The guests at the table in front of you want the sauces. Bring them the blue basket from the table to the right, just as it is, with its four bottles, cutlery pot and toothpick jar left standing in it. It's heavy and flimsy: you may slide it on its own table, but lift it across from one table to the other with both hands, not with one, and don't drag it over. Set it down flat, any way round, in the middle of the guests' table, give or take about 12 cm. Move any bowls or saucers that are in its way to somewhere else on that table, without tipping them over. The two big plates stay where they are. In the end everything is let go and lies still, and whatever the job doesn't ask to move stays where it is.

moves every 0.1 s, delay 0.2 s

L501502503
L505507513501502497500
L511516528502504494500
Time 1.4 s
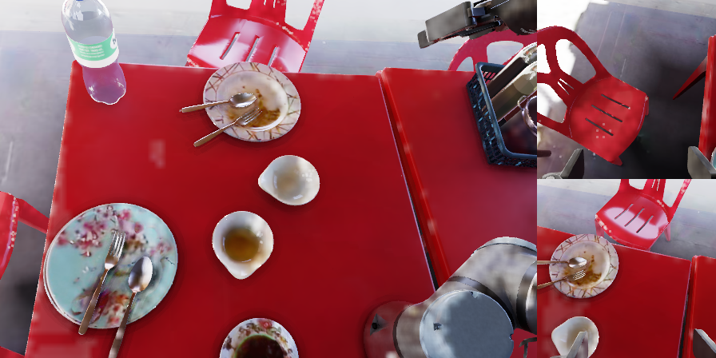C562 R581593359483589543593501536087 L375590279484588545594499535087

L521528547502507490500
L535541565502510486500
L554554581502513482500
L576568591500515479500
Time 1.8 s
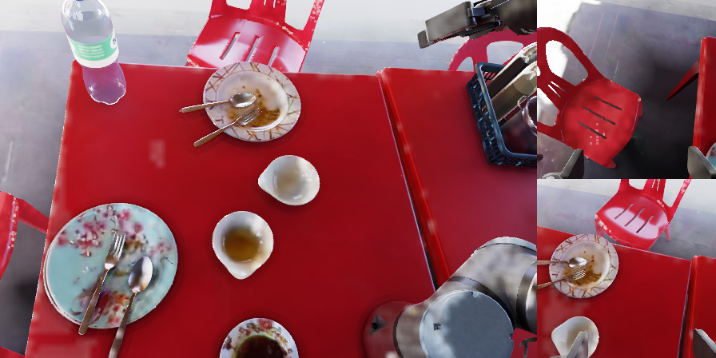C562 R581593359483589543593501536087 L378594287491588547595493531087

L566556572500512483500
L586565573497514481500
L609575570495515479500
L592561554495512483500
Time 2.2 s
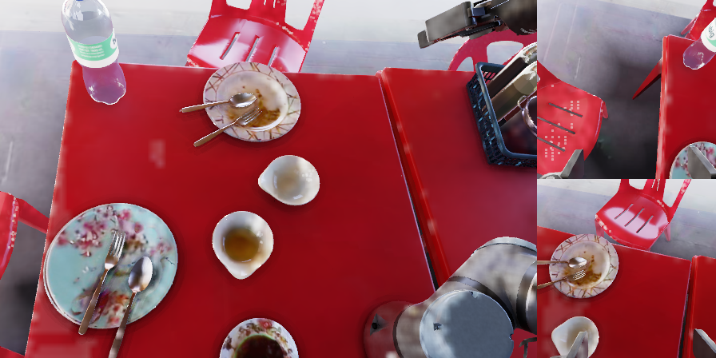C562 R581593359483589543593501536087 L394608307510588547595478521087

L617573550493514481500
L589555533494510487500
L615567528491512485500
L589552517493509489500
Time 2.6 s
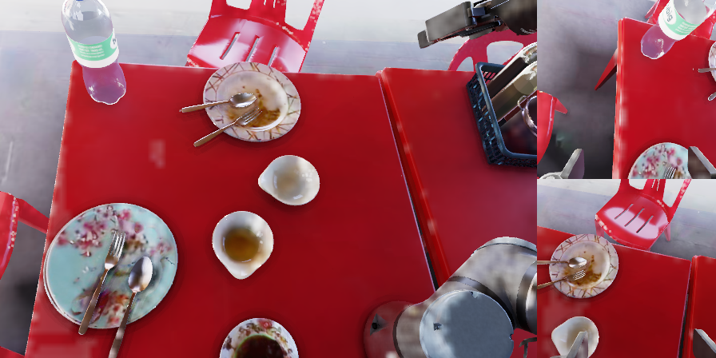C562 R581593359483589543593501536087 L415622319526587542593466512087

L616565510490511486500
L590550504492509490500
L614563494489511488500
L588549492491508491500
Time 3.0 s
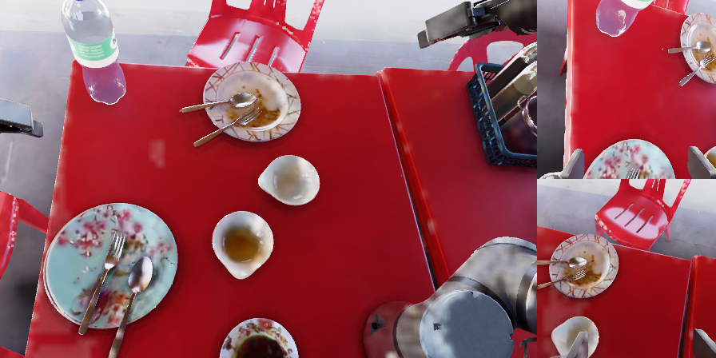C562 R581593359483589543593501536087 L442638325541585533589455506087

L609560481488510490500
L620566468486511490500
L598554471488509492500
L601556460487510492500
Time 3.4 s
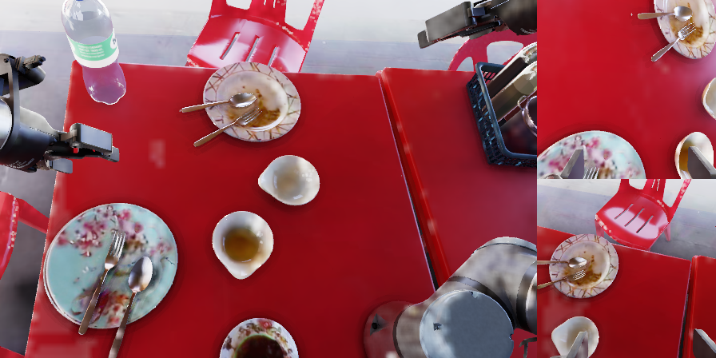C562 R581593359483589543593501536087 L467651323550584522586448503087

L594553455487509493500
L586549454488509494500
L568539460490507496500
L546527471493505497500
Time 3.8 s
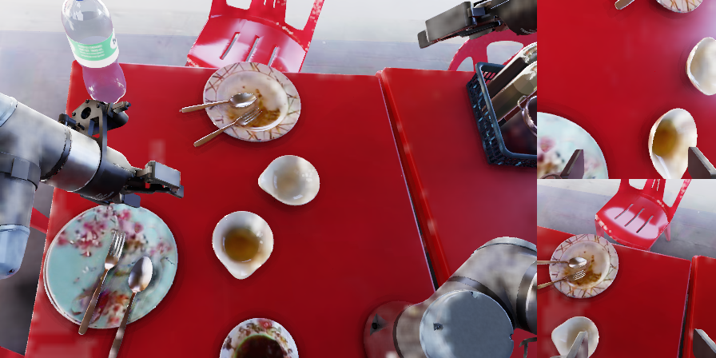C562 R581593359483589543593501536087 L491665314557582509582443502087

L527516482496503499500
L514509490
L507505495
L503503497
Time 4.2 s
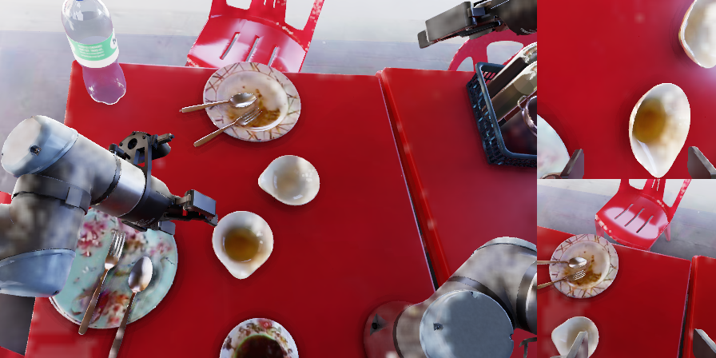C562 R581593359483589543593501536087 L502671308559581502581441502087

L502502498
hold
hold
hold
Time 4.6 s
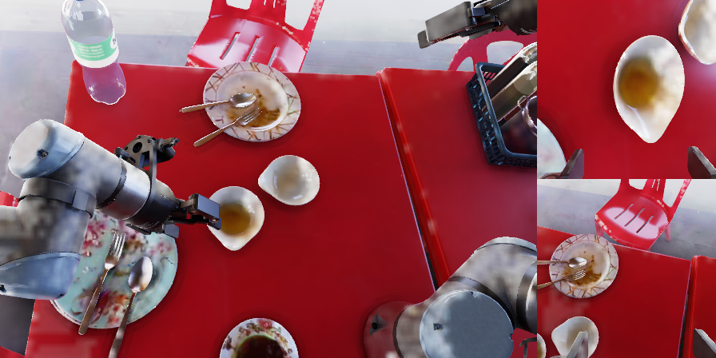C562 R581593359483589543593501536087 L502671307559581501581441502087

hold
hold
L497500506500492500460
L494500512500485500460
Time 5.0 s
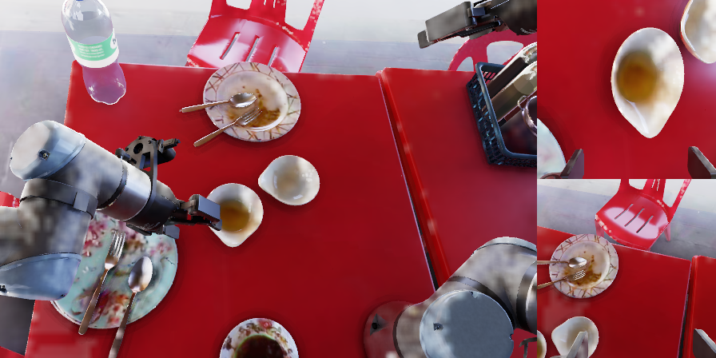C562 R581593359483589543593501536087 L503672307558581501581442502087

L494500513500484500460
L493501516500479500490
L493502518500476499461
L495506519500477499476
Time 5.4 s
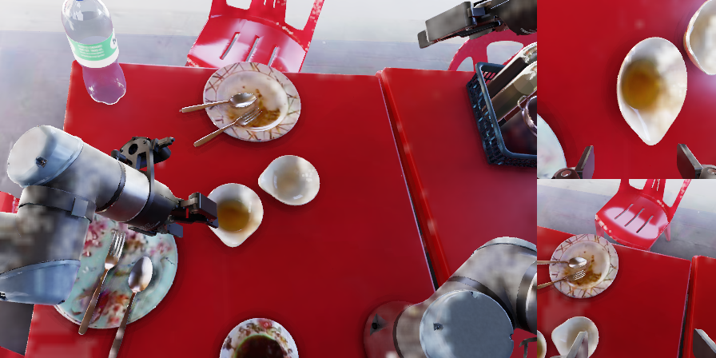C562 R581593359483589543593501536087 L502672309558581507581442511058

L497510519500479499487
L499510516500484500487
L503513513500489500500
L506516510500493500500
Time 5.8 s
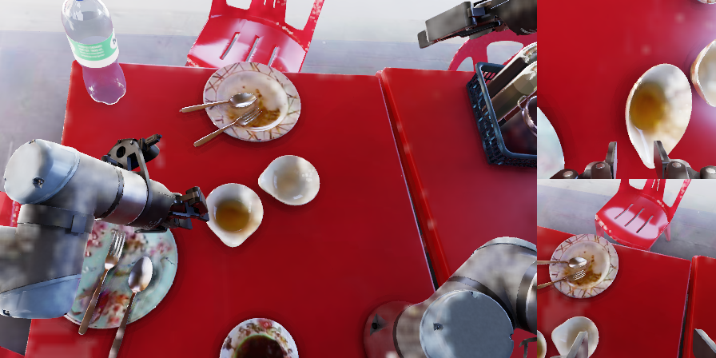C562 R581593359483589543593501536087 L500673313556581517577441524034

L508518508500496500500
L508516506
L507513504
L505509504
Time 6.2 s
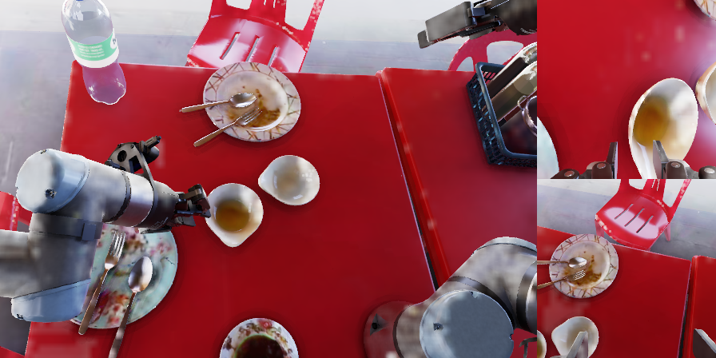C562 R581593359483589543593501536087 L502677316555581521575441530034

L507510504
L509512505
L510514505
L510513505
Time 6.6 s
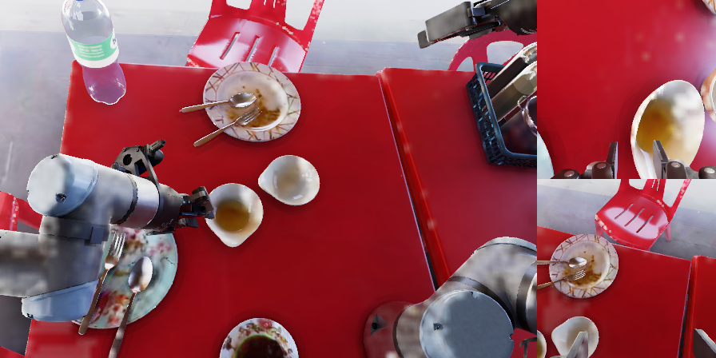C562 R581593359483589543593501536087 L503680316555581521575441530034

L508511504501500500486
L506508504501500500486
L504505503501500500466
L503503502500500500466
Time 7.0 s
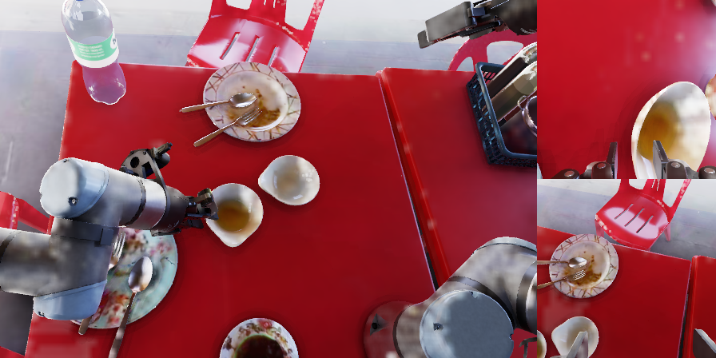C562 R581593359483589543593501536087 L505683317555581521575441530034

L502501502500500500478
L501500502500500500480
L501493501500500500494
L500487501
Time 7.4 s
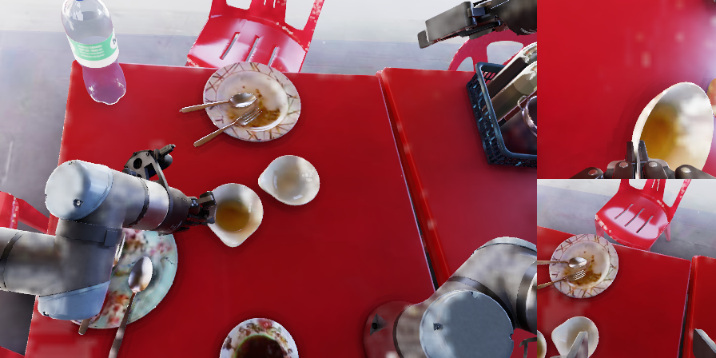C562 R581593359483589543593501536087 L506684318555581522575441530005

L500481501
L500480501
L500478501
L500477501
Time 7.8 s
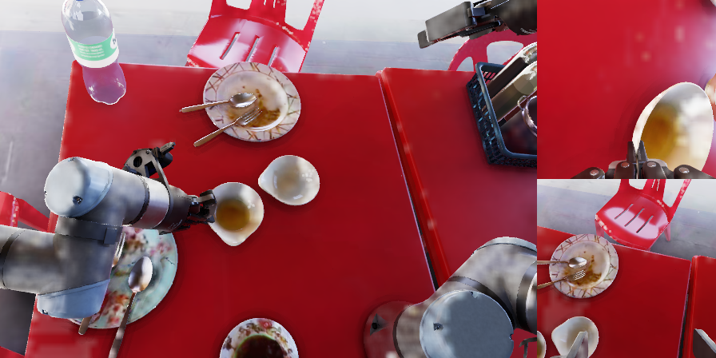C562 R581593359483589543593501536087 L506682318554581521575442530004

L500476501
L500479501
L500484501
L500489501
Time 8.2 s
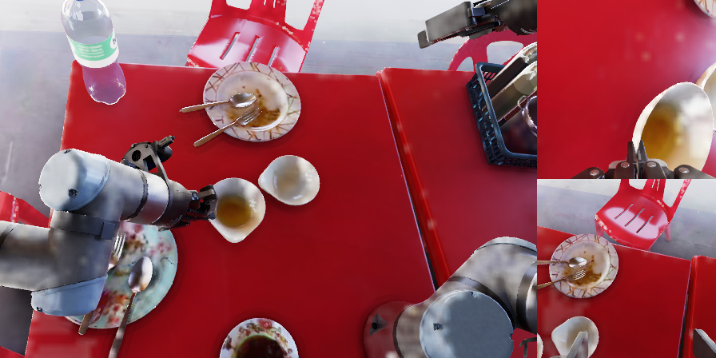C562 R581593359483589543593501536087 L506677318554581521575442530004

L500493501
L500495501
L500497501
hold
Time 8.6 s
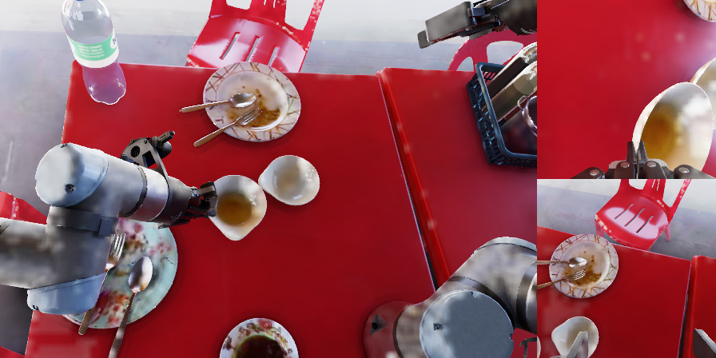C562 R581593359483589543593501536087 L506675318554581521575442530004

hold
hold
hold
hold
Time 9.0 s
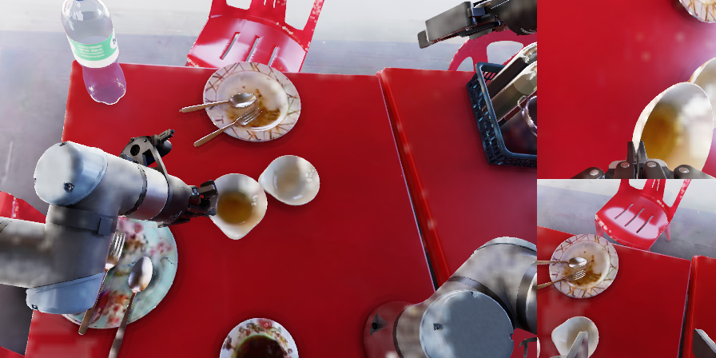C562 R581593359483589543593501536087 L506674318554581522575441530004

L489502513500498500496
L459505543500490500496
L418509579500481500496
L423509572500482500496
L392512589500476500496
L415510566500481500496
L398511570500479500496
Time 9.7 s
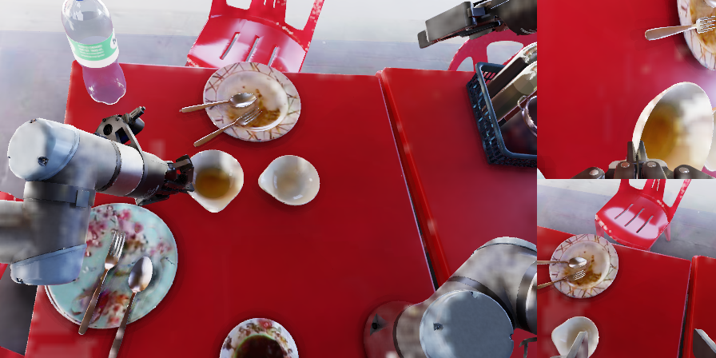C562 R581593359483589543593501536087 L490675334551581529571441540004

L408511558500481500496
L429508543500486500496
L452506527499490500496
L473504514499495500496
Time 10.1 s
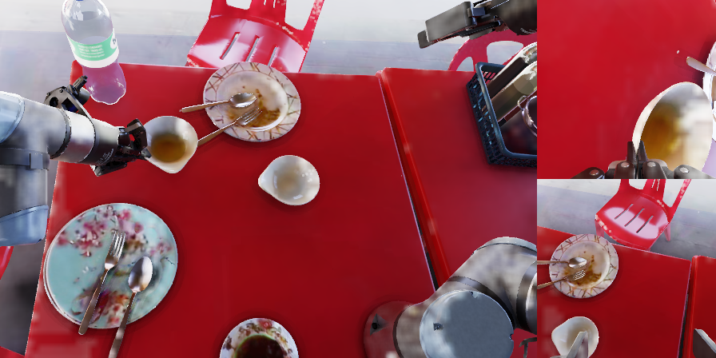C562 R581593359483589543593501536087 L467678350546581537563441550004

L486503507
L494503503
L497502501
L499502500
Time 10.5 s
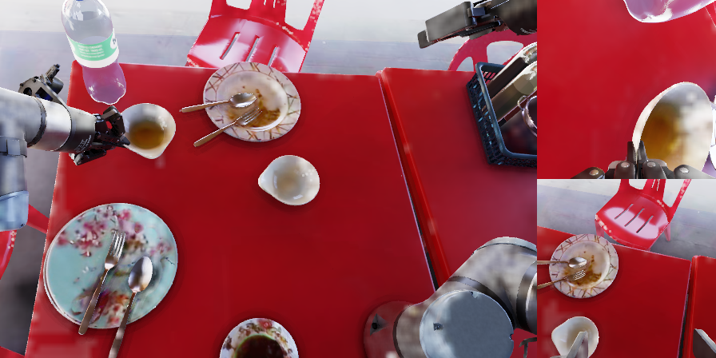C562 R581593359483589543593501536087 L461678354544581539561441553004

hold
hold
hold
hold
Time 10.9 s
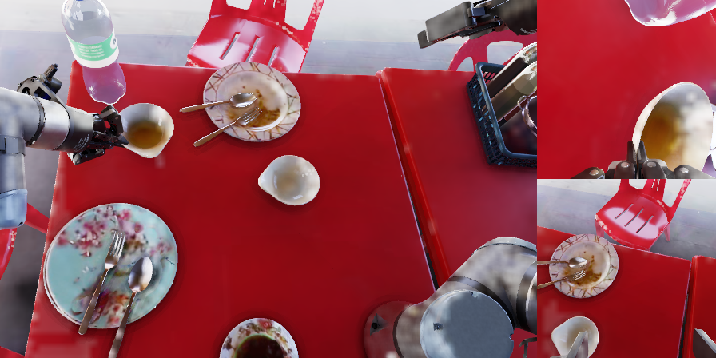C562 R581593359483589543593501536087 L460679354544581539561441554004

L501506499
L501512500
L501517500
L501516499
L501514499
L501510499
L501507499
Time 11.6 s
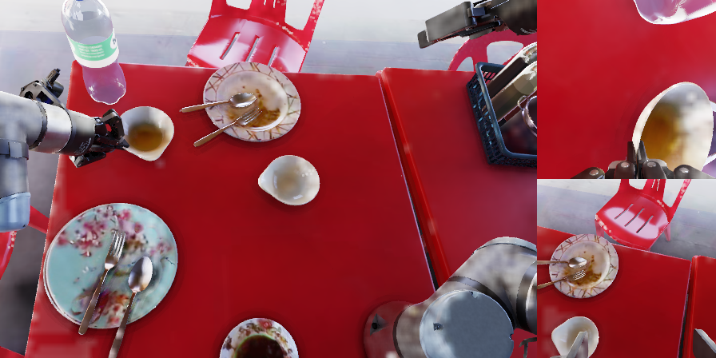C562 R581593359483589543593501536087 L460682354544581539561441554004

L501505499500500500516
L500503499500500500516
L500501499500500500526
L499499499500500500526
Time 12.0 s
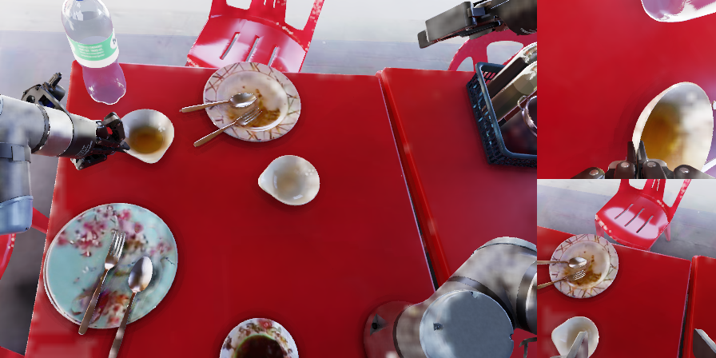C562 R581593359483589543593501536087 L460684354544581539561441554004

L497494496500500500519
L494489494500500500514
L492484493500500500505
L492484493
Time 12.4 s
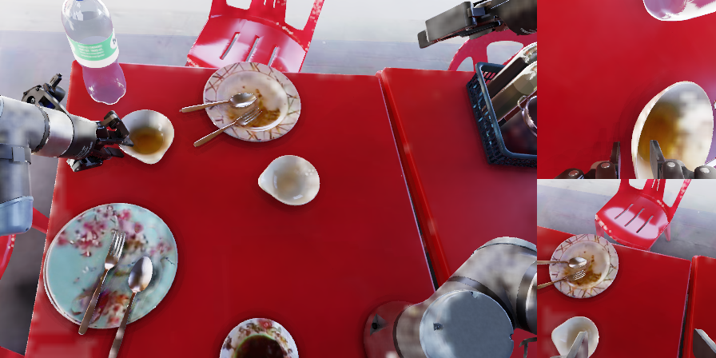C562 R581593359483589543593501536087 L460684353544581538561442554030

L492482493
L493480493
L493478494
L494481495
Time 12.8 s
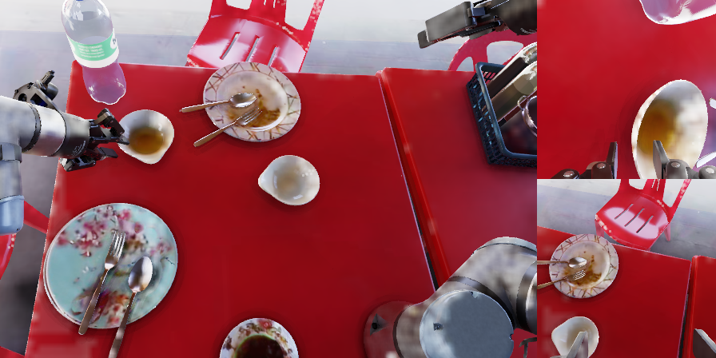C562 R581593359483589543593501536087 L458680352544581538561442554034

L495480495
L495479496
L496480497
L497484498
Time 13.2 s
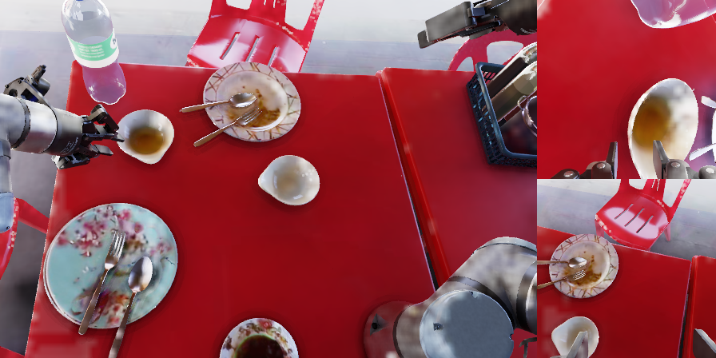C562 R581593359483589543593501536087 L457675350544581538561442554034

L498489499
L499492500
L499495500
L500496501
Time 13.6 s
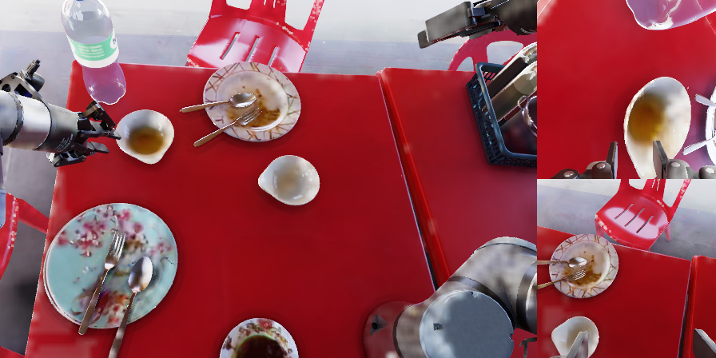C562 R581593359483589543593501536087 L456673350544581538561442554034

L500497501
L500497501
L500498501
hold
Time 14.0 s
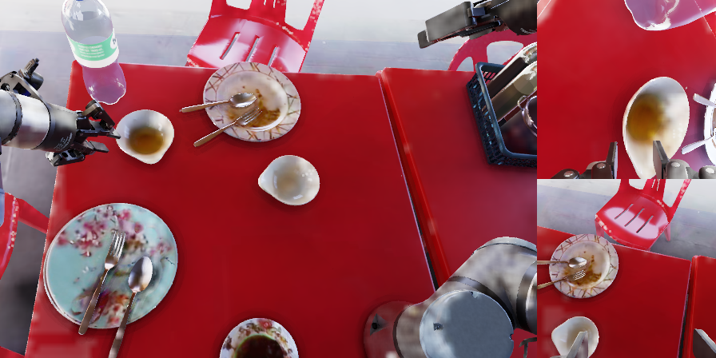C562 R581593359483589543593501536087 L456672350544581538561442554034

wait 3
L502501499
L510503499499498501500
L522506499497497502500
L537509497495495503500
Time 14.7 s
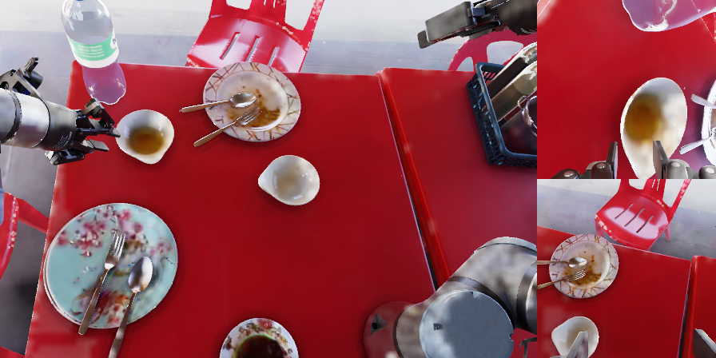C562 R581593359483589543593501536087 L456671350544581539561441554034

L552512496494492504500
L566514494493490505500
L578514491494488506500
L589513487495485507500
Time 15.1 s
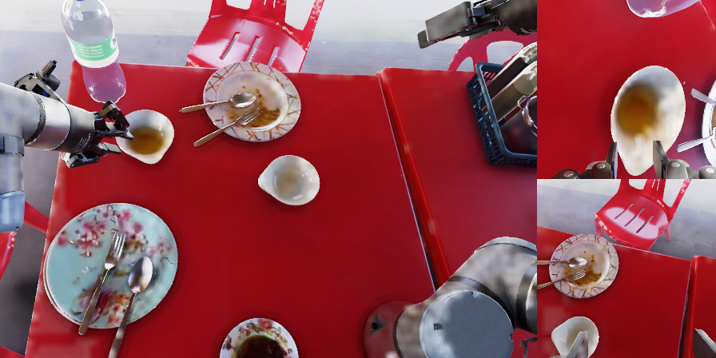C562 R581593359483589543593501536087 L465673349540584537559445559034

L598511483496483506500
L604509478498482505500
L608506473501481504500
L610503468503480502500
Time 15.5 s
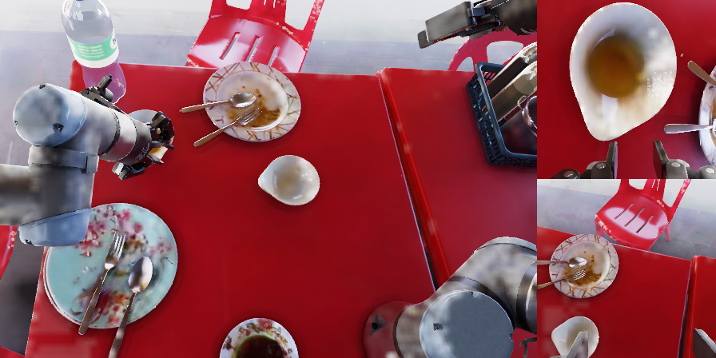C562 R581593359483589543593501536087 L487676347531587538554451568034

L609500463505480500500
L605497459506480498500
L598495456507482496500
L589493456508484495500
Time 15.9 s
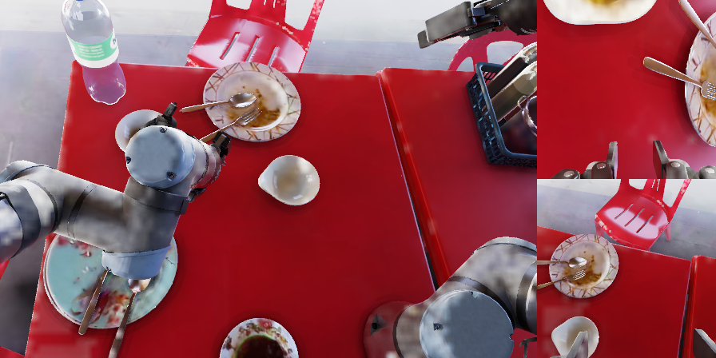C562 R581593359483589543593501536087 L510676340523587544545451575034

L576493459507486495500
L562494464506489495500
L545496472505492496500
L529498481503495497500
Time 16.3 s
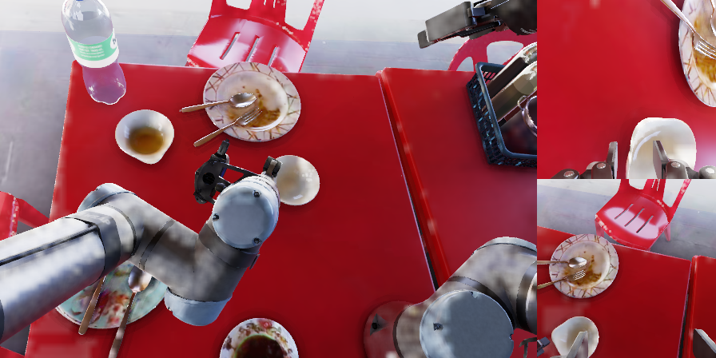C562 R581593359483589543593501536087 L534674329519583553531444577034

L517500489502497498500
L508501494
L504501497
L502502498
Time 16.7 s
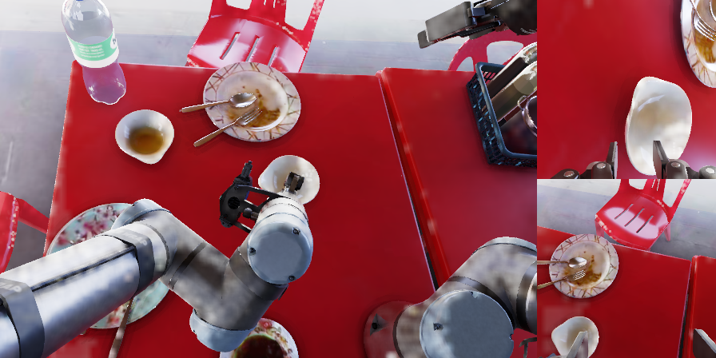C562 R581593359483589543593501536087 L540673325519581555526441577034

L501502499
L500502499
hold
hold
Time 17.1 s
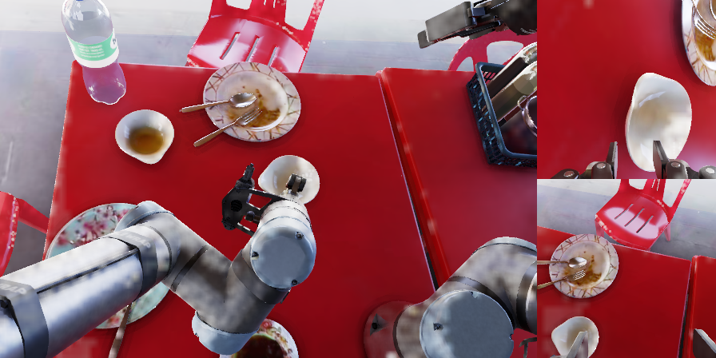C562 R581593359483589543593501536087 L541673325519581556526441577034

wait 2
L500506502
L501511505
L501512506
L502515508
L502515509
L502514509
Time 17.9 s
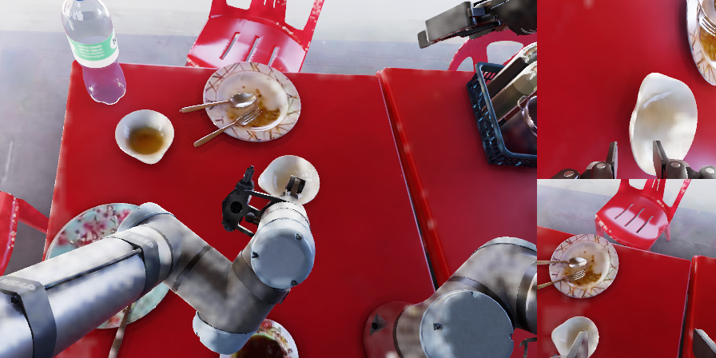C562 R581593359483589543593501536087 L541676325519581556526441577034

L503514509
L503513510
L503512510
L503511510
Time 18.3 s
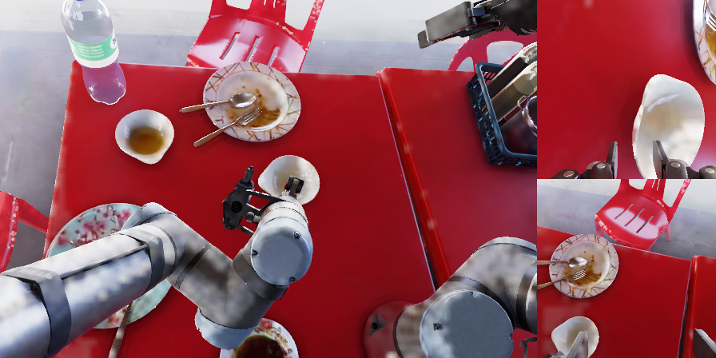C562 R581593359483589543593501536087 L542679327519581556526441577034

L503510509
L502508508
L502506506500500500486
L502504505500500500486
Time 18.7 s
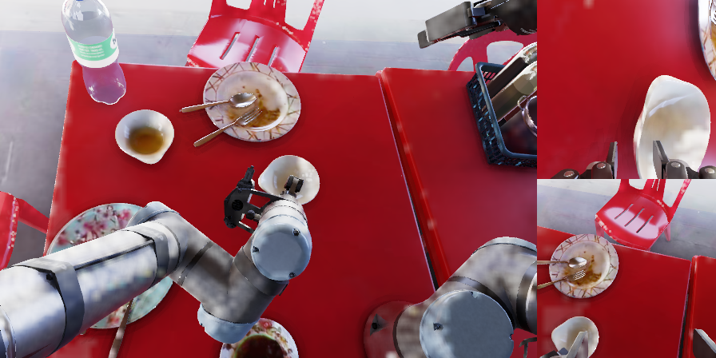C562 R581593359483589543593501536087 L542683329519581556526441577034

L501503504500500500466
L501502504500500500466
L501501503500500500478
L501499502500500500480
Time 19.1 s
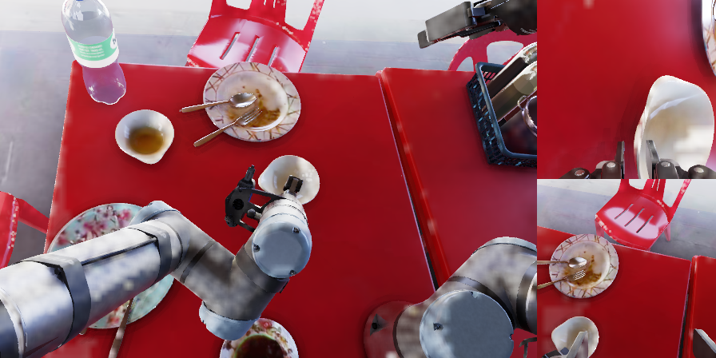C562 R581593359483589543593501536087 L543684330519581556526441577020

L500493502500500500494
L500488501
L500483501
L500478501
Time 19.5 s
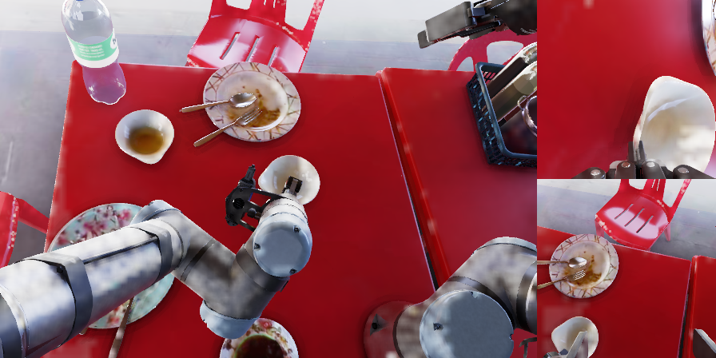C562 R581593359483589543593501536087 L543684330519581555526442577003

L500481502
L500486501
L500490501
L501493501
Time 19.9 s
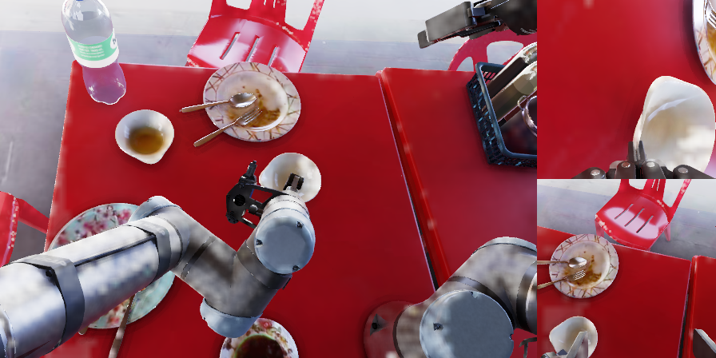C562 R581593359483589543593501536087 L543680330518581555526442577003

L501495501
L501496501
L501496501
L500497501
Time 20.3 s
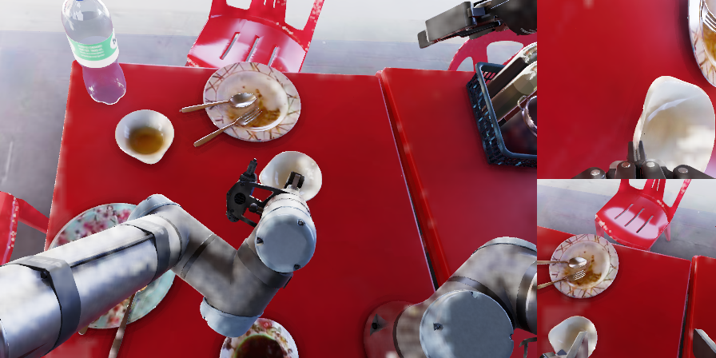C562 R581593359483589543593501536087 L543679330518581555526442577003

hold
hold
hold
hold
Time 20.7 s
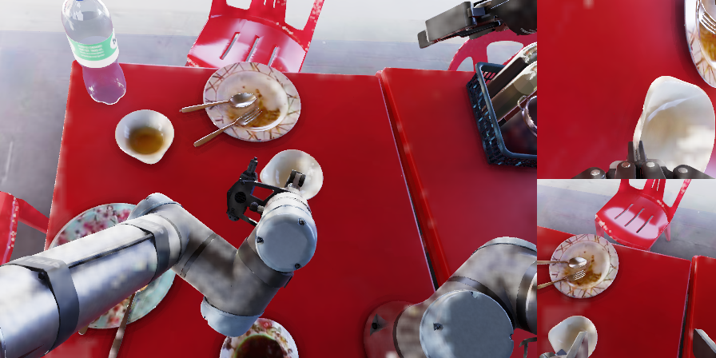C562 R581593359483589543593501536087 L543678331519581556526441577003

hold
L503501503
L510502513500502500497
L520502528500504500497
L532504545499507501497
L543505562499509501497
L551505576499511501497
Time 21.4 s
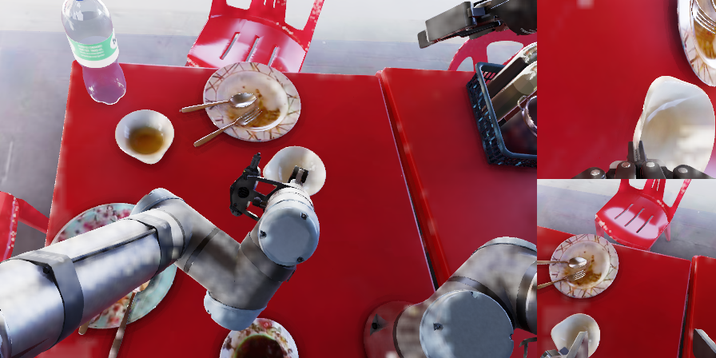C562 R581593359483589543593501536087 L546678335520581555527441576003

L556506586499513501497
L557507592499515500497
L556507593499516500497
L552508590500516500497
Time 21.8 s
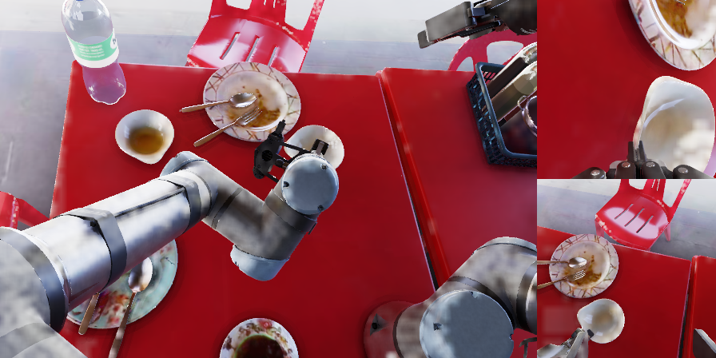C562 R581593359483589543593501536087 L558679354525581553535442573003

L546508584500515500497
L540508575500514500497
L532508564500513500497
L525507551500511500497
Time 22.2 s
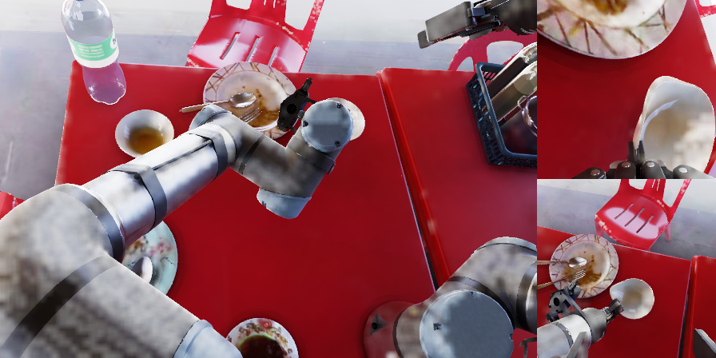C562 R581593359483589543593501536087 L571680376532581549544442568003

L517507537500508500497
L511506523500505500497
L506505513
L503505506
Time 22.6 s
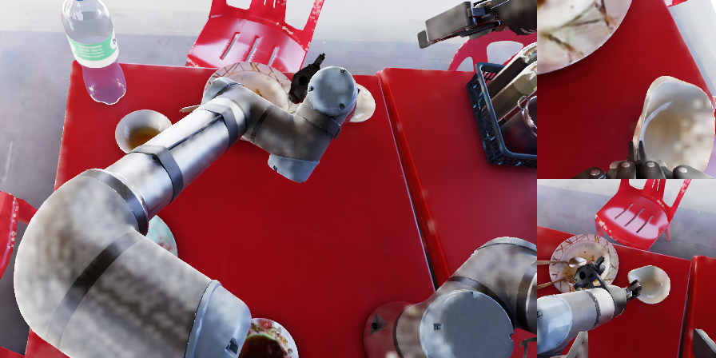C562 R581593359483589543593501536087 L576680387536581546550441564003

L501504502
L500504501
L500504500
L500503499
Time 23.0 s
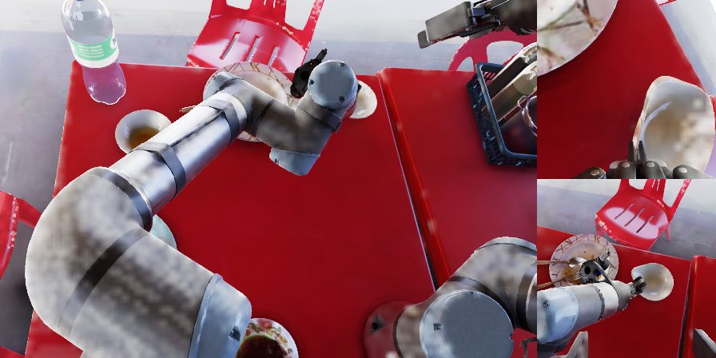C562 R581593359483589543593501536087 L577681389536581546550441563003

hold
hold
hold
hold
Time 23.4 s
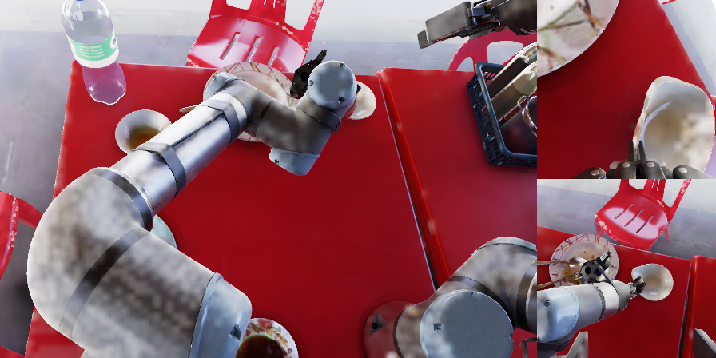C562 R581593359483589543593501536087 L577682389536581546551442564003

L500503500
L500505500
L500506500
L500508500
L500507500
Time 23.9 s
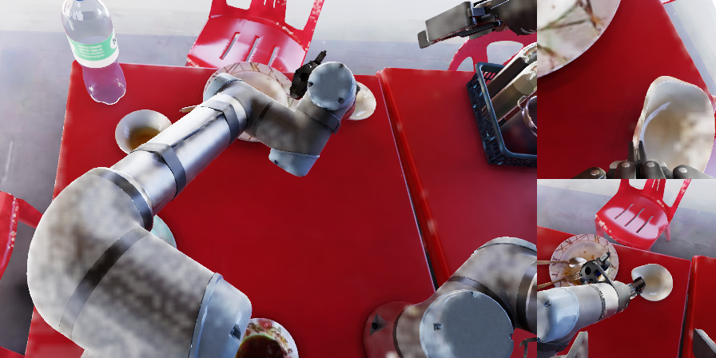C562 R581593359483589543593501536087 L577682389536581546550442564003

L500506500
L500504500500500500517
L500503500500500500517
L500501500500500500527
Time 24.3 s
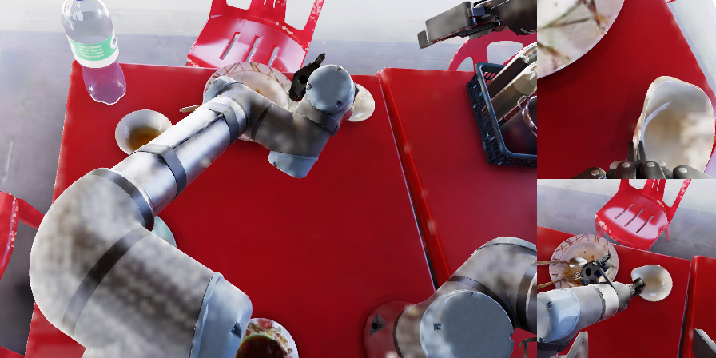C562 R581593359483589543593501536087 L577684389536581546550442564003

L500499499500500500527
L497494496500500500519
L495489494500500500514
L493483492500500500505
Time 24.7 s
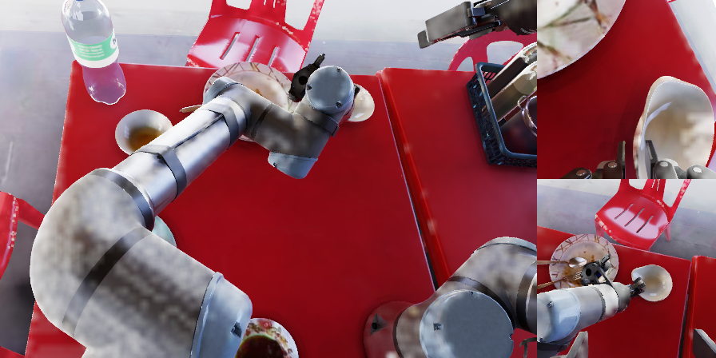C562 R581593359483589543593501536087 L577684389536581546551442564028

L494481493
L494479493
L494478494
L494475494
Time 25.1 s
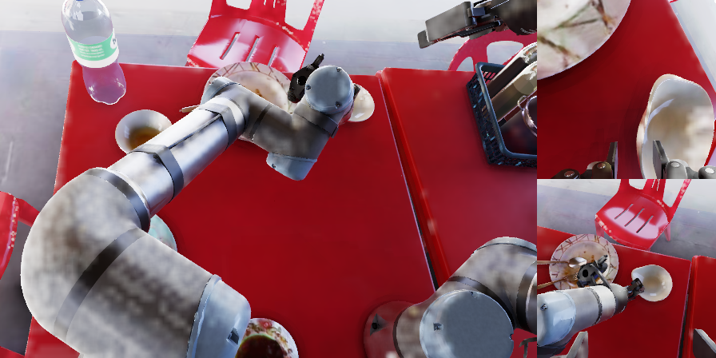C562 R581593359483589543593501536087 L576682387536581545551442564033

L495478495
L495477495
L496476496
L496477497
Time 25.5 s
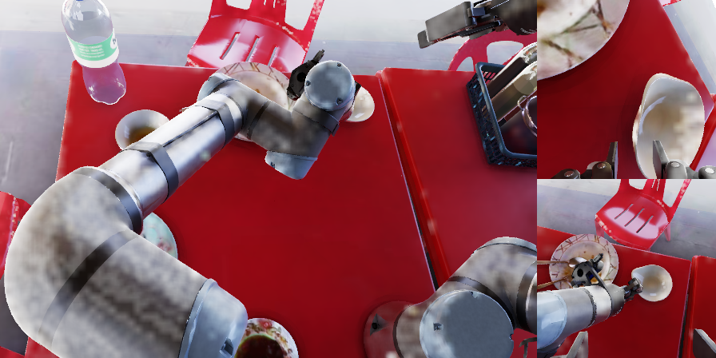C562 R581593359483589543593501536087 L574678385536581546551442564033

L497481498
L498486499
L499491500
L499493500
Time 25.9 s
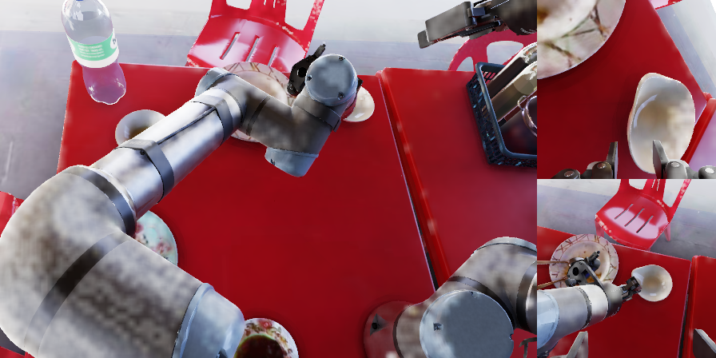C562 R581593359483589543593501536087 L574673384536581546551442564033

L500495500
L500497500
hold
hold
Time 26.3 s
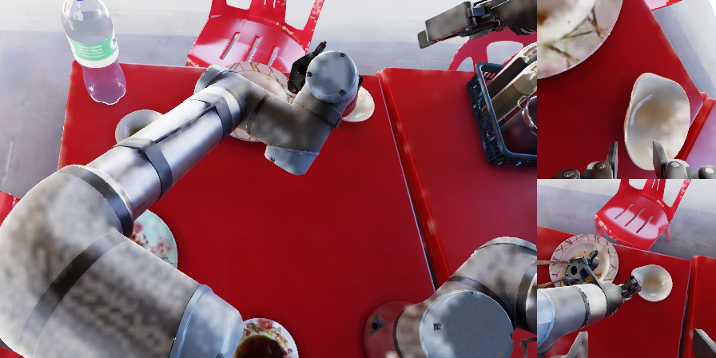C562 R581593359483589543593501536087 L573672384536581546551442564033

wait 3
R503504505500501499500
R512514520498505495500
R528530541496510488500
R551551564493516481500
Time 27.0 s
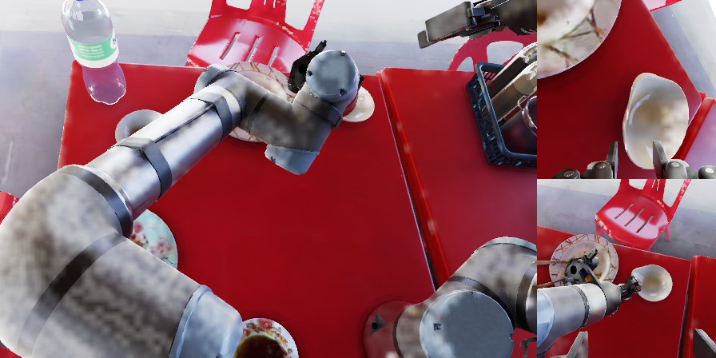C562 R581594359484589543594500535087 L573671384536581546551442564033

R577571581490521475500
R568561567491518479500
R590577570488520476500
R570558549491515482500
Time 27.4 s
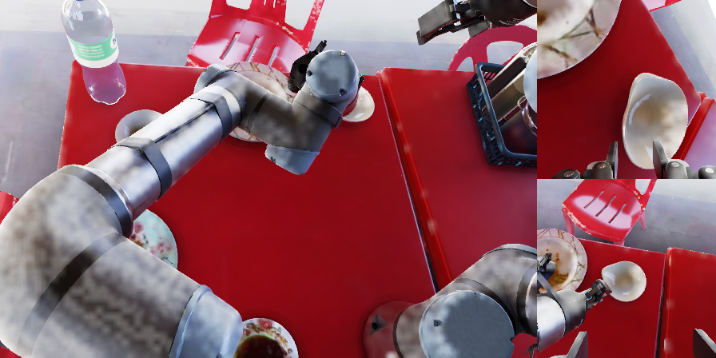C562 R593606375504592538596486523087 L573671384536581546550442563033

R595577551487518479500
R575559536489513484500
R601579536485516480500
R579562525488512485500
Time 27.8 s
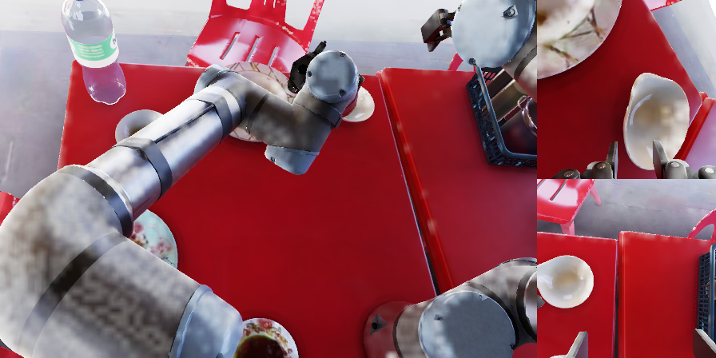C562 R610621387522593529596473512087 L573672384536581546551442564033

R603580520484515482500
R580561512488511487500
R598575505485513485500
R605581497483513485500
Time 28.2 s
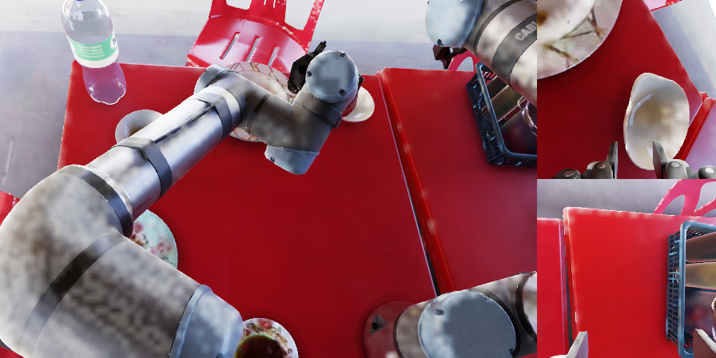C562 R631638394538591515592461505087 L573672384536581546551442564033

R585566495486511488500
R581563490486510489500
R562549489489508492500
R543534491492505495500
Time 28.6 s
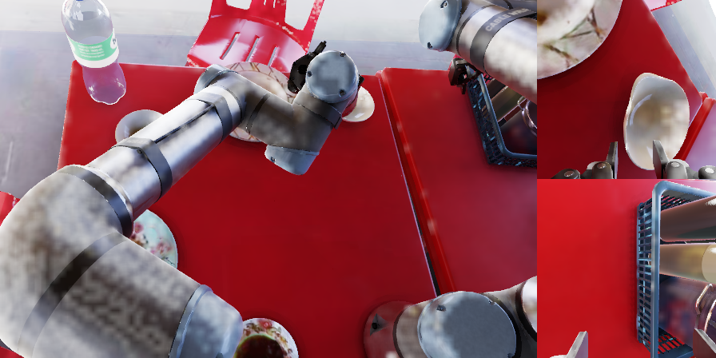C562 R656657394551586498586449501087 L573672384536581546551442564033

R527521494495503497500
R515511497498502498500
R508506498
R504503499
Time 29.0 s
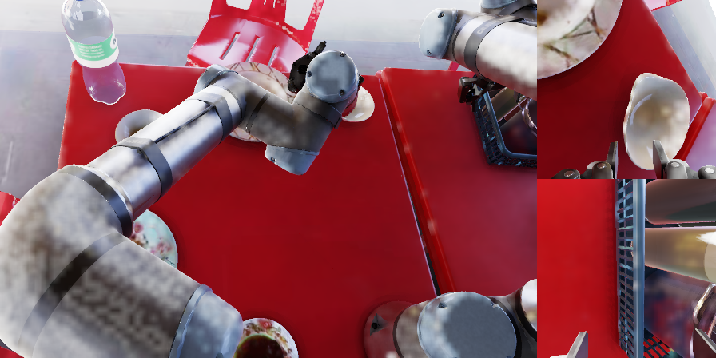C562 R666665392554584490584446501087 L573672384536581546551442564033

R502502500
hold
hold
hold
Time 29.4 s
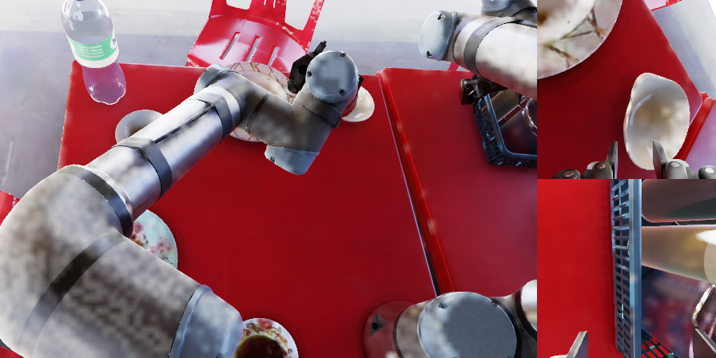C562 R667665392555583490584445500087 L573672384536581546551442564033

hold
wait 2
R500501500500499501460
R501502500500499501460
R501503499500499501460
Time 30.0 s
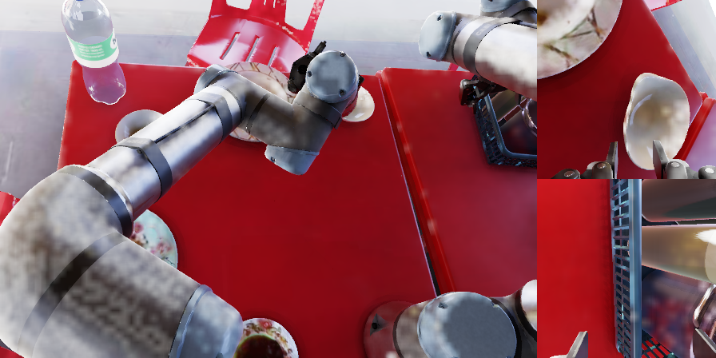C562 R667666392555583490584445500087 L573672384536581546551442564033

R502504499
R502505499499500500460
R502505499499500500471
R505510499499500500484
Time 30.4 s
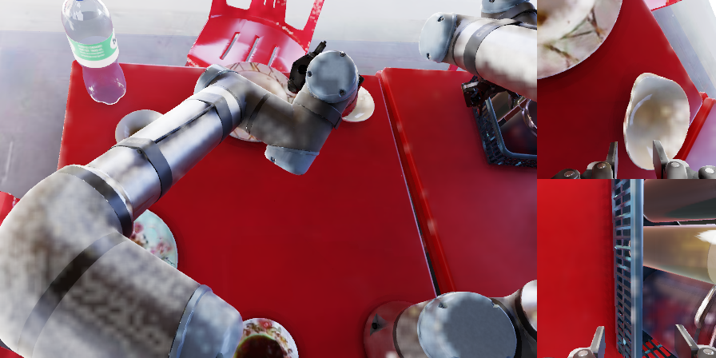C562 R668666392554584490584446501048 L573672384536581546551442564033

R507513499500500500485
R509517498500500500492
R509516498
R510517498
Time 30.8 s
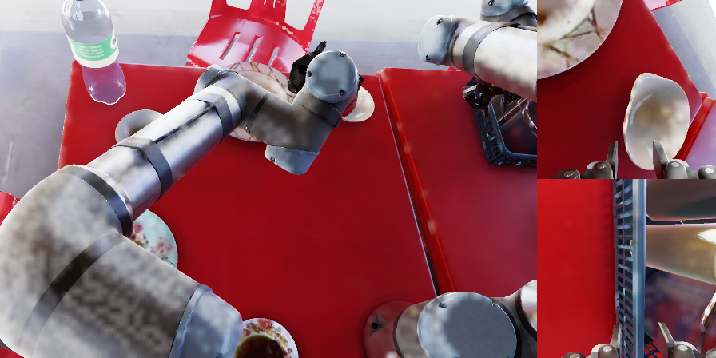C562 R669669392554584490584446501033 L573672384536581546551442564033

R511518498
R512519498
R510517498
R511517498
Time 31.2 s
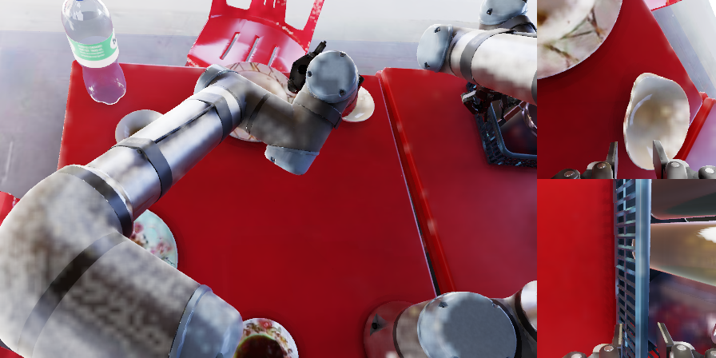C562 R671672391554584490584446501032 L573672384536581546551442564033

R511518497
R510514498
R508511498500500500492
R506508499500500500492
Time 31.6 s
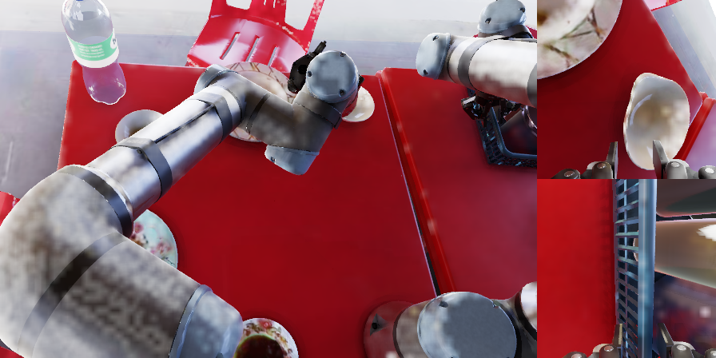C562 R674677391554584490584446501032 L573672384536581546551442564033

R504505499500500500468
R503504499500500499468
R502502499500500499473
R501501500500500499476
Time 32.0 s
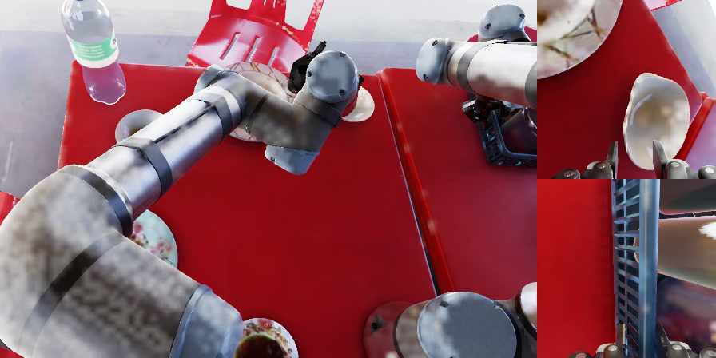C562 R675679391554584490584446501024 L573672384536581546551442564033

R500499500500500500482
R500497500500500500482
R496497495500500500482
R492497491
R488498486
R488498487
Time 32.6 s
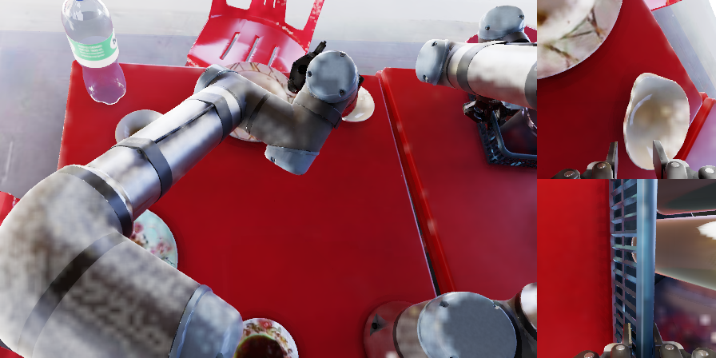C562 R675679390554583490584445501018 L573672384536581546551442564033

R487498486
R486498485
R485498484500499500490
R487498486
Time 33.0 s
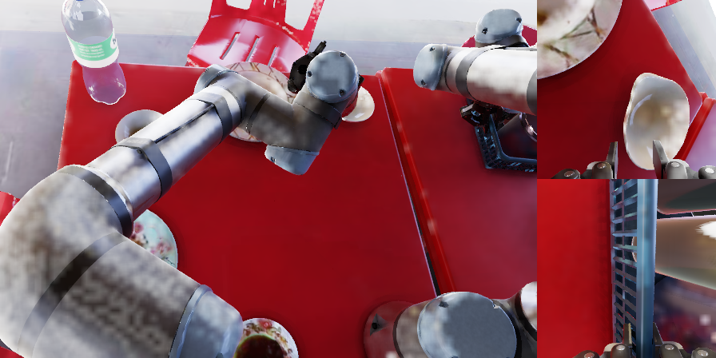C562 R672679387554583490584445501018 L573672384536581546551442564033

R486499486
R486499485
R484499484500499500490
R486499486
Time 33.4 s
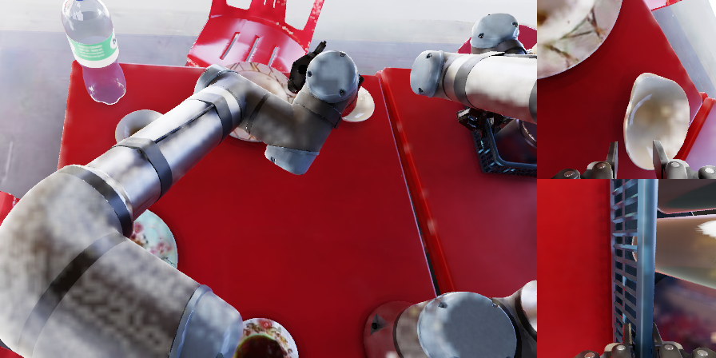C562 R669678383554583490584445501017 L573672384536581546551442564033

R486499485
R486499484
R485499483500499500490
R487499485
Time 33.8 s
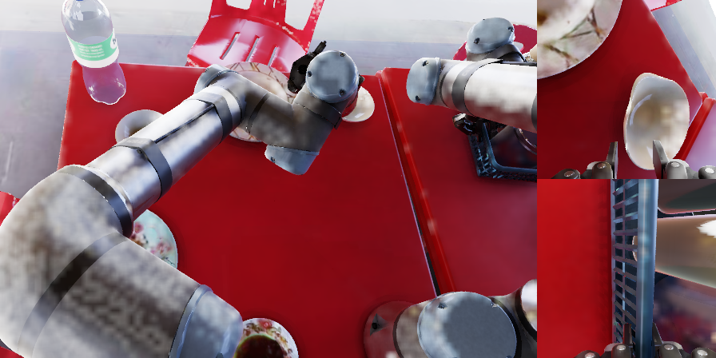C562 R665678380554583491584445502017 L573672384536581546551442564033

R486499485
R485499485500499500490
R484500483
R486500486
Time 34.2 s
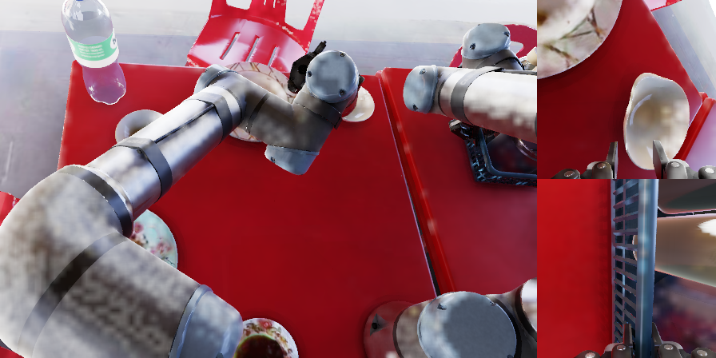C562 R662678376555583491584445503017 L573672384536581546551442564033

R486500485500499500490
R486500484
R485500483
R486500485500499500490
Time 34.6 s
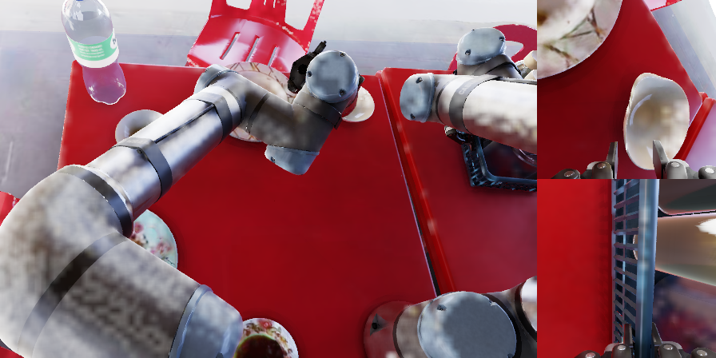C562 R658678373555583492584445503017 L573672384536581546551442564033

R486500484
R485500484499498500490
R484500483
R486500485
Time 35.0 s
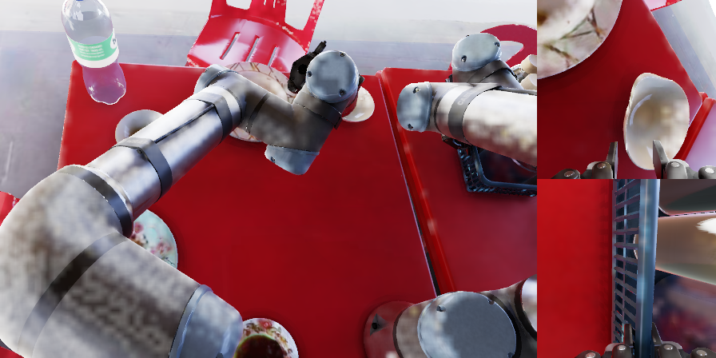C562 R655678369555583492584445504016 L573672384536581546551442564033

R486500484
R485500484
R484500482
R486500485
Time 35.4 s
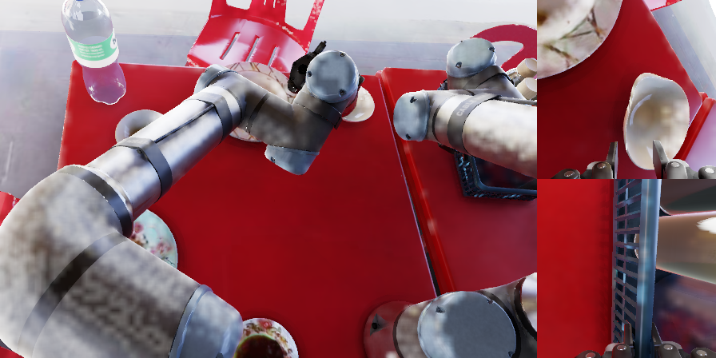C562 R652678365555583493584445505016 L573672384536581546551442564033

R486500484500499500490
R486500484
R485500482
R487500484
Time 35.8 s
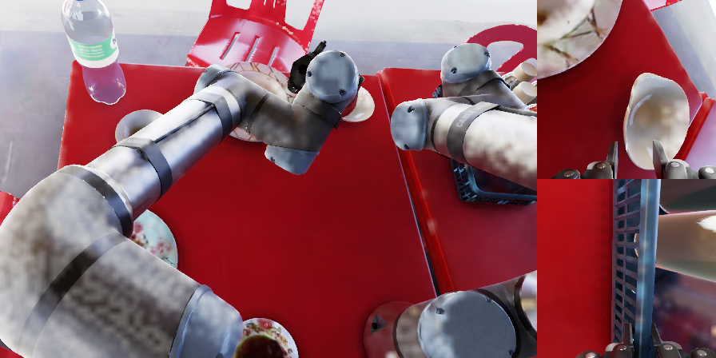C562 R648678362555583493584445505016 L573672384536581546551442564033

R486500484
R485500484500499500490
R484500483
R486500485
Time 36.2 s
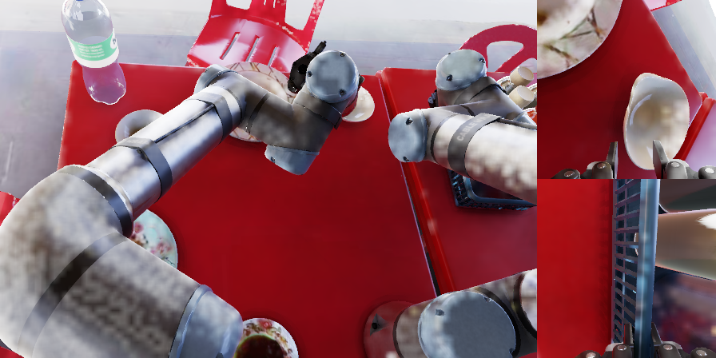C562 R646678358555583493583445506016 L573672384536581546551442564033

R486500484
R486501484499499500490
R485501482
R486501484
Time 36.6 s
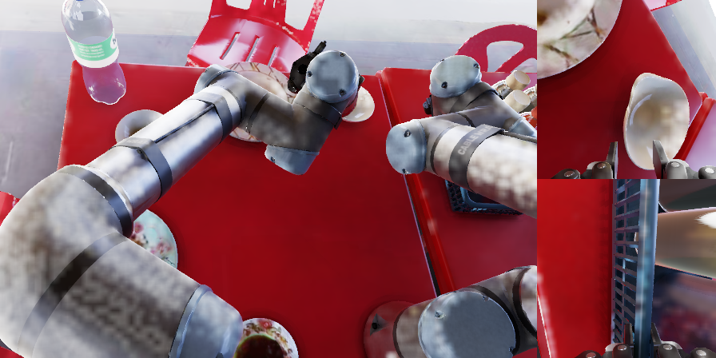C562 R642678354555583494583445506016 L573672384536581546551442564033

R486500484500499501490
R486500484
R486500484
R486501484500499500490
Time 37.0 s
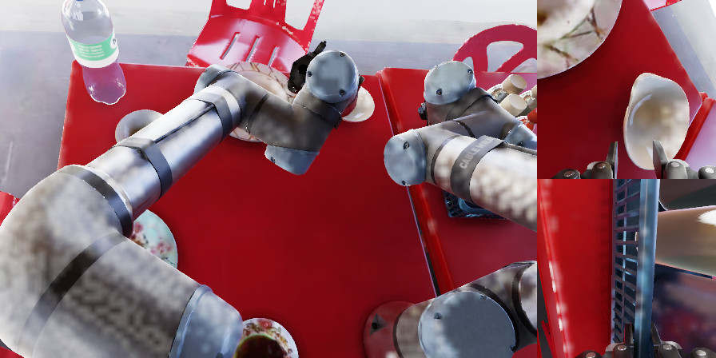C562 R638678351555583494583445507016 L573672384536581546551442564033

R489501488
R490501489
R491501489
R491500489
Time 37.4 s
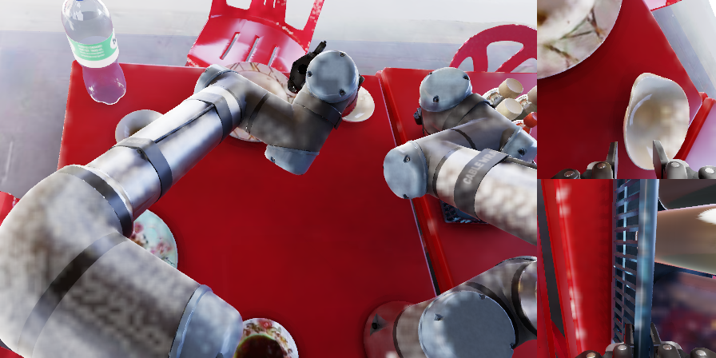C562 R635678348555583495583445507015 L573672384536581546551442564033

R491500489
R491500489499499501490
R492501490
R493501491
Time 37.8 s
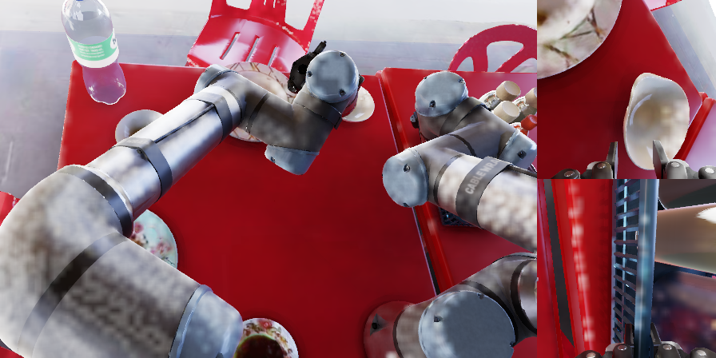C562 R634677346555583495583445508016 L573672384536581546551442564033

R495501493
R495501494
R495501494
R495501494
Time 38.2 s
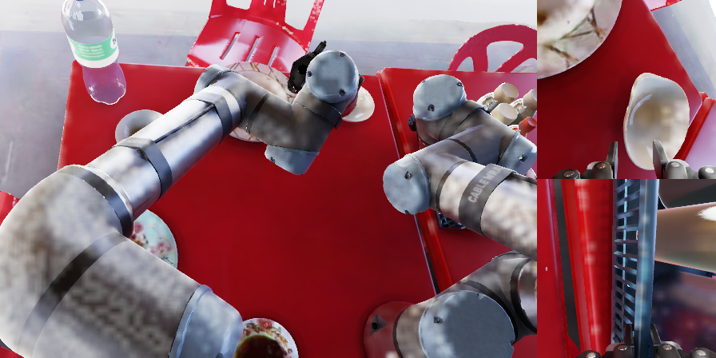C562 R632678344555583496583446509015 L573672384536581546551442564033

R495501494
R495500494
R496500494
R496500494
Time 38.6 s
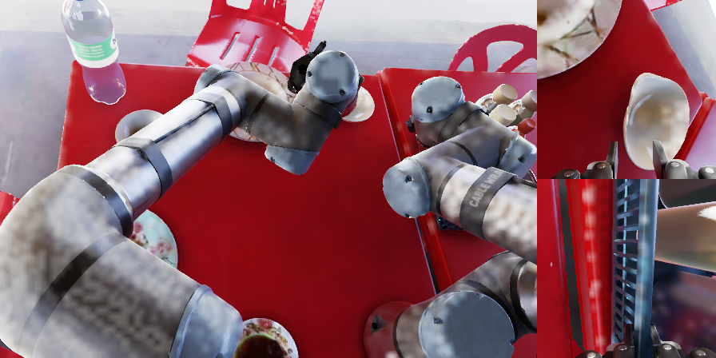C562 R631678343555583496583446509015 L573672384536581546551442564033

R496501495
R496501495
R497501495
R497501495
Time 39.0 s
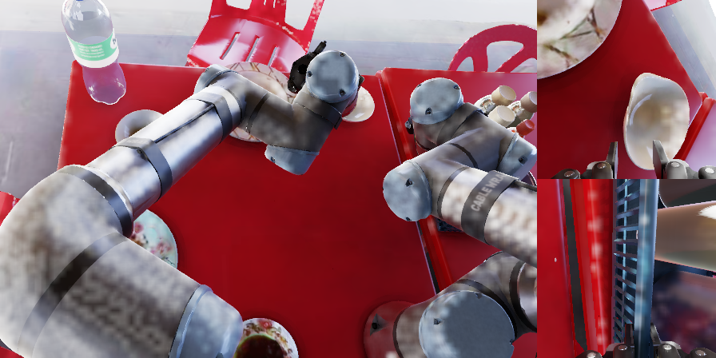C562 R630677342555584496583446509015 L573672384536581546551442564033

R497501495
R497501495
R496501495
R496501495
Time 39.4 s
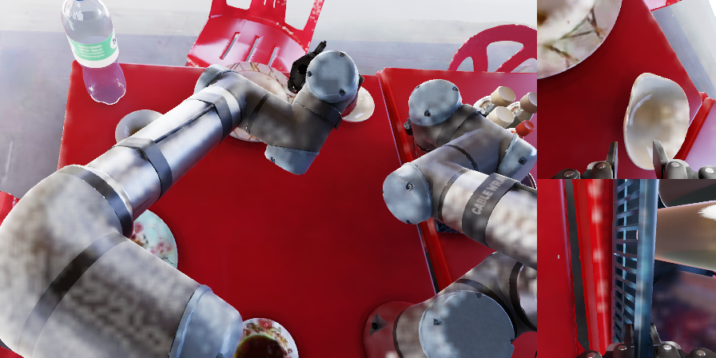C562 R630677341555584496583446509015 L573672384536581546551442564033

R497501496
R497500496
R498500497
R499500497
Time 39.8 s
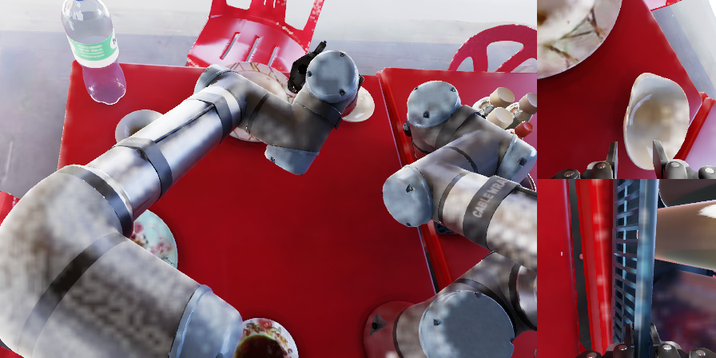C562 R629678341555583496583446509015 L573672384536581546551442564033

R499501498
hold
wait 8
R499500499500499500517
R499500499500499500517
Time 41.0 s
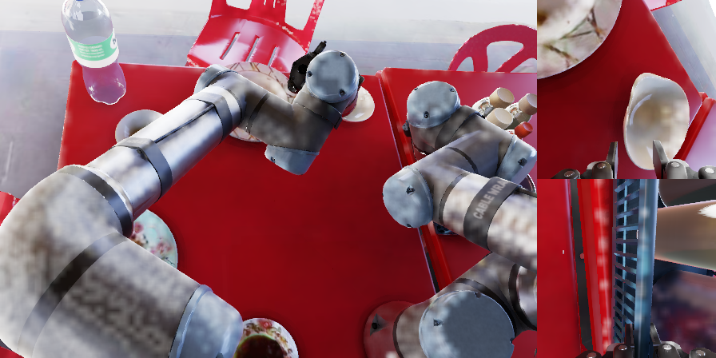C562 R629677340555584496584446509015 L573672384536581546551442564033

R499499499499499500517
R499499499499500500517
R496494499500500500513
R493488501
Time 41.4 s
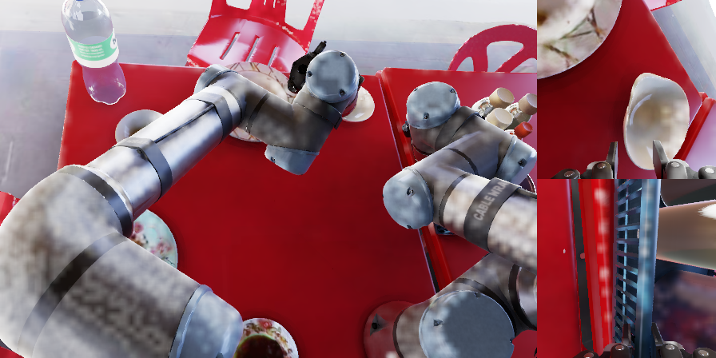C562 R629678340555584496583446509025 L573672384536581546551442564033

R489484501
R488480502
R487479502
R486478502
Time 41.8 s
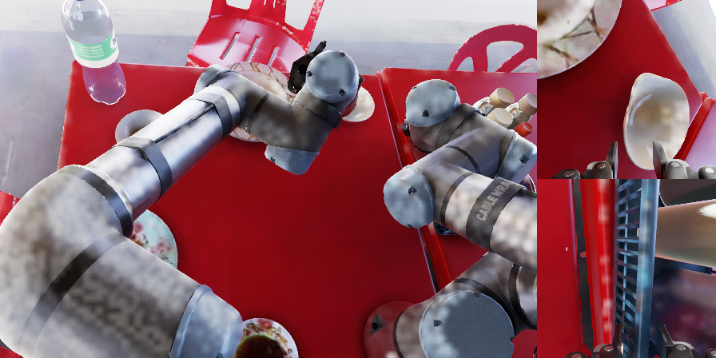C562 R627675340555583496583446509032 L573672384536581546551442564033

R487479502
R489479502500500500506
R491478501500500500506
R493476501500500500506
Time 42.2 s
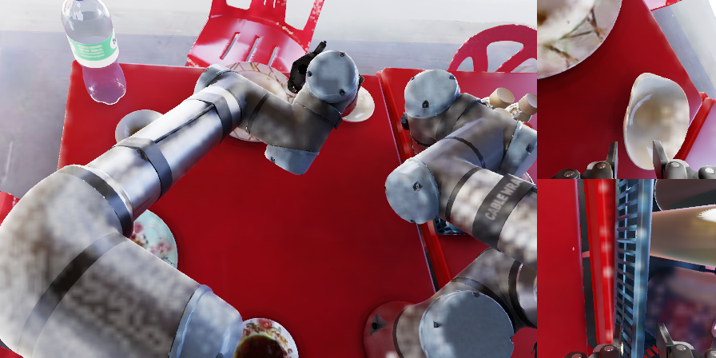C562 R624671340555583496583446509032 L573672384536581546551442564033

R494475501500500500506
R494475501
R494475501
R494475501
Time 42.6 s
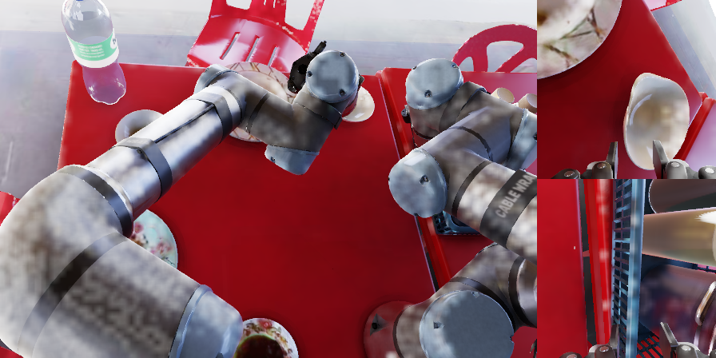C562 R622665340555583495583445509038 L573672384536581546551442564033

R495479501
R497484501
R498490501
R499494501
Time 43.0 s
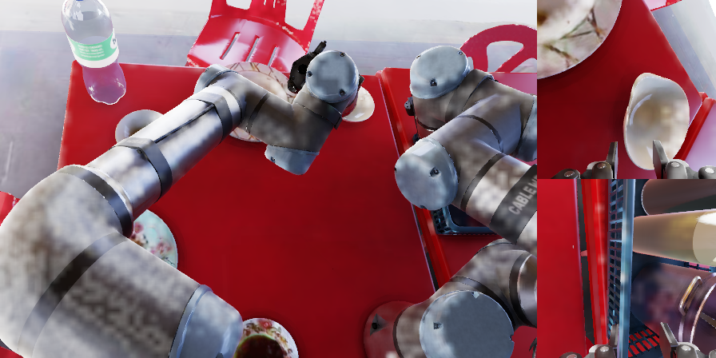C562 R621660340555583495583445509038 L573672384536581546551442564033

R499496501
R499498501
R499498500
hold
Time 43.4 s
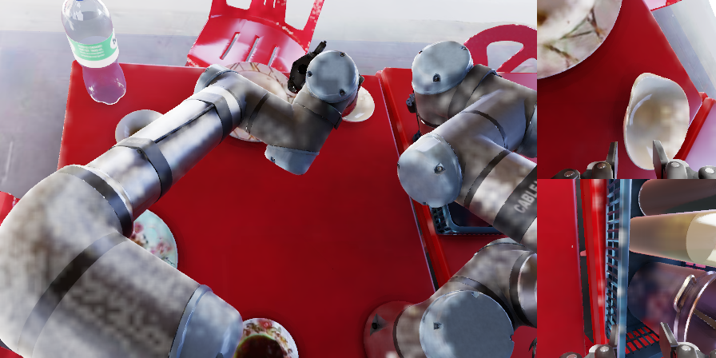C562 R621658341555583495583445509038 L573672384536581546551442564033

hold
R499498501
R497495503497500501500
R494489507492499503500
R490483512487498506500
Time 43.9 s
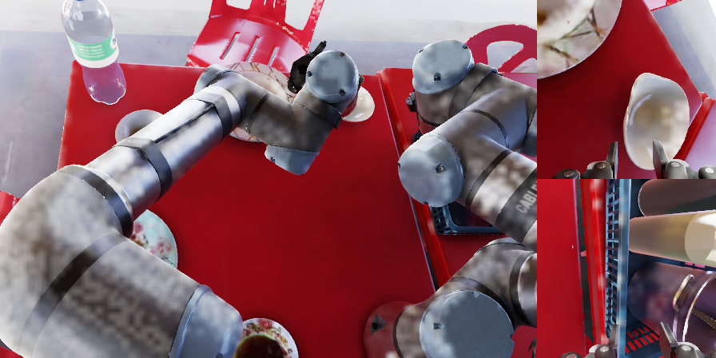C562 R621658341555584496583446509038 L573672384536581546551442564033

R486476518482497509500
R484470526479497513500
R482466534476496516500
R483463543474495520500
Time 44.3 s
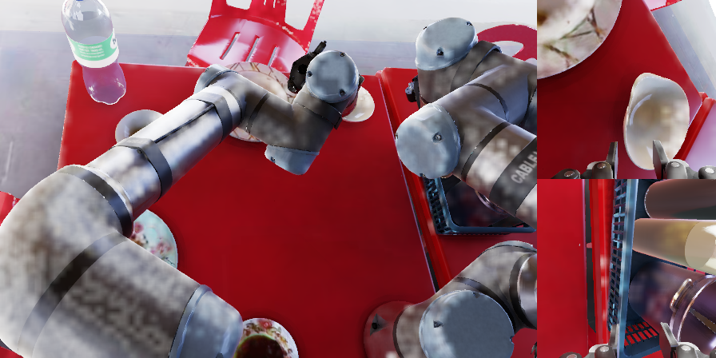C562 R618653344551585487586452517038 L573672384536581546551442564033

R485462551474494525500
R489462559475494529500
R495464566477493532500
R502467572479493535500
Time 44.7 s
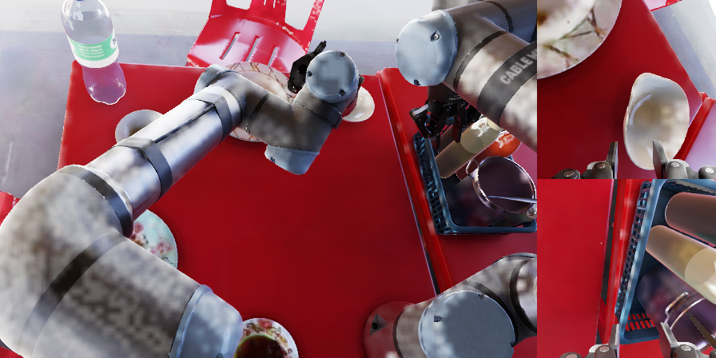C562 R613644354536588470592472529038 L573672384536581546551442564033

R510470576483493537500
R517475578487494538500
R525479576491494538500
R531484573495495537500
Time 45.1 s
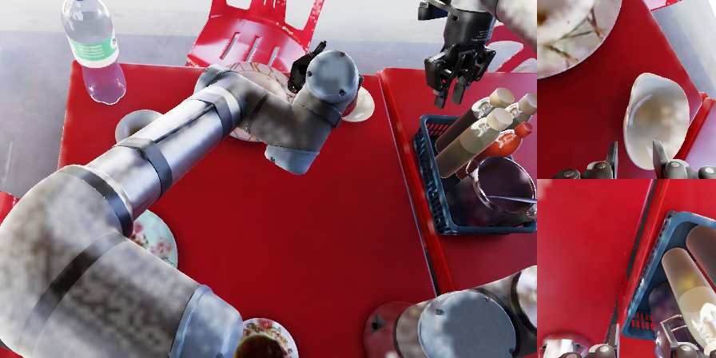C562 R613636369516589457594501535038 L573672384536581546551442564033

R535488567498496534500
R537492559500497531500
R536495550502497527500
R532498540503498522500
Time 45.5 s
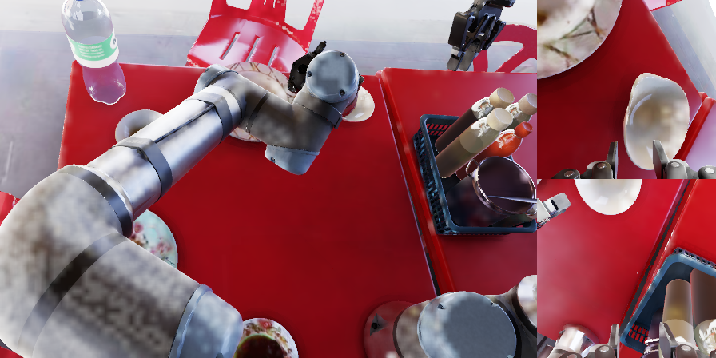C562 R619631387491587451587531538038 L573672384536581546551442564033

R525499529503499516500
R517501518502499510500
R510501510501500506500
R506502505
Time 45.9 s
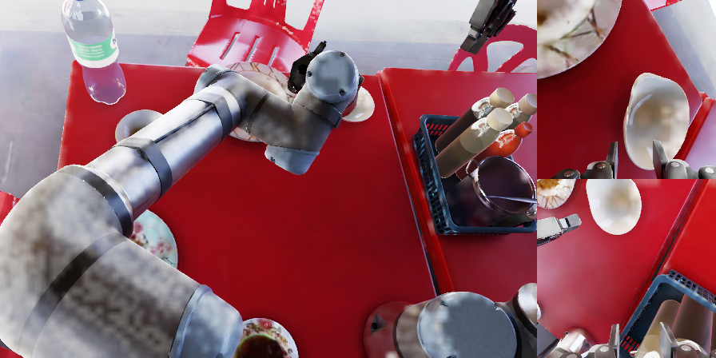C562 R627630398474584453578547541038 L573672384536581546551442564033

R503502503
R502502501
R501502501
R501502500
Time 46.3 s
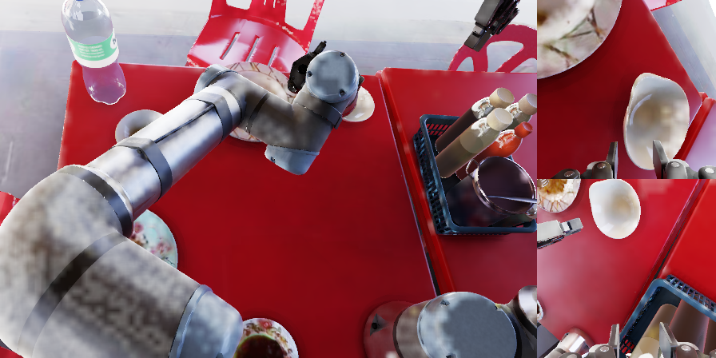C562 R628630399471584453577549541038 L573672384536581546551442564033

hold
hold
hold
hold
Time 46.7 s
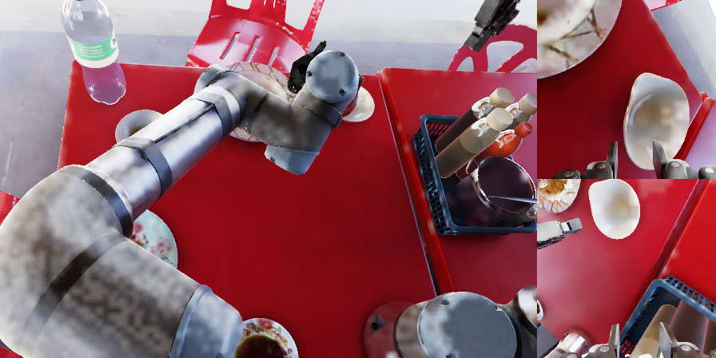C562 R629630399471584453577549541038 L573672384536581546551442564033

R505504501500499500500
R519515502500497503500
R540530502500495507500
R563548501500492511500
R584563498500490516500
R598576491501489519500
R579561491501491515500
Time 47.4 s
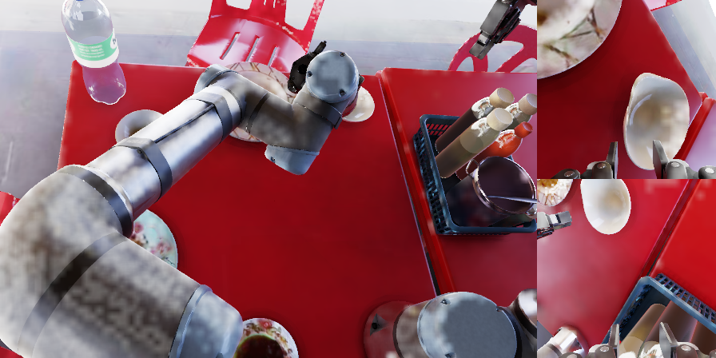C562 R639638400468581451571554544038 L573672384536581546551442564033

R581564484502491516500
R578563480503492516500
R574561478503493516500
R561551479503494514500
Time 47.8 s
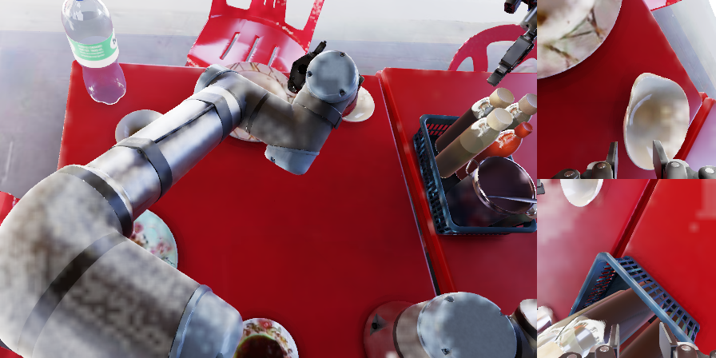C562 R660655397461577449559563550038 L573672384536581546551442564033

R542535485502496510500
R525521490502498506500
R513511495501499503500
R506505498
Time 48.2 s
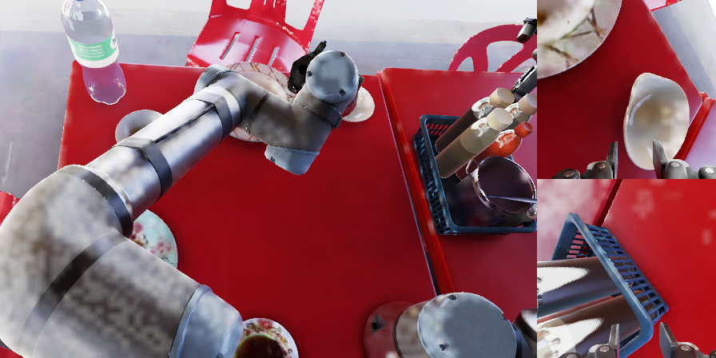C562 R673666393455573449550568554038 L573672384536581546551442564033

R503502500
hold
hold
hold
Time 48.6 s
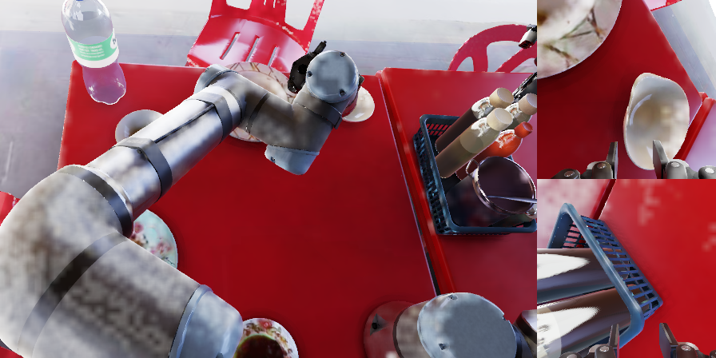C562 R675668392454573449549568554038 L573672384536581546551442564033

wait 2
L507500496500503500500
L527500482501511502500
L555501461502523504500
L584502437503535506500
L606504415505545508500
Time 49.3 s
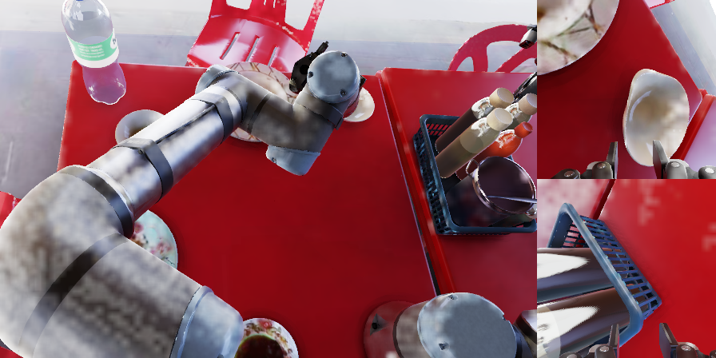C562 R675668392454573449549568554038 L577671382538581544554442561033

L588504428504537506500
L593503417505541506500
L590502413505541505500
L586502412505540504500
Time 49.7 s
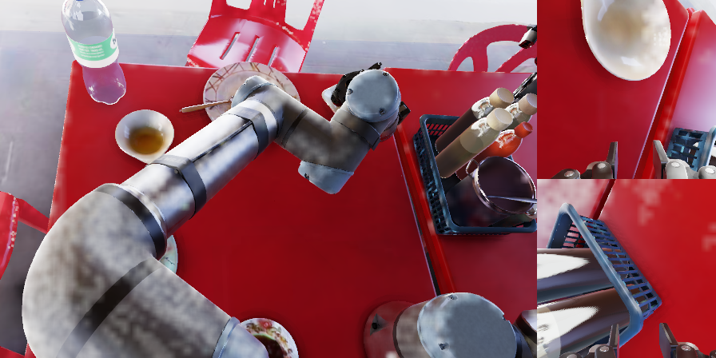C562 R675668392454573449549568554038 L597671367545582535572443540033

L571501424504534503500
L548502446503523502500
L529502467502514501500
L515502482501507501500
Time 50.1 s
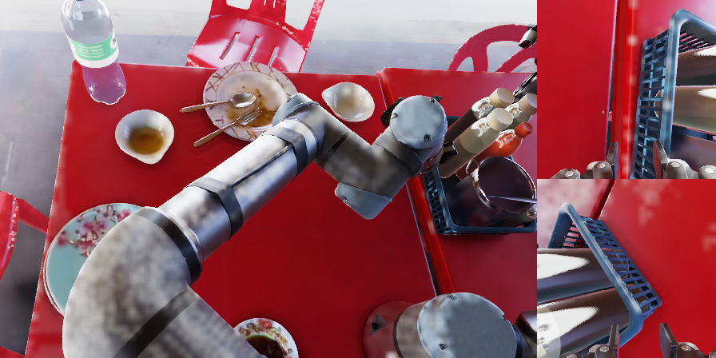C562 R675668392454573449549568554038 L619671345552583521583445511033

L507502491500504500500
L503502496
L502503498
L501503499
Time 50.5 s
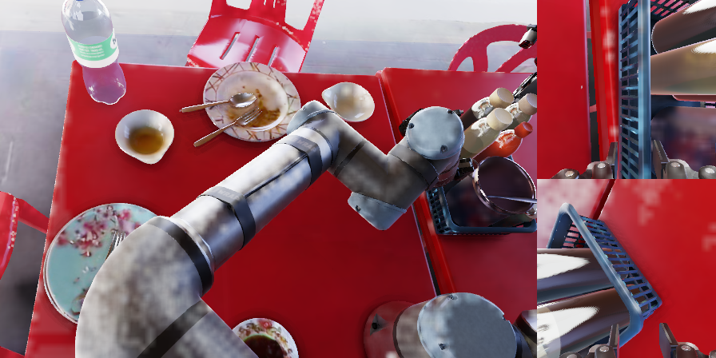C562 R675668392454573449549568554038 L622671341553583519584445505033

L500502500
hold
hold
hold
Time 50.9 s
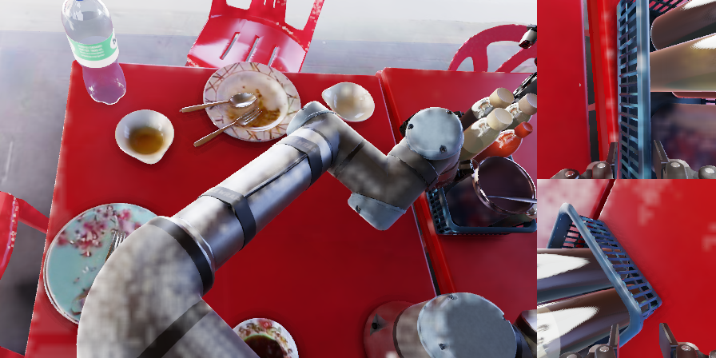C562 R675668392454573449549568554038 L623672341553583518584445504033

hold
R497504497
R495509494
R492513491
R492513492
R491514491 L504503502
R490515490 L509507504
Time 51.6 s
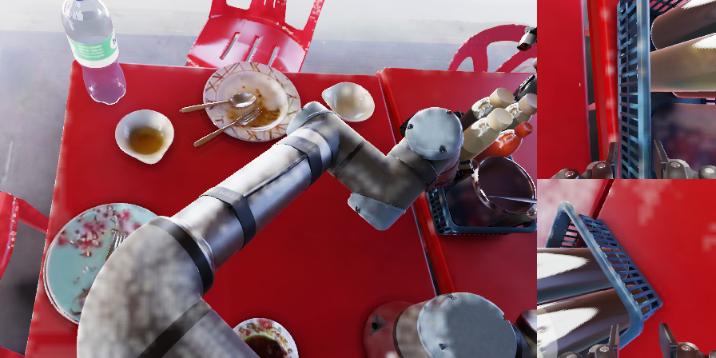C562 R674670391454573449549568554038 L623672341553583518584445505033

R489516490 L513510506501501500500
R490515491 L513510505
R493511493 L514512504
R495508495 L512513503
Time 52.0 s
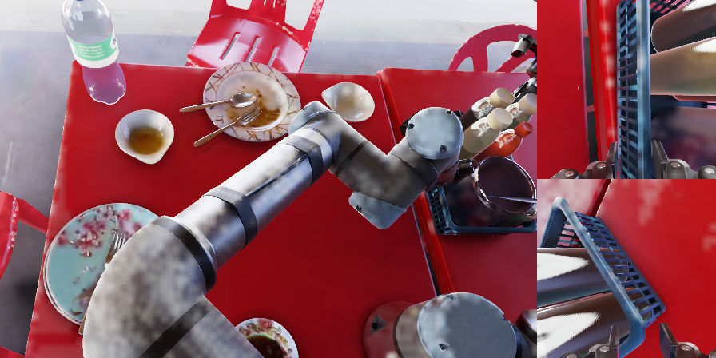C562 R672673388454573449549568554038 L624673342553583518584445505033

R497505497 L512513503
R498503498 L511514502
R498502499 L510513502
L508510501
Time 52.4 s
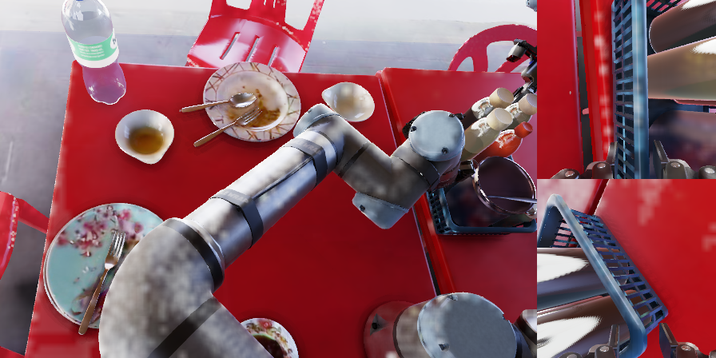C562 R671675387454573449549568554038 L627676343553583518584445504033

R498501500500500500490 L506507500500501500490
R498502499500500500490 L505506499500501500490
R498502499500500500463 L504504499500500500466
R499502499500500500463 L503503499500500500466
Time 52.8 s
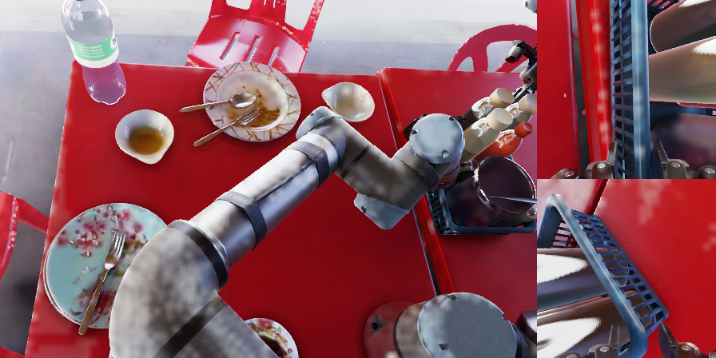C562 R670675387454573449549568554038 L628679344553583518584445504033

R499501499500500500469 L503502499500500500475
R500500500500500500473 L502501499500500500476
R500499500500500500475 L502500499499500500480
R500498500500500500475 L501499499499501500480
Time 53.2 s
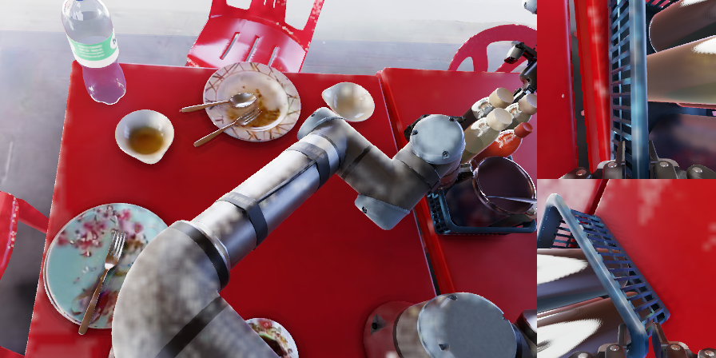C562 R670676387454573449549568554025 L629679344553583518584445504020

R500495500500500500475 L501495499500501500480
R500492500 L501492499
R500486500 L501486499
R500481500 L501480499
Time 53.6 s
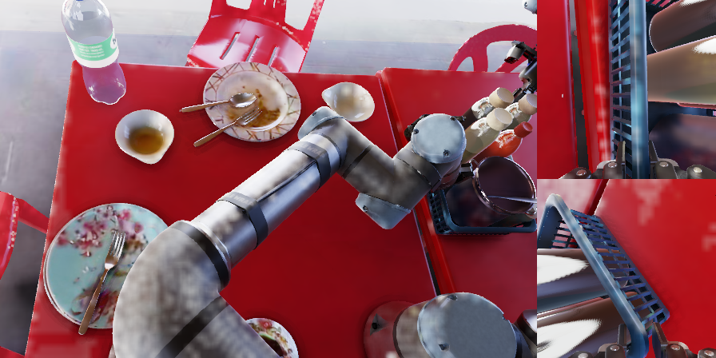C562 R670676387454573449549568554025 L629679344553583518584446504020

R500479500 L501477499
R501483500 L502478499
R501488500 L502480500
R501492500 L502484500
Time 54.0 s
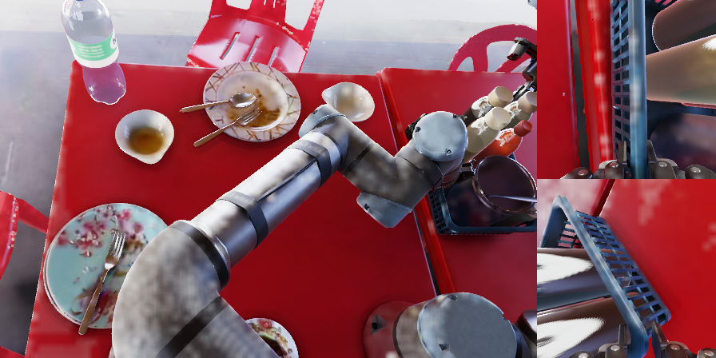C562 R670672386454573449549568554025 L629677343552583517584446504017

R501495501 L502487500
R501497501 L502489500
R501497501 L502491500
R501498500 L502494500
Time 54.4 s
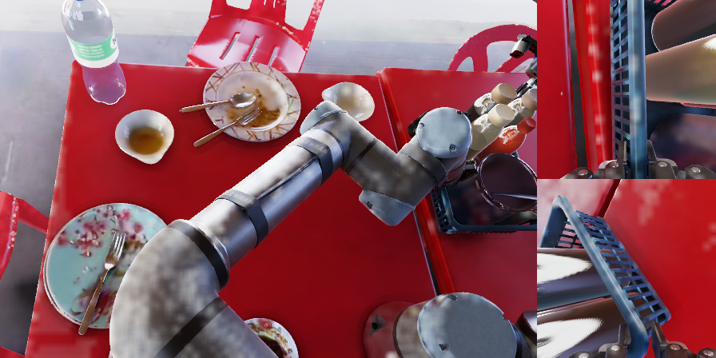C562 R670670387454573449549568554024 L629675343553583517584446504018

L502497500
hold
hold
L500502501
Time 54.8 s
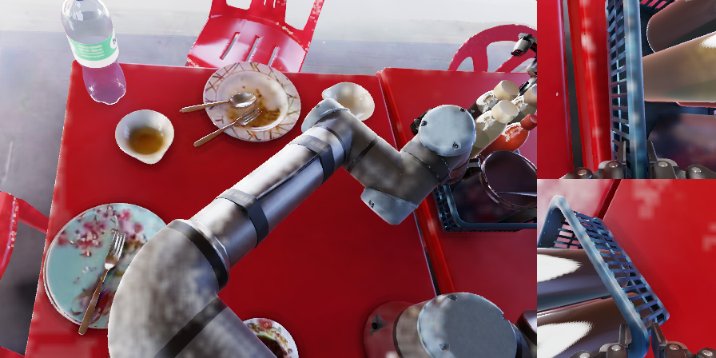C562 R670670387454573449549568555023 L629673343553583518584446503018

L500503501
L499503501
L499503501
L499504501
L499504501
L499504501
R493501498 L493504500
R487501497 L488504498
R481501495 L482504496
R477501495 L477504496
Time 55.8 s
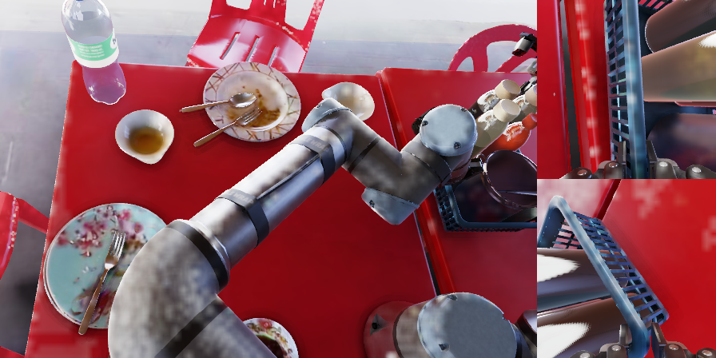C562 R670670387455573450549568555023 L629672343554582518583445503019

R475501494 L475503495
R474501494 L474503495499499501490
R474501494 L474503495
R474501494 L474504495
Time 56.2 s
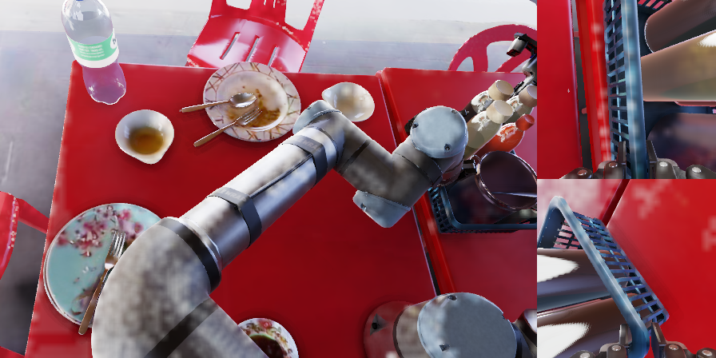C562 R665670385455573450549568555023 L624672342554582518584445503019

R479501495 L479504496
R479501495 L479504496
R478501494 L478505496
R477501494499499500490 L477505496
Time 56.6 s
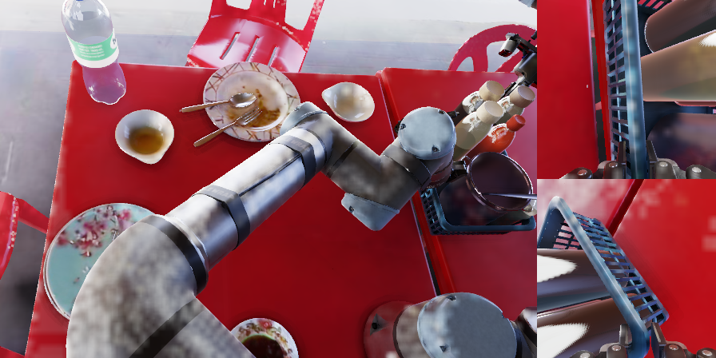C562 R660670384455573449549568555023 L619672340553583518584445503019

R475501494 L475505495
R474502494 L474505495
R474502493 L474505495
R474502493 L474505495
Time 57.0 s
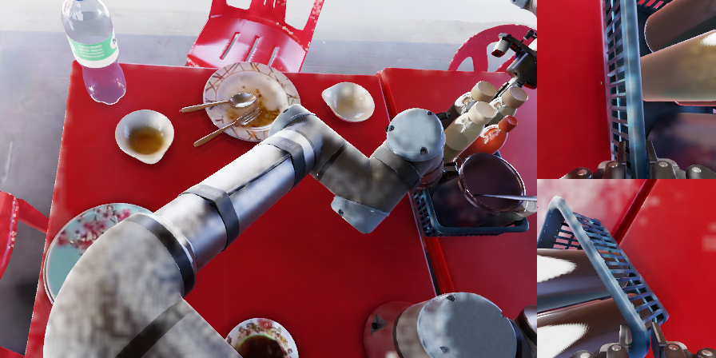C562 R655670383455573449549568555023 L615672339553583518584445503019

R474502493 L474505495
R479501494 L479505496
R479501494 L478505496500499500490
R478501494 L478505496
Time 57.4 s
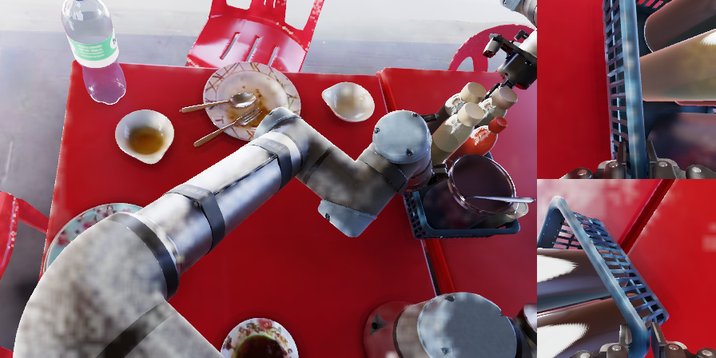C562 R649670382455573449548568555023 L609672338553583518584445503018

R477501494 L476505496
R475502494 L475505495
R475502493 L474505495
R474502493 L474505495499499501490
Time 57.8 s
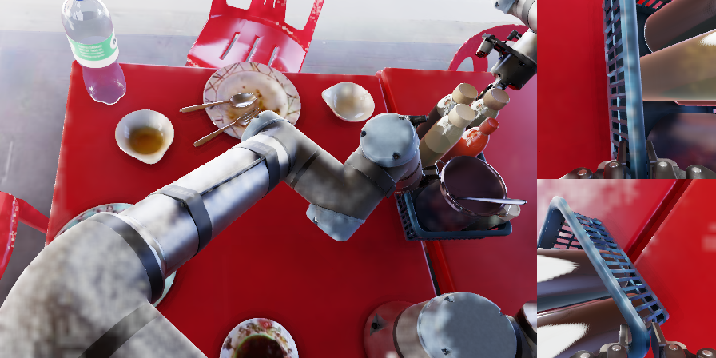C562 R645670381455573449548568555023 L605672337554582518583445503018

R474502493 L474504495
R474501493 L474504494
R479501494 L479504496
R479501494 L479505496
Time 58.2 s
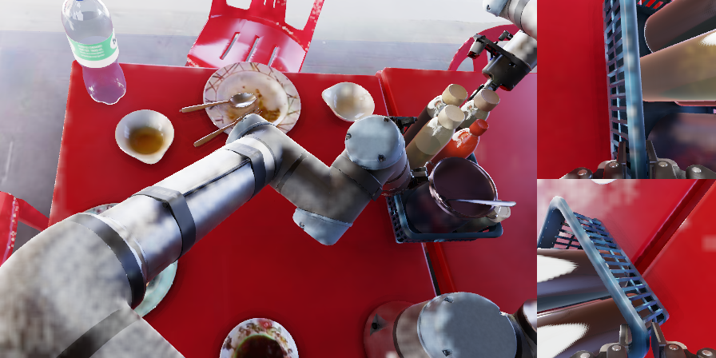C562 R639670379455573449548568555023 L599672335553583519584445504018

R478501494 L478505496
R476502494 L476505495
R475502494500499500490 L475505495
R474502493 L474505494
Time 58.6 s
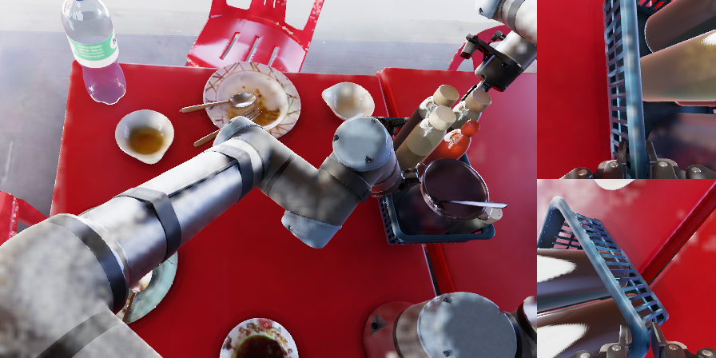C562 R634670378455573449548568555023 L594672334553583519584445504018

R474501493 L474505494
R474501493 L474505494
R474501493 L474505494499499500490
R479502494 L479505495
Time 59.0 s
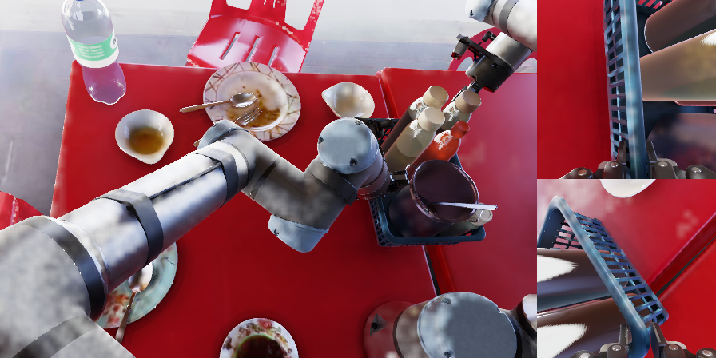C562 R628670377456574449548568556023 L588672333553583519584445504018

R479502494 L479505495
R479502494 L478505495
R477502494 L477505495
R475501494 L475505495
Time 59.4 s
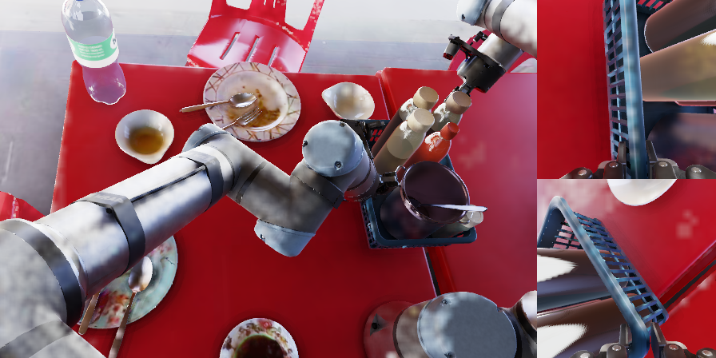C562 R623670376456574449548568556023 L584673331553582519583445504018

R475501494 L474505495
R474501493 L474504494500499501490
R474501493 L474505494
R474502493 L474505494
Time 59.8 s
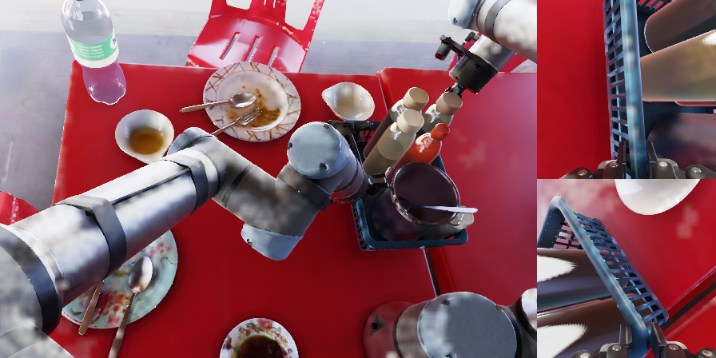C562 R619670375456574449548567556023 L579673330554582519583445504018

R479502494 L479505495
R479502494 L479505495
R479502494 L478505495
R477501494499499501490 L477504494
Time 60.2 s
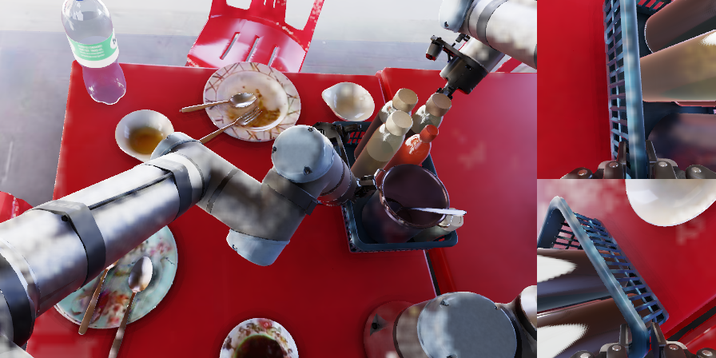C562 R613670373456574449548567556023 L573673329553582519584445504018

R475501493 L475504494
R475501493 L475505494
R474502493 L474505493
R474502493 L474505493
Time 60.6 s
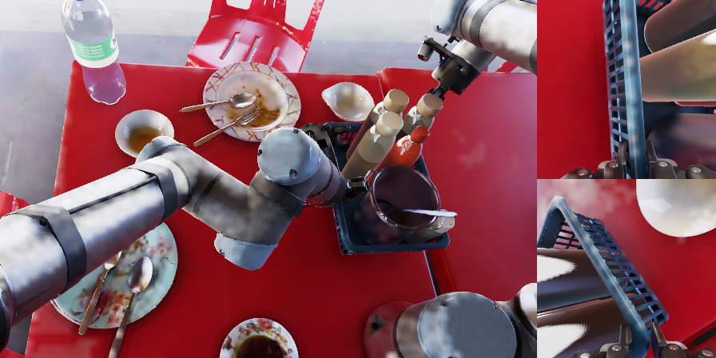C562 R607670372456573448547568556023 L568673327553582520584445504018

R474502493 L474505493499499500490
R479501494 L479505495
R479501494 L479505495
R479501494 L479505495
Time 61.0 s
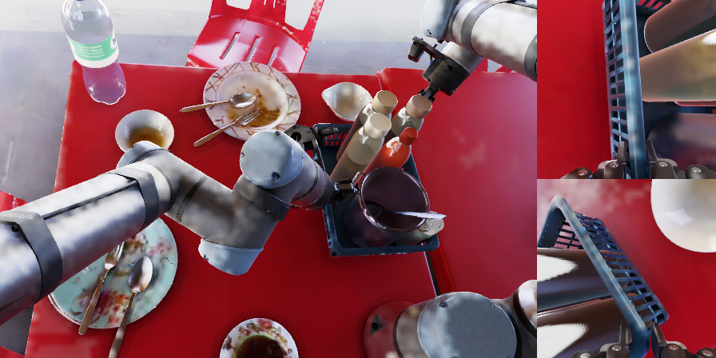C562 R602670370456573448547568556023 L562673326553582520583445505018

R477501494 L477505494
R476502493 L475505494
R475502493 L474505493
R474502493 L474505493
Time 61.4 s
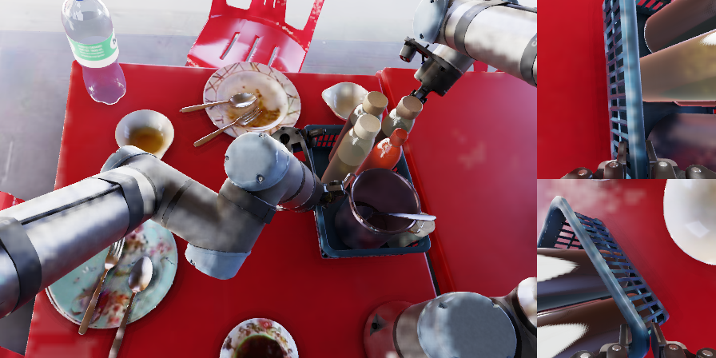C562 R597670369456573448547568556023 L558673325553582520583445505018

R474501493 L474505493
R474501493 L474505493499499501490
R479501494 L479505494
R479502494 L479505494
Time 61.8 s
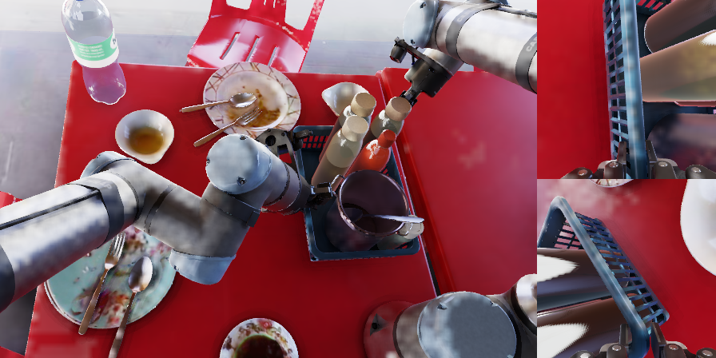C562 R591670368456573448547568556023 L552673323553582520583445505018

R479502494 L479505494
R477502494 L477505494
R476502493 L476505493
R475502493 L475505493
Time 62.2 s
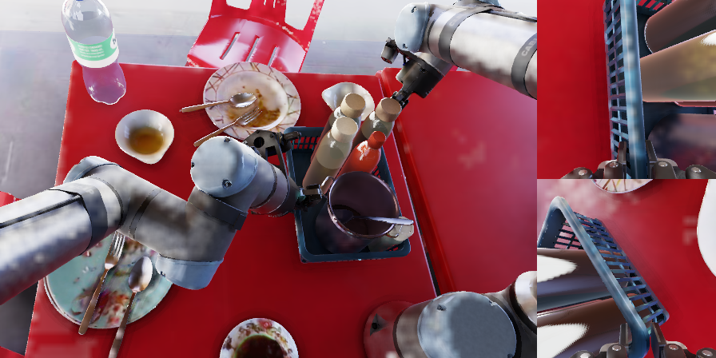C562 R586670367456573448547568556023 L547673322553582520583445505018

R474502493499499500490 L475505493
R474502493 L475506493
R474502493 L474506492
R480502494 L480505494
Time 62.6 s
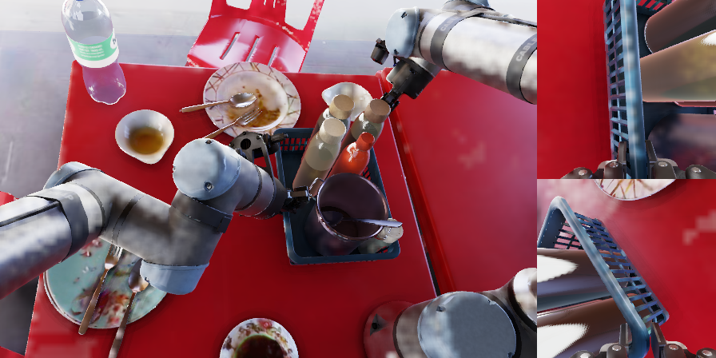C562 R581671366456573448547568556023 L542673321553583520584445505018

R479502494 L479505494
R479502494 L479505494
R477502494 L477506493499499500490
R476502493 L476506493
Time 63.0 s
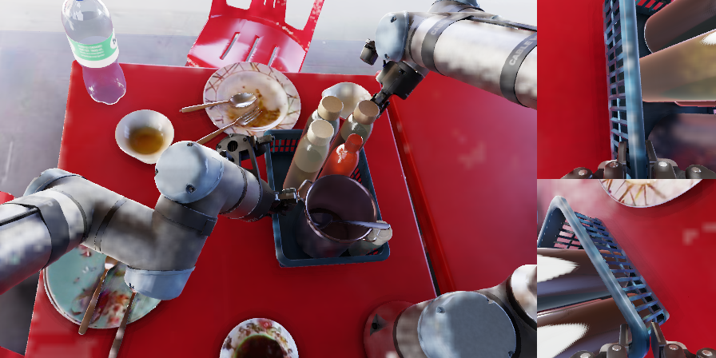C562 R576671364457573447547568556023 L537673320553583520584445505018

R475502493 L475506492
R475502493 L475506492
R474502493 L475506492
R474502493 L475506492
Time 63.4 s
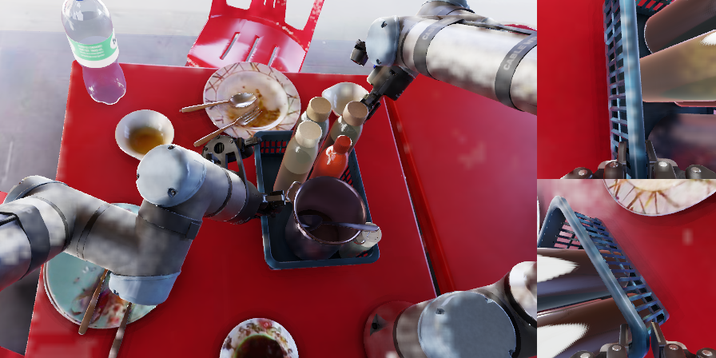C562 R571671363457573447547568556023 L532674318553582521583445506018

R479502494 L480506493
R480502494 L480506493
R480503494 L481506493
R480503494 L480506493
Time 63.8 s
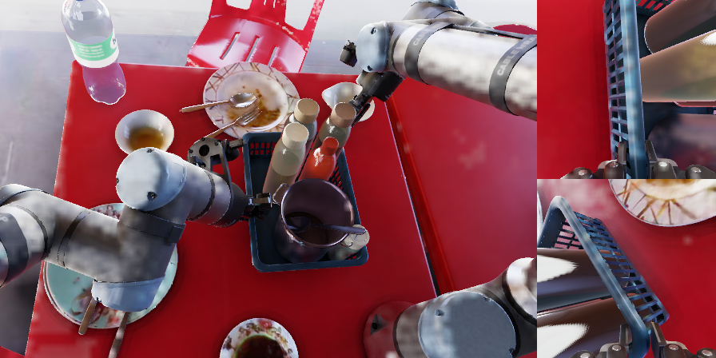C562 R565671362457573447547568556023 L526674317553582521583445506018

R480503494 L480507493
R480503494 L481506493499499501490
R482502495 L482506494
R483502495 L484506494
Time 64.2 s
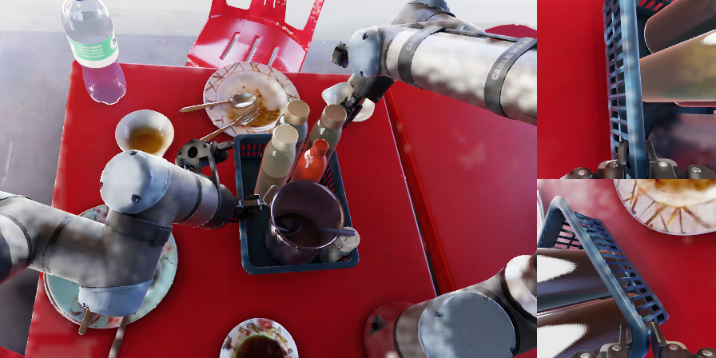C562 R561672361457573447547568556023 L522674316553582521583445506018

R485502496500499500490 L485506495
R486502496 L486506495
R487502496 L488506495
R489502496 L489506495
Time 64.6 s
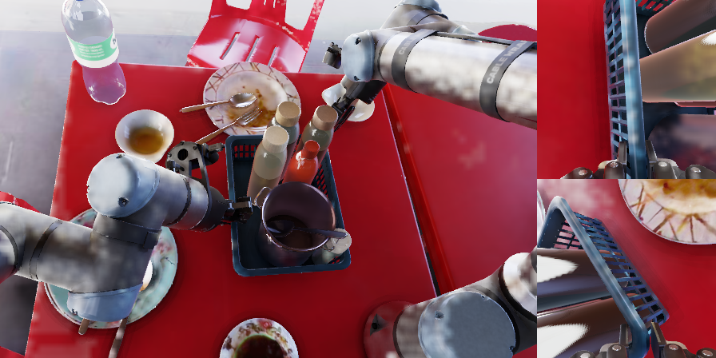C562 R558672360457573447547568557023 L519675315552583521584446506018

R490503497 L491507495
R492504497 L492508496
R493505497 L494509496
R494506497 L495510496
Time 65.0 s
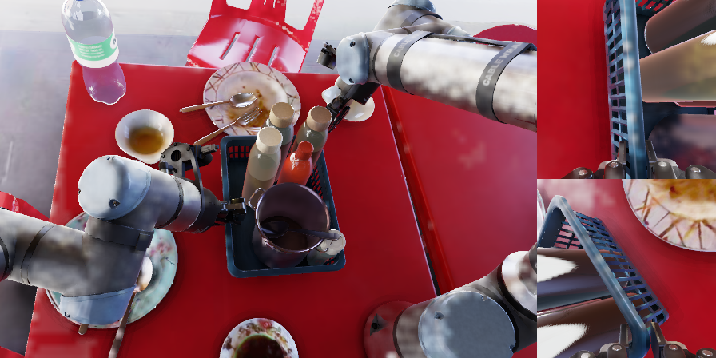C562 R555673359458574447546568557023 L516675315552583521584446506018

R495507498 L495510496
R495507498 L496510497
R496507498 L496510497
R496506498 L496510497
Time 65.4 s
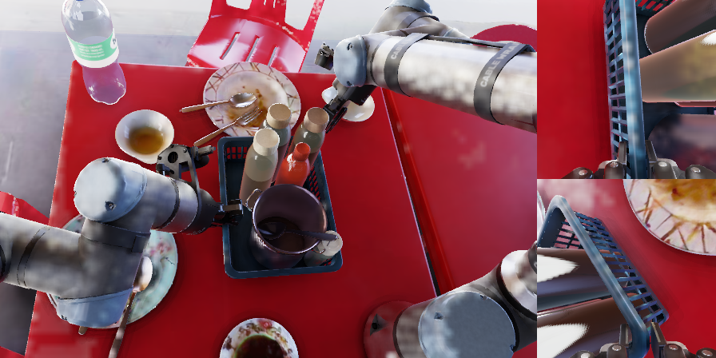C562 R554673359458574447546568557023 L515676314552583522584446506018

R496506498 L496510497
R496506498 L496510497
R496506498 L496510497
R497506497 L497510497
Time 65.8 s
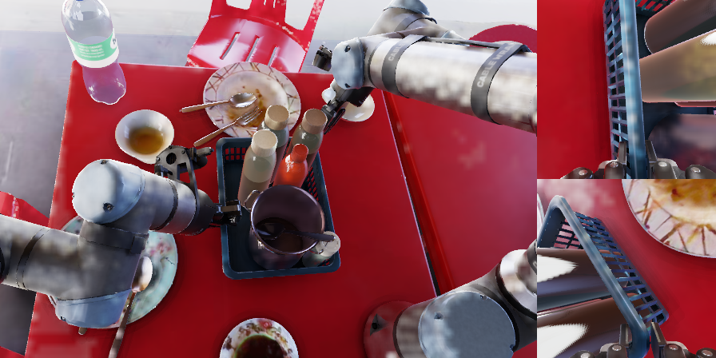C562 R553674359458574447546568557023 L515677314552583522584446506018

R497506498 L497510497
R498506498 L498510497
R498506498 L498510497
R498506498 L498510497
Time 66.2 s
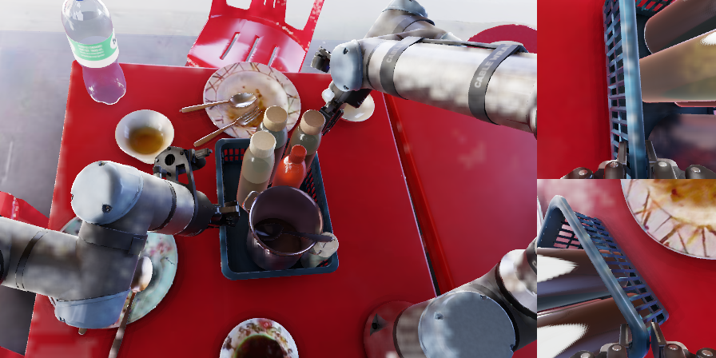C562 R553675359458574447546568557023 L514678314552583522584446506018

R498505498 L498509497
R498504498 L498508497
R498504498 L499508497
R498503498 L499508496
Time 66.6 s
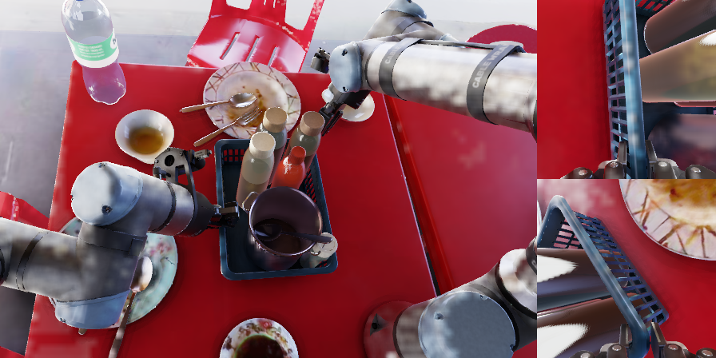C562 R553676359457574447546568557023 L514678314552583522584446506018

R498503498 L499508496
R498503497 L499507496
R498503497 L499507496
R498503497 L499507496
R499502497 L499507496
R499502497 L499507497
R499502498 L499507497
R498502498 L499507497
R498502498 L499507497
R498502498 L499507497
R499502498499500500514 L498507496498499500514
R499502498499500500513 L498506496498499500513
R499501498499500500513 L498506496498499500513
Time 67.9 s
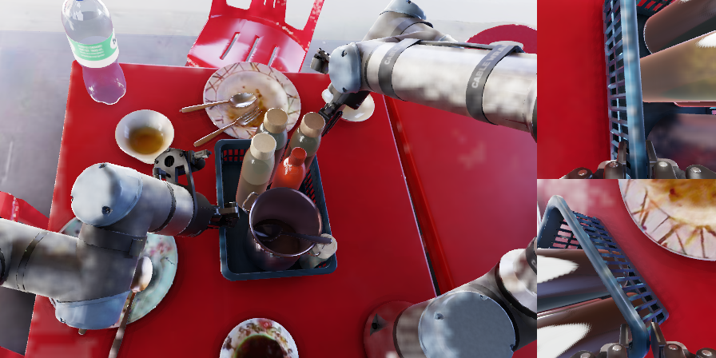C562 R553676359457574447546568557023 L514679314552582522584446506018

R499501499499500500513 L498505496498499500513
R502496503500500500511 L494501495497499500508
R505492506 L491497493497500501500
R508488509 L488493492497500501500
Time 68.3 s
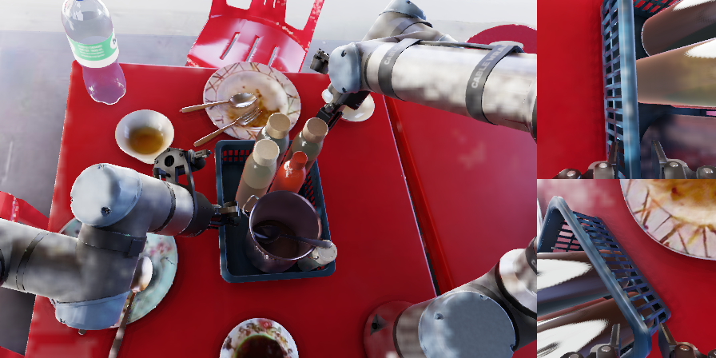C562 R553676359457573447546568557036 L514678314553582523583445506031

R509485511 L486490491
R510483512 L485489491
R510483512 L485488490
R510484512 L486489491
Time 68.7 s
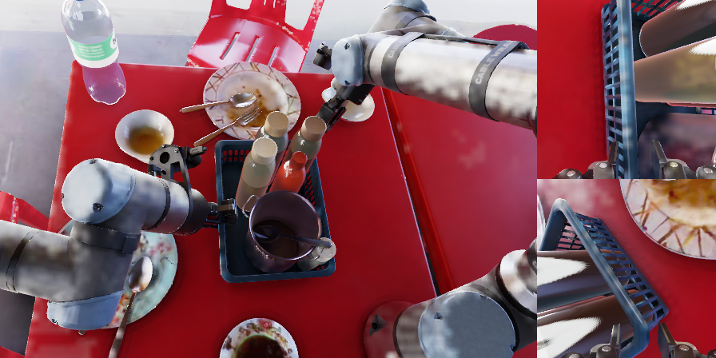C562 R554673361458573447546568557035 L512674314553582522583445506031

R508482510500500500525 L488488491497499500528
R507481508500500500525 L489487492497499500528
R506479507500500500525 L491486493497499500528
R505478506500500500525 L492485493497499501528
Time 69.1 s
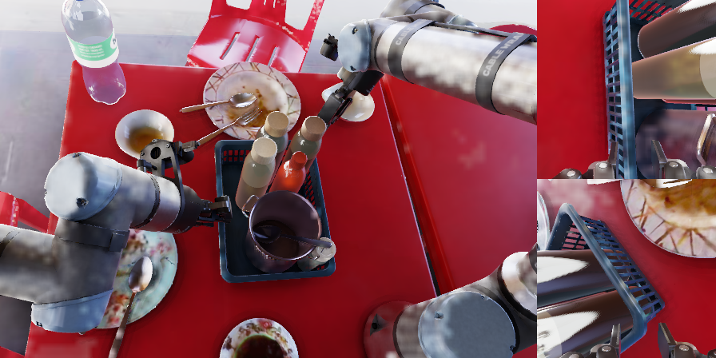C562 R557669363457573447546568557035 L510669313553582522583445506032

R504477505500500500514 L492484493497500501513
R504477505 L493483494
R504477505 L493483495
R504481504 L494488495
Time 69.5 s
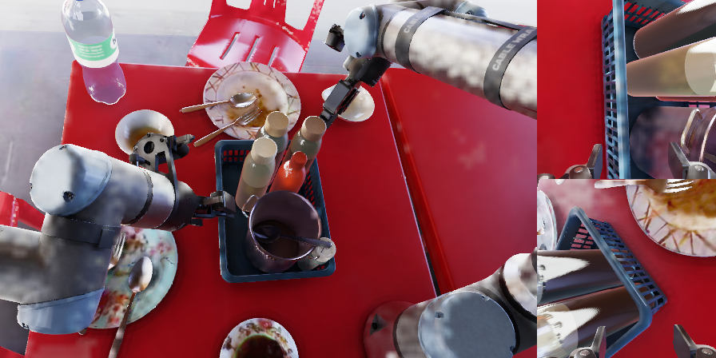C562 R558663365457573447546568557060 L508664312553582522583445506060

R503487503 L495494496
R502492502 L496499496
R501496501 L497503496
L497505496
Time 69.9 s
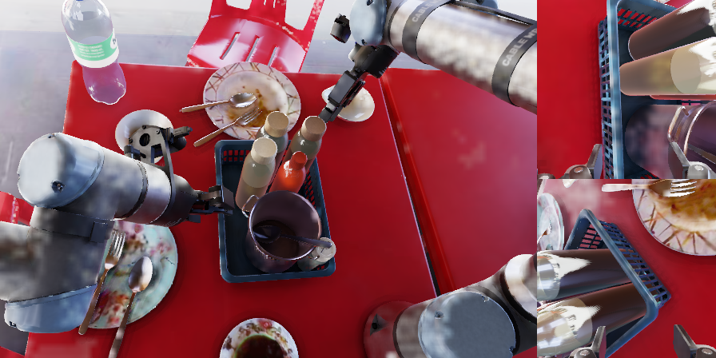C562 R558659366457573447546568557060 L507660311553582521583445506060

L498506497
L498505498
L499505498
L499504499
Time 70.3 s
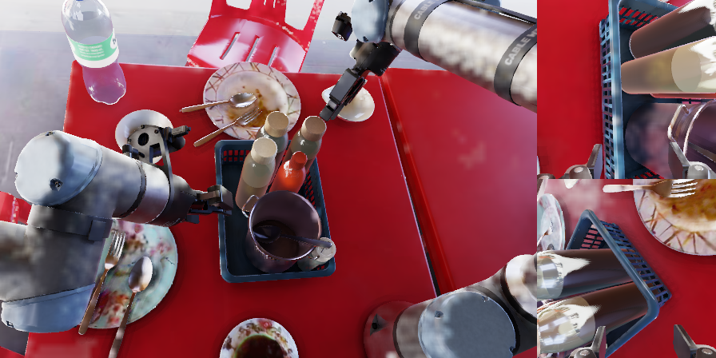C562 R559658366457573447546568557060 L507660311552583520583445507060

L500503499
hold
hold
hold
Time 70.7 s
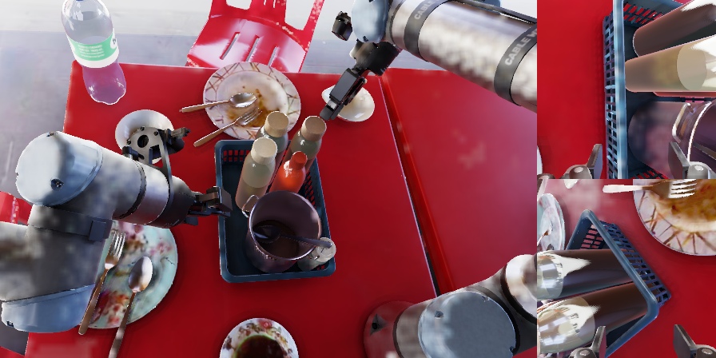C562 R558658366457573447546568557060 L507661310552583520584446508060

hold
hold
hold
hold
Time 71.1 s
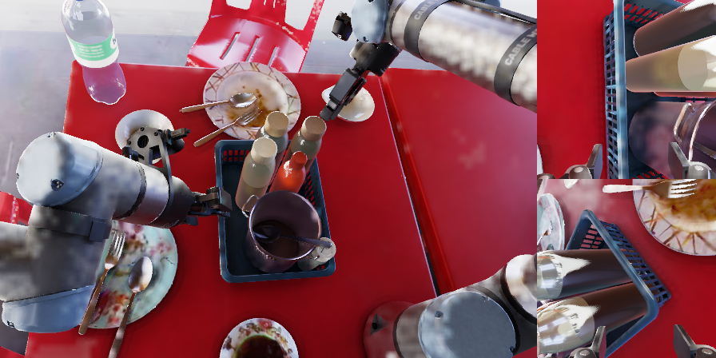C562 R559658366457573447546568557060 L507661310552583520584446508060

hold
hold
hold
hold
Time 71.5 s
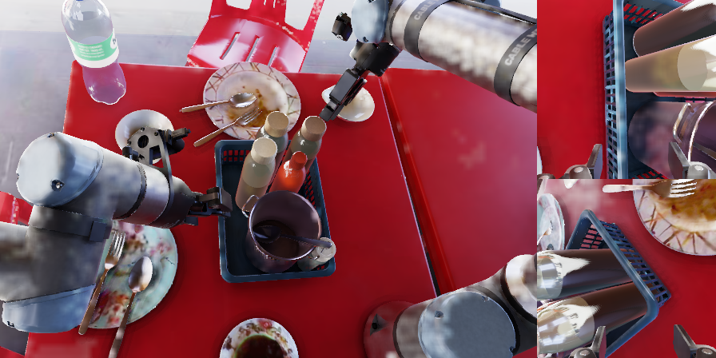C562 R559659366457573447546568557060 L507661310552583520584446508060

hold
hold
hold
hold
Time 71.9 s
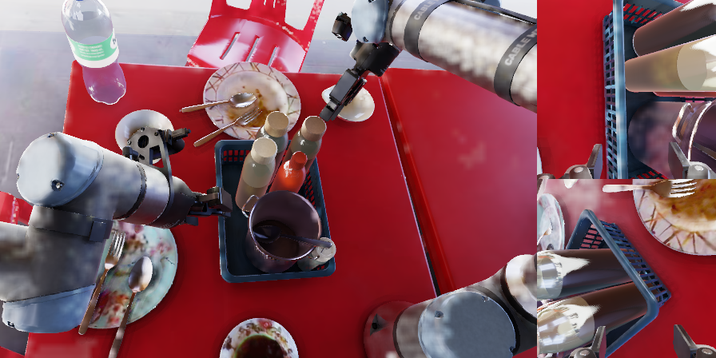C562 R559659366457573447546568557060 L507661310552583520584446508059

done
